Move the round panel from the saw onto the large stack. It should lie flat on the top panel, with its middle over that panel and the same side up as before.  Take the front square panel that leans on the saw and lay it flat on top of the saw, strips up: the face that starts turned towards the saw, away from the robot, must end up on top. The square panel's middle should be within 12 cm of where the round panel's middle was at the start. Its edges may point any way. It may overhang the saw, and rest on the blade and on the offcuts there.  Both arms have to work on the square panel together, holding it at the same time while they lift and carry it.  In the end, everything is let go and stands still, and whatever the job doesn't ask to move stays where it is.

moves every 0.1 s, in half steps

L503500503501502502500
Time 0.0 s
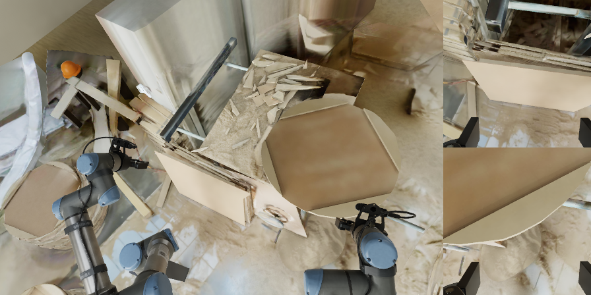C559 R582760313514589544595501468087 L368757393517587546594501465088

L513498514503510503500
L528496530508522508500
L548494547512534512500
L571490559516544517500
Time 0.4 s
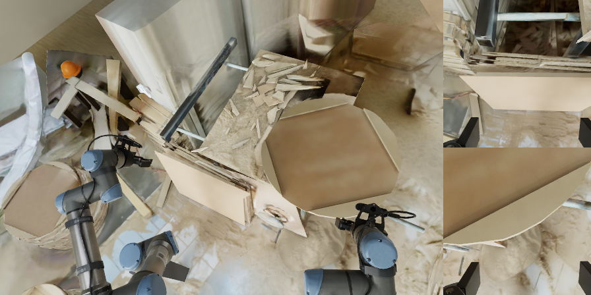C559 R582760313514589544595501468087 L374756399519586548587508452088

L596490568519552520500
L622492573522560521500
L654496572526568521500
L686498565531574522500
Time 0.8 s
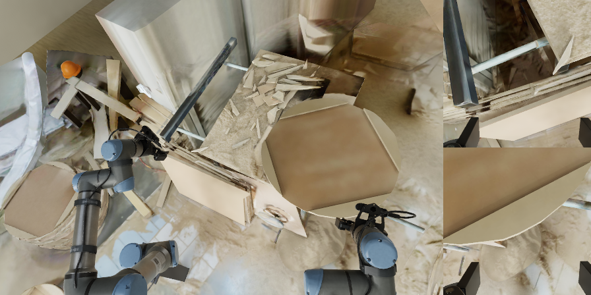C559 R582760313514589544595501468087 L397755412527582551561527425088

L718502549537578521500
L746506527539580520500
L767514496543582519500
L786518462544582516500
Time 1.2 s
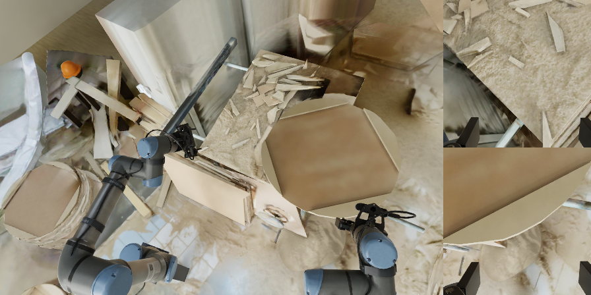C559 R582760313514589544595501468087 L441757415544573553515552416088

L795526423547582513500
L796528384545580509500
L689520412530550505500
L677522391529548503500
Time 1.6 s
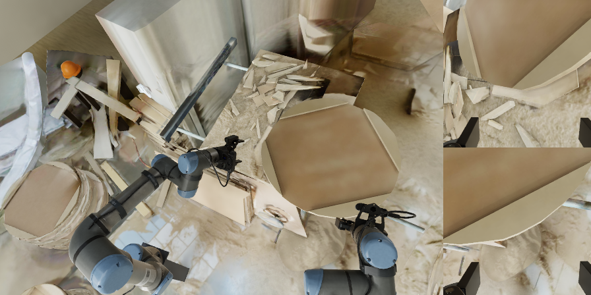C559 R582760313514589544595501468087 L486762399562563547479571433088

L684526360532552499500
L666528369529548501500
L645526361527542497500
L641528339529542497500
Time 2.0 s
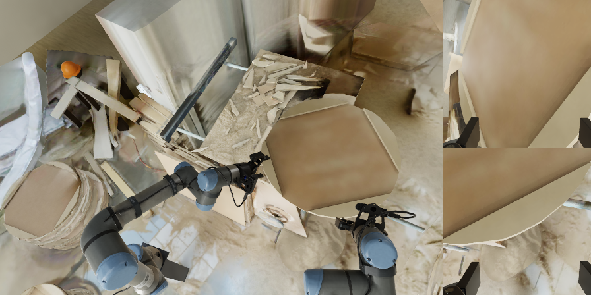C559 R582760313514589544595501468087 L515766374574555538463581455088

L677540271534556494500
L641538282532550493500
L608534303527542491500
L579528332523534493500
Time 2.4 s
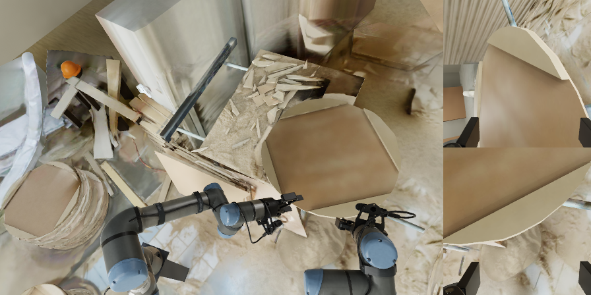C559 R582760313514589544595501468087 L538773340585546524457588482088

L553520374515524494500
L532512421509516496500
L514506466504506498500
L505500491
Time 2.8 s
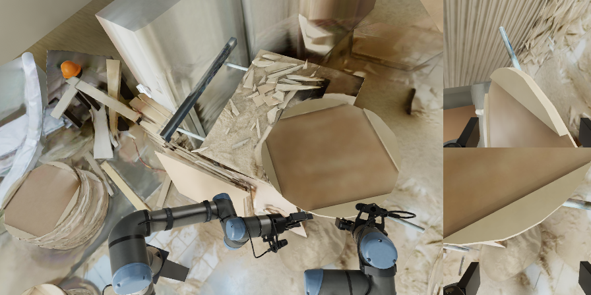C559 R582760313514589544595501468087 L545776323589543517458590493088

hold
hold
hold
L504508500504486494471
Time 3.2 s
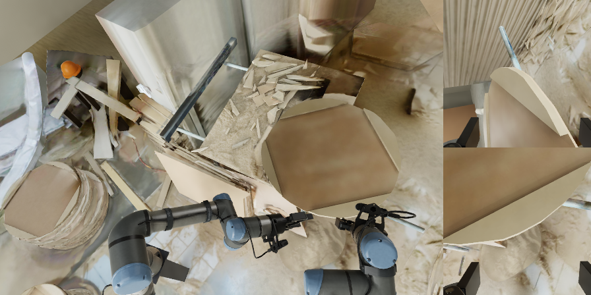C559 R582760313514589544595501468087 L545776323589542518458591493087

L510518498509474490471
L512524497511464485472
L512526497510464487488
L513524499509462485500
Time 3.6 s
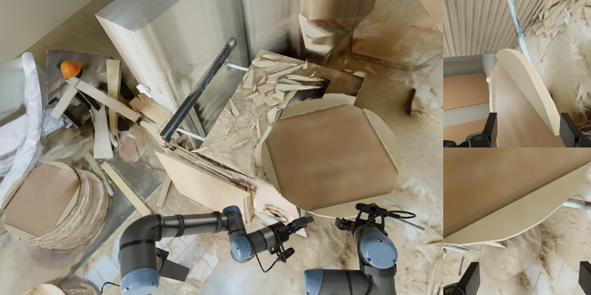C559 R582760313514589544595501468087 L547779323586533539467594491059

L513524499512462486500
L513524499512462486500
L510524498512462486500
L513526499511464485500
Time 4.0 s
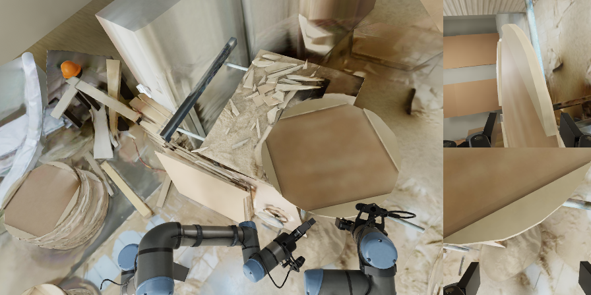C559 R582760313514589544595501468087 L549784323576523561478597491059

L511526500512464486500
L513526501510464487500
L511524500510462487500
L512524503511462485500
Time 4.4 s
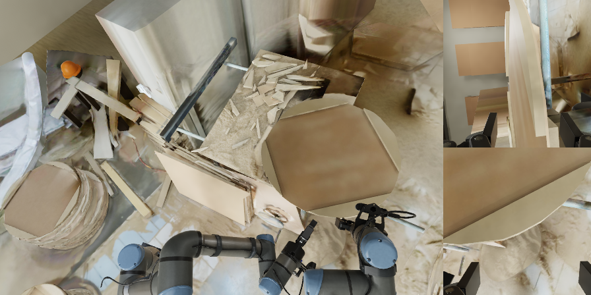C559 R582760313514589544595501468087 L551788323561512578488599494059

L512526503512462486500
L515526509510466487500
L516524513511468489500
L512518512507476491500
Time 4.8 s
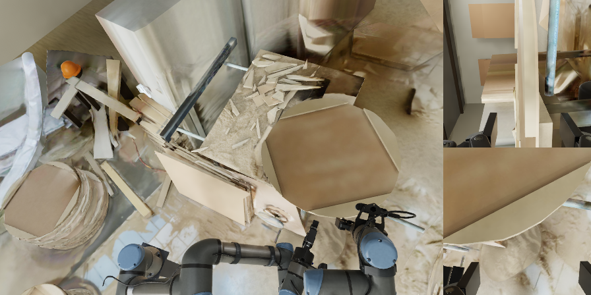C559 R582760313514589544595501468087 L554792325544502590497600499059

L511512517505486496500
L509506522
L515504531
L513502531500498500500
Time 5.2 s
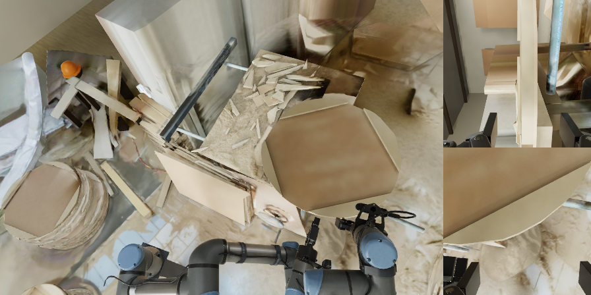C559 R582760313514589544595501468087 L556793329540500591498600500059

L513502531
L513502531
L513504531
L512502529
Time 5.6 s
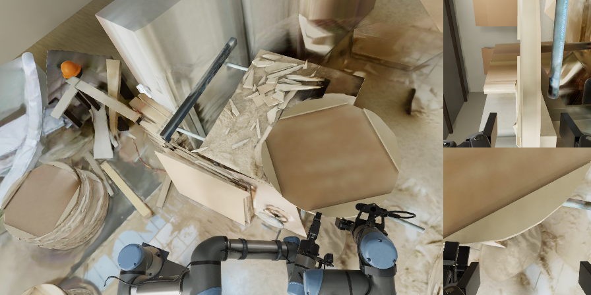C559 R582760313514589544595501468087 L558793334540500592499600500059

L509502520
L508502518
L508502518
L509502522
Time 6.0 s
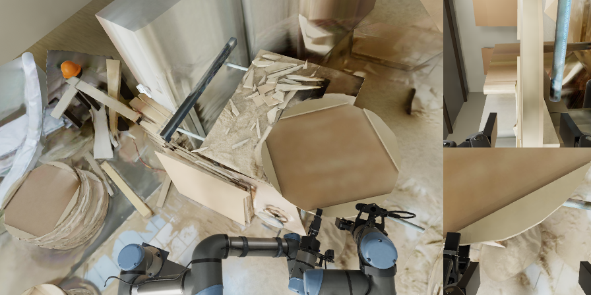C559 R582760313514589544595501468087 L560793337540500592499600500059

L509502522
L508502518
L508502518
L505502513
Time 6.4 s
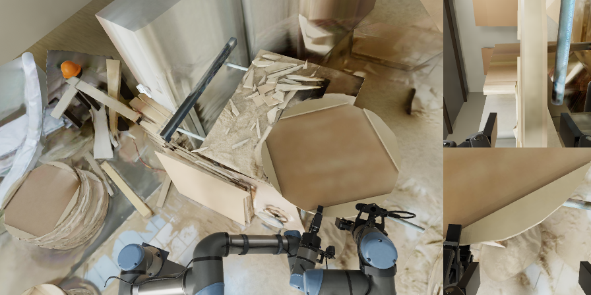C559 R582760313514589544595501468087 L561793340540500592499600500059

L505502513
L505502511
L505502513
L505502511
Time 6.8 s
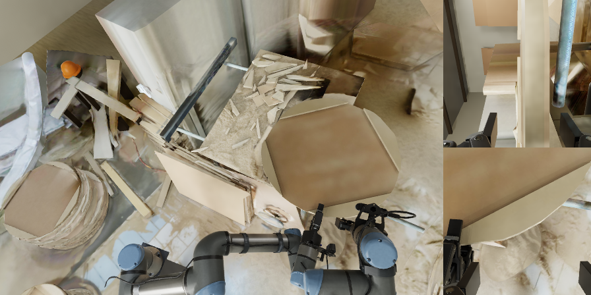C559 R582760313514589544595501468087 L562793342540500592499600500059

L505502511
L504502509
L504502509
L503502507
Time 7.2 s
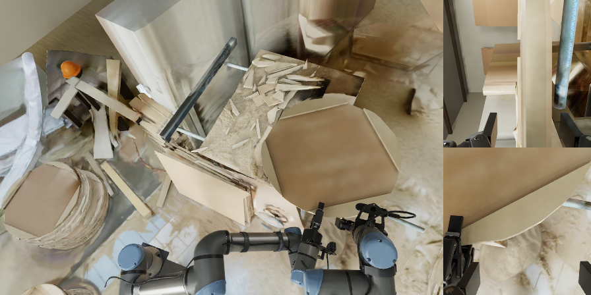C559 R582760313514589544595501468087 L563793344540500592499600500059

L503502507
L503504507
L503502507
L502502506
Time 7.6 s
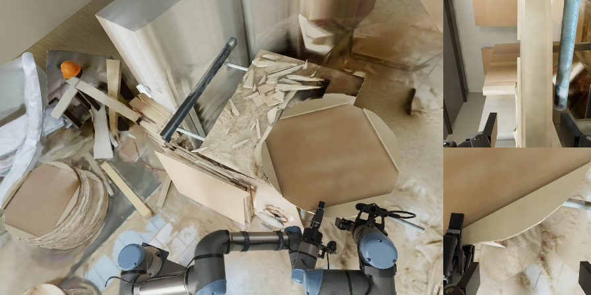C559 R582760313514589544595501468087 L563793345540500592499600500059

L500502506
L500502506
L501502508
L503502507
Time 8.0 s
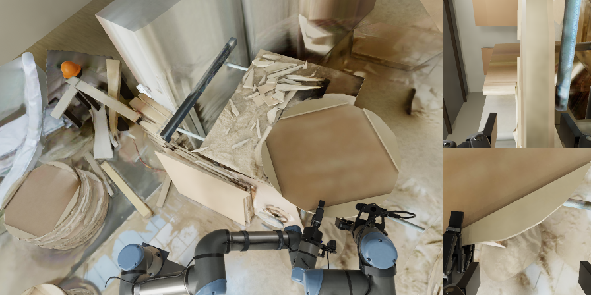C559 R582760313514589544595501468087 L563793345540500592499600500059

L503502507
L503502507
L502502506
L502502504
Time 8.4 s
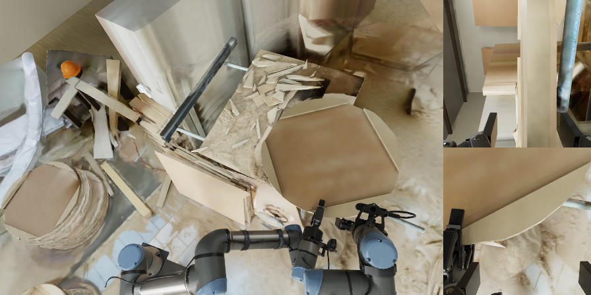C559 R582760313514589544595501468087 L564793346540500592499600500059

hold
hold
hold
L500502500500500500460
L500502500500500500460
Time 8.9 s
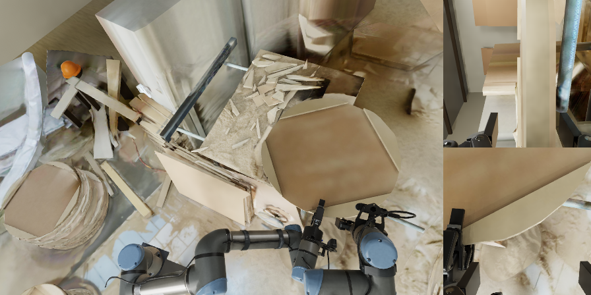C559 R582760313514589544595501468087 L564793346540500592498600500057

L500502500500500500460
L500500500500500500460
L500500500500500500474
L500498500500500500483
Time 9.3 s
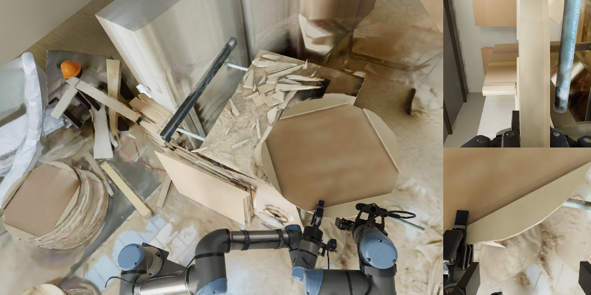C559 R582760313514589544595501468087 L564793346540501592498600500018

L500498500500500500483
L500498500500500500483
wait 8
R508500494 L498488501
R516500491 L499476503496500500490
R522500486 L497466503494500500490
R521500489 L497464503492500501490
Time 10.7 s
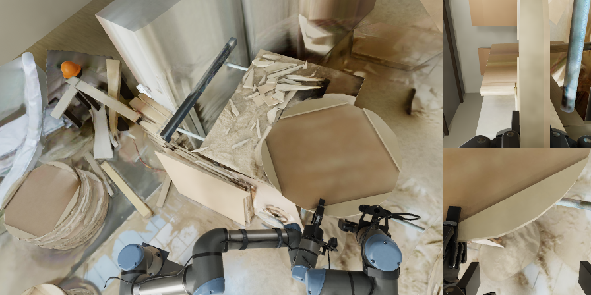C559 R585760311514589544595501468087 L564789347540503592498600498018

R521500487 L495466504494500502490
R521500489 L497466503494500500490
R522500486 L497468503494500500490
R521500489 L497470503494500500490
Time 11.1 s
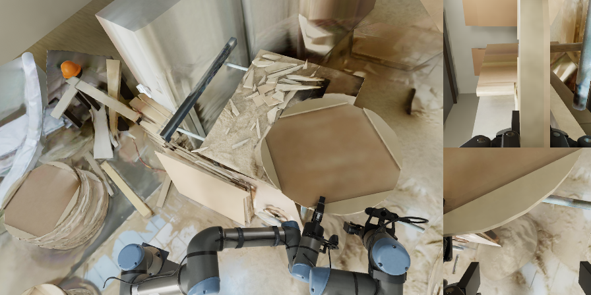C559 R589760309514589544595501468087 L563783347540507591496600494018

R520500490 L495470504494502502490
R520500490 L493470505494502502490
R521498489 L492466508494502500490
R522498486 L494468507494502500490
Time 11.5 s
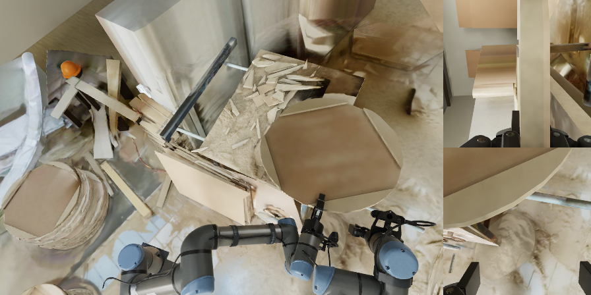C559 R592760307514589544595500468087 L562778348541511591495599490018

R523500488 L494468507494502500490
R522500486 L494468507493502503490
R523500488 L494466507492500501490
R520498490 L494470507494500500490
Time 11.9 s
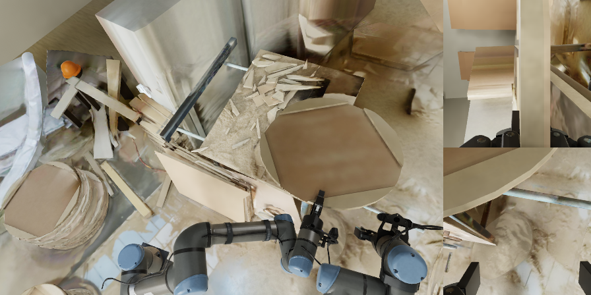C559 R596760305514589544595501468087 L561773349542515590493599486018

R511498495 L494474507496502500490
R504498498 L492472508494502502490
L491468510494502502490
L491468510494502502490
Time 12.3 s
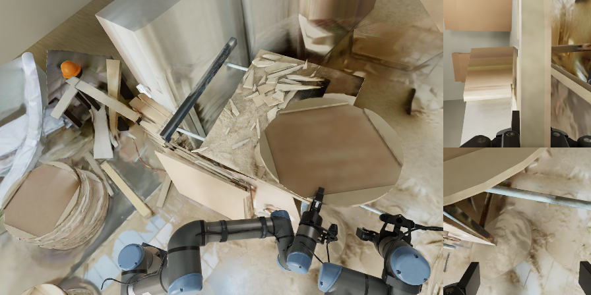C559 R597760304514589544595501468087 L560768350542519589492598483018

L492470512494502502490
L491468510494502500490
L491468510494502500490
L490476508
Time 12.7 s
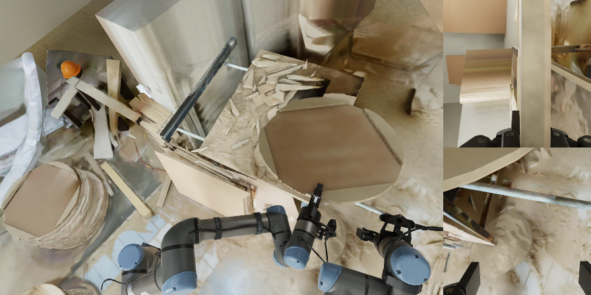C559 R597760304514589544595501468087 L559762353543523587491597479018

L491474510494502502490
L492474512494502502490
L491468515492502501490
L490472513494502500490
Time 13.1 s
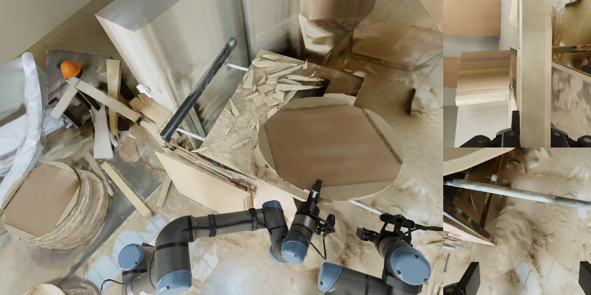C559 R597760304514589544595501468087 L557757355544527586489596476018

L490472513494502500490
L490472513494504502490
L491470515494504502490
L490472513
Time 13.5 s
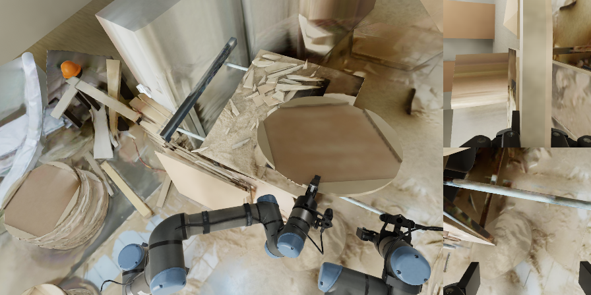C559 R597760304514589544595501468087 L556752357546530584487595473018

L490474513496502502490
L490474513494502502490
L488470518494502502490
L490470517494504500490
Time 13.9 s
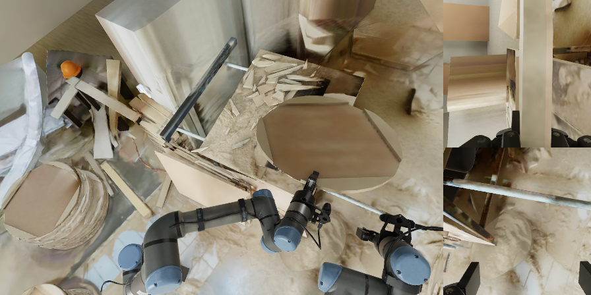C559 R597760304514589544595501468087 L554748360546534582485594470018

L490470517494504500490
L489470515494504502490
L489472515494502502490
L491474515
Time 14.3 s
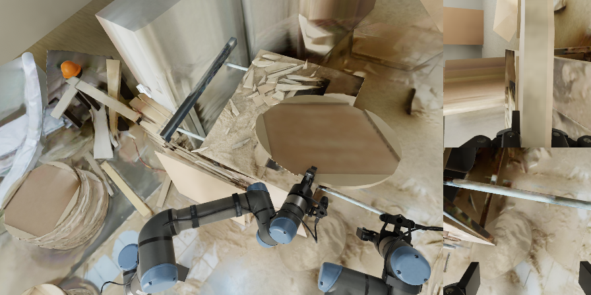C559 R597760304514589544595501468087 L552743362548537580483593467018

L492474516496502500490
L490474517496504502490
L489470520494504502490
L488472518494504502490
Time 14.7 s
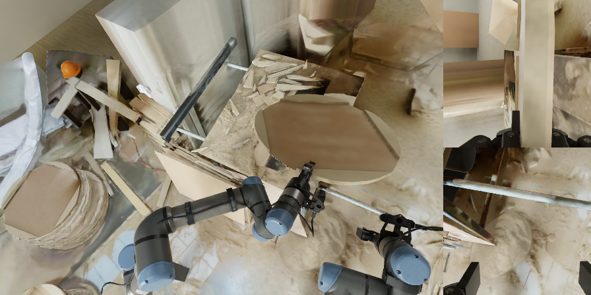C559 R597760304514589544595501468087 L551739365549540578481592465018

L488472518494504502490
L489472520496504502490
L491472519496504502490
L491478515
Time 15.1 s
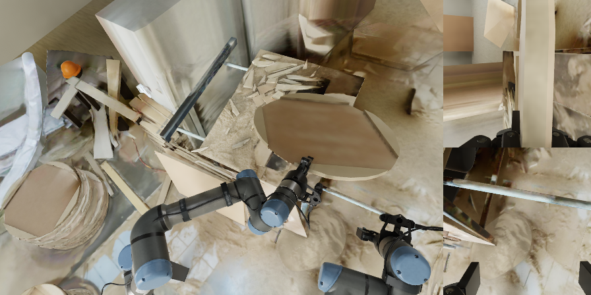C559 R597760304514589544595501468087 L548734369550543575478590462018

L490476517496504502490
L490476517496504502490
L488472523494506502490
L489474520494504502490
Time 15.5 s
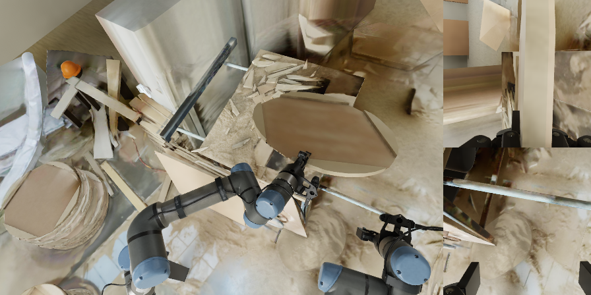C559 R597760304514589544595501468087 L546731372552546572476589460018

L488474523494504502490
L490476522496504502490
L488476523496506502490
L491478519
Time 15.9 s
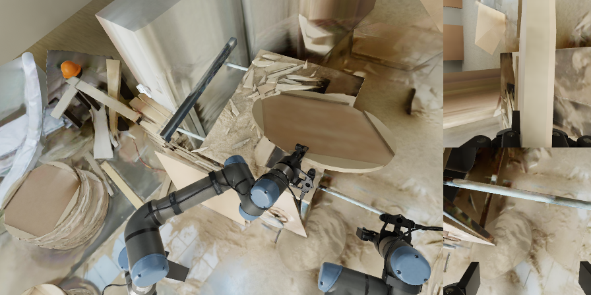C559 R597760304514589544595501468087 L544727376553549569473587459017

L491478519496504502490
L489478520496504502490
L487476525496506502490
L489478524496506502490
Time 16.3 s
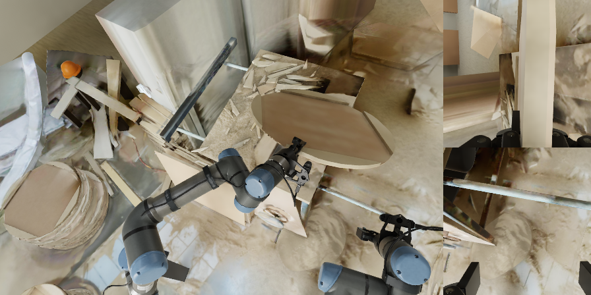C559 R597760304514589544595501468087 L542723379554552566471586457017

L489478524496506502490
L488476523496506502490
L488476523496506502490
L491480519496504502490
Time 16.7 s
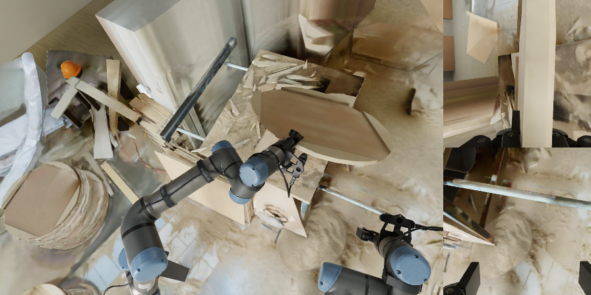C559 R597760304514589544595501468087 L540720383556554563468584456017

L490480522496504502490
L488482523496506502490
L487480525497508503490
L487480525497508503490
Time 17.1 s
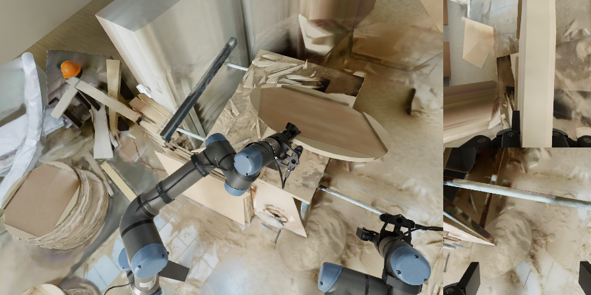C559 R597760304514589544595501468087 L538716387557557559465582456017

L487480525497506503490
L487482525496506502490
L487482525496506502490
L490486522
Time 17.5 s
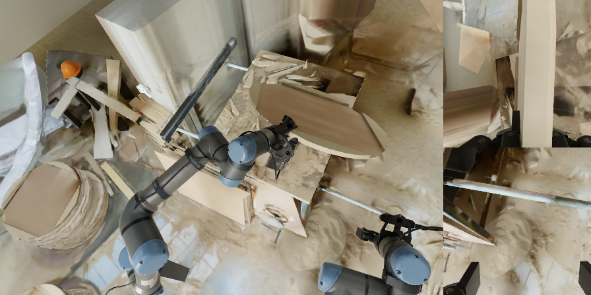C559 R597760304514589544595501468087 L536714391558559556462581455017

L486484508498506501490
L483482496
L478476490498506501490
L480474489498506501490
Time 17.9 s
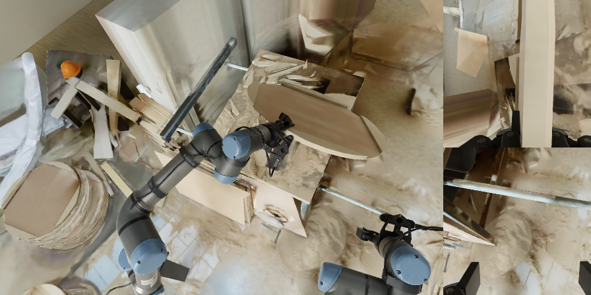C559 R597760304514589544595501468087 L532711391560560553460580455018

L478472490499508503490
L479470487498506501490
L477468488498506501490
L481472491
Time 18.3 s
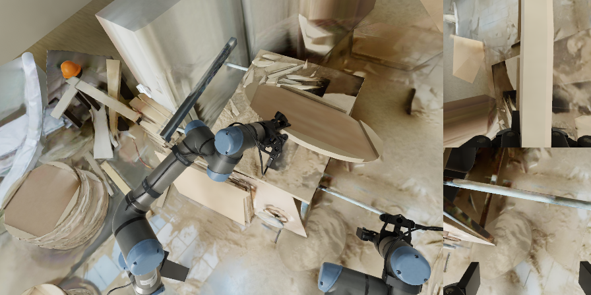C559 R597760304514589544595501468087 L529707389561562549456578455018

L481472491500506500490
L481474491500506500490
L478472490499506503490
L478470490498506501490
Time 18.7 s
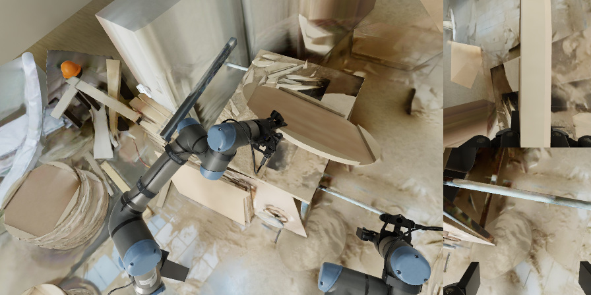C559 R597760304514589544595501468087 L525703387562564547454577456019

L478468490
L478470490500506500490
L477472488
L478472490500506500490
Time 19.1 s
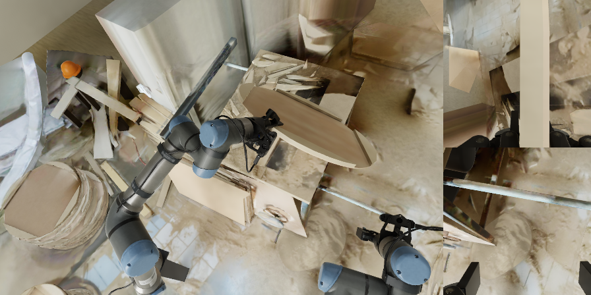C559 R597760304514589544595501468087 L521699385562564544452576457020

L478472490498504501490
L478474490498506501490
L477470488
L477472488500504500490
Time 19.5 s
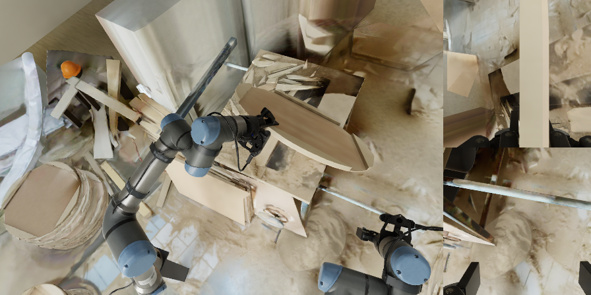C559 R597760304514589544595501468087 L517695383563566541450575457020

L478472490499504503490
L476470490
L478470490500504500490
L481478491500504500490
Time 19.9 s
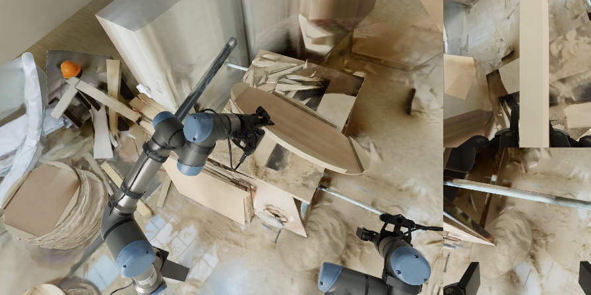C559 R597760304514589544595501468087 L513691381563567539447574458020

L481476491
L478474490500502500490
L476472489498502501490
L476472489
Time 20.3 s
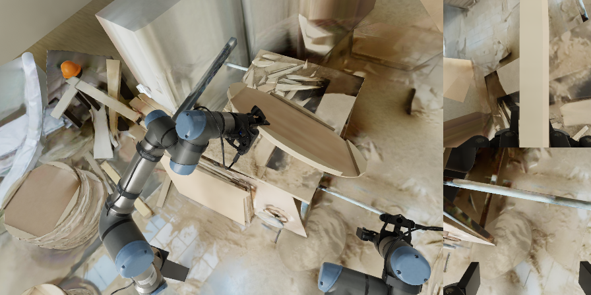C559 R597760304514589544595501468087 L509688379563568537446573458020

L476474489498504501490
L474476489
L476474489
L478476490501502502490
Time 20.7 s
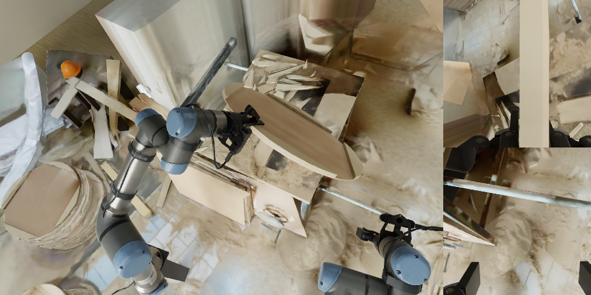C559 R597760304514589544595501468087 L505684377563569536445572458020

L482480493
L482482493
L483488496
L484486494
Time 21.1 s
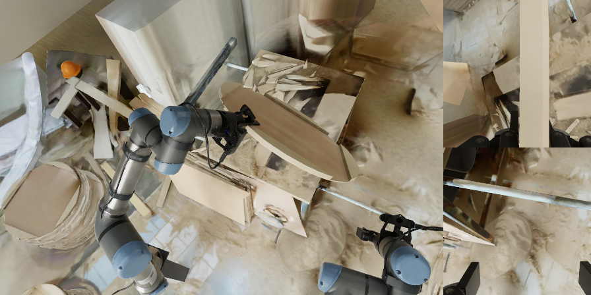C559 R597760304514589544595501468087 L501682376562570535443571458020

L487486495
L487488495500500500490
L488488497
L490486496
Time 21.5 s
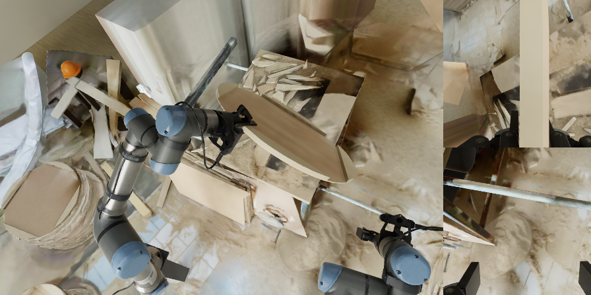C559 R597760304514589544595501468087 L499681375562571535443570458020

L491486495
L491488495
L492490497500500500490
L493492499
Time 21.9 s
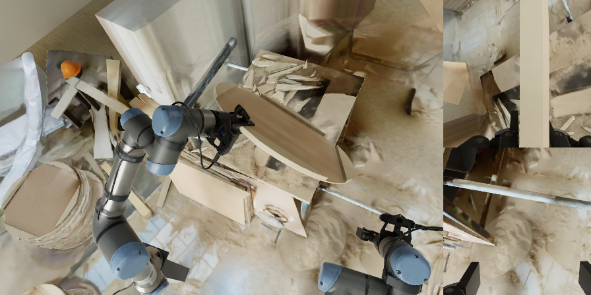C559 R597760304514589544595501468087 L497680374561571535443570458020

L496492500
L496494502
L497492499
L496492500
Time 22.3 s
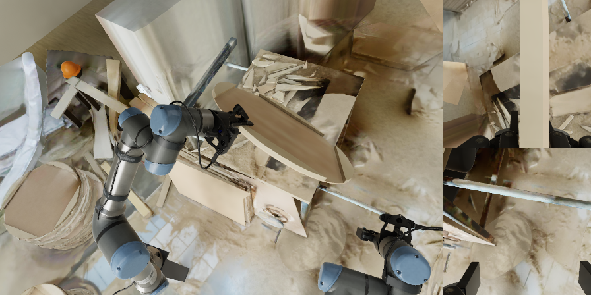C559 R597760304514589544595501468087 L497679374561571535443570457020

L497492497
L495492498
L497492497
L495492498
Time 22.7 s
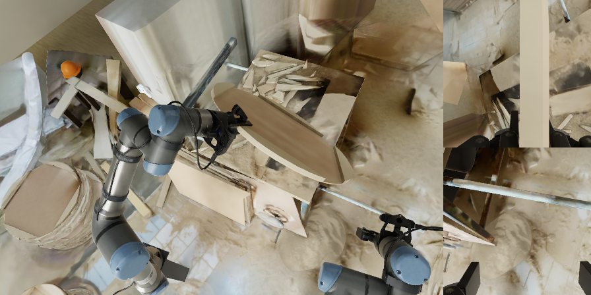C559 R597760304514589544595501468087 L496679374561571534443570457020

L497492499
L496492500500500500490
L497492499
L497492499
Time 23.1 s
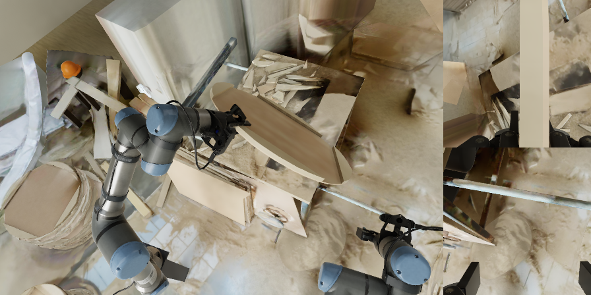C559 R597760304514589544595501468087 L495678373561571534442570457020

hold
L500496500
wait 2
L501496502
L501496502
L501496502
hold
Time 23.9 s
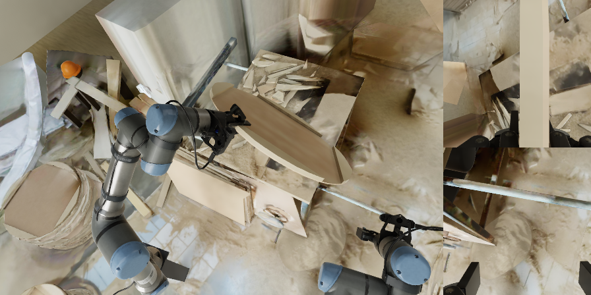C559 R597760304514589544595501468087 L495677373561571534443570457020

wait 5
L490496498
L480492493498498501490
L470488491
L468490490497498503490
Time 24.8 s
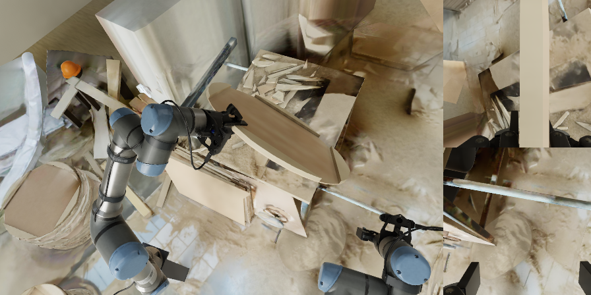C559 R597760304514589544595501468087 L491676372561572534443569456020

L468486490
L469488489499498503490
L469486489
L468486490499496503490
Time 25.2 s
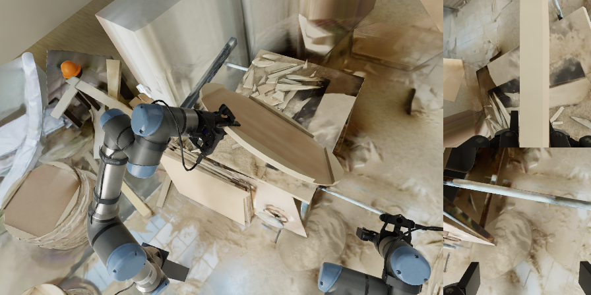C559 R597760304514589544595501468087 L487674371560572535442569456020

L478492494
L478494494
L478496494498498501490
L468492492498496501490
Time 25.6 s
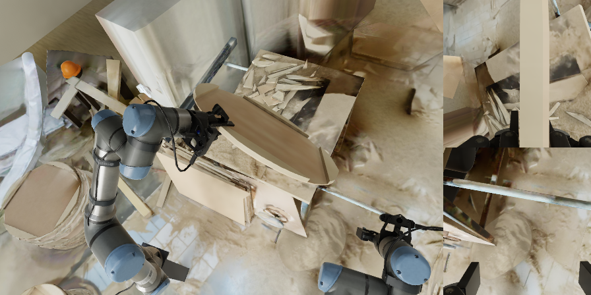C559 R597760304514589544595501468087 L482672370558573535443568454020

L468492492
L466490492498494501490
L466492492
L468492492497494503490
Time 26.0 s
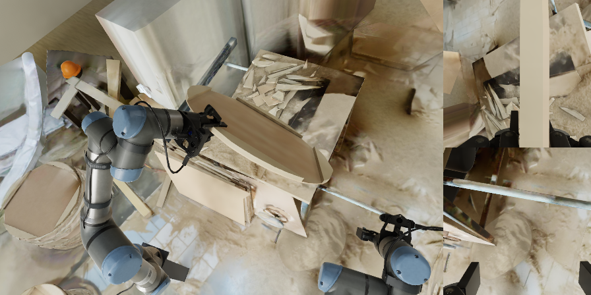C559 R597760304514589544595501468087 L477670369557573536444568452020

L466490492
L481496495
L480498498498496501490
L476496495
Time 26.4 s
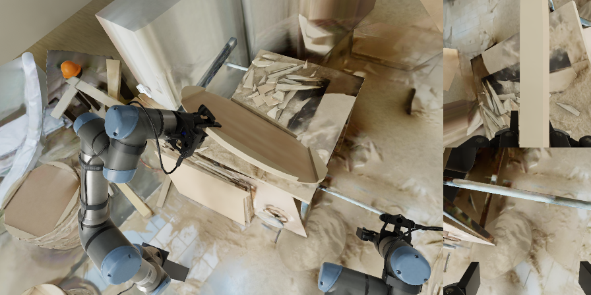C559 R597760304514589544595501468087 L472668368556574537444567451020

L465496495498494501490
L465496495498494501490
L468496496499494503490
L466494497499494503490
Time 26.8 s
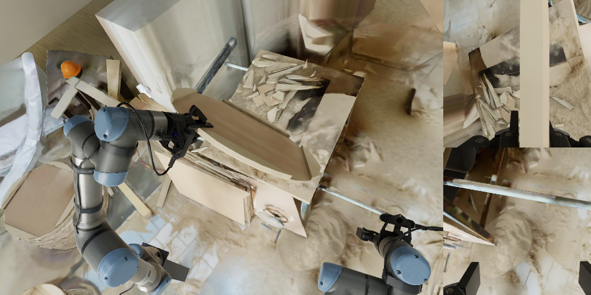C559 R597760304514589544595501468087 L466667367554575539446566448020

L466494497499494503490
L465494495498494501490
L468496496498492501490
L466494497498492501490
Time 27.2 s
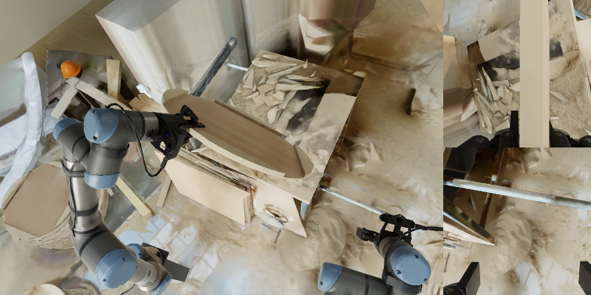C559 R597760304514589544595501468087 L461665367553575540447566447020

L467498499498492501490
L466496501498492501490
L465496500500492500490
L466496501498492501490
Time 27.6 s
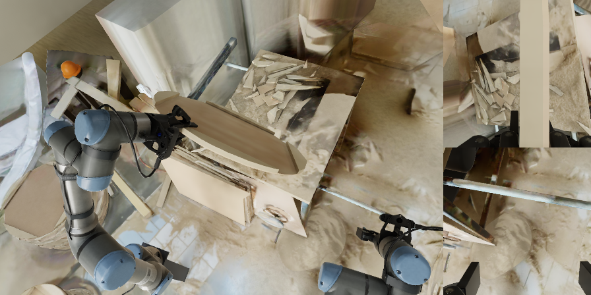C559 R597760304514589544595501468087 L455664367550575543450566443020

L465498500498492501490
L467496499498492501490
L468496501498492501490
L465498504499492503490
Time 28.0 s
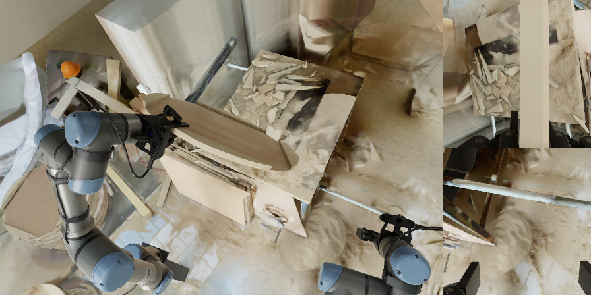C559 R597760304514589544595501468087 L449663367548576545453565441020

L466498506498490501490
L465498504500490500490
L467498503498490501490
L467498505499492503490
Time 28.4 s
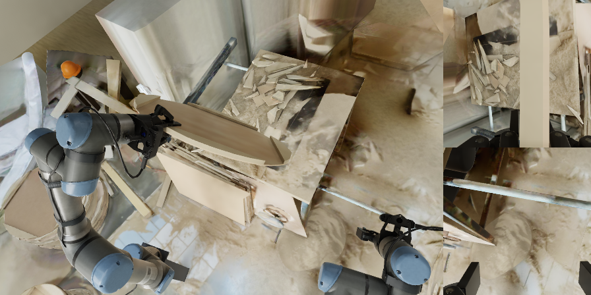C559 R597760304514589544595501468087 L443662368545576547456565438020

L467498505498492501490
L466500508498490501490
L466498506500490500490
L466498508498490501490
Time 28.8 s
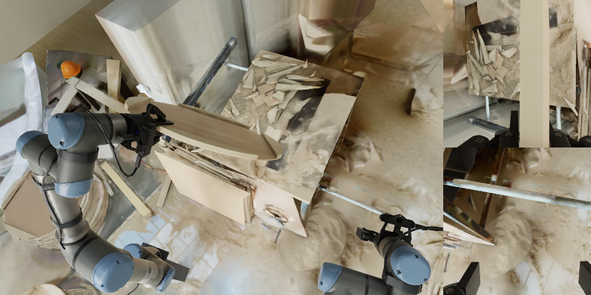C559 R597760304514589544595501468087 L437661369542576550459565436020

L467500509500490500490
L469500509498490501490
L470500511500490500490
L468496511498490501490
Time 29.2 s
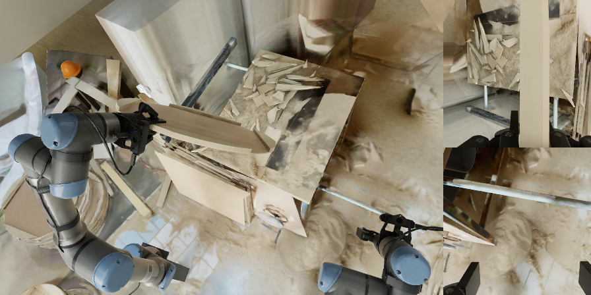C559 R597760304514589544595501468087 L431661371539576552463565433020

L468500511498490501490
L469498509498490501490
L468502511500490500490
L468500511500490500490
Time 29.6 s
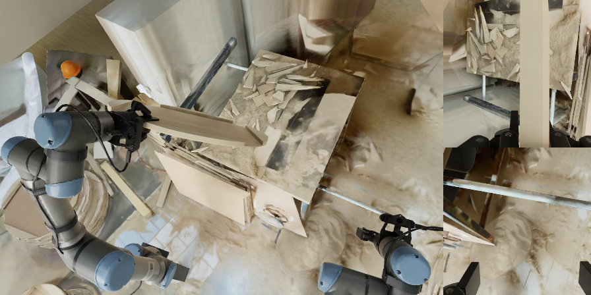C559 R597760304514589544595501468087 L425660373536576554467565431020

L467500514500490500490
L469500515498490501490
L469502513498490501490
L471500512498490501490
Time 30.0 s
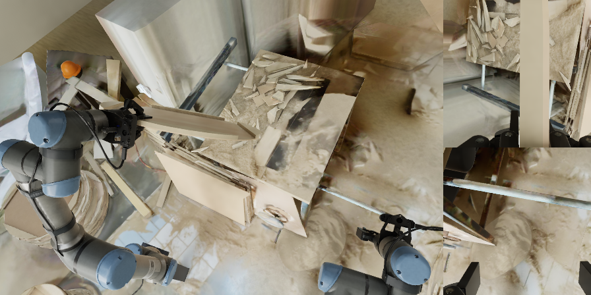C559 R597760304514589544595501468087 L420660375532576556472565429020

L469500515500488500490
L469500515500488500490
L469502515500488500490
L470502517498490501490
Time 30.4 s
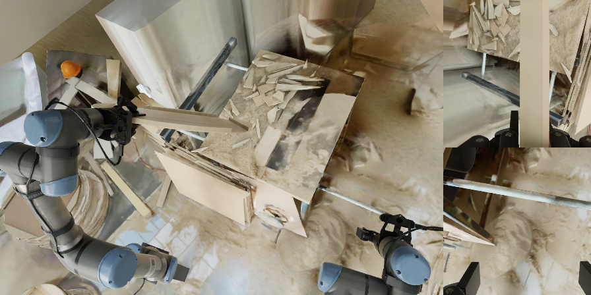C559 R597760304514589544595501468087 L415659378529576559477565428020

L470502517498490501490
L470502517498490501490
L470502517500490500490
L469504515500488500490
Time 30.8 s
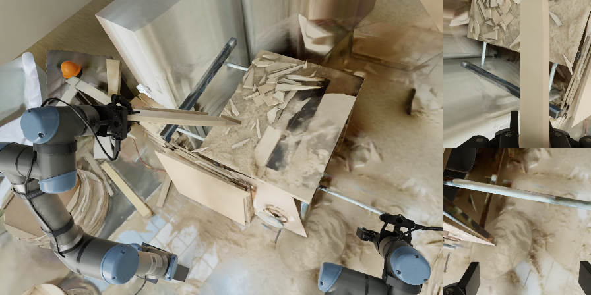C559 R597760304514589544595501468087 L409659381525576560481565426020

L469502515500488500490
L472502516498490501490
L471502519498490501490
L473506518498490501490
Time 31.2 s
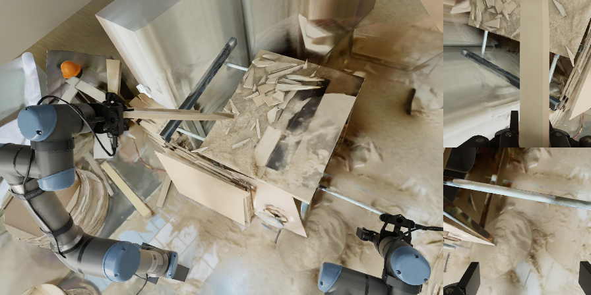C559 R597760304514589544595501468087 L405659383521576561485565425020

L471506519500488500490
L470504517500488500490
L470504517500488500490
L470504517500490500490
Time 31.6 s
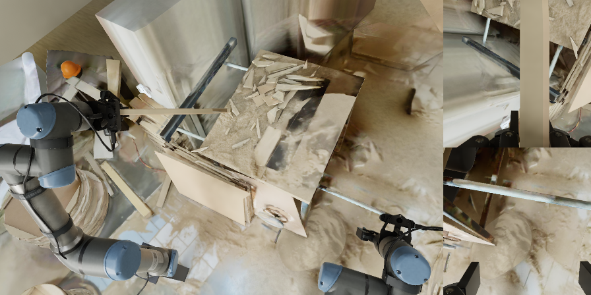C559 R597760304514589544595501468087 L399660387516576563491565424020

L471506519500490500490
L472504516500490500490
L474506515497490499490
L469506515498490501490
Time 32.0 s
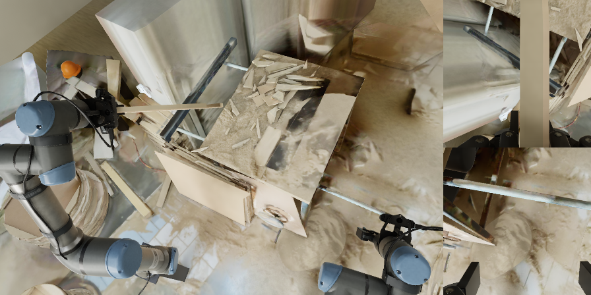C559 R597760304514589544595501468087 L394660390513576564496565424020

L469508515498490501490
L469508515500490500490
L469506515500488500490
L469506515499488498490
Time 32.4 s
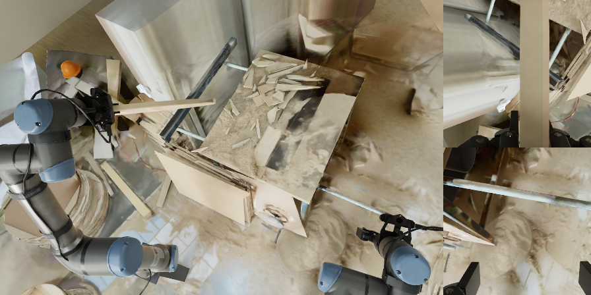C559 R597760304514589544595501468087 L389661392508576565501565424020

L470506517500488500490
L468508518500490500490
L469508515500490500490
L468508511498490501490
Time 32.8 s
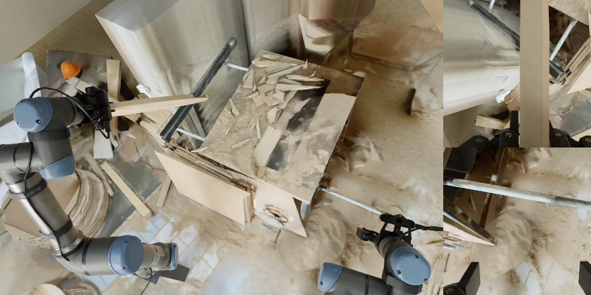C559 R597760304514589544595501468087 L383662395504576565506565424020

L469508513498490501490
L468510511498490501490
L469512513499490498490
L468510511499490498490
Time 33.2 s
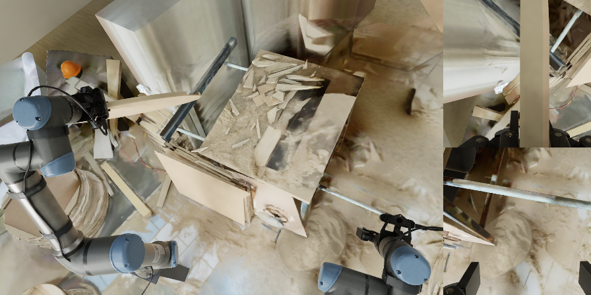C559 R597760304514589544595501468087 L377663397500576565510565424020

L468508511500490500490
L470508511498490501490
L470510511498492501490
L470510511499492498490
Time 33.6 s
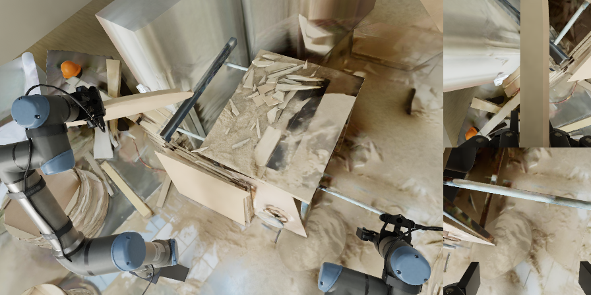C559 R597760304514589544595501468087 L372664399497576565514565425020

L467512509500492500490
L469510509500490500490
L468510507498490501490
L466512508497490499490
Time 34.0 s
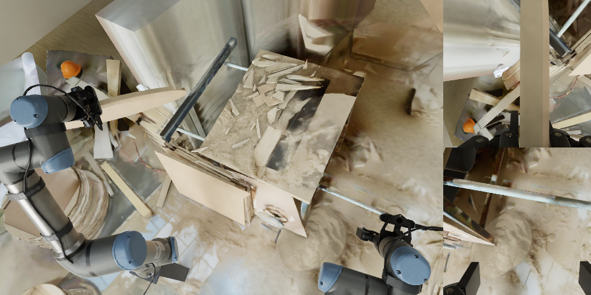C559 R597760304514589544595501468087 L366666400493576565519565426020

L467512509497492499490
L469512509500492500490
L469510509500492500490
L468514507500492500490
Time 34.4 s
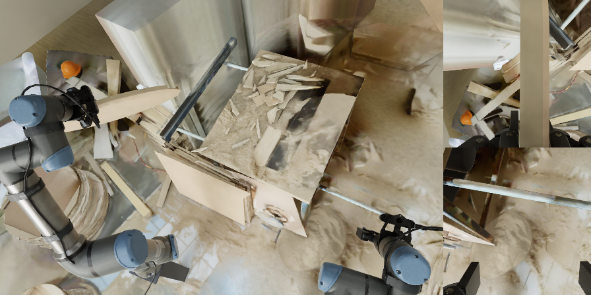C559 R597760304514589544595501468087 L361667402490576564522565427020

L467512505497492499490
L470514506498492501490
L467512505498492501490
L466514508500492500490
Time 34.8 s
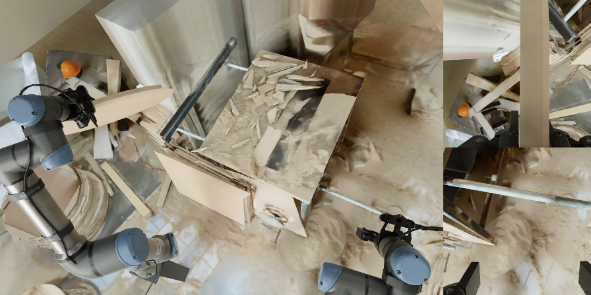C559 R597760304514589544595501468087 L355669403487576563526564428020

L466512506499492498490
L470512506499492498490
L469512504498492501490
L467514505498492501490
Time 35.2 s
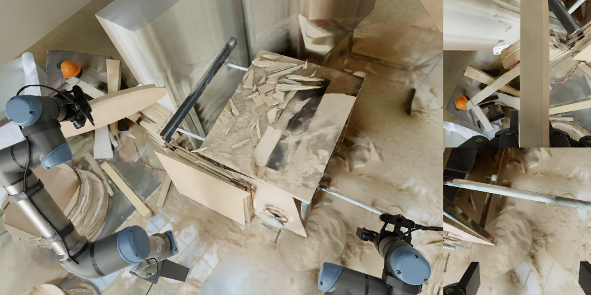C559 R597760304514589544595501468087 L349671404484577562530564429020

L467512505498492501490
L467514505499492498490
L470514506499494498490
L467514505499492498490
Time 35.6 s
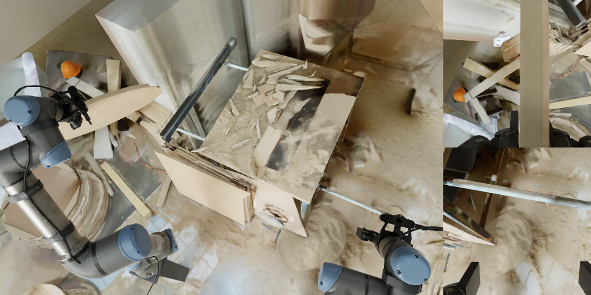C559 R597760304514589544595501468087 L344673405482577561533564430020

L469512504498494501490
L467514505498492501490
L477510503
L479512502499496498490
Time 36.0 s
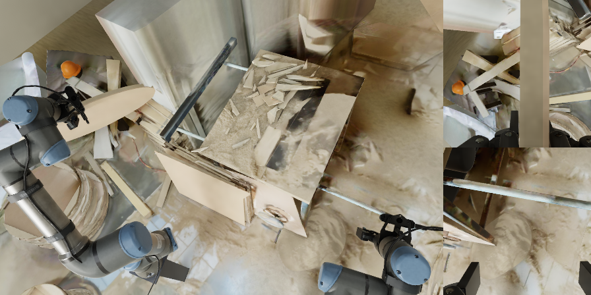C559 R597760304514589544595501468087 L339674406479577560535563431020

L477512501499496498490
L468516502499494498490
L469514504498492501490
L469514504498492501490
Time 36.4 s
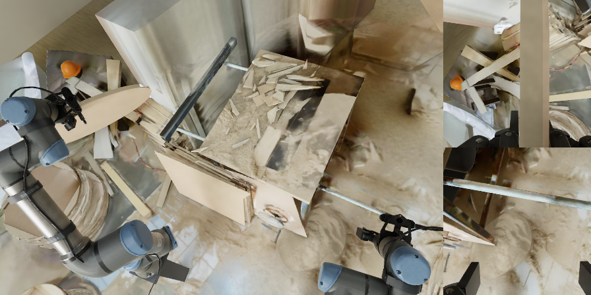C559 R597760304514589544595501468087 L334676406477577559538563432020

L467514505498492501490
L467516505499494498490
L469516504499494498490
L470514502
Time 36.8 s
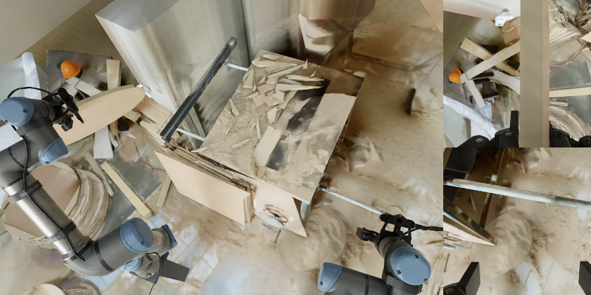C559 R597760304514589544595501468087 L328679407475578558541563434020

L468516502498494501490
L468516502498494501490
L469516504497492499490
L469516504499494498490
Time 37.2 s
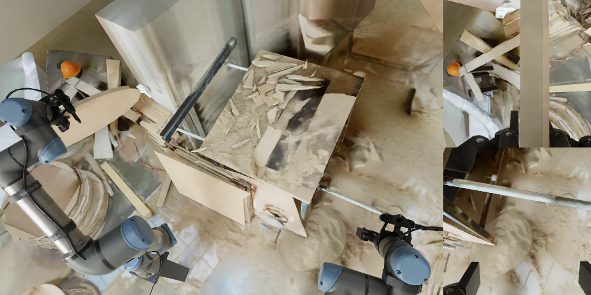C559 R597760304514589544595501468087 L323681407473578556544562435020

L469516504499494498490
L469518504499494498490
L468516502497494499490
L468518502497494499490
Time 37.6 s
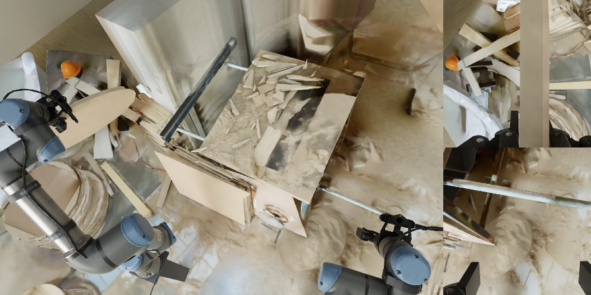C559 R597760304514589544595501468087 L317683408471578555546562436020

L469516504
L469518504499494498490
L469518504
L468520502499494498490
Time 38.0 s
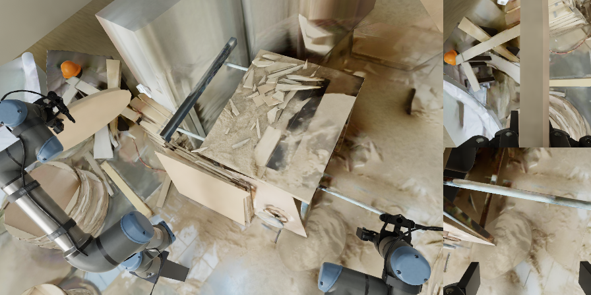C559 R597760304514589544595501468087 L312686409470579554549561438020

L468518502498494501490
L470516502497494499490
L468516502497494499490
L469518504499494498490
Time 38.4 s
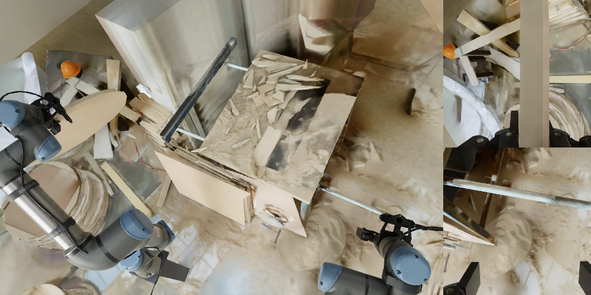C559 R597760304514589544595501468087 L306688409468579552551561439020

L471518503
L468520502499494498490
L470518502
L471520503497494499490
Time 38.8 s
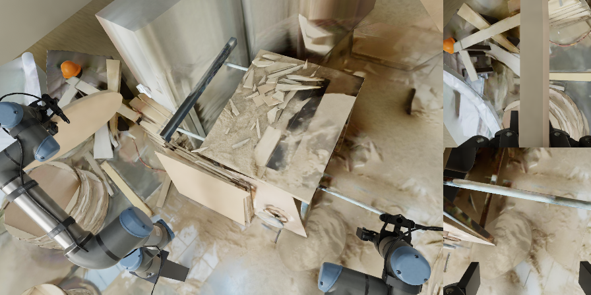C559 R597760304514589544595501468087 L302690409467579551553560440020

L469520504
L469520504497494499490
L470520502
L471520503499494498490
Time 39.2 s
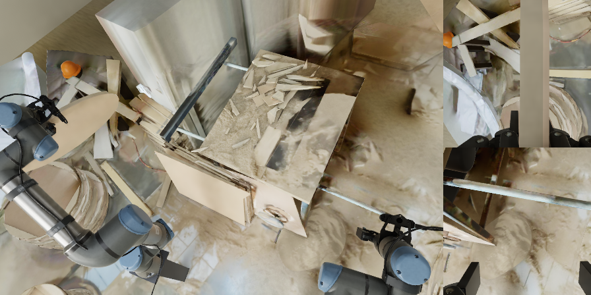C559 R597760304514589544595501468087 L296694410466580550555560441020

L470520502499494498490
L471518503499494498490
L470522502
L469522504497496499490
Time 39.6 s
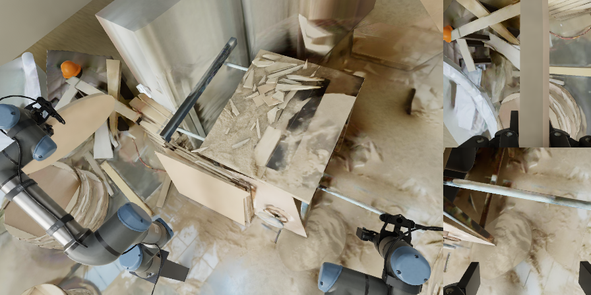C559 R597760304514589544595501468087 L291696410465580549557559443020

L471522503497496499490
L469522504497494499490
L468522502499494498490
L479514502
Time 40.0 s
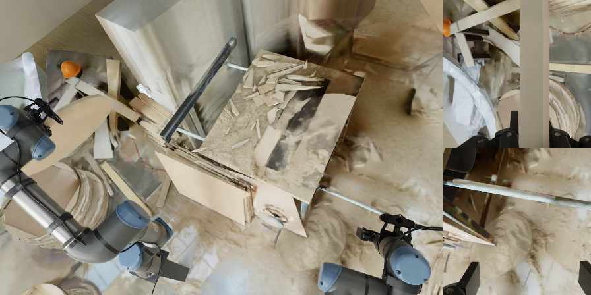C559 R597760304514589544595501468087 L285699411464581547559559444020

L481516501
L479516502499498498490
L470522502499496498490
L470522502498494496490
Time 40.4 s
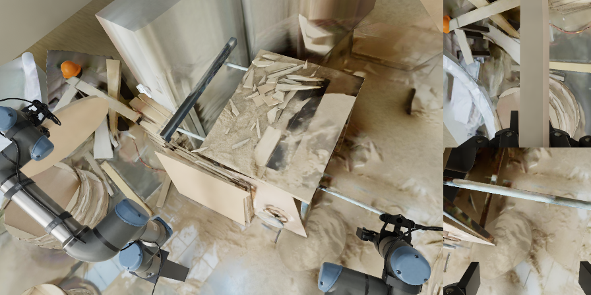C559 R597760304514589544595501468087 L281702411463581546560558445020

L473522503
L471522503497496499490
L471522503497496499490
L470522502
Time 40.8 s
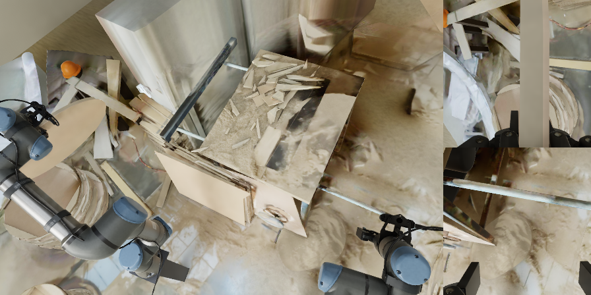C559 R597760304514589544595501468087 L276705412463582544562557446020

L472522501499496498490
L472522501
L473524503499496498490
L470522502
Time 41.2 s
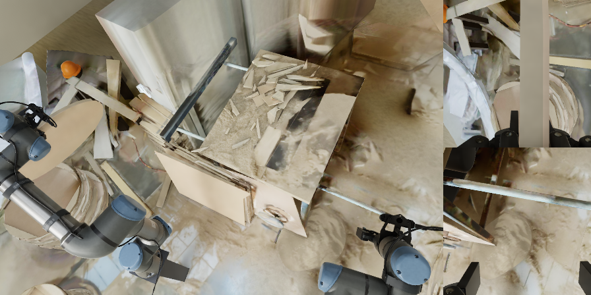C559 R597760304514589544595501468087 L272708412462582544563557447020

L471524503498494496490
L470524502
L473524503
L472522501497496499490
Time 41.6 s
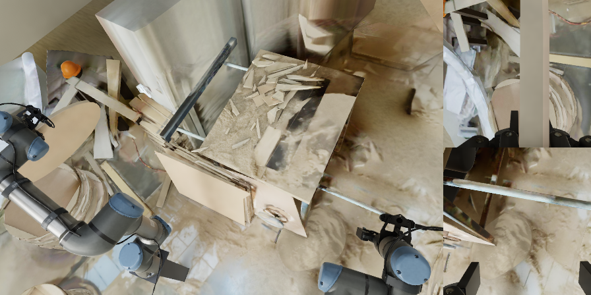C559 R597760304514589544595501468087 L266711412462582543565556449020

L481516501
L483516501
L485512500
L480516500
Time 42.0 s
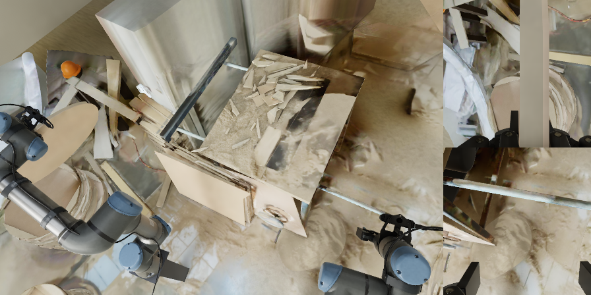C559 R597760304514589544595501468087 L263713412462583541566556449020

L481518501499498498490
L484516503
L486514502
L487514499500498500490
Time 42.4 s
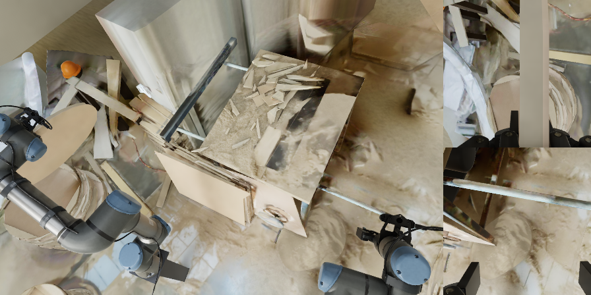C559 R597760304514589544595501468087 L260715413462583541566556450020

L489514500
L489512500499498498490
L491508499
L491510499
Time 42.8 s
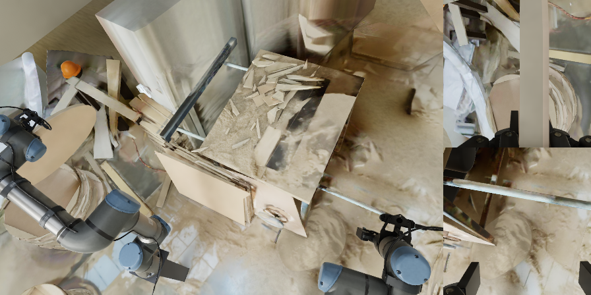C559 R597760304514589544595501468087 L258717413462583541567555450020

L493510499499498498490
L493510499
L494510500
L494508500
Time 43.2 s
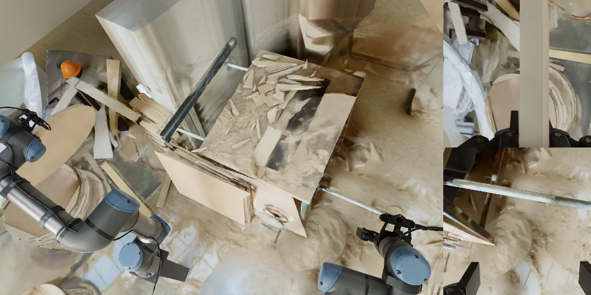C559 R597760304514589544595501468087 L257718413462583541567555451020

L494508500
L494508500
L496508500
L496508502498498501490
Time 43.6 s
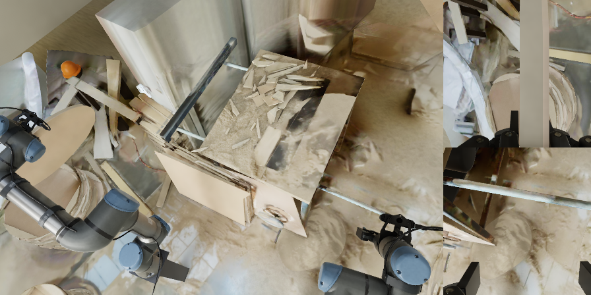C559 R597760304514589544595501468087 L256718413461583540567555451020

L496508500
L494508500
L496510500
L496508500
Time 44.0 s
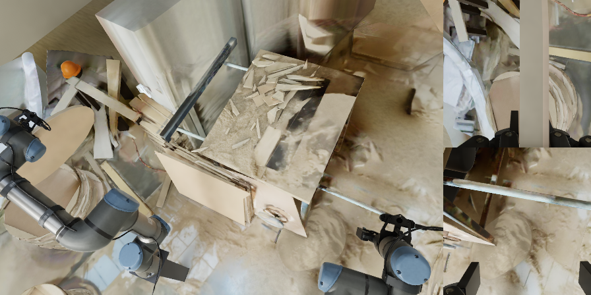C559 R597760304514589544595501468087 L255719413461583540567555451020

L496508500
L496506502
L496506502
L498506501
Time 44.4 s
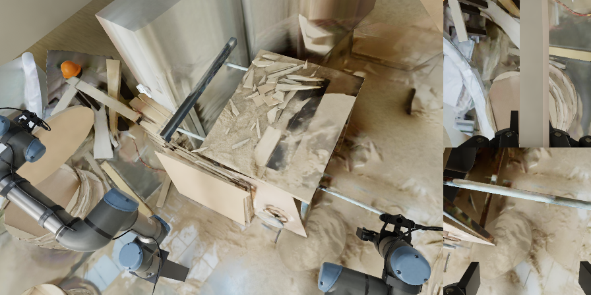C559 R597760304514589544595501468087 L255719413461583540567555451020

L500504500
L500504500
L500504500
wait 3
L491508499499498498490
L480514500
L471520499
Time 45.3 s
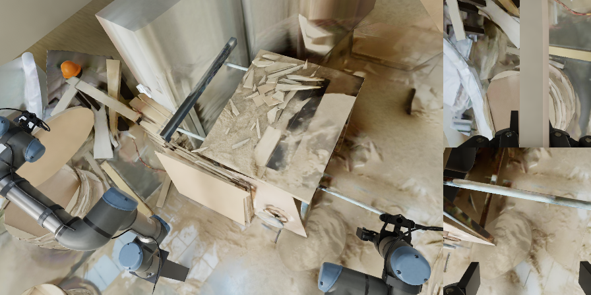C559 R597760304514589544595501468087 L253721413461584539568554451020

L472518501500496500490
L472518501
L472518501
L472518501500498500490
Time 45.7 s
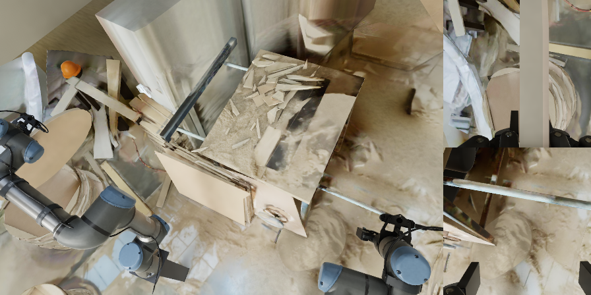C559 R597760304514589544595501468087 L248724413461584538569554452020

L472518501
L472518501500496500490
L471518499
L472520501
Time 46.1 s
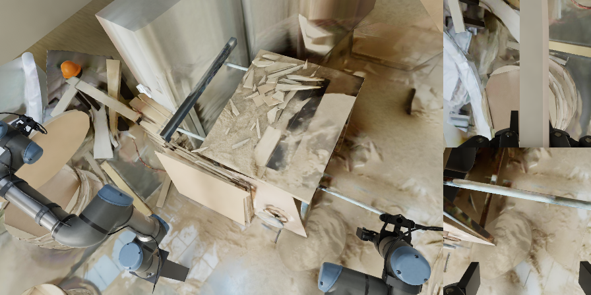C559 R597760304514589544595501468087 L243728413460584537570554454020

L471520499500498500490
L472520501
L472518501500496500490
L472518501
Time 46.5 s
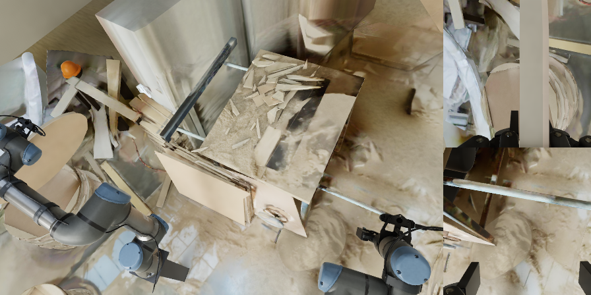C559 R597760304514589544595501468087 L238732413460584536571554454020

L472518501
L482512499
L482512499500498500490
L480512500
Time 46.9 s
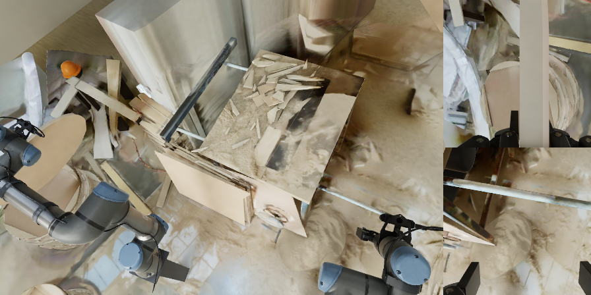C559 R597760304514589544595501468087 L235735413460584536572553455020

L471518499
L472518501500498500490
L472520501
L472518501500496500490
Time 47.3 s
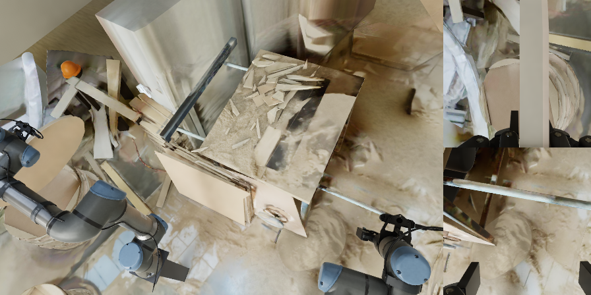C559 R597760304514589544595501468087 L231738413460585535572553456020

L471516499
L474518500
L480512500
L480512500
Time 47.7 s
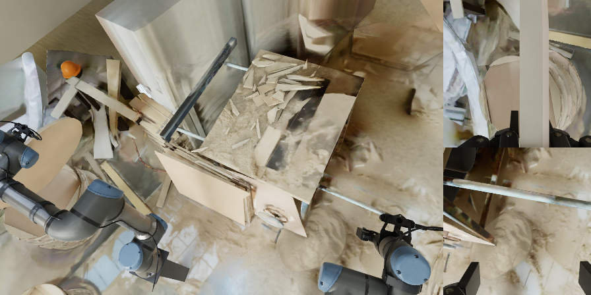C559 R597760304514589544595501468087 L226741413459584535573553457020

L480514500503498501490
L473518498
L474520500
L471518499
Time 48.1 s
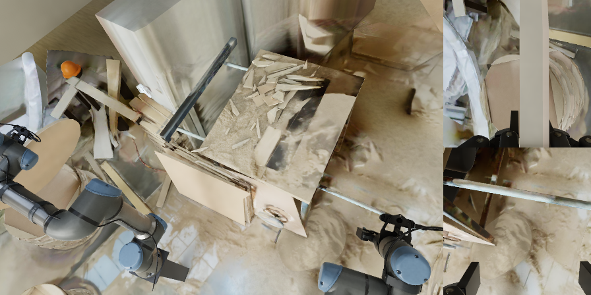C559 R597760304514589544595501468087 L221745413459584535573554458020

L471520499500498500490
L471518499
L474518500
L474516500501498502490
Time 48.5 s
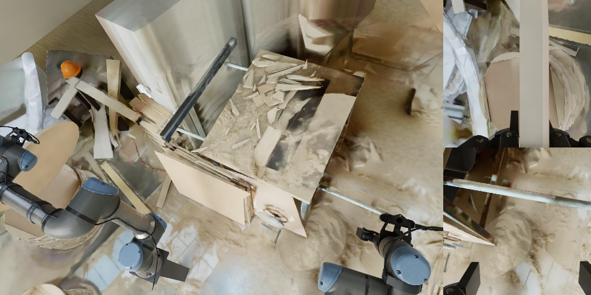C559 R597760304514589544595501468087 L217748413458584535574553459020

L474516500
L471518499
L471520497
L471518499501498502490
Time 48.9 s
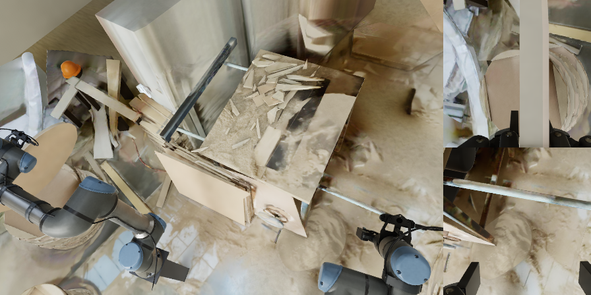C559 R597760304514589544595501468087 L212752412458584534574554459020

L473516498
L474518500
L473520498
L481512501
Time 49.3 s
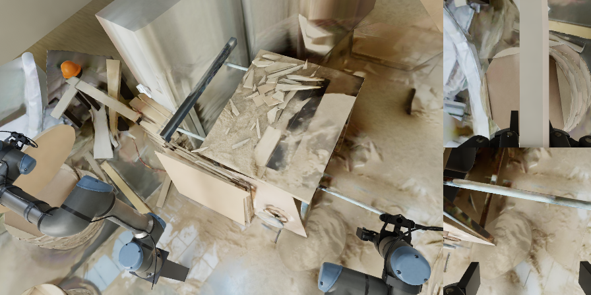C559 R597760304514589544595501468087 L207756412457584534574554460020

L480510500501498502490
L478512500
L471516499
L472520496
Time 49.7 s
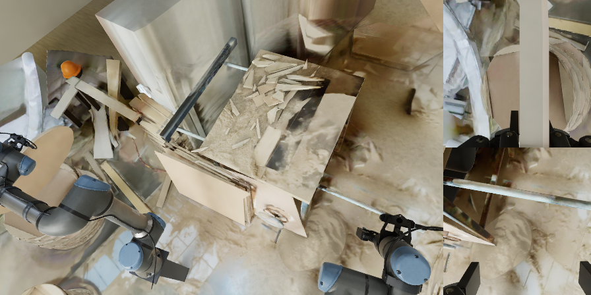C559 R597760304514589544595501468087 L204758412456583534574555461020

L473518498501500502490
L471516499502498504490
L472516501
L474518500
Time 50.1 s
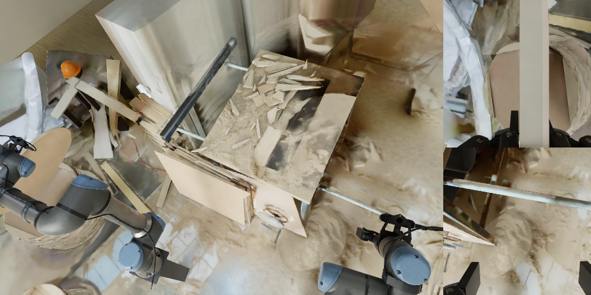C559 R597760304514589544595501468087 L199762412455583534574555461020

L473518498
L471514499502500504490
L471514499
L473516498
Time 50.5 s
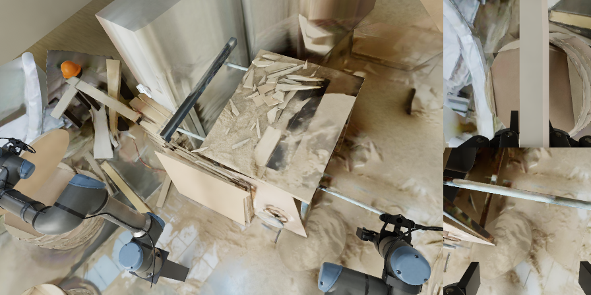C559 R597760304514589544595501468087 L194766412454582534573557462020

L473520498501498502490
L471518499
L471518499
L473520498
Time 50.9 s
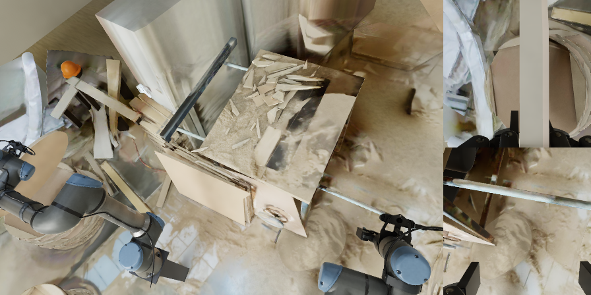C559 R597760304514589544595501468087 L190770411454582534573557462020

L480508500
L480506500503500503490
L478510500
L473516498
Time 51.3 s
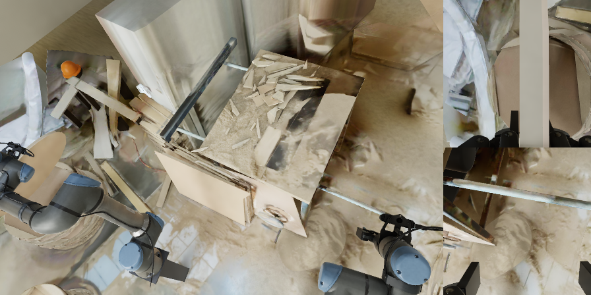C559 R597760304514589544595501468087 L186772411453581535573558463020

L473520498501498502490
L471516499
L471514499
L473516498502500504490
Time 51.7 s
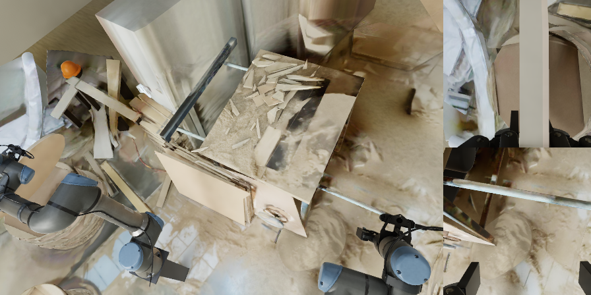C559 R597760304514589544595501468087 L182776411452581534573558464020

L473514498
L471514499
L473520498
L471516499502500504490
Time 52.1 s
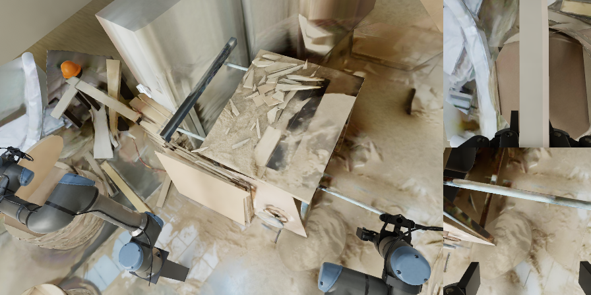C559 R597760304514589544595501468087 L177780410451580535572559464020

L473516498
L473516498
L473520498501498502490
L471516499
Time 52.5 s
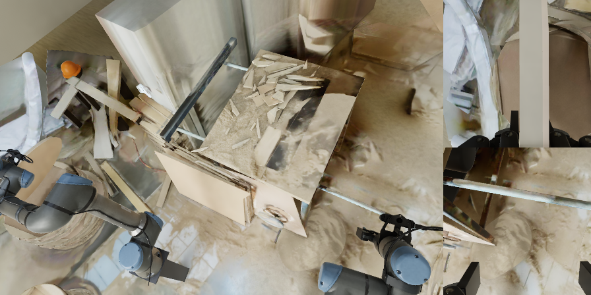C559 R597760304514589544595501468087 L173784410450579535571561465020

L471514499502498504490
L472514496
L473514498502500506490
L473516498
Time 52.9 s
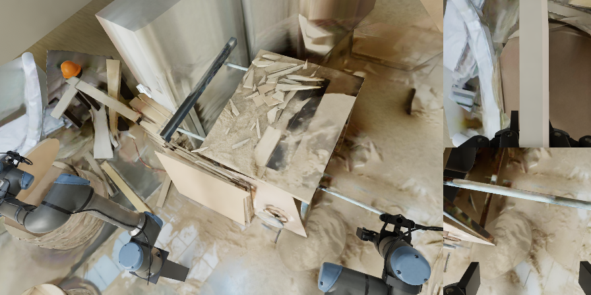C559 R597760304514589544595501468087 L168788410448578535570562466020

L471516499
L473520498
L471516497502500504490
L473516498
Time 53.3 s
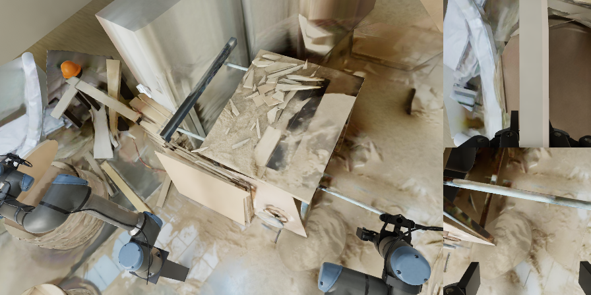C559 R597760304514589544595501468087 L164791409448578535570563466020

L471516499
L482512499
L480510500502498504490
L480510498
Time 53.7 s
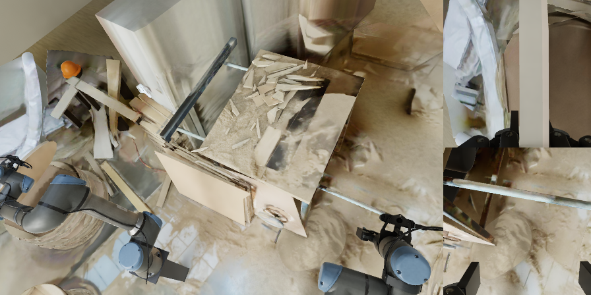C559 R597760304514589544595501468087 L160795409446577536569564467020

L473518498
L472520496502500504490
L471514499
L471514497
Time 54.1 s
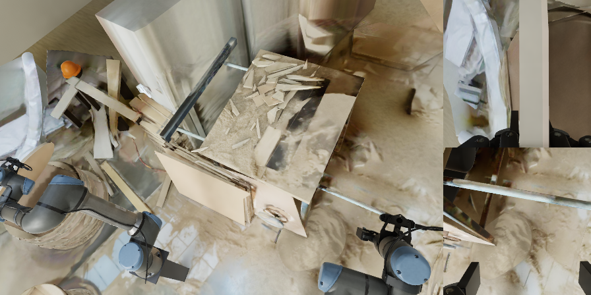C559 R597760304514589544595501468087 L155798408445575536568565467020

L473518498501500502490
L473518498
L473516498502498504490
L473516498
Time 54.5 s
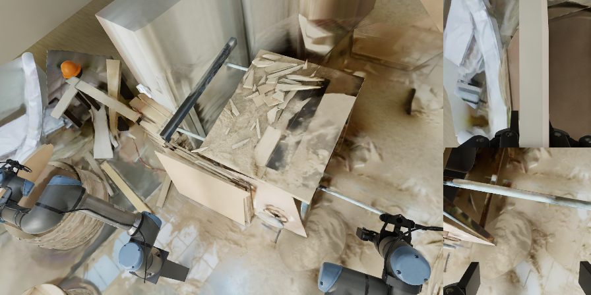C559 R597760304514589544595501468087 L151803408444575536568566468020

L473516498502498506490
L472516496
L472516496
L474520496501500502490
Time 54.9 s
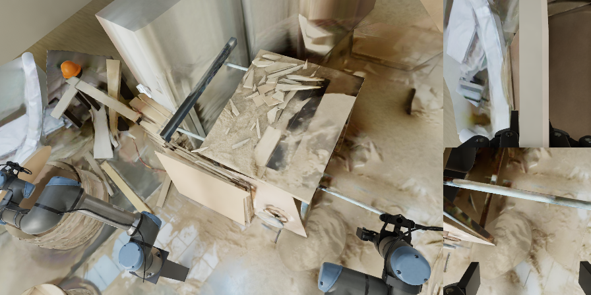C559 R597760304514589544595501468087 L146807407443574536567567469020

L473518498
L473516498502500506490
L478518499502500506490
L485522495502500506490
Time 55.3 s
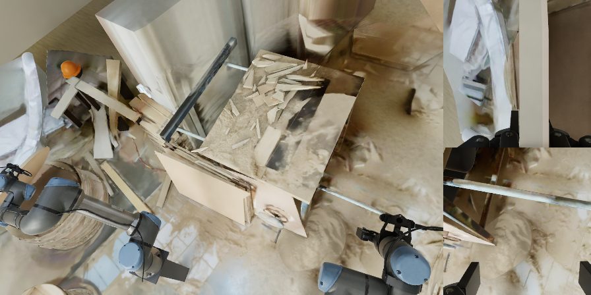C559 R597760304514589544595501468087 L142810407441572537565569470020

L491530493502500506490
L491530493502498506490
L489528494502498506490
L489528494504498505490
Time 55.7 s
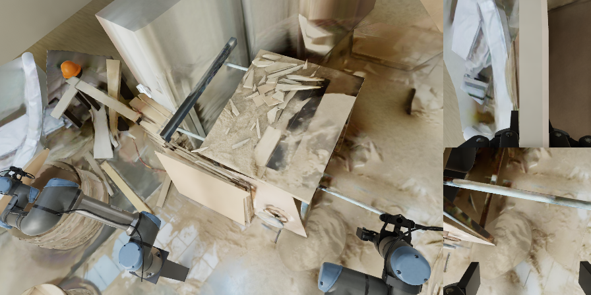C559 R597760304514589544595501468087 L141816406439570537564571471020

L491530493
L491524495502500506490
L500524494
L508524492502500506490
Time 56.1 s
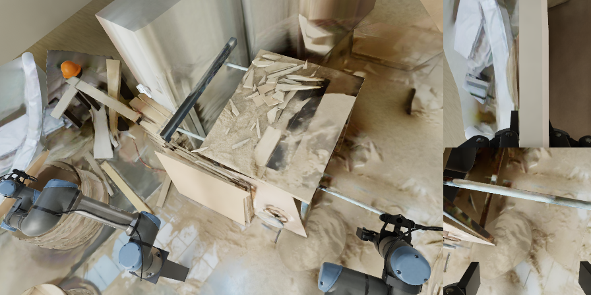C559 R597760304514589544595501468087 L140821405437568538562573472020

L514526492502500506490
L514526492503500507490
L515526494503500507490
L514528492503500507490
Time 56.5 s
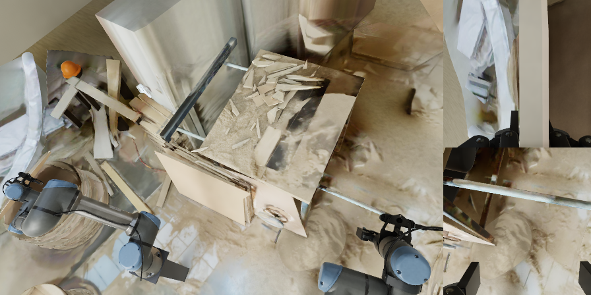C559 R597760304514589544595501468087 L142826404435565539559576473020

L514528492502500506490
L514526492502500506490
L514528492
L516528491502500506490
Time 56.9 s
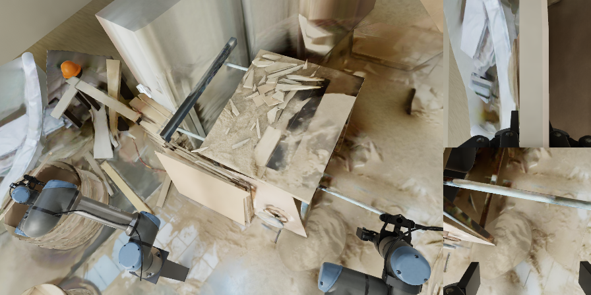C559 R597760304514589544595501468087 L145830402432562540557578474020

L517530493502500506490
L517528493503500507490
L515528494504500505490
L516528491504500505490
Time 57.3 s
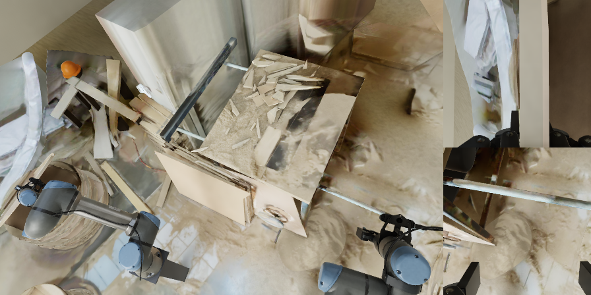C559 R597760304514589544595501468087 L148836401430559541553581476019

L516528491504500505490
L517528493
L517528493502500506490
L517530493502500506490
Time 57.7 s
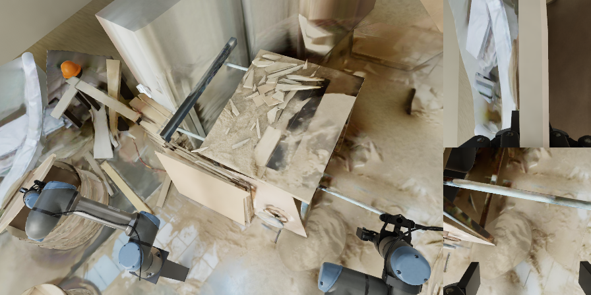C559 R597760304514589544595501468087 L151841400428556542551583477019

L517530493503500507490
L515528494502500506490
L517528493502500506490
L516528491502500506490
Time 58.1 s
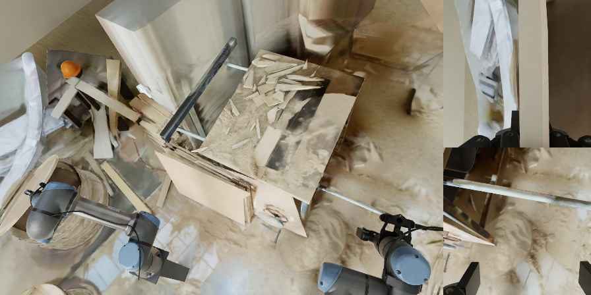C559 R597760304514589544595501468087 L154846398426552543548585478019

L516530491503500507490
L514528492503500507490
L515528494503500507490
L515526494502500506490
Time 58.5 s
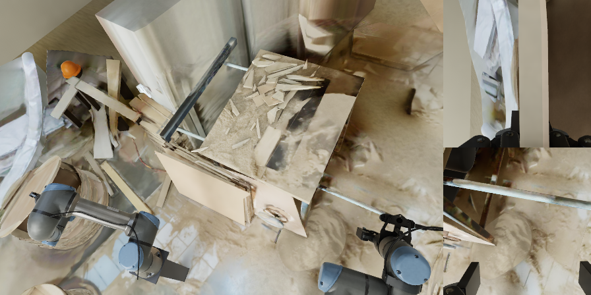C559 R597760304514589544595501468087 L157851397424548544544588479019

L515528494502500506490
L515528494504500505490
L515530494505500507490
L515530494505500507490
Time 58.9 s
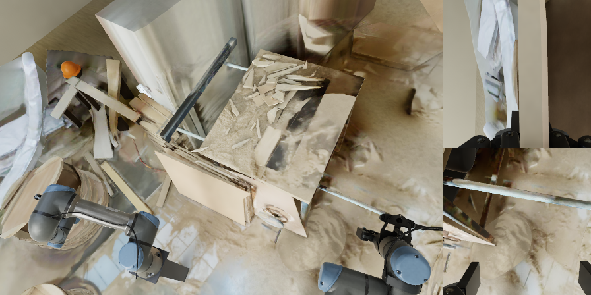C559 R597760304514589544595501468087 L160856396422544545541589481019

L515530494502500506490
L512528493502500506490
L512528493502500506490
L512530493503500507490
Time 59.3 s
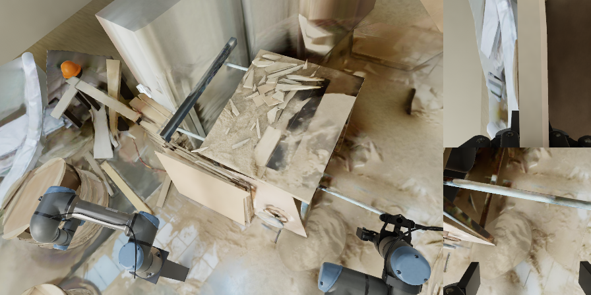C559 R597760304514589544595501468087 L162860395421541545538591482019

L513530495502500506490
L511530495503500507490
L511530495502500506490
L511532495503500507490
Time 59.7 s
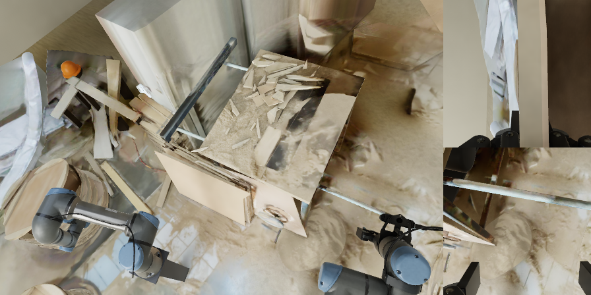C559 R597760304514589544595501468087 L164867394419537546533593484019

L511530495502500506490
L511530495503500507490
L507518495
L507520495502500506490
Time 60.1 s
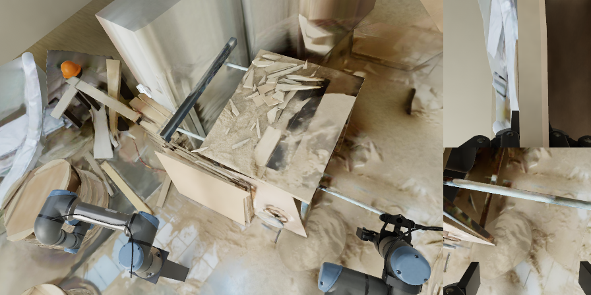C559 R597760304514589544595501468087 L166871393418534546530594485019

L505520496
L509530496505500507490
L507530497505500507490
L509532496503500507490
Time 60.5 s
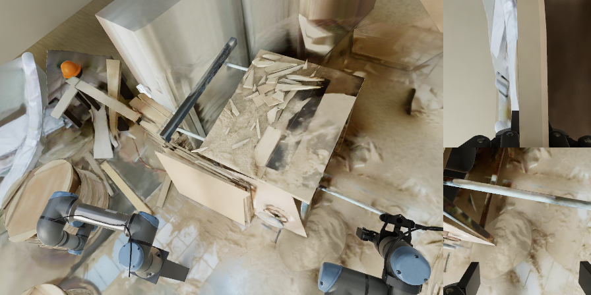C559 R597760304514589544595501468087 L168877393417530547527595487019

L507528497502500506490
L508528494502500506490
L508530494503500507490
L507530495503500507490
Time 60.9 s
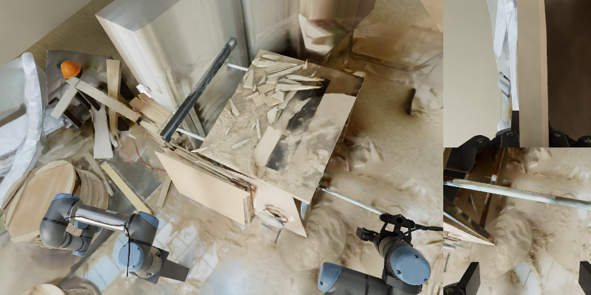C559 R597760304514589544595501468087 L169882392416526548523597488019

L507530497503500507490
L506530498502500506490
L507530497503500507490
L506530498503500507490
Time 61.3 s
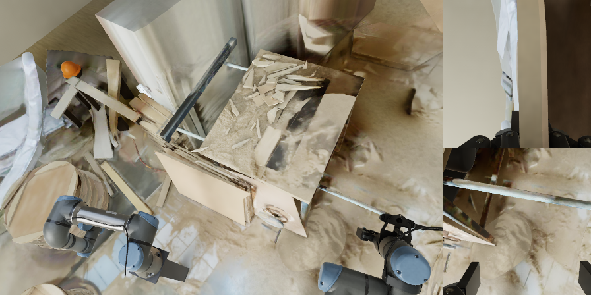C559 R597760304514589544595501468087 L171888391415522548519598490019

L507532495503500507490
L506530498502500506490
L507530495502500506490
L504520498
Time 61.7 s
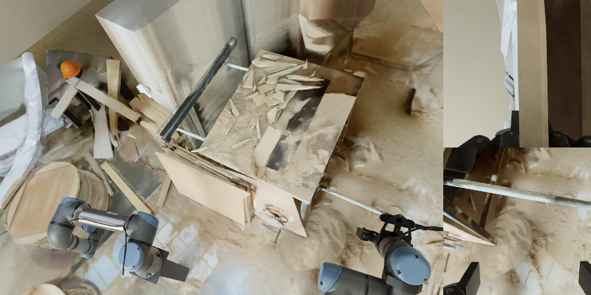C559 R597760304514589544595501468087 L172893391414518548516598491019

L504522498502500506490
L502524499504500505490
L506532498505500507490
L506532498502500506490
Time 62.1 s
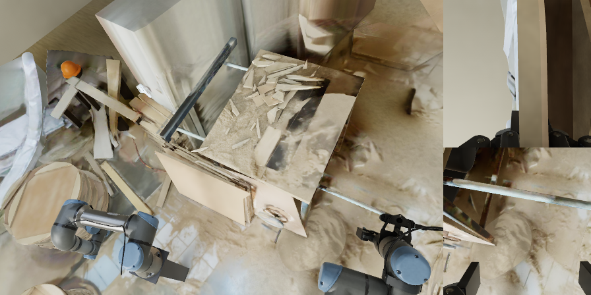C559 R597760304514589544595501468087 L172897391414515548513599493019

L506532498503500507490
L504532498503500507490
L504532498503500507490
L504530498502500506490
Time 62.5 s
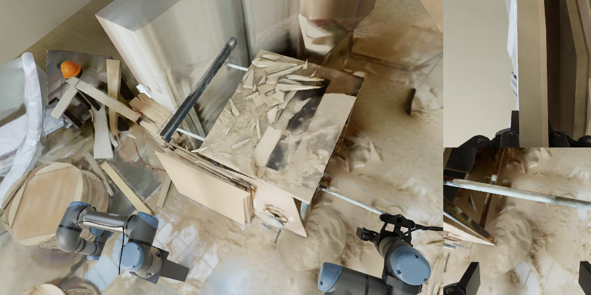C559 R597760304514589544595501468087 L173904390413510549509599495019

L501518497
L501518497502500504490
L501518497
L502522499502500506490
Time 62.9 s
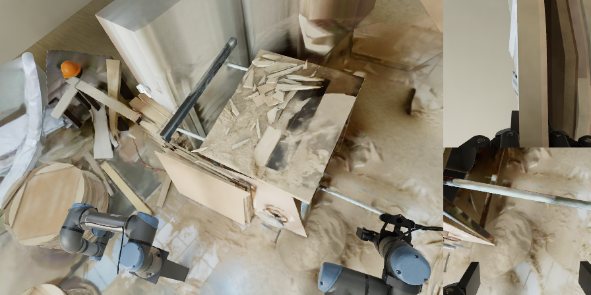C559 R597760304514589544595501468087 L173907390413508549506600496019

L502520499
L502518499502500506490
L502516499
L500516500
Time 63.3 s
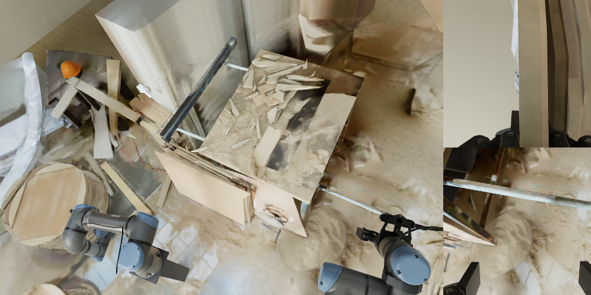C559 R597760304514589544595501468087 L174910390413505549504600496019

L500514500503500501490
L500514500503500503490
L502512499
L502510499
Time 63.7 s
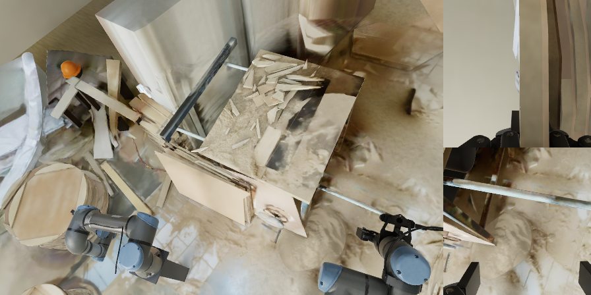C559 R597760304514589544595501468087 L174913390413503549503600498019

L500508500
L500510500501500502490
L500508500
L502508499
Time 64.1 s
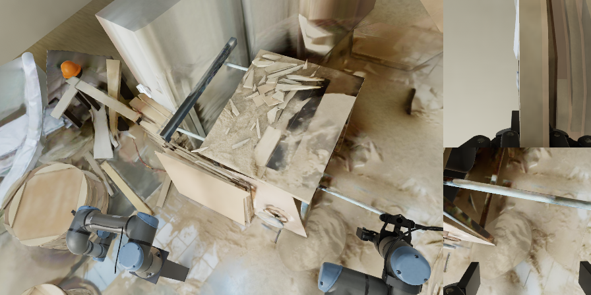C559 R597760304514589544595501468087 L174914390413502549502600498018

L500506500
L500506500501500502490
L499506498
L502506499
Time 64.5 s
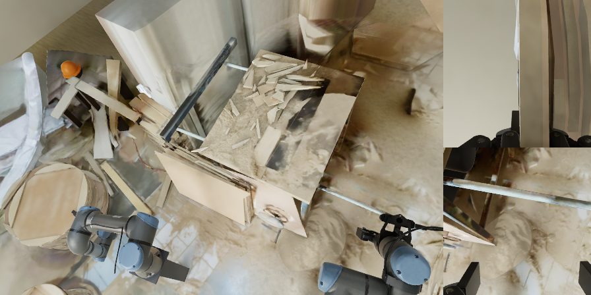C559 R597760304514589544595501468087 L174915390413502549501600498018

L502506499
L500506500
L500506500501500502490
L500506500
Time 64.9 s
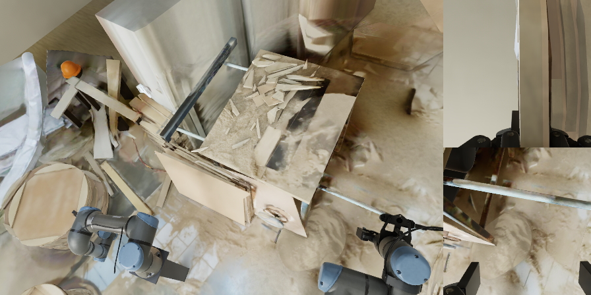C559 R597760304514589544595501468087 L174916390413501549501600498018

L500506500
L500506500
L500504500
hold
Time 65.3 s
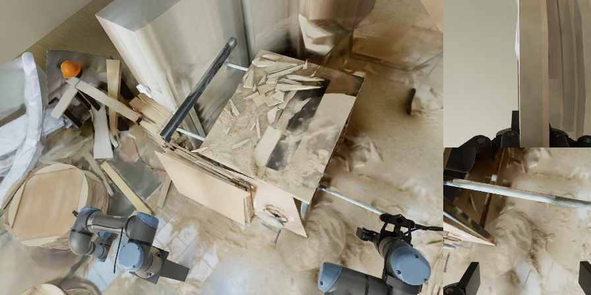C559 R597760304514589544595501468087 L174917390413501549500600499018

hold
hold
L500500500500500500533
L500500500500500500533
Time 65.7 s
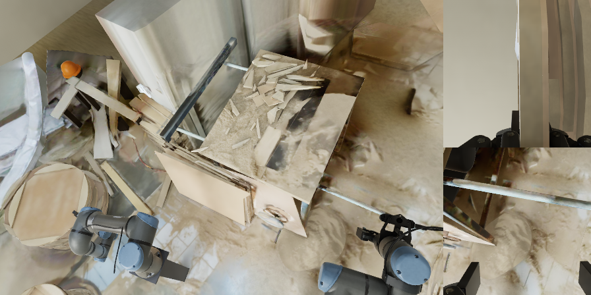C559 R597760304514589544595501468087 L174917390413501549500600499018

L500500500500500500533
L500502500500500500522
L500502500500500500510
hold
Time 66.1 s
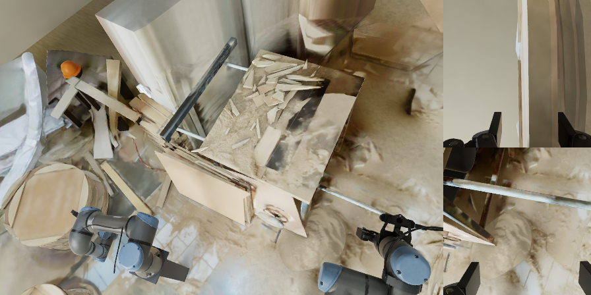C559 R597760304514589544595501468087 L174917390413500549500600499051

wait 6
L510500494
L521500487
L530498483
L526494485
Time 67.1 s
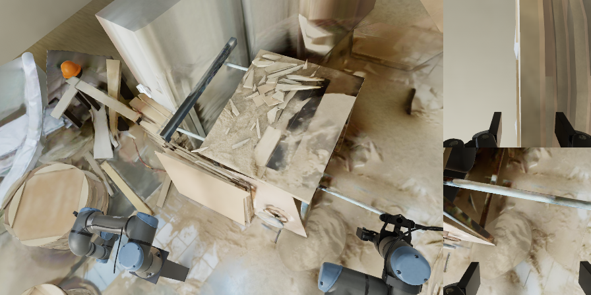C559 R597760304514589544595501468087 L177918388413501549500600499051

L522494486
L522494486
L524494485
L528494484
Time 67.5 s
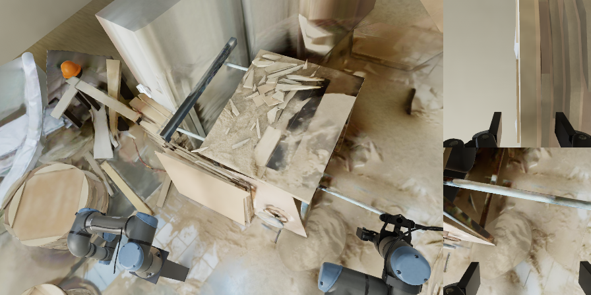C559 R597760304514589544595501468087 L182918386413501549500600499051

L527494482500500500500
L522494486
L522494486498500496500
L522492486495500493500
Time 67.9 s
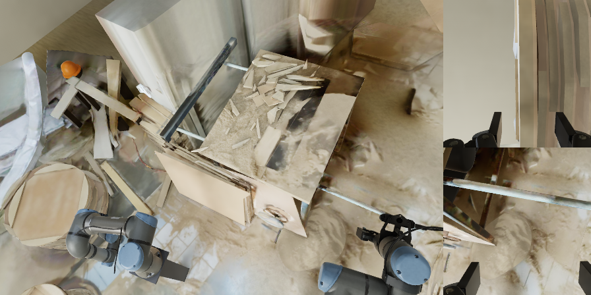C559 R597760304514589544595501468087 L187918383413503549502600498051

L525492483494498492500
L525492483495500493500
L522494486498500494500
L522490486493500488500
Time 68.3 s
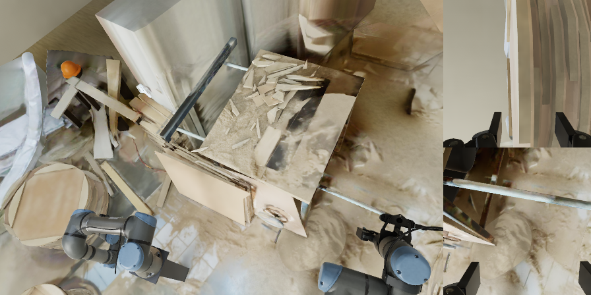C559 R597760304514589544595501468087 L192917380413509549507600495051

L522488486489500483500
L523488484487500479500
L513492490493500488500
L512488493490500482500
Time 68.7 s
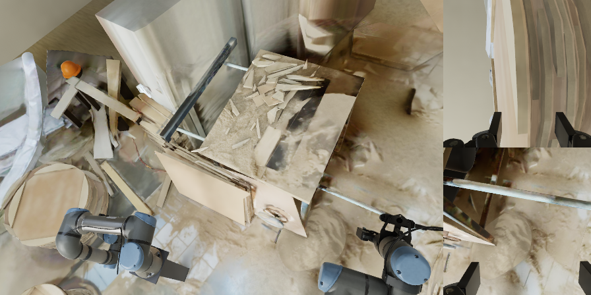C559 R597760304514589544595501468087 L196916378415521548518598489051

L513484490485500476500
L518476490480500467500
L513474490480500467500
L510472494482500467500
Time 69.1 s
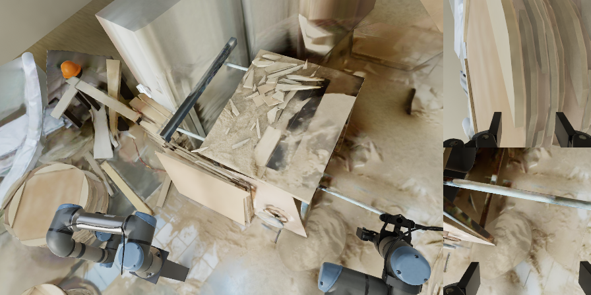C559 R597760304514589544595501468087 L199913376420540545534592480051

L510470494482500467500
L507468497482500467500
L507466497480500467500
L502474499487500479500
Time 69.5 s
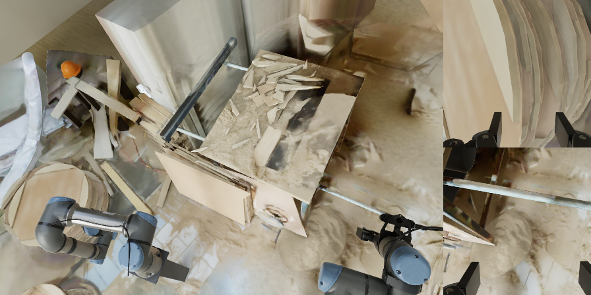C559 R597760304514589544595501468087 L201908375432563538555578469051

L500486500495500493500
hold
hold
hold
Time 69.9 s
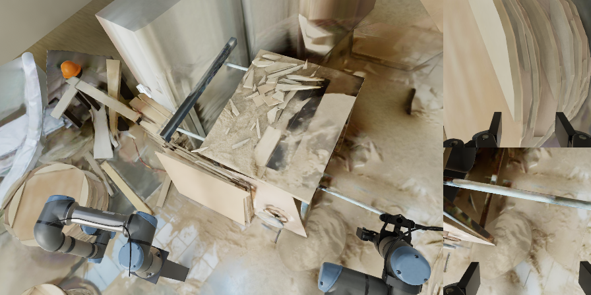C559 R597760304514589544595501468087 L201907375433564537556576468051

hold
L500496504
L505492517497504499500
L512486538496510495500
L521478561493516494500
L533470579492520492500
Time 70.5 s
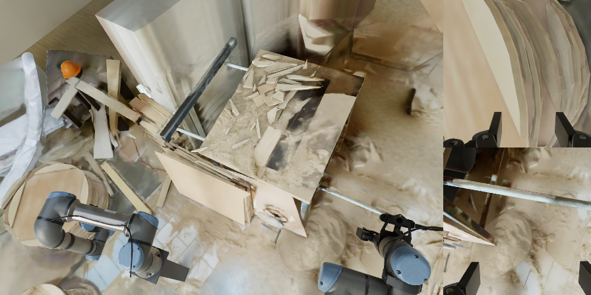C559 R597760304514589544595501468087 L203905382437567540556574462051

L547462597490524491500
L562454611488528488500
L579448621486532487500
L599442628484534487500
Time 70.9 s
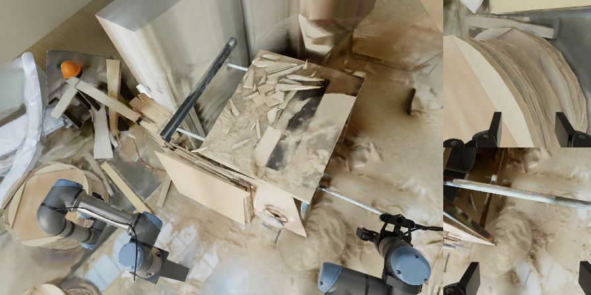C559 R597760304514589544595501468087 L215897402450575544553566447051

L618436631481538486500
L639432628481542486500
L659426620481544486500
L680422609479546487500
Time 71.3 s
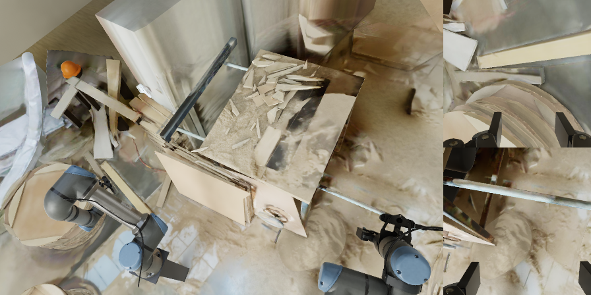C559 R597760304514589544595501468087 L240885424469584545542555428051

L696418595477548488500
L711416578476550489500
L721418557476550489500
L728418532476550489500
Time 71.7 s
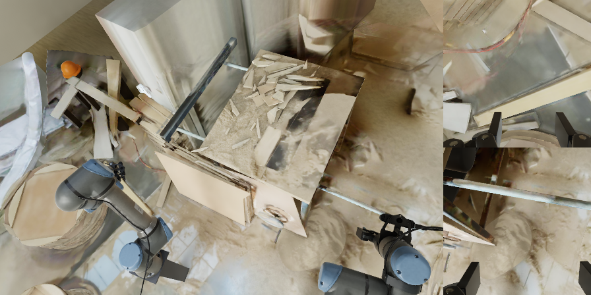C559 R597760304514589544595501468087 L273872437487591539524542412051

L730418510476550490500
L727420487477550492500
L718424467475548493500
L706428448478548494500
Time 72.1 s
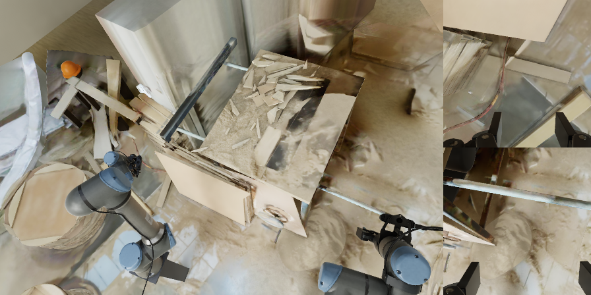C559 R597760304514589544595501468087 L318856435504597525494525403051

L693432432478544494500
L675438420481542495500
L655444415481538497500
L635452413484536498500
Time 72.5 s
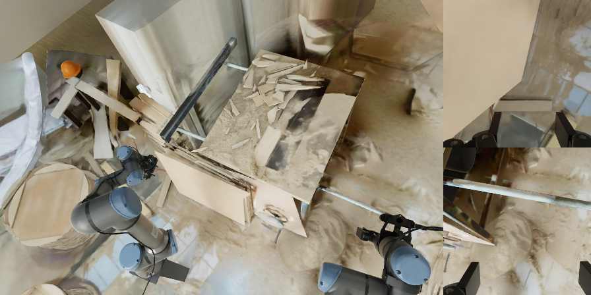C559 R597760304514589544595501468087 L349845421511599511470514406051

L615458417484532498500
L593466422487528499500
L572472435489522500500
L551480450494516500500
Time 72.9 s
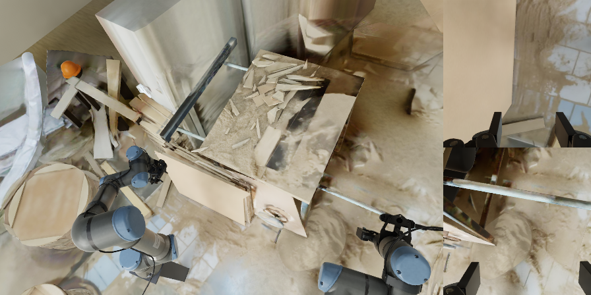C559 R597760304514589544595501468087 L365839408513599501455506411051

L531488470496510500500
L513496484
L504500494
hold
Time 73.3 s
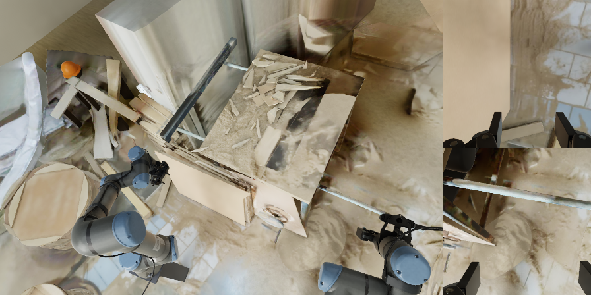C559 R597760304514589544595501468087 L368838405513599499452505412051

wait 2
R499502503
R493504509501502502500
R486510523500504504500
R474516537500506506500
R466520549501508508500
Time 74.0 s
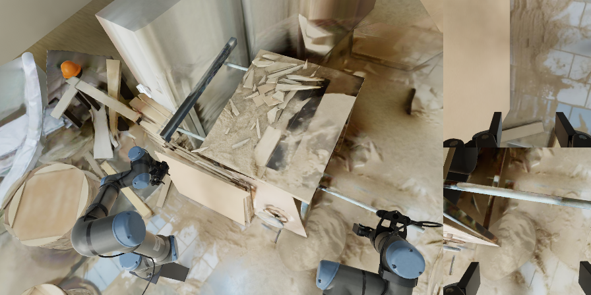C559 R594761308513589544594503465087 L368838405513599499452505412051

R455524558502510510500
R445528566500512511500
R434534571501512513500
R423536574501514513500
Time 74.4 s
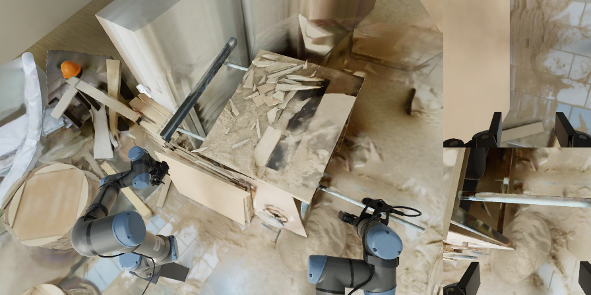C559 R584766320510589544590510458087 L368838405513599499452505412051

R411540577502516514500
R398540578500516515500
R388544575501516517500
R377544569501518517500
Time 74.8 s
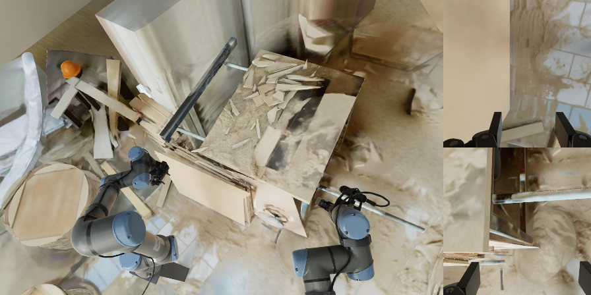C559 R565774334506590543584519450087 L368838405513599499452505412051

R368548562503518516500
R360548554502520514500
R354548546500518515500
R351546537501520517500
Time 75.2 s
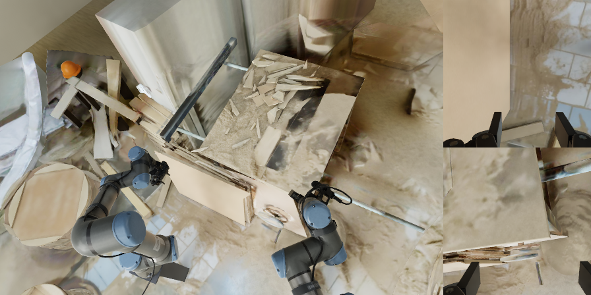C559 R540782343502590544575527440087 L368838405513599499452505412051

R348546525501518517500
R349546513503518516500
R352544504501516517500
R357544495503516516500
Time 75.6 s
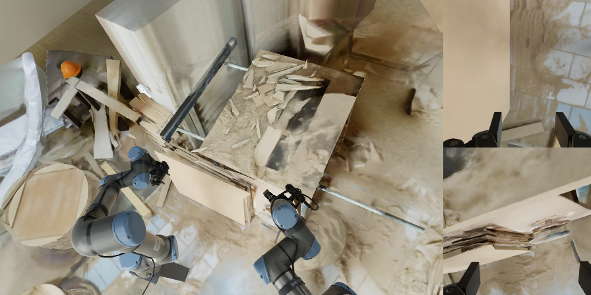C559 R513790346497589545565536433087 L368838405513599499452505412051

R363540488500516515500
R370538481501514513500
R383534475501514513500
R395532473501512513500
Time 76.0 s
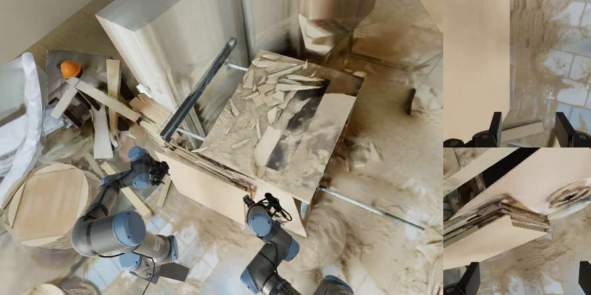C559 R490796342494589546555541427087 L368838405513599499452505412051

R409528473501510513500
R424524473500508511500
R440520475501506508500
R455514482500506504500
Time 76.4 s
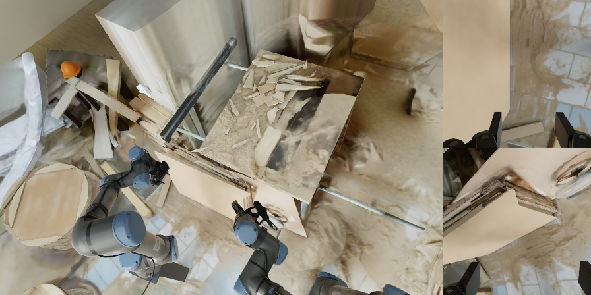C559 R478800338490588546549545425087 L368838405513599499452505412051

R472508490
R488504497
hold
hold
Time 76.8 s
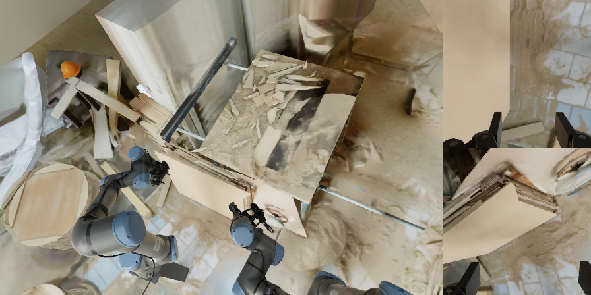C559 R475801337490588546547545424087 L368838405513599499452505412051

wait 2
R498504505500504504500
R493518518499514509500
R487540540496530517500
R484564561494544522500
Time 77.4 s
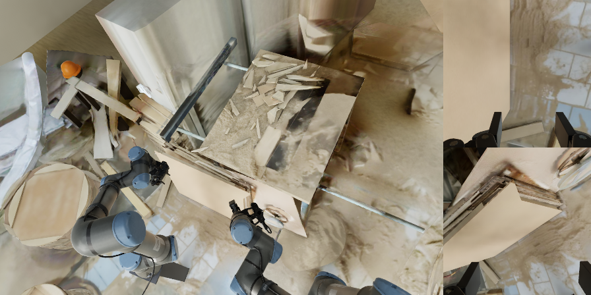C559 R473805342490588547535547419087 L368838405513599499452505412051

R485582578492556527500
R491596586492562532500
R499608590492566534500
R510612587492566534500
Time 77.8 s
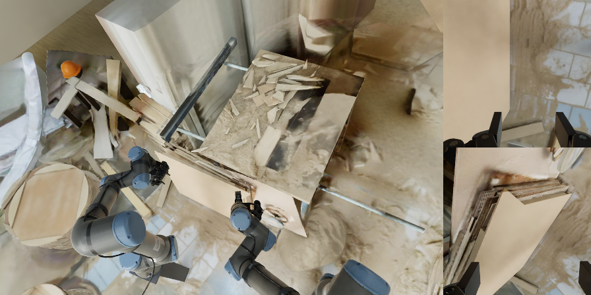C559 R471823357490588546493546411087 L368838405513599499452505412051

R515610578493562531500
R522598567495554528500
R520578548497540523500
R517550530497526514500
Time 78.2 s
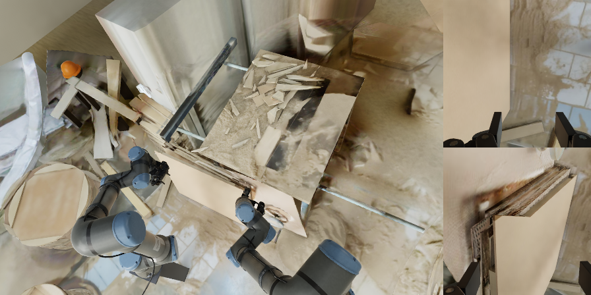C559 R475839368490588547459539418087 L368838405513599499452505412051

R507524512498512505500
R503508503
hold
hold
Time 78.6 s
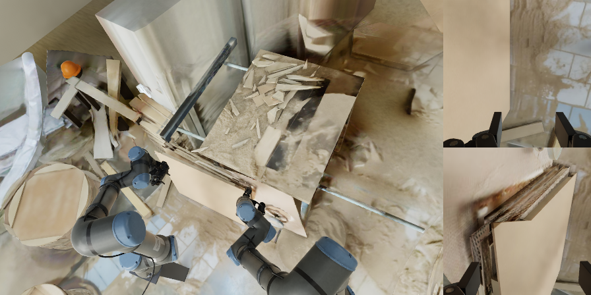C559 R475841369491588546455538419087 L368838405513599499452505412051

hold
R506504510500500500460 L500502500500500500516
R513506521500500500460 L500502500500500500516
R518510527501500502460 L500504500502500499515
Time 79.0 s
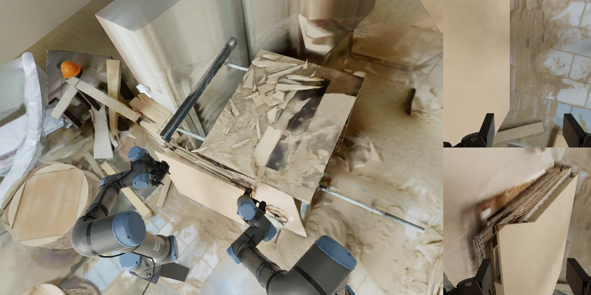C559 R477841372491588546455538419061 L368838405513599499452505412065

R517510525500500500466 L500506500
R517512525500500500482 L500506500
R515512524500500500488 L498504501
R515516524 L500506500
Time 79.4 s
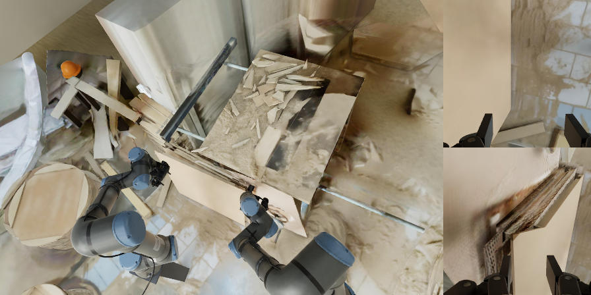C559 R480844376491588546455538419035 L368839405513599500452506412066

R514518522 L500506500501500497500
R514518522 L500506500
R511522517 L497506499
R508526514 L498506501
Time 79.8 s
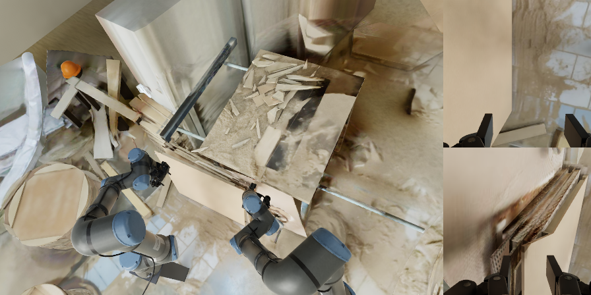C559 R482847379490588547455538419035 L368840405514599500452507412066

R507528512 L500506500502500499500
R506530508 L500506500
R502530506 L499506498
R501532502 L498504501502500499500
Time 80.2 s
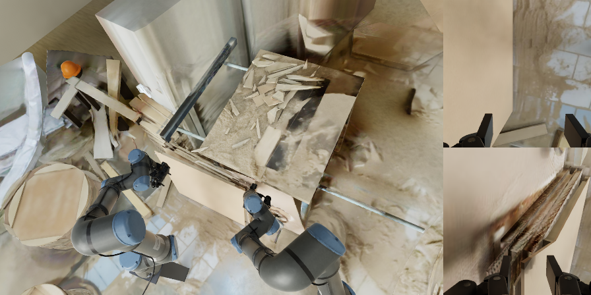C559 R482852381490588547455538419035 L368841404515599501452508413066

R494522490498500501500 L500504500
R489510479494500502500 L500504500
R481500469493500503500 L500504500
R483498475494500502500 L498504501502500499500
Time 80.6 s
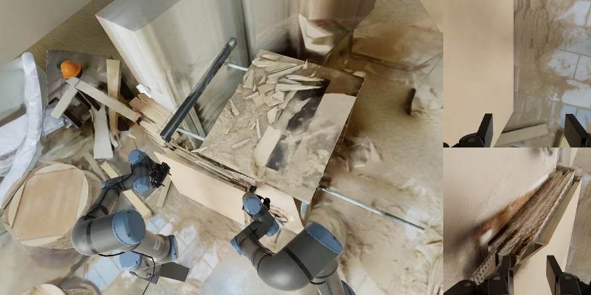C559 R481854378489589544454535418035 L368842404515599502452509413066

R479498476495500504500 L498506501
R479500476495500504500 L498506501
R476498473493500505500 L500504500
R480500478
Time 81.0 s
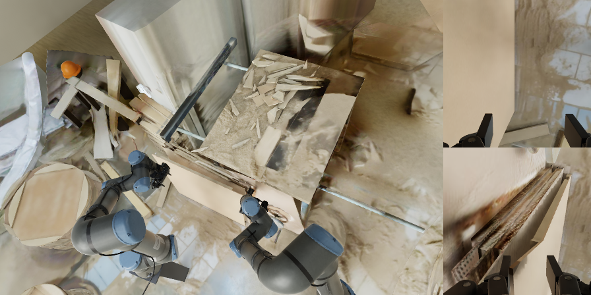C559 R477855374488590541454531417035 L368843404515599502452509413066

R479498481494500502500 L500504500502500499500
R478500479494500502500 L500504500
R473498477493500503500 L500506500
R477498481
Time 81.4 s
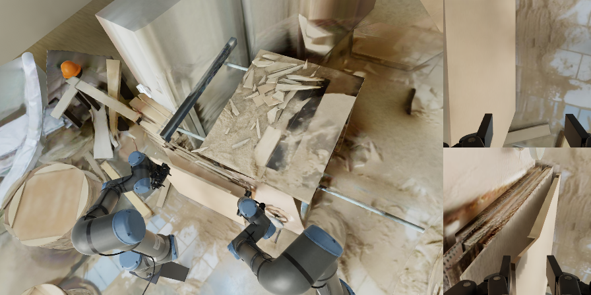C559 R473855370486592538453528416035 L368843404515599503452510413066

R477500481497498503500 L498504501502500499500
R474500480497498503500 L500504500
R471500477495500504500 L499504498
R477498481494500502500 L500502500
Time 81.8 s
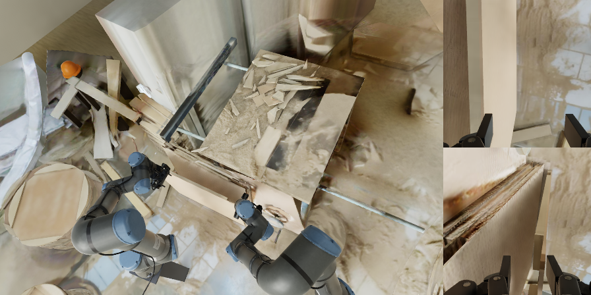C559 R469855367485592535453525415035 L368844404516599504452511413066

R476498484495500504500 L500504500502500499500
R474498485495500504500 L500504500
R469500483495500504500 L500506500
R474500485
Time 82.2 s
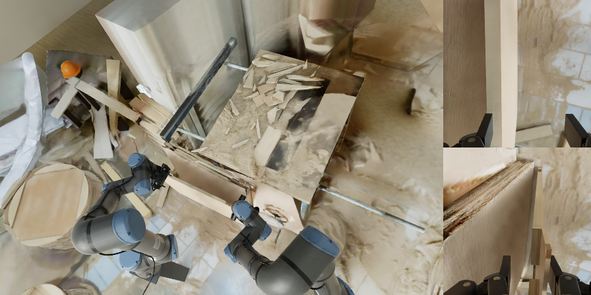C559 R464855364483593533453521415035 L368845404516599505452512413066

R474500485496500502500 L498504501
R472502486494500502500 L500504500501500497500
R470502485493500503500 L499504498
R473502487 L500504500
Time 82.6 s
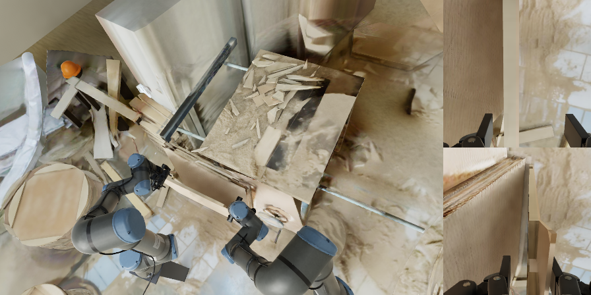C559 R460855361481594530452518414035 L368845404517598505452513413066

R473504487496500502500
R471504488496500502500 L498504501
R469504487494500502500 L500504500502500499500
R473504487 L500506500
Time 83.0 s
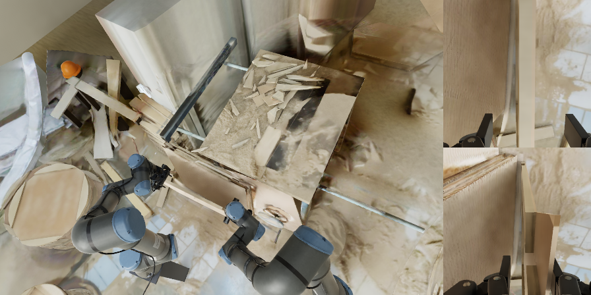C559 R455856359480594527452515414035 L368846404517598505452513413066

R473504498 L500508500
R473504509 L498510501
R470502517 L501514502
R474502515 L501514502
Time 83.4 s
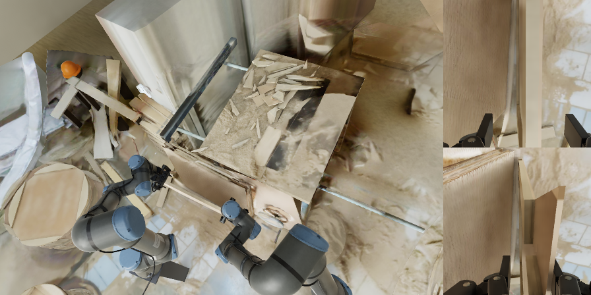C559 R450857361480594527452514413035 L368848404517598506452514413066

R471502514501500502500 L501514502
R472504516 L501514502
R469504515 L501514502
R473502513 L503512501
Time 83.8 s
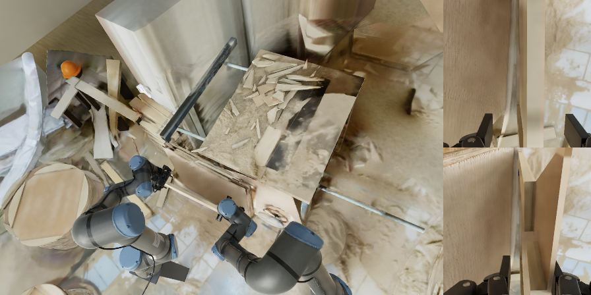C559 R445857363479594527452514413035 L368850405517598506452514413066

R473502513 L502510499
R472504516501500502500 L503512501
R470504517 L501512502
R473504513 L501512502
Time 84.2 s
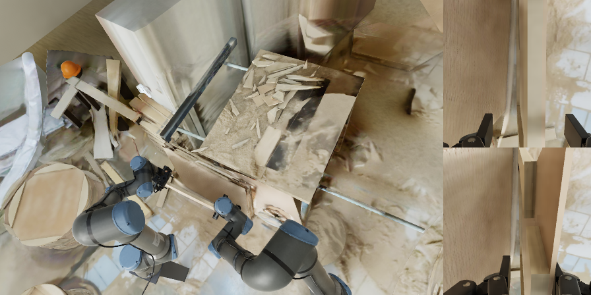C559 R440858366479594527452514414035 L368852405517598506452514413066

R471502514 L501510502
R471504514501500502500 L501512502
R470504517 L501512502
R473504513 L502512499
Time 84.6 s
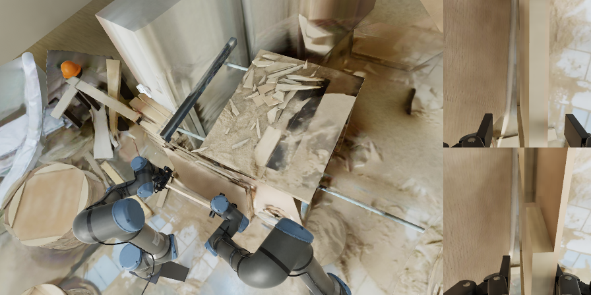C559 R435858369478593528452514414035 L368854405517598506452514413066

R473504513 L502510499
R473504513501498502500 L503510501
R470504517 L501512502
R472504516 L501512502
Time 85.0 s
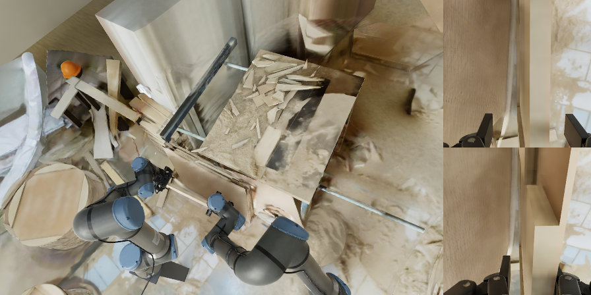C559 R431859371477593528452514413035 L368855405517598506452514413066

R474504515 L501512502
R473504513503500501500 L503510501
R469504515 L503512501
R471504514 L502512499
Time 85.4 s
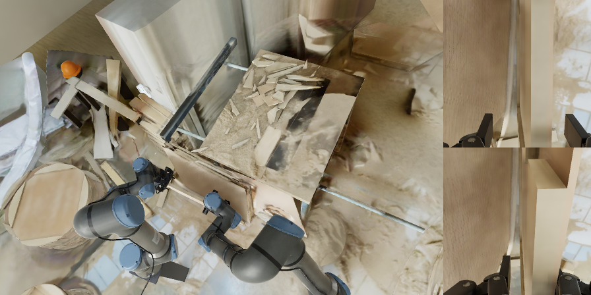C559 R426859374476593529452515413035 L369857406517598506452514413066

R474504515 L501512502
R473506513 L501512502
R471506514501500502500 L501512502
R473506513 L501512502
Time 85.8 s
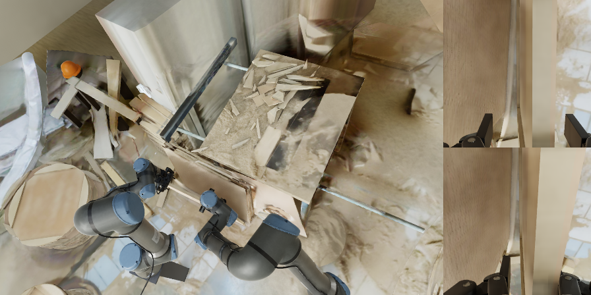C559 R421860377476593529452515413035 L369859406517598506452514413066

R484502509 L502508499
R484502509 L503508501
R484504509 L503508501
R479504511 L501510502
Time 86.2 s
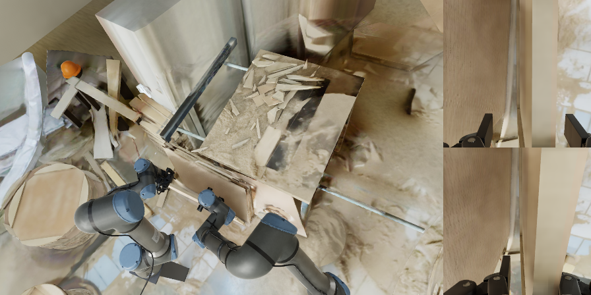C559 R418861379475592529452515413035 L369861406517598506452514413066

R482504508501500502500 L500508500
R483504507 L500508500
R486504508 L500508500
R488502507 L501508502
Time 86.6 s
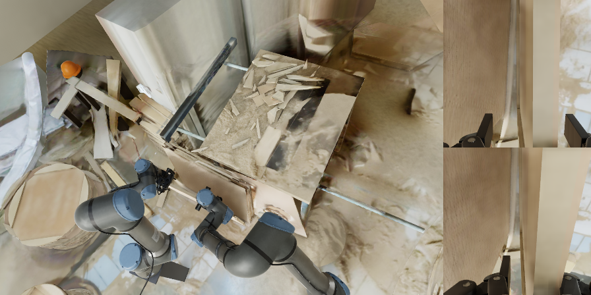C559 R415861381474592530452514414035 L369862406517598506452514413066

R489504505 L503506501
R491504504 L503506501
R491504504 L501506502
R491504504 L500508500
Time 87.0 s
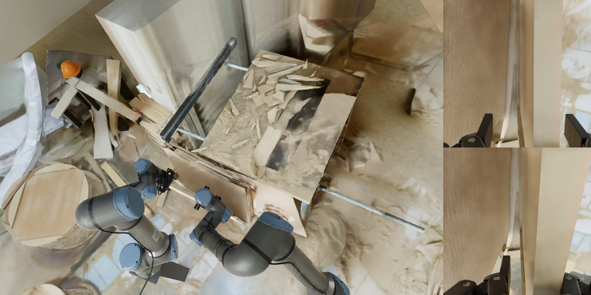C559 R414862381474592530452514414035 L369863406517598506452514413066

R491504504 L500506500
R493504503 L500506500
R494502502 L500504500
R494502502 L501504502
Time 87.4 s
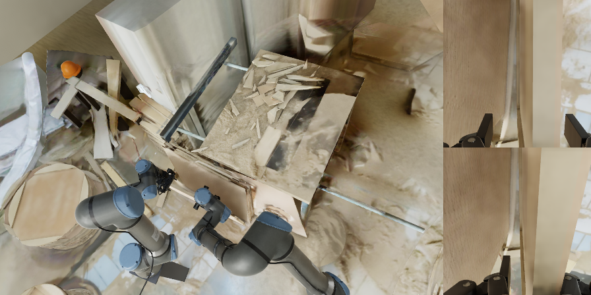C559 R412862382474592530452514414035 L369864406517598506452514413066

R494502502 L500504500
R494504502 L501504502
R494504502 L501504502
R494504502 L500504500
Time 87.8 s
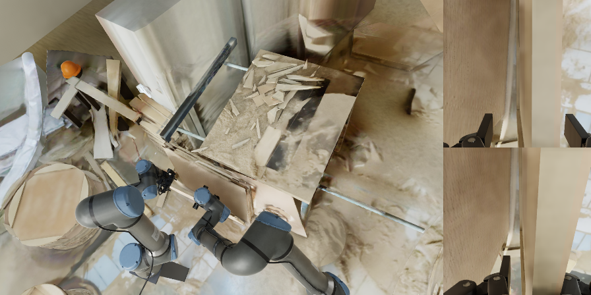C559 R411862383474592530452514414035 L369865406517598506452514413066

R494502502 L501504502
R494502502 L500504500
R494502502 L501504502
R494502502 L501504502
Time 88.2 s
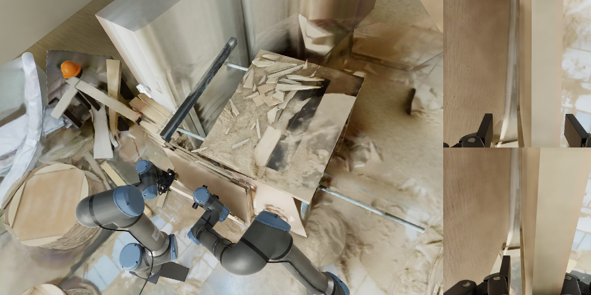C559 R411863383474592530452514414035 L369865406517598506452514413066

R494502500 L500504500
R496502500 L501502502
R497502499
hold
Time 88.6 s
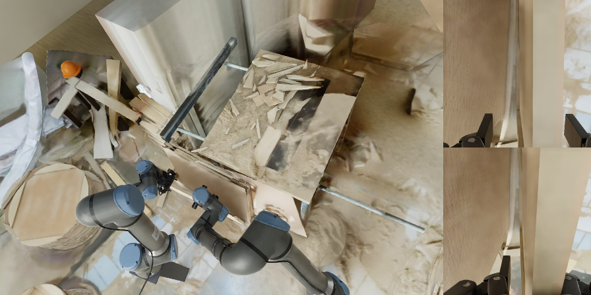C559 R410863383474592530452514414035 L369866406517598506452514413066

hold
hold
R500502500501500502465 L500500500500500500460
R500502500501500502465 L500500500500500500460
R500502500501500502466 L500500500500500500460
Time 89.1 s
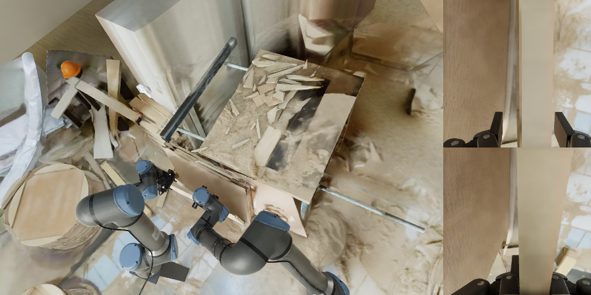C559 R410863384474592530452514414018 L369866407517598506452514413042

R500500500500500500482 L500500500500500500460
R500500500500500500481 L500500500500500500466
R500502500500500500481 L500500500500500500477
L500500500500500500482
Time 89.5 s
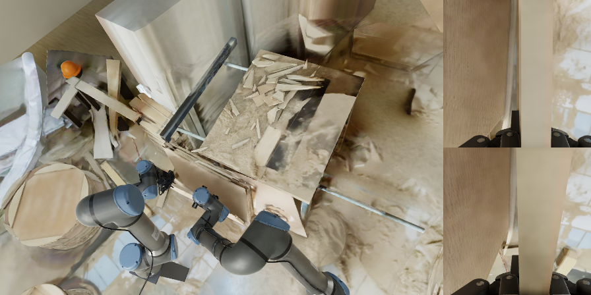C559 R410863384474592530452515414018 L369866407518598506452514413019

L500500500500500500482
L500500500500500500482
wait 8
R504490494 L502490495
R506480489 L506480489
R508472484 L508472484
R507466486 L507470486
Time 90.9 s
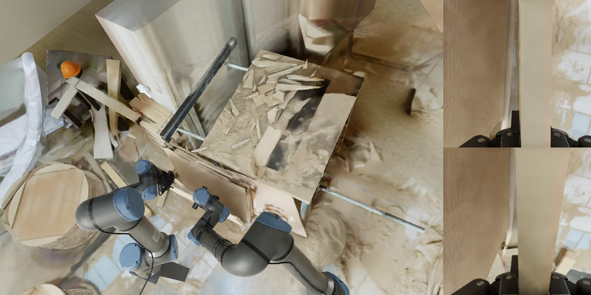C559 R411860382474592530452514413018 L370863404518598505452513413018

R507464486 L508468488
R507464486 L508468488
R507464486 L508468488
R506466484 L507470486
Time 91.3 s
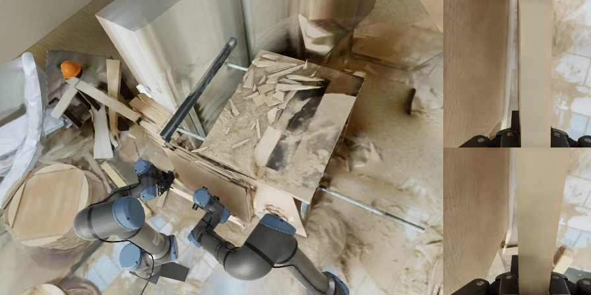C559 R412855379474592530452514414018 L372857402518598505452513413018

R506466484 L508470488
R506466484 L507470486503500501490
R506464484 L508468488
R505464485 L505468487
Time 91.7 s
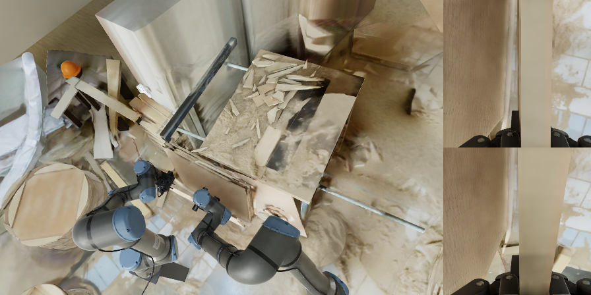C559 R414851376474592529452514414018 L373852399517598506452514413018

R505462485501502502490 L505468487
R505462485 L505468487
R506462484 L508468488501502502490
R505466487 L506470489
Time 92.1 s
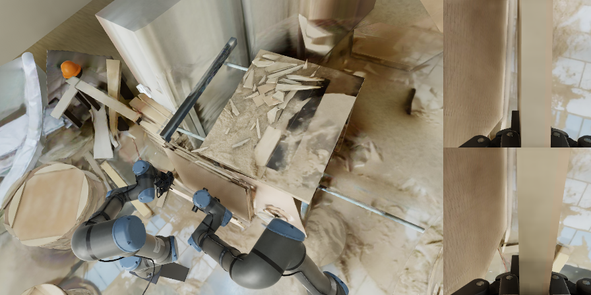C559 R415846373474592529451514414018 L375847396517598506451513414018

R503466488 L504470490
R503464488 L504470490
R505462487 L506468489
R505462487 L506468489
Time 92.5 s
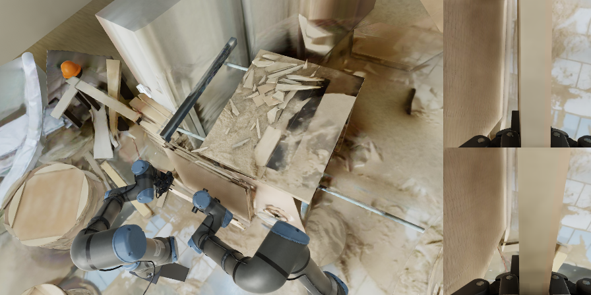C559 R416841370474592529451514414018 L376842394517598506451513414018

R505462485503502503490 L505468487
R505462485 L505468487
R505462485 L506468489
R503464488 L504468490
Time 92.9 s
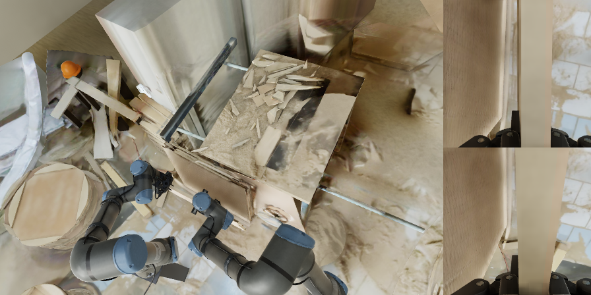C559 R417836367474592530450514414018 L377837391517598506451513414018

R503464488 L506468489503502501490
R503464486 L505468487
R505462485 L506468489
R505462485 L505468487
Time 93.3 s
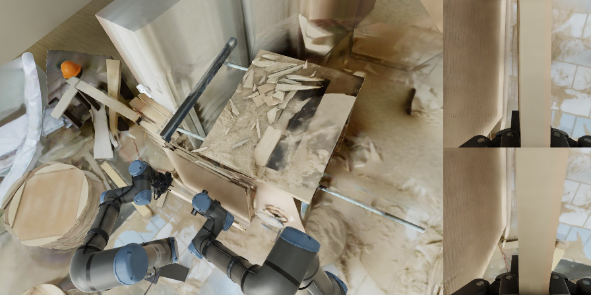C559 R418831365474592530450514414018 L378832388516598506450514414018

R505462485 L506468489
R505462485 L506466489
R505462485 L506468489
R503464486503502503490 L504470490
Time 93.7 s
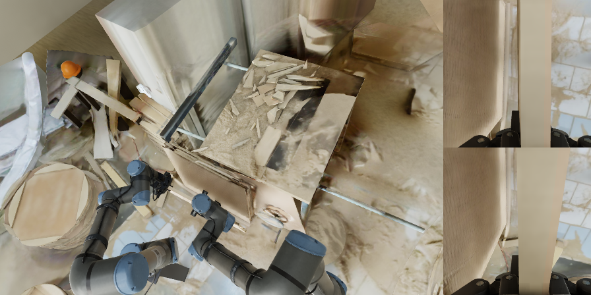C559 R420826362474592531450514415018 L379827386516598506450513414018

R503466486 L504470490
R503464486 L506468489503500501490
R505464487 L505466487
R506464484 L507468486
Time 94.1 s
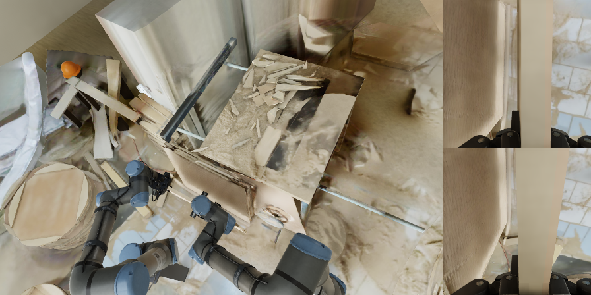C559 R420821360474591531449515415018 L380822384516598507450514415018

R505462485 L505468487
R505462485 L507468486
R505462485 L505468487
R505464485 L505470487503502501490
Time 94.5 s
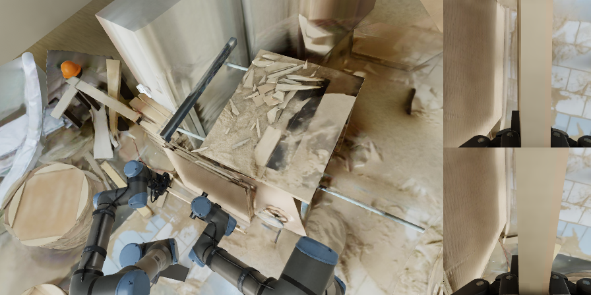C559 R422816356474591531449515415018 L382817380516598507450514415018

R505464485 L506470489
R505464485 L506468489
R505462485 L507468486
R506464484 L507468486
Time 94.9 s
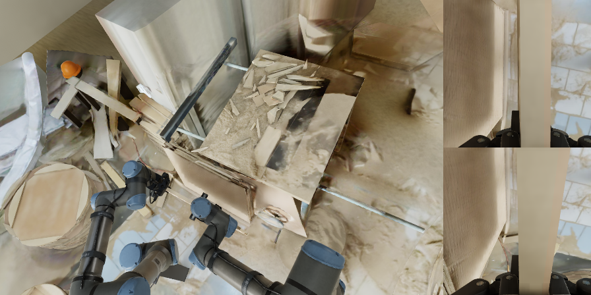C559 R423811354474591531449515415018 L383812378516599507449514415018

R506464484503502503490 L507468486
R506464484 L507468486
R505464485 L507468486
R505466487 L506470489
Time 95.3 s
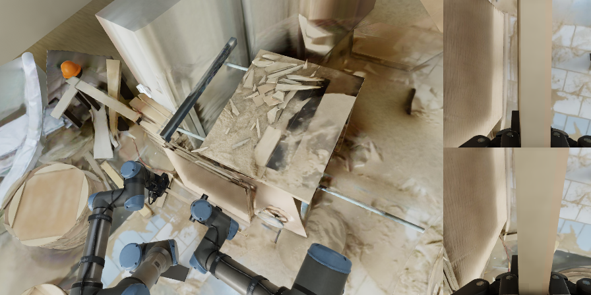C559 R424806351473591532449515416018 L384807375516599507449514415018

R503476492 L504480494
R501484497 L502490499
R498492501
R498492501
R498492501 L499496503
R498492501 L499496503
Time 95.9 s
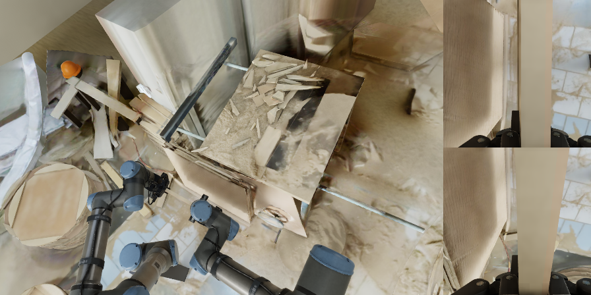C559 R424804350474591533448515416018 L385805374516599507449514415018

R498492501
R498494501
R498494501
R498494501
R498496501
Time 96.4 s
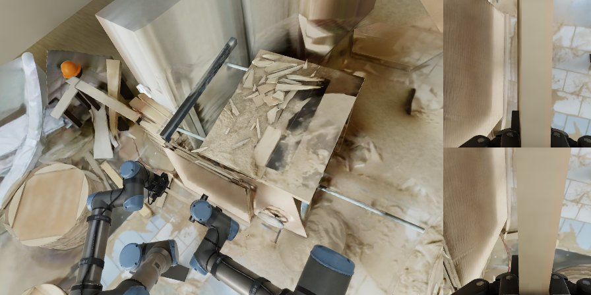C559 R424804350473591533448515416018 L385805374516598507449515415018

hold
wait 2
R504490494 L504490494
R506480489 L506480489
R510472483 L510472483
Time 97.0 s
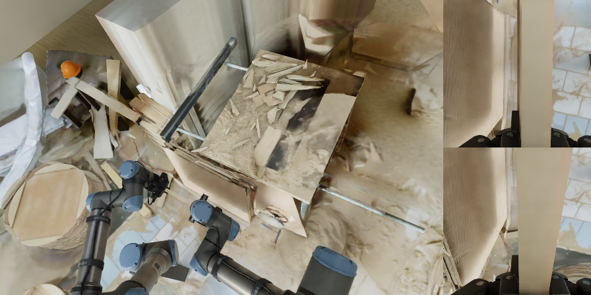C559 R425801349473590533448515416018 L385802373516598508449515415018

R510474483 L510474483
R510474483 L510472483502500499490
R510474483 L510472483
R510474483 L510472483
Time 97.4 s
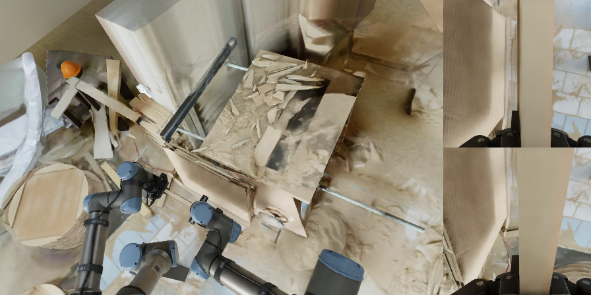C559 R426796346473590533448515416018 L386798371516598509449515415018

R511476485 L510474483
R509476485 L508474484
R511476485 L510472483
R511476485 L511472485
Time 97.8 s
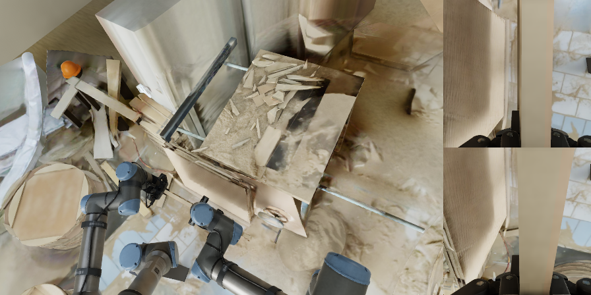C559 R428791343473590533448515416018 L388793368516598509449516415018

R513476484 L512472482
R513476484 L512474482
R512476482 L512474482
R513476484 L513474484
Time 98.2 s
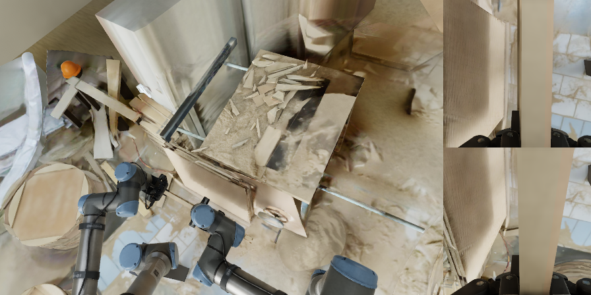C559 R430786340473590533448515416018 L390788365516598509449516415018

R511476485 L511474485
R511476485 L511474485
R511478485 L510474483499500503490
R513476484 L512474482
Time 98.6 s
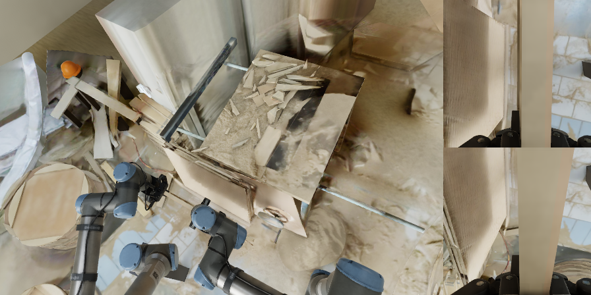C559 R432782337473590533448515416018 L392783362515598508449515415018

R513476484 L512474482
R513474484 L513474484
R513474484 L512474482
R513476484 L512474482
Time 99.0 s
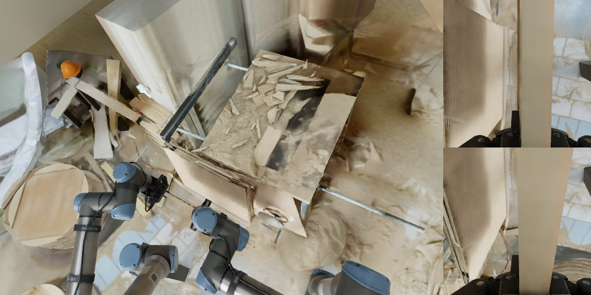C559 R434777334473590533448515416018 L394778359515599508449515415018

R513476484 L512474482
R513476486 L513474484
R515476485 L514474481
R513476486 L514474481
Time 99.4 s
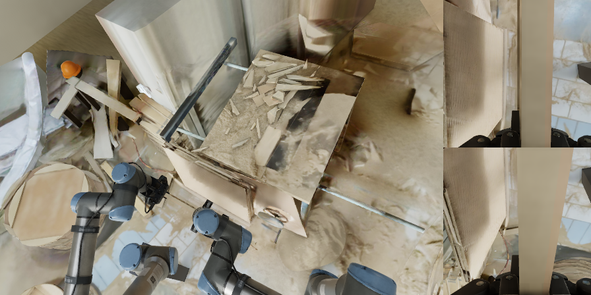C559 R436772332473590533448515416018 L396774356515599508449515415018

R513476486 L512474482
R513476486500498500490 L512474482
R515476485 L514476481
R515476483 L514474481
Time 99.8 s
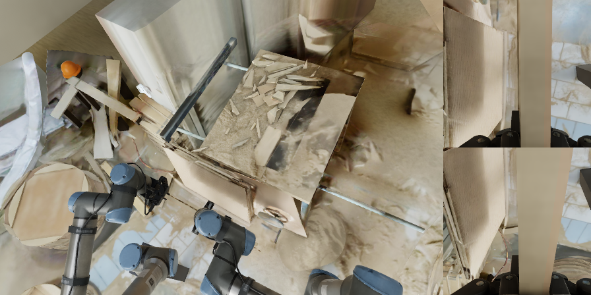C559 R438768329472590533449515415018 L398769354515599508449515415018

R513478484 L513476484
R511478485 L511476485
R513478486 L513476484
R513476484 L513474484
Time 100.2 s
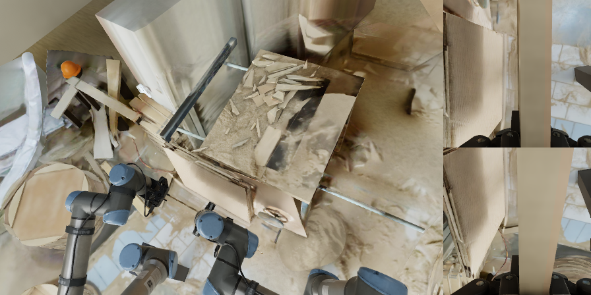C559 R440763326472590533449515415018 L400764350515599508449515415018

R515476485 L515474483500498500490
R513476484 L512476482
R513476484 L512476482
R513476484 L512476482
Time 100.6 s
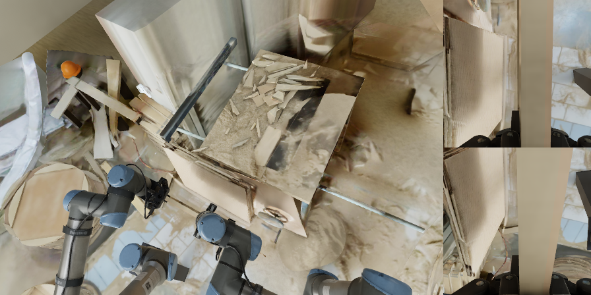C559 R443758323472590533449515415018 L403760347515599509450515415018

R513476486 L513476484
R513476486 L513476484
R512476486 L513474484
R513476486 L512474482
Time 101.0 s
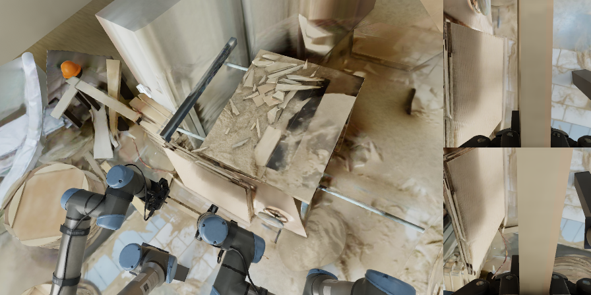C559 R445754321472590533449515415018 L405755345515599509450515415018

R513476486500498500490 L512474482
R513476484 L512476482
R513476484 L512474482
R513476484 L512476482500498500490
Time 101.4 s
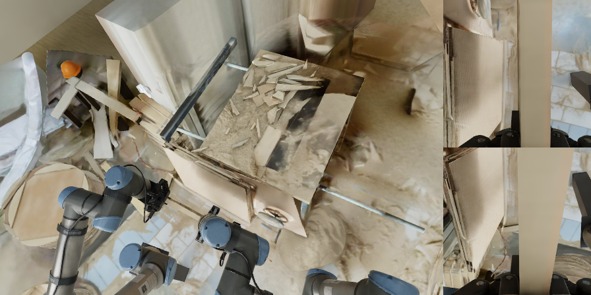C559 R447749318471590533450515415018 L407751342515599509450515415018

R512476486 L511476485
R512476486 L511476485
R511476485501500497490 L510474483
R511476485 L510474483
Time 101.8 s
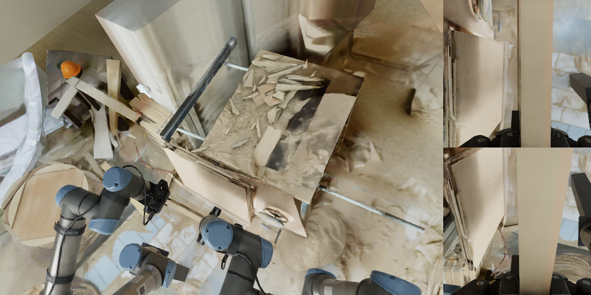C559 R449744315472590533450515415018 L409745339515598509451516414018

R511476485 L510474483
R511476485502498499490 L510474483
R511476485 L512474482502498499490
R511476485 L510474483
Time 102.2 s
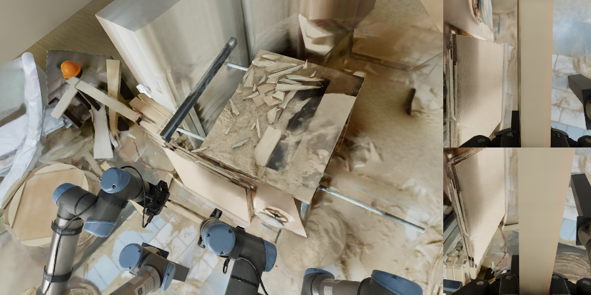C559 R451739312471590534451516414018 L410741336515598510451516414018

R512476486 L510474483
R509476485 L508474484
R509476485501500497490 L508474484
R509476485 L508474484502500499490
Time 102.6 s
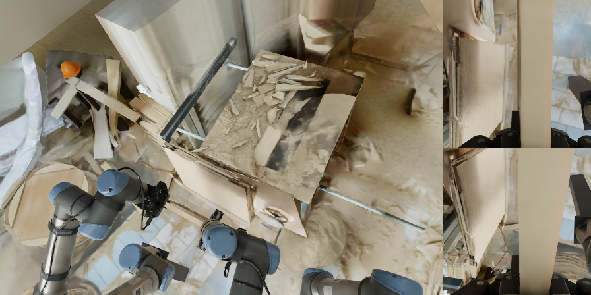C559 R453734309472590534451517414018 L412736333515598511452517414018

R509476485504500498490 L508472484
R509476485 L508474484
R509474485 L508472484
R509476485501500497490 L508474484502500499490
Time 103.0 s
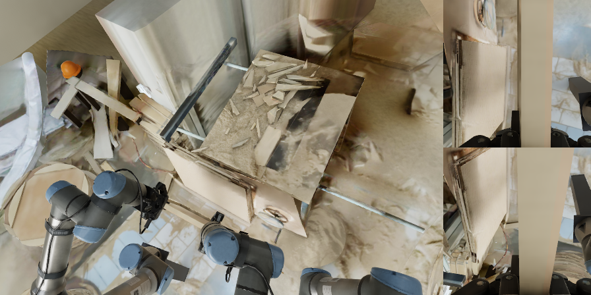C559 R454729307472589535451518415018 L414731330516598512452518414018

R507478486 L506474484
R505478487503500497490 L505474485
R505476487 L504474483502500499490
R505476485504498498490 L504472483
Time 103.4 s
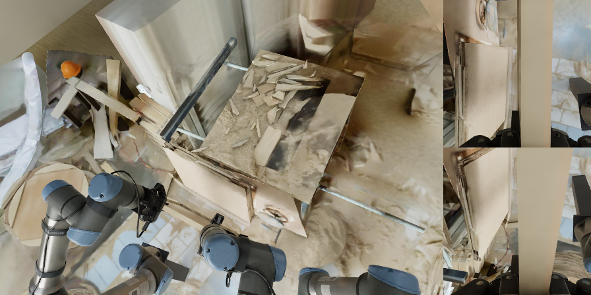C559 R455725304472589536452520415018 L414726327516598513452520414018

R505476485 L504472483504498500490
R505476485504500498490 L504470483
R505474485 L505472485504498500490
R503474486503500497490 L505472485
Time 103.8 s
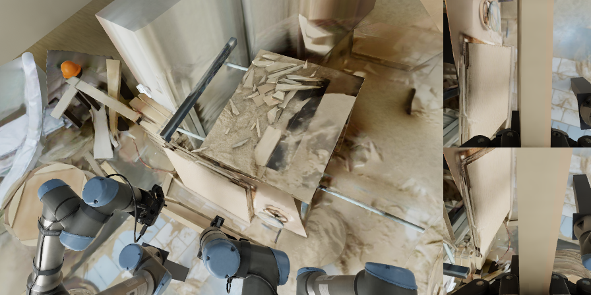C559 R456720301472588538452521415018 L415720325517597516453522414018

R503476488503500497490 L503474486504500498490
R501478487506500498490 L500474485
R499478487 L500474485504500498490
R499476487506500498490 L500470485
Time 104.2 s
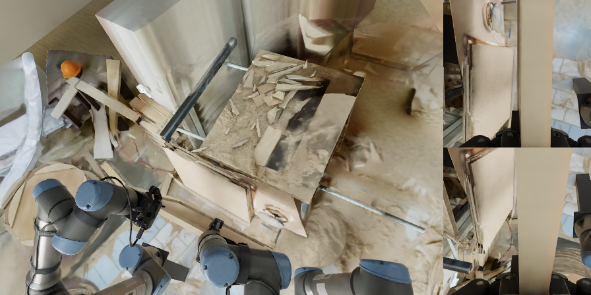C559 R456715299473588540452524415018 L415715322517597518453524415018

R499474487 L500470485504500500490
R499476487506500498490 L498472486504500500490
R499476487506500498490 L498472486506500500490
R499476487506500498490 L498472486
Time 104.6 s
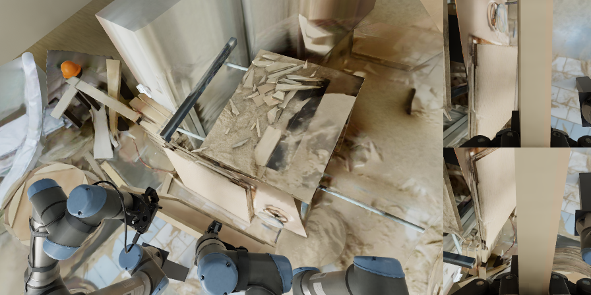C559 R456711297473587542453526416018 L415711320518596520453526416018

R499476487505500496490 L500472485504500498490
R497478488505500496490 L496474486504500498490
R495476489507500495490 L496472486506500500490
R495476489506500498490 L495470487506500500490
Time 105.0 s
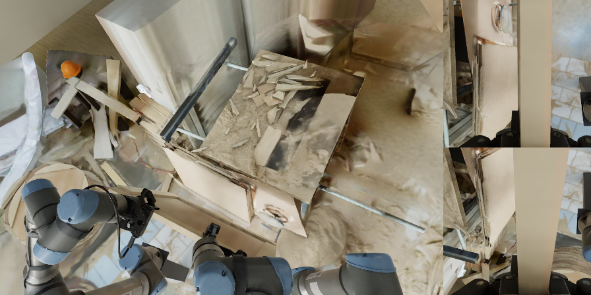C559 R456705294475585545453530417018 L415705317519595524454530416018

R495476487506498498490 L495470487506500500490
R493476488506498498490 L495472487506500498490
R493476488507500497490 L495470487506500500490
R495476487507500497490 L495470487508498499490
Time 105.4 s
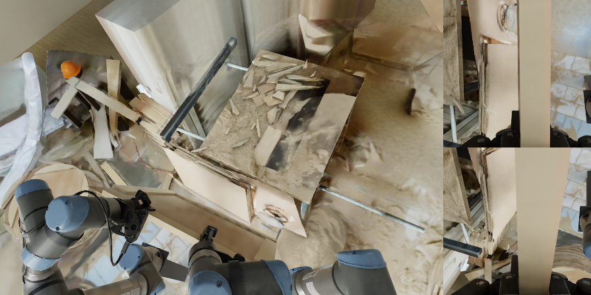C559 R455700292475584548454533418018 L414699314520594527454533418018

R495478489507500497490 L495472489506498500490
R494476490507500495490 L494472490506500498490
R492476492507500495490 L492472490506500500490
R490476491507500495490 L491470489508500499490
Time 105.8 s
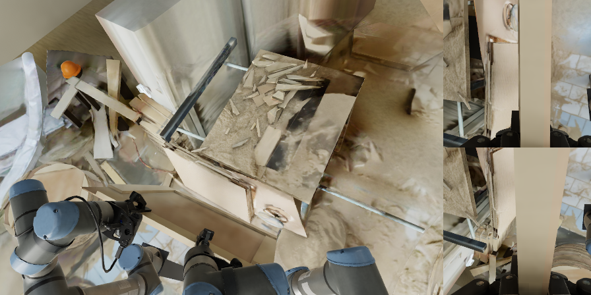C559 R454695290476582552455537419018 L413694312521593531455537419019

R492476492507500497490 L491470489508498499490
R490474491509500496490 L492470490507500497490
R492474490509500496490 L492470490507500497490
R490476491509498496490 L491470489508500499490
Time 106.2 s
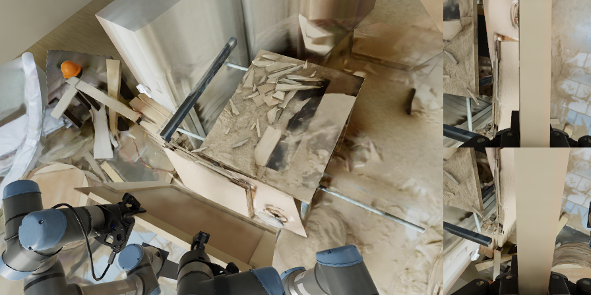C559 R453690288477580555455542421018 L412689311522591536456542421019

R492478492507500497490 L491472489508498499490
R491476495509498496490 L490470491508498499490
R490474498509500496490 L491470495509498496490
R489474500511498495490 L490468496510498498490
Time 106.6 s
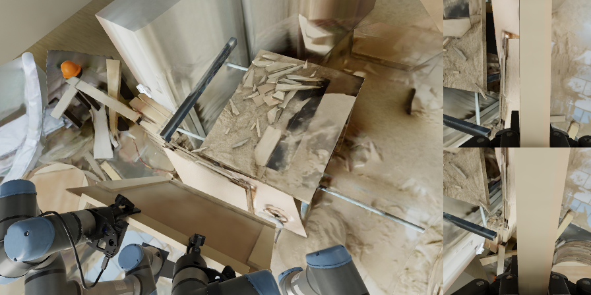C559 R452685287477577559457546423018 L410683309523588541458547422019

R489474500511500495490 L490470496510498498490
R489474500511498495490 L490468496510500498490
R488474498511500495490 L490470496509500496490
R489474500511498495490 L489470494509498496490
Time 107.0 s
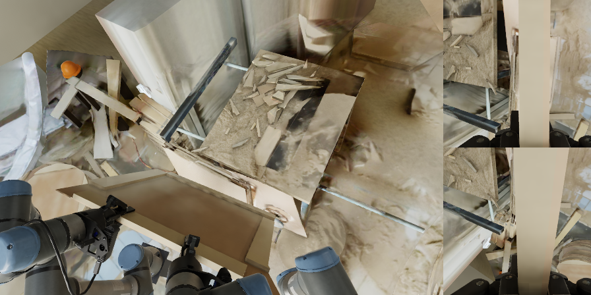C559 R450680287478574563458552425018 L408677308525585546459552425019

R491478499509500496490 L491476495508498499490
R494478507511498495490 L492474501510498498490
R495476513513498495490 L495474509510498498490
R495472519515496494490 L494470511511496495490
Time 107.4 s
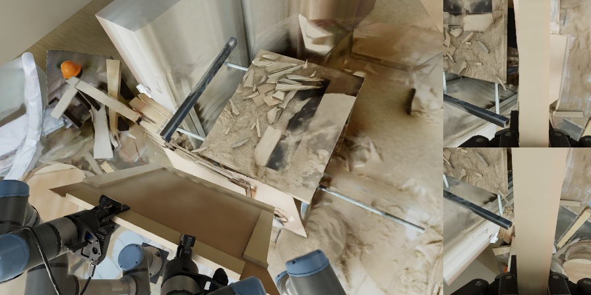C559 R449675288479570568460557428019 L407673309526582551461557428020

R498472520512496493490 L496470510513496495490
R497472519512498493490 L496470510514496496490
R498472520515498494490 L497470512514498496490
R497484512511498495490 L497480508508498499490
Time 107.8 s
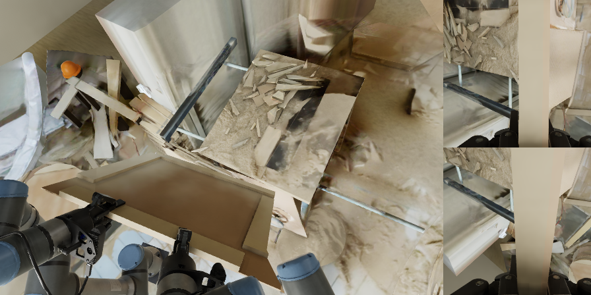C559 R449670291480566572464563432019 L406667311527577558464564432020

R496494506506498498490 L497494503
hold
hold
hold
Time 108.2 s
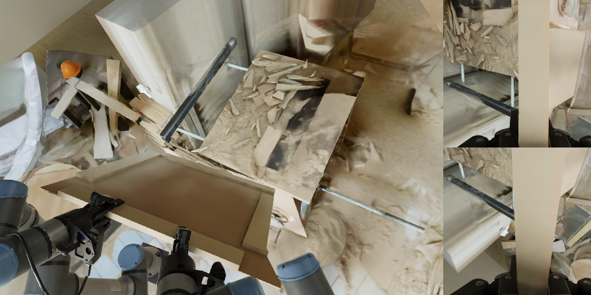C559 R449670291480565573464564432019 L406667311527576559465564432020

hold
R503496512503500497490 L504496509502500499490
R509492522505498496490 L509492516504498498490
R513488531506496498490 L512488523506496498490
R512488529506496498490 L511488521506496498490
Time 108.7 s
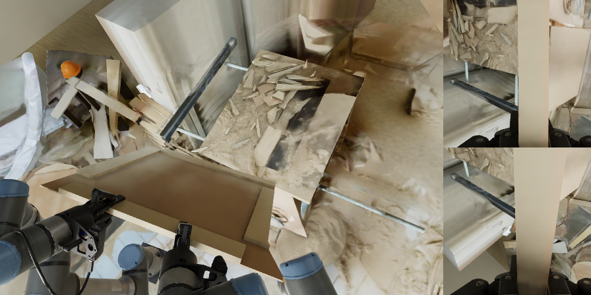C559 R450669295480564574466566433019 L407665314526575561466566433020

R512488529506498498490 L512488523505496496490
R514488529506498498490 L512488523
R512488529506496498490 L512490523504498498490
R512488528506496498490 L510490520504498498490
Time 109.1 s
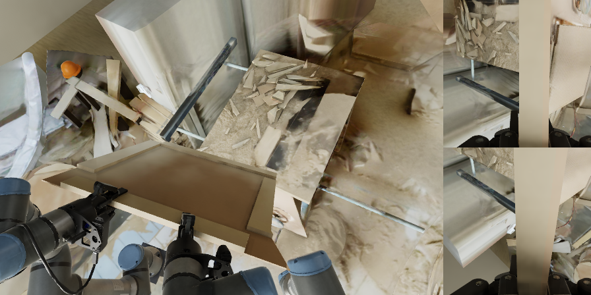C559 R452667299479562575468569435019 L409664317526573563468568434020

R513490527 L513492521
R516492528 L516494522501496497490
R519494529502498499490 L518496523
R519494529 L516498523
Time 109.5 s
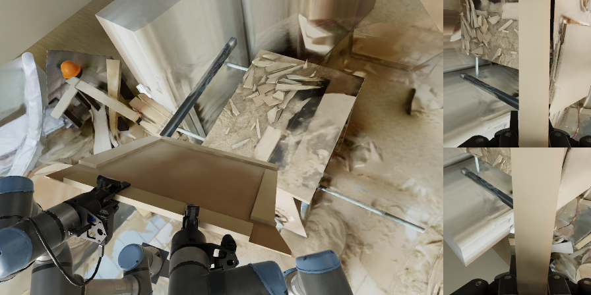C559 R455665305479561576470570435020 L412662322526572565470570434020

R517496530502496499490 L517498525502498499490
R518494532 L517496525
R517494530502496499490 L516496523502496499490
R517494525 L516496522
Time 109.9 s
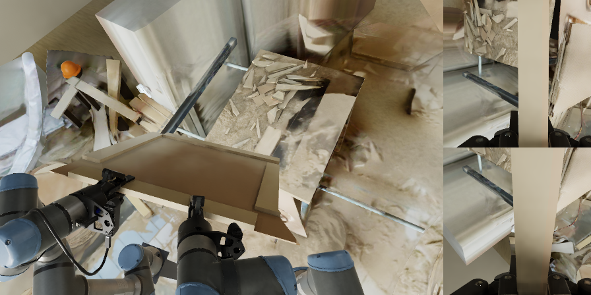C559 R458664310478561576472571435020 L414662326525571566472570435021

R517496525 L517498521
R518498527500498500490 L518500523
R519498529 L519500525499498498490
R519498529 L519500525
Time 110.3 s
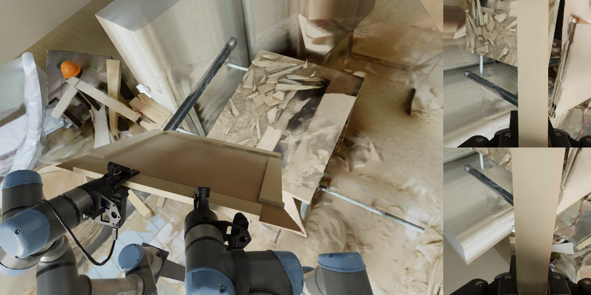C559 R461664315477561576473571435020 L417661330524571566473570434021

R520496526499498498490 L521498524
R521496528 L521500524
R521498528 L521500524499498498490
R518498527 L519500525
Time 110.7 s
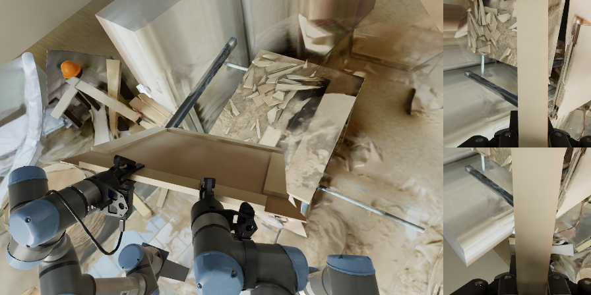C559 R464664319477561576474571435020 L420661334524571566474570434021

R520498526 L521500524
R520498526498498501490 L522498526
R520498526 L522500526
R520498526 L522500526
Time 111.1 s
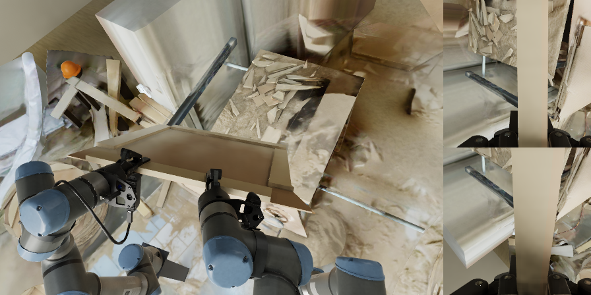C559 R468663324476562575475571434020 L423661339524571566474570434021

R519498525 L522500526497500499490
R522500526 L523500525
R520498526 L522500526
R519498525498500501490 L520500522
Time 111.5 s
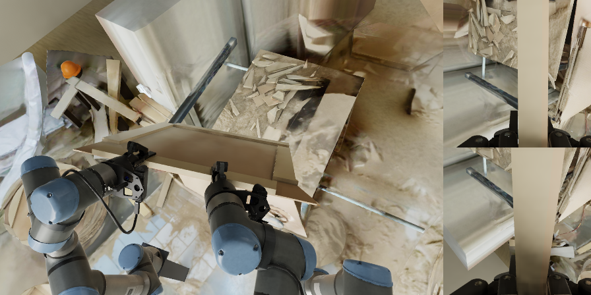C559 R472663329476562575475570434020 L427662344524572565475570433021

R519498525 L521500524
R520498522 L523500523
R520498522 L523500525
R522498521500502500490 L523498525497502499490
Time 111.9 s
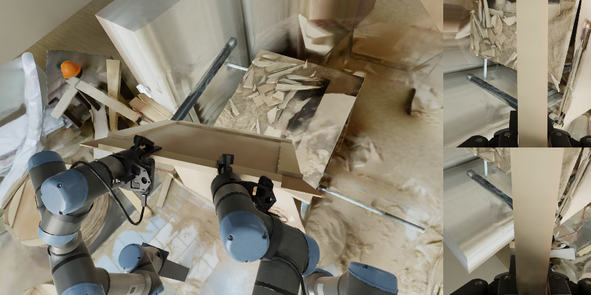C559 R476663333477563574475570433020 L431662348524572565475570433021

R520498522 L523500525
R520498522 L524500527
R520498522498502501490 L523500523500502500490
R519500520 L523498523
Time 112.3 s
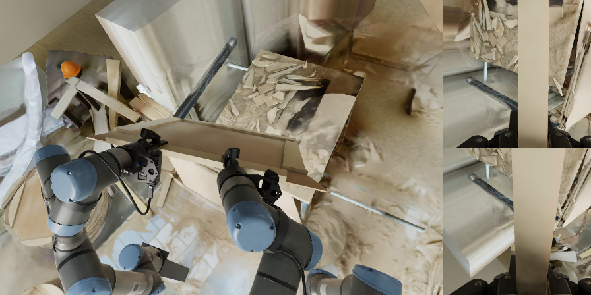C559 R479663337478563574474569433020 L435662353525573564474569432021

R520500517498504501490 L525500522500504500490
R520500517 L525500522
R521500515500504500490 L526500521499506498490
R522500517 L526498521
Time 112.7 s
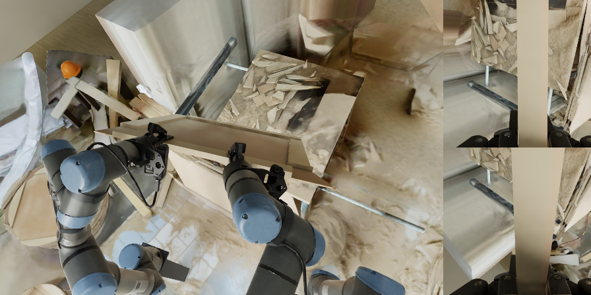C559 R483664340479564574473569433020 L439662356526573564473569433021

R521500515501504502490 L527498523500506500490
R522500517501504502490 L526498521
R521500515501506502490 L526498521502506499490
R521500515 L526500520
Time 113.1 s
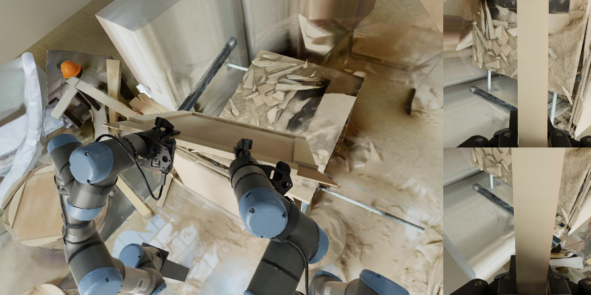C559 R487664343481563575471569434020 L443662360528573563471569433021

R521500515501504502490 L526500520502506499490
R523502512500504500490 L527502519
R523502512503506501490 L528500521500506500490
R523502512 L530502520
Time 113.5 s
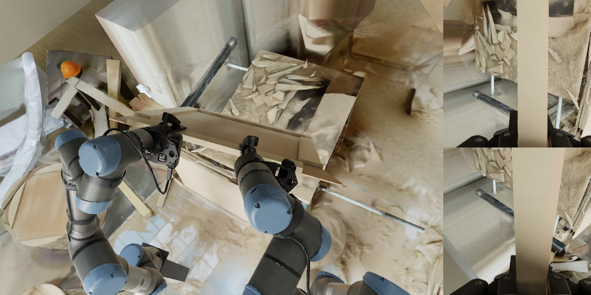C559 R491664345483563576468569435020 L448663364529572562468569435022

R525502513503504501490 L529502518502506499490
R524502511501504502490 L529502516
R524502511501506502490 L529502518502506499490
R522502510 L529502516500506500490
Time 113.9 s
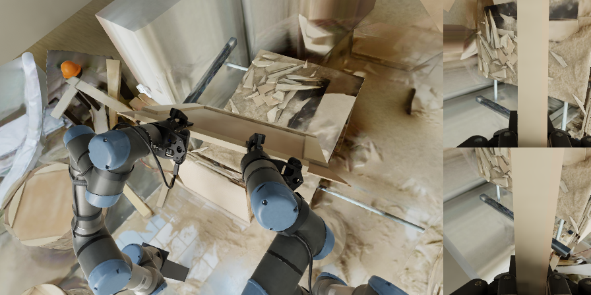C559 R496665348485563577466570437020 L453663368531572562467569436022

R524504511503504501490 L529502516502506499490
R524504511 L529504516
R524506511503504501490 L530504515502504499490
R526506511 L530506515
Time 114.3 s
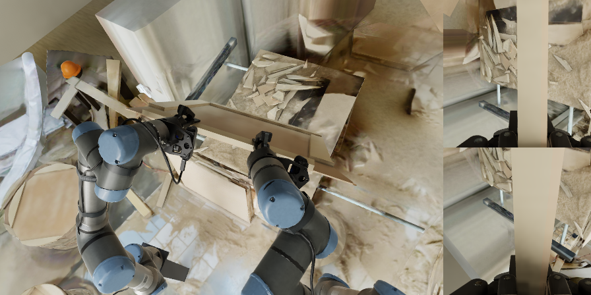C559 R499666350487562577465570438020 L457664370532571562465570437022

R524506511503504501490 L530504515502504499490
R527506513 L530506515504504498490
R526504511504504500490 L530504515504504498490
R526506511 L530506514
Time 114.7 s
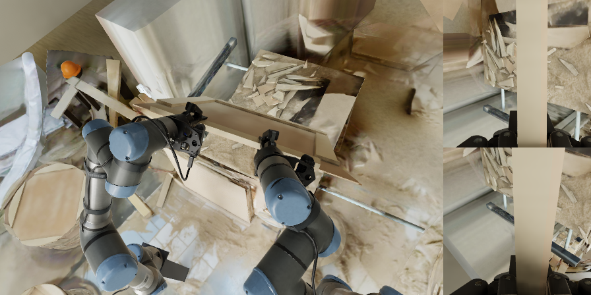C559 R505668352489561579464571440020 L463666374534570562464571440022

R524506511 L530504514502504499490
R525506513503502501490 L530506514
R527508513 L530506514
R527508513504502500490 L531508513504502498490
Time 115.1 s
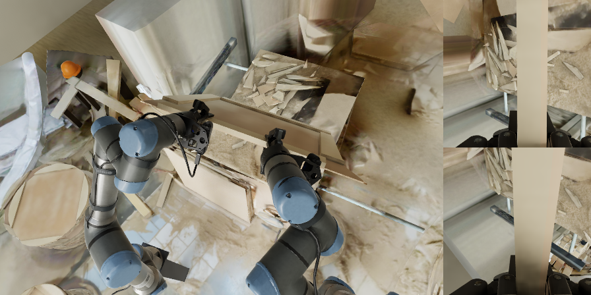C559 R508670354490560579463572441021 L467667376535570562463571441022

R528508514 L531508513
R527508513504502500490 L531508513
R527508513 L530508514502502499490
R524508511 L529508512
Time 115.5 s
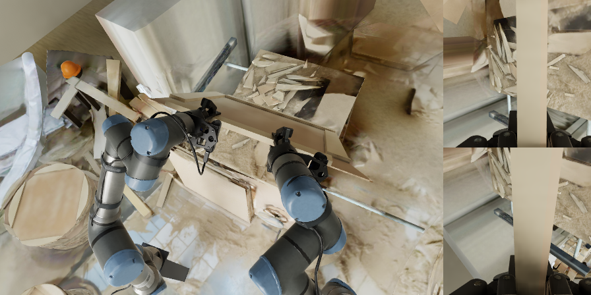C559 R514672357491559581463573443021 L473669379535569563463573442023

R525508513504500500490 L530506514503502497490
R525510513 L530508514
R528510514 L530508514503502497490
R528510514503500501490 L529510512
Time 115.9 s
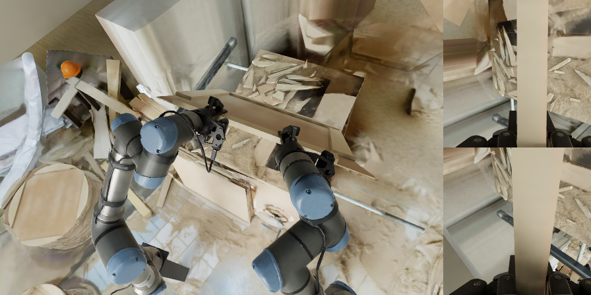C559 R519674359491557581463574444022 L478671382536568564463574443023

R526508515 L529510512504500498490
R526510515504502500490 L530510514
R528508514 L531508513504500498490
R526510515504500498490 L530510514
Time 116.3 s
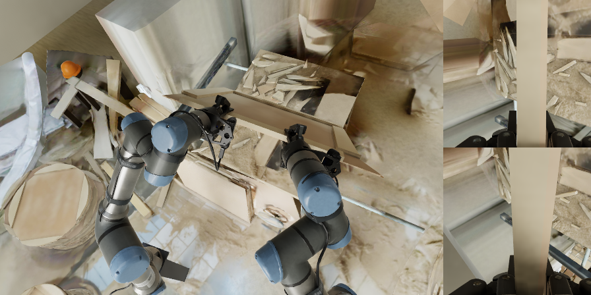C559 R524676362492556582463575445022 L483673385536566565463575445024

R527508513 L529508512504502498490
R525510513504500500490 L527510513
R526512515504500500490 L530512514504502498490
R526510515 L530510514
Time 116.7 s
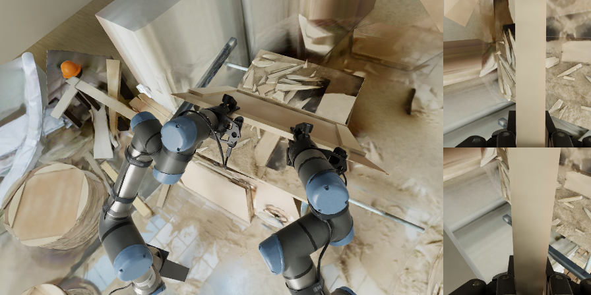C559 R529679364492555583463576447023 L488675387537565566463576446024

R528508514504498500490 L529510512504500498490
R526510515 L529510512504500498490
R526510515504500500490 L527510513
R525508513 L527510513503500497490
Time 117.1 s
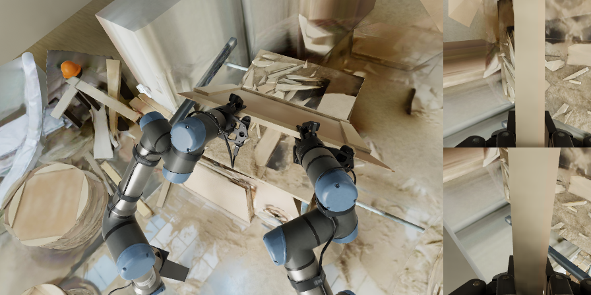C559 R533681367492553584464577448023 L492677390537564567464577448025

R523510514506500498490 L527510513
R525510513 L527510513504500498490
R526510515 L529512512
R527508513504500500490 L529510512504500498490
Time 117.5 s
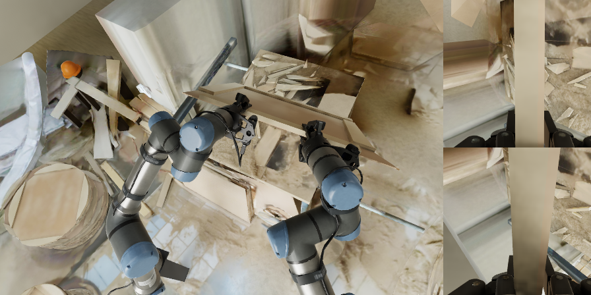C559 R538683369493552585465578449024 L497679392538562568464578449025

R526510515 L528512514504500498490
R526510515 L528512514
R526510515504500498490 L529512512503500497490
R526510515 L527512513
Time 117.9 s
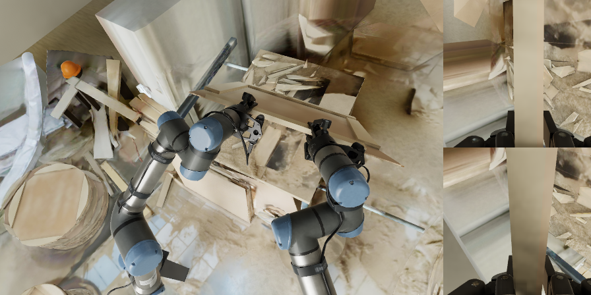C559 R543686372493550586465580451024 L502682395538561570465579450026

R523510514506500498490 L527510513504500498490
R525510513 L527512513504502498490
R525510513 L527512513
R526510515504500500490 L529512512503502497490
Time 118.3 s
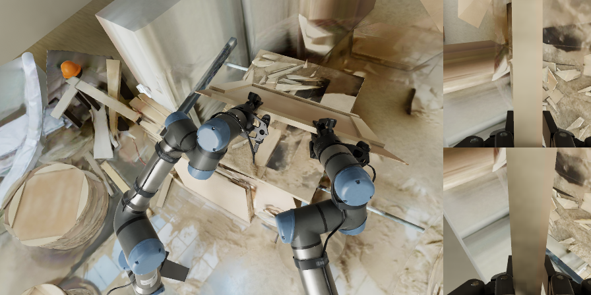C559 R547688375494549587466581452025 L506684397539559571465580452027

R526510515 L530512514
R526510515506500500490 L530510514503500497490
R526510515 L530512514504500498490
R523510514 L527510513
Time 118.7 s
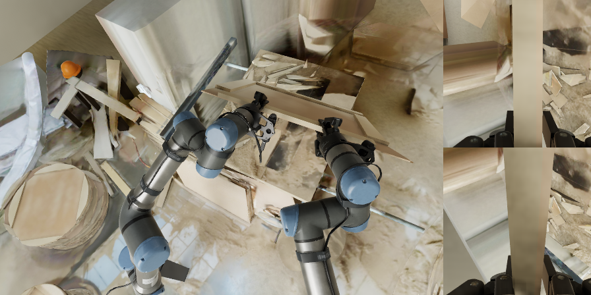C559 R552690377494547588466582454025 L511686399539558571466581453027

R522514510504500498490 L524514510504500498490
R518518507506500498490 L522520506503500497490
R519522505506500498490 L521524504505502496490
R519520505506498498490 L520522502
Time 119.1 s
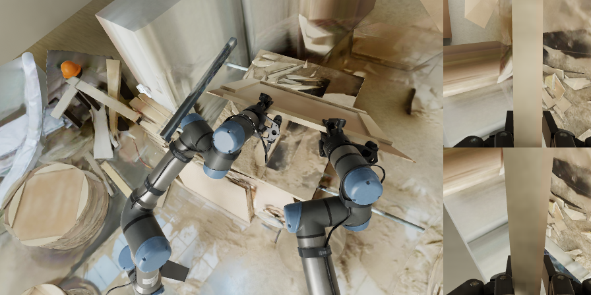C559 R556694379495546589467583455025 L515690401540556573467583454027

R519520505 L522520501506502498490
R519520505506500498490 L522520501
R515518505 L516516502
R506520498 L508518494501500497490
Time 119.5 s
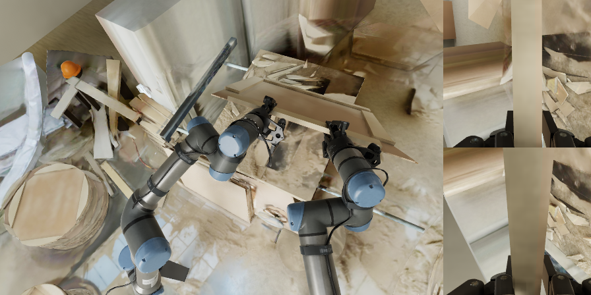C559 R559698380496544590468585457025 L518694402541554574467584457027

R500522489504498498490 L503522486503500497490
R498528486 L499528481
R496526484506496498490 L499524481506500498490
R496526486 L499524481
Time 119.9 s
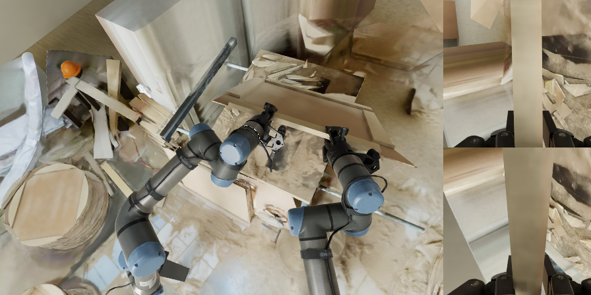C559 R559703378495542591469586459024 L518700400541552575469585458026

R497528484504498498490 L499524481505498496490
R498526486504498500490 L499524481
R496526486 L499522481
R496522486504498500490 L499520481504500498490
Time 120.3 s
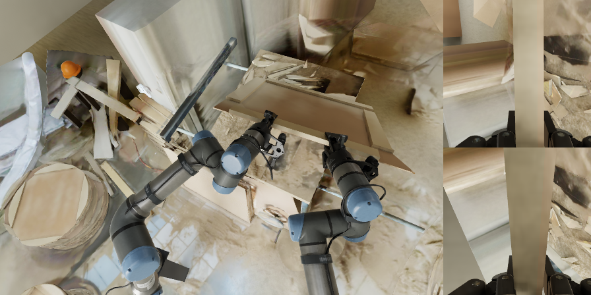C559 R559708375495540591470587460023 L518705397541550576470586459024

R497522482 L499518477
R499524481504498498490 L498520475504498498490
R498524479 L498520475
R499524481502496499490 L499520477
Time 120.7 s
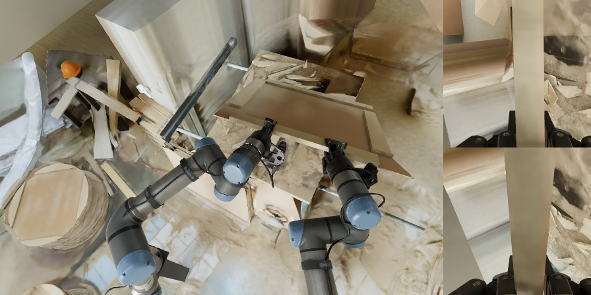C559 R559713372494539592471587461022 L518709393540549577470587460023

R499524481 L499520477501498497490
R499524481502496499490 L499520477
R497522482 L499520477
R499522481504496498490 L501518476502498499490
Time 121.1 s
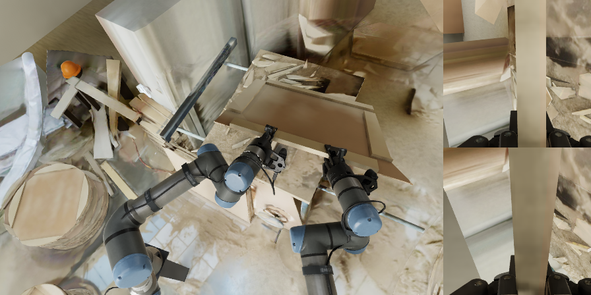C559 R559717369493538592472588461020 L517714389539548578471587461021

R499522483 L501518476
R500524480 L500520474504498498490
R499524481 L500522474
R500524480502496499490 L502520473503498497490
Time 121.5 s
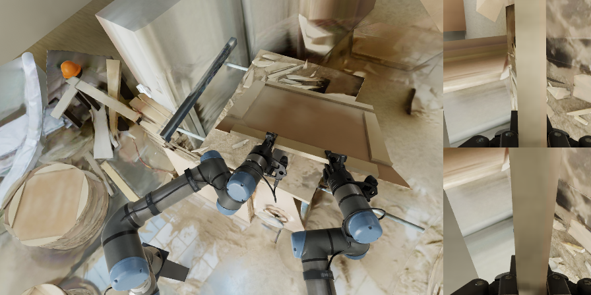C559 R560721365492538592473588462019 L517718385538547580472588462020

R500524480 L501520476
R500524480 L500520474
R499524481503498501490 L501520476501498497490
R500524480 L501518476
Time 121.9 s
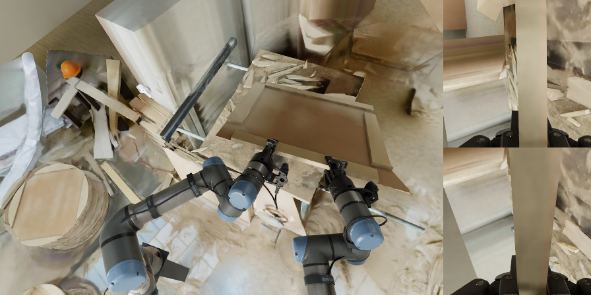C559 R560725362491537593473589462019 L518722382538546580473588462019

R501524482504496498490 L503520477503498497490
R501526482504496498490 L503522477504498498490
R501526482506496498490 L503524477506498498490
R501528482 L503524477
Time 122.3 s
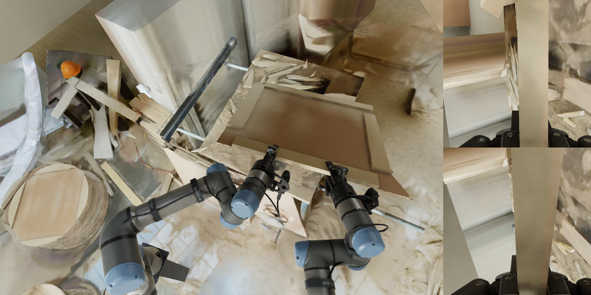C559 R561729359490534593475590464018 L518725378537544582475590463018

R501528482504498498490 L503526477505498496490
R501526482504498498490 L503526477
R501526482506498498490 L503524477506498498490
R502526484506498498490 L504524479
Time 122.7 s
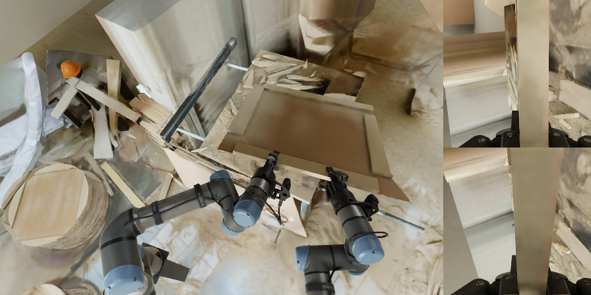C559 R561734356490531594476591467018 L518730374537541584477591466018

R504526483506496498490 L504526479506498498490
R504528483 L504528479
R504528483503498497490 L504530479505498496490
R503528486503498497490 L505528481
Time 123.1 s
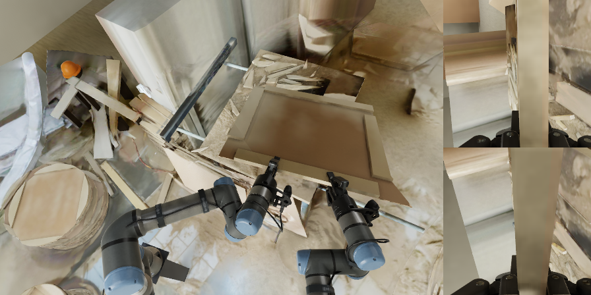C559 R562739353489529595478593469018 L519735370536538585478592468018

R505528485505498496490 L505528481505498496490
R505528485 L505526481
R504528483504498498490 L505528481505498496490
R505526485503498497490 L506528482
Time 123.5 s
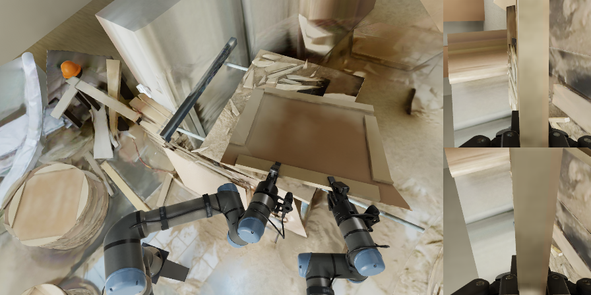C559 R563743351488527596480594471018 L519739367536535586480593470018

R505528485505498496490 L506530482506498498490
R503528488505496496490 L506528482506498498490
R505530485 L506530482506498498490
R505528487504496498490 L506528482505498496490
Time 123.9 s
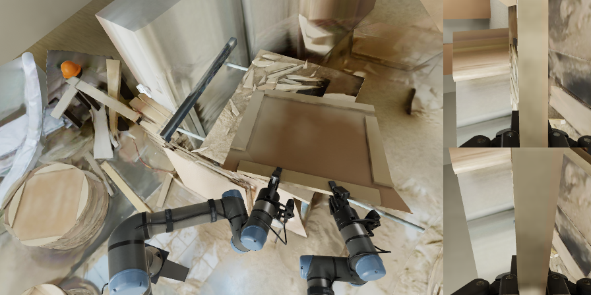C559 R564748348487524596483595474018 L520745364536531588483595473018

R505528485504498498490 L506530482
R505528487505498496490 L506530482505498496490
R505526485 L506528482
R505528487503498497490 L506528484506498498490
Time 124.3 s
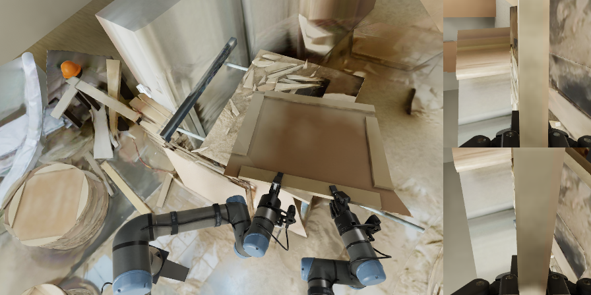C559 R565752346487522597485596476018 L521749361535528589485596475018

R505528487504498498490 L506528484
R506530489506496498490 L506532484506498498490
R506528489506496498490 L506532484
R506528489506496498490 L506532484505498496490
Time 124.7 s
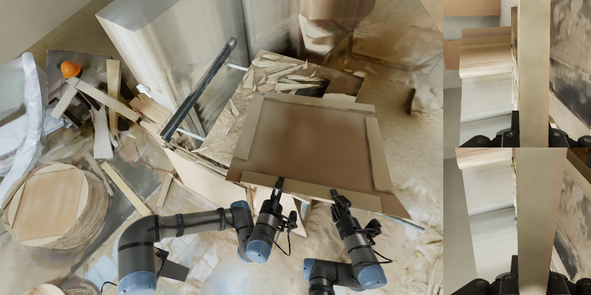C559 R566757343486520597486597478018 L522754359535525590487597478018

R505528487505498496490 L506532484504498498490
R507528486 L508534484506498498490
R505526487505498496490 L506532484
R506526489506498498490 L507532486504498498490
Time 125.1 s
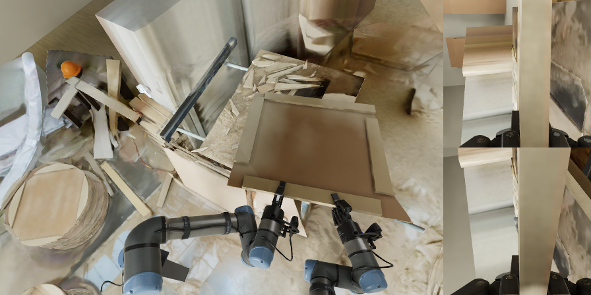C559 R568762341485517597488598481018 L523759355534522591489597481018

R506526489506496498490 L507532486504498498490
R509528490506498500490 L509534485506498498490
R509528490506498500490 L509534485506498500490
R509528490506498498490 L509534485506498500490
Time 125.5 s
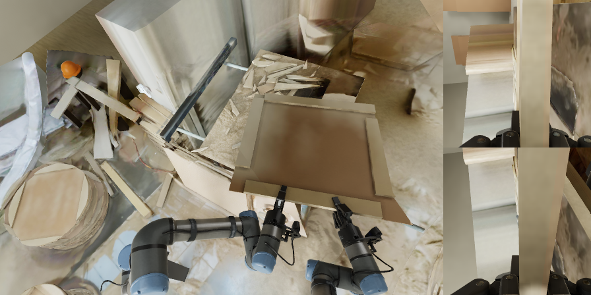C559 R569767339484514598489598485018 L524764353533518593490598484018

R508526488506498498490 L509534485506498500490
R508526488506498498490 L509534485506498498490
R508528488506498498490 L509534485
R507528491506498498490 L508534488504498500490
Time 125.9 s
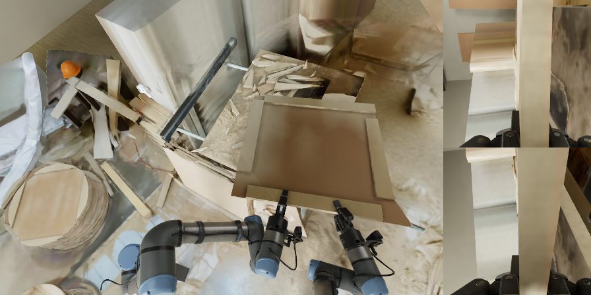C559 R571772338483511598491599487018 L526769351532515594492599487018

R505530491507498497490 L508534488504498500490
R506530493508498499490 L507534491506498500490
R506530493506498500490 L507536491506498500490
R505532491506498500490 L507536491506500500490
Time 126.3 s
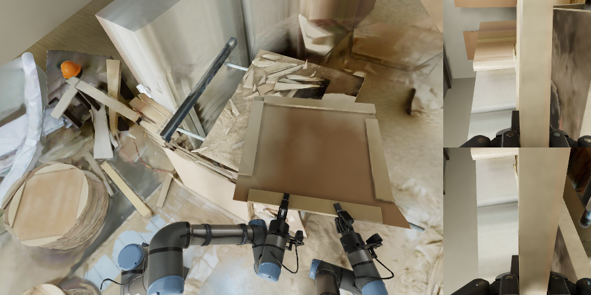C559 R572778337482507598492599491018 L527775349531511594493599491018

R505532491506498500490 L506536489506498500490
R505532491508498499490 L506536489506500500490
R504528494506498500490 L505534491506498500490
R502526495 L504532494
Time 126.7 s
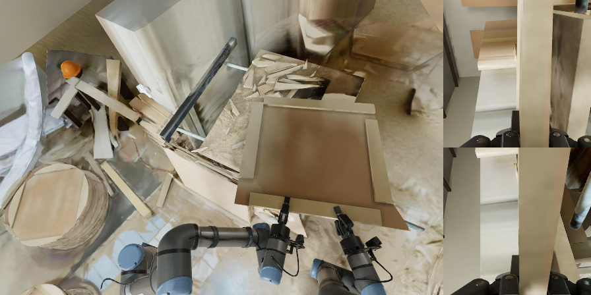C559 R573783335481503598493600495018 L528780347531507595494600495018

R500524496504500498490 L503530497504500500490
R498522496506500498490 L501528497
R499520498 L502526499504500500490
R499518498 L502522499504500500490
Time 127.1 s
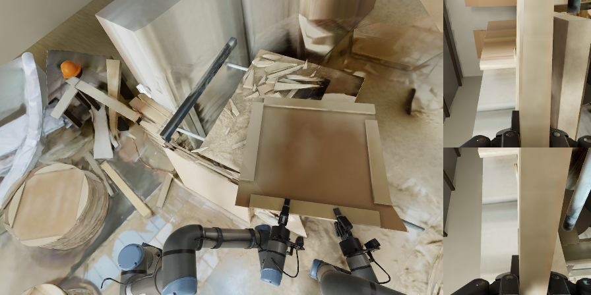C559 R573787335481501598494600498018 L528784347531504595494600497018

R499516498504500500490 L500522500
R497514499 L499520498
R499512498 L500520500503500501490
R499510498502500499490 L500518500
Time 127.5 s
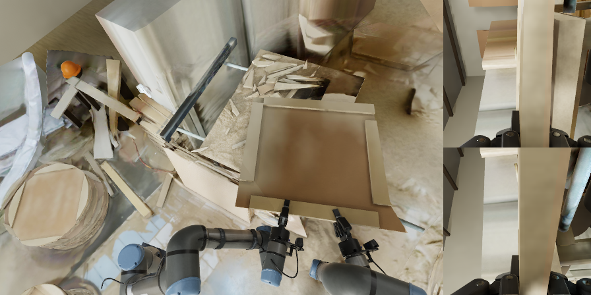C559 R573790335481499598493600499018 L527786347531503595495600499018

R499510498 L502518499
R499510498504500498490 L502516499
R499508498 L500516500503500501490
R497508499 L500514500
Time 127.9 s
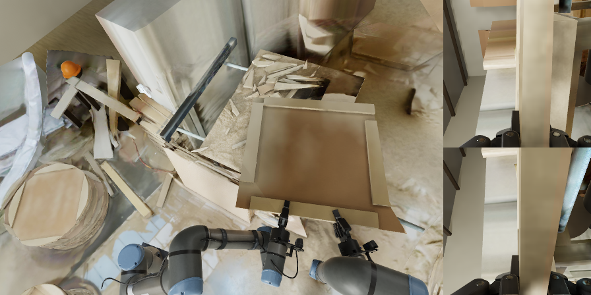C559 R573792335481498598494600501018 L528788347531501595495600500018

R497506499 L500512500
R499506498 L502512499
R499506498502500499490 L502512499
R499504498 L502512499
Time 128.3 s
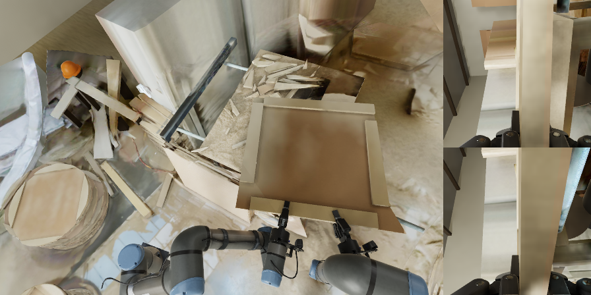C559 R573793335481498598494600501018 L528789346531501595495600501018

R497504499 L500512500502500499490
R497504499 L500510500
R497504499502498499490 L500512500
R499506498 L502510499
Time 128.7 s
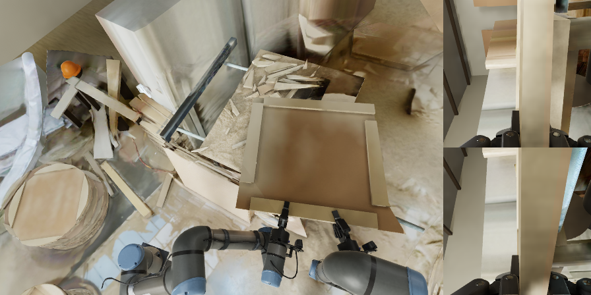C559 R573794335481497598494600502018 L527790346531500595495600502018

R499504498 L502512499
R499504498503500501490 L502510499503500501490
R497504499 L500510500
R497504499 L501510502
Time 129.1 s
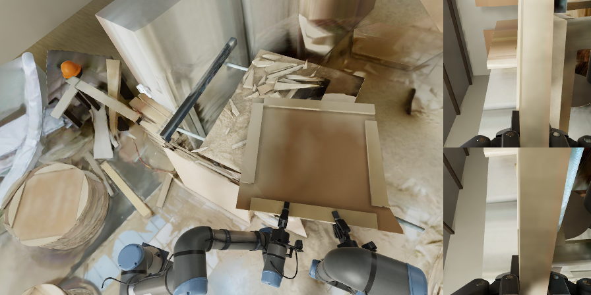C559 R573795335481496598494600503018 L527791346531498595495600503018

L501510502
L501508502
L503506501
L503506501
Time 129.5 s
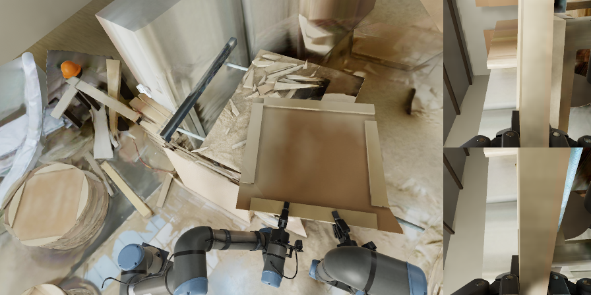C559 R573795335481496598494600503018 L527792346530498595495600503018

L503506501
L500506500
L500506500
L500506500
L503506501
L503506501
L503506501
L502506499
L502506499
L502504499
L503504501
R500500500502500499540 L503504501501500502540
R500500500502500499540 L503504501501500502540
R500500500500500500540 L503504501501502502540
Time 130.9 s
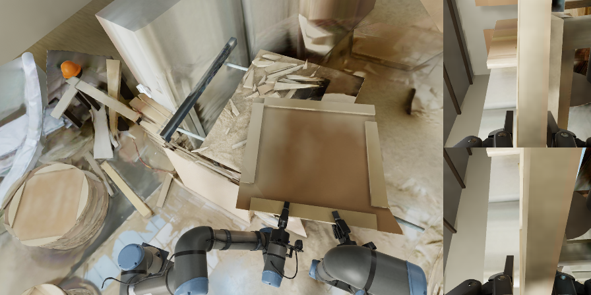C559 R573795334481495598494600504035 L527792347530498595495600503035

R501502502498500501533 L502502499498502501533
R501502502498500501520 L500502500500502500522
R500502500500500500507 L500498500500500500510
hold
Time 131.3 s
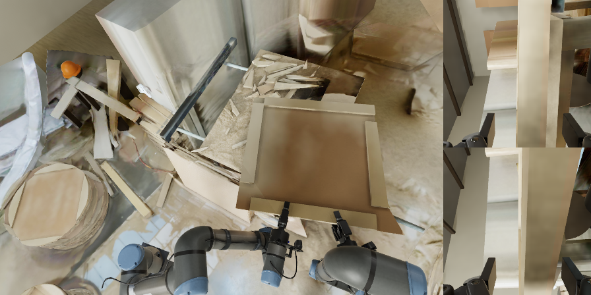C559 R573795335481495598494600504061 L527792347531498595495600503063

hold
hold
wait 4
R502500488494500500500 L497500488494500500500
R503502477487500501500 L494502476487498501500
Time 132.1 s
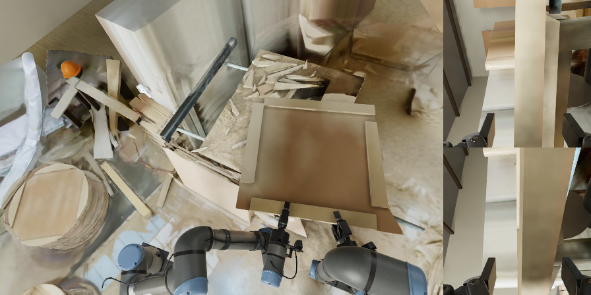C559 R573795334481498598494600501061 L527793346531501595494600501063

R506500467486500502500 L493500468484498503500
R505500476490500502500 L494496476489498500500
R505498476490498502500 L495496478488500503500
R504500472486498502500 L495496474486500502500
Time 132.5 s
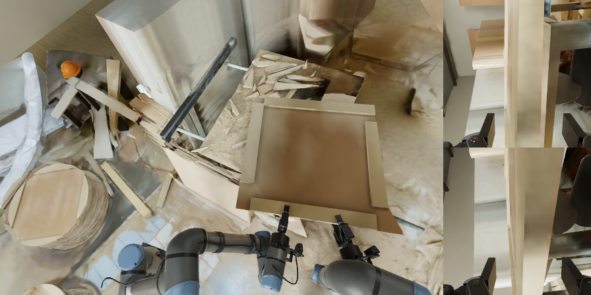C559 R573796329480505598492599493061 L527793341530509595492599493063

R505498465484498503500 L493498468482500503500
R503498477490500502500 L496496476489500500500
R504498479490500502500 L495496478490498502500
R503500477487500501500 L497496477488498503500
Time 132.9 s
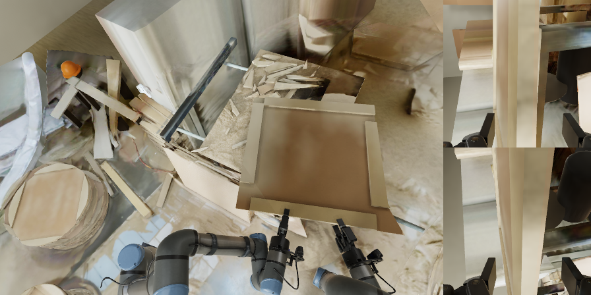C559 R574796324479513597491598485061 L526793337529517594491598485063

R505500470486500502500 L493496473486498502500
R504500474488500503500 L494496476487500501500
R503500477490500502500 L495498478487500501500
R502498480490500502500 L496496480487500501500
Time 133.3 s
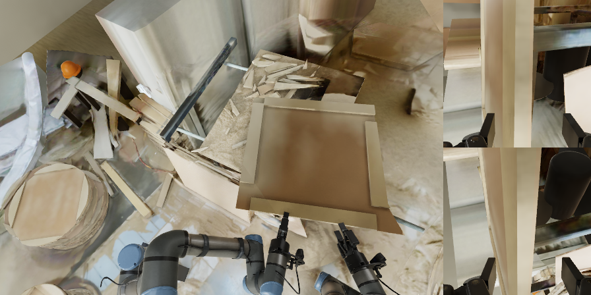C559 R575796320479521596489597477061 L525793333528526592490597476063

R502498480489500500500 L496496480489500500500
R503498481490500502500 L497496482492500501500
R502498484492500501500 L497498484492500501500
R503498486494500500500 L498496486492500501500
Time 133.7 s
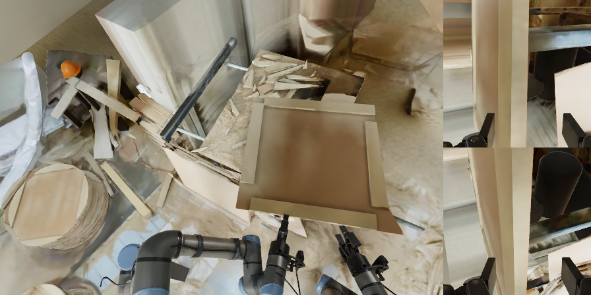C559 R575796317478526594488595471061 L524793330528531591489595471063

R502498488496500500500 L497496488494500500500
R502498488496500500500 L498496490494500502500
R501500491494500502500 L498498490
R501498491 L498496490494500500500
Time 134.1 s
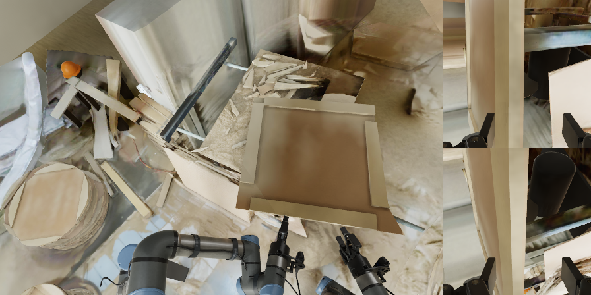C559 R575796315478529593487594468061 L524793328527535590488594467063

R502498490496498500500 L498496490
R503498492496498500500 L499496492496500500500
R503498492 L499498492496500502500
R500498496496500502500 L500496494
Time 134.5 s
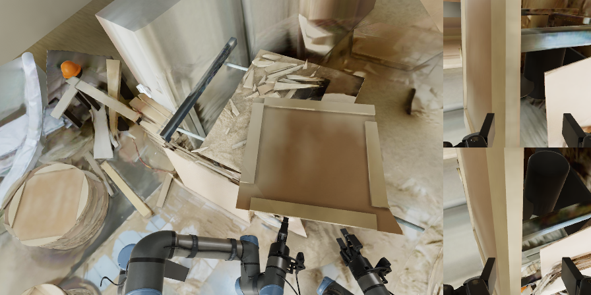C559 R575796314477532592487593465061 L524794327527537589487593465063

R502498495 L500494494496500500500
R502496495 L500494494
R502498495497500499500 L499494492496500500500
R500498496 L499496492
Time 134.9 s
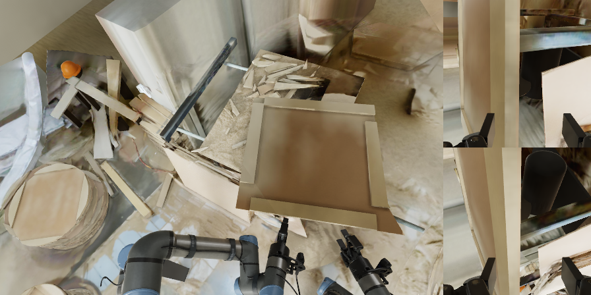C559 R575796312477533591487592463061 L523793326527539588487592463063

R502498495496500500500 L500496494496500500500
R502498495 L500494494
R502496495 L500494494496500500500
R502498495497500499500 L500494494
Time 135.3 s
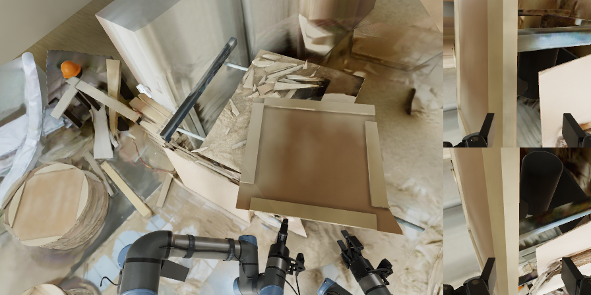C559 R575796312477535591487591462061 L523793325527541587487591461063

R501498493 L500496494496500500500
R500498496 L500494496
L501494497
L502494499
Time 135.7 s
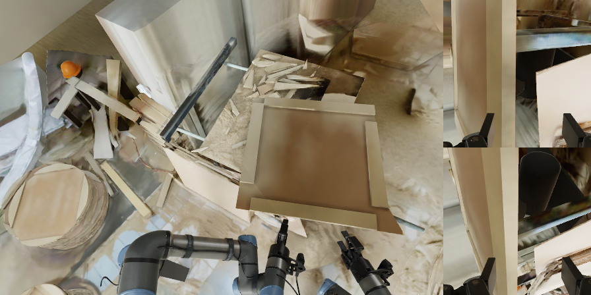C559 R575796311477536590487591460061 L523793324527543586486590459063

L502496499
L500496500
hold
hold
hold
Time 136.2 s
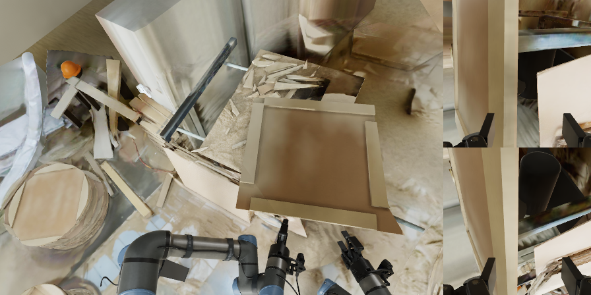C559 R576796311477536590487591460061 L523793324527543586487590459063

hold
hold
hold
hold
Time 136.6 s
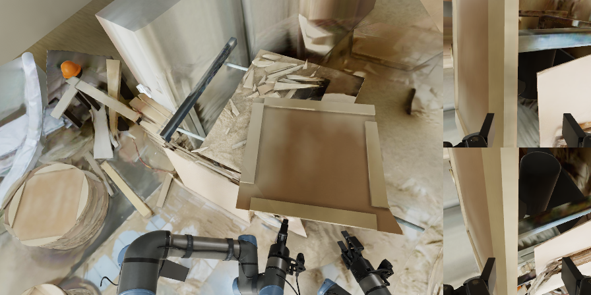C559 R576796311477536590487591460061 L523793324527543586487590459063

hold
hold
hold
hold
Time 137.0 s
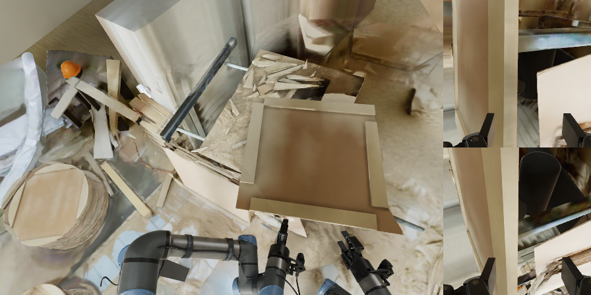C559 R576796311477536590487591460061 L523793324527543586487590459063

hold
hold
hold
hold
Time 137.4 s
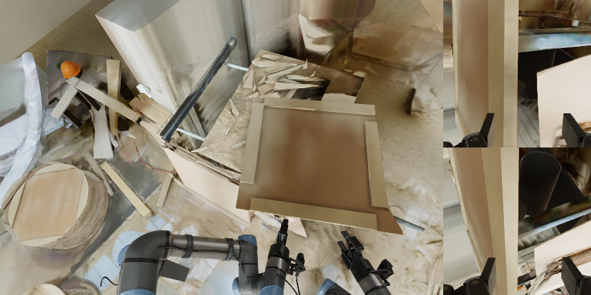C559 R576796311477536590487591460061 L523793324527543586487590459063

done
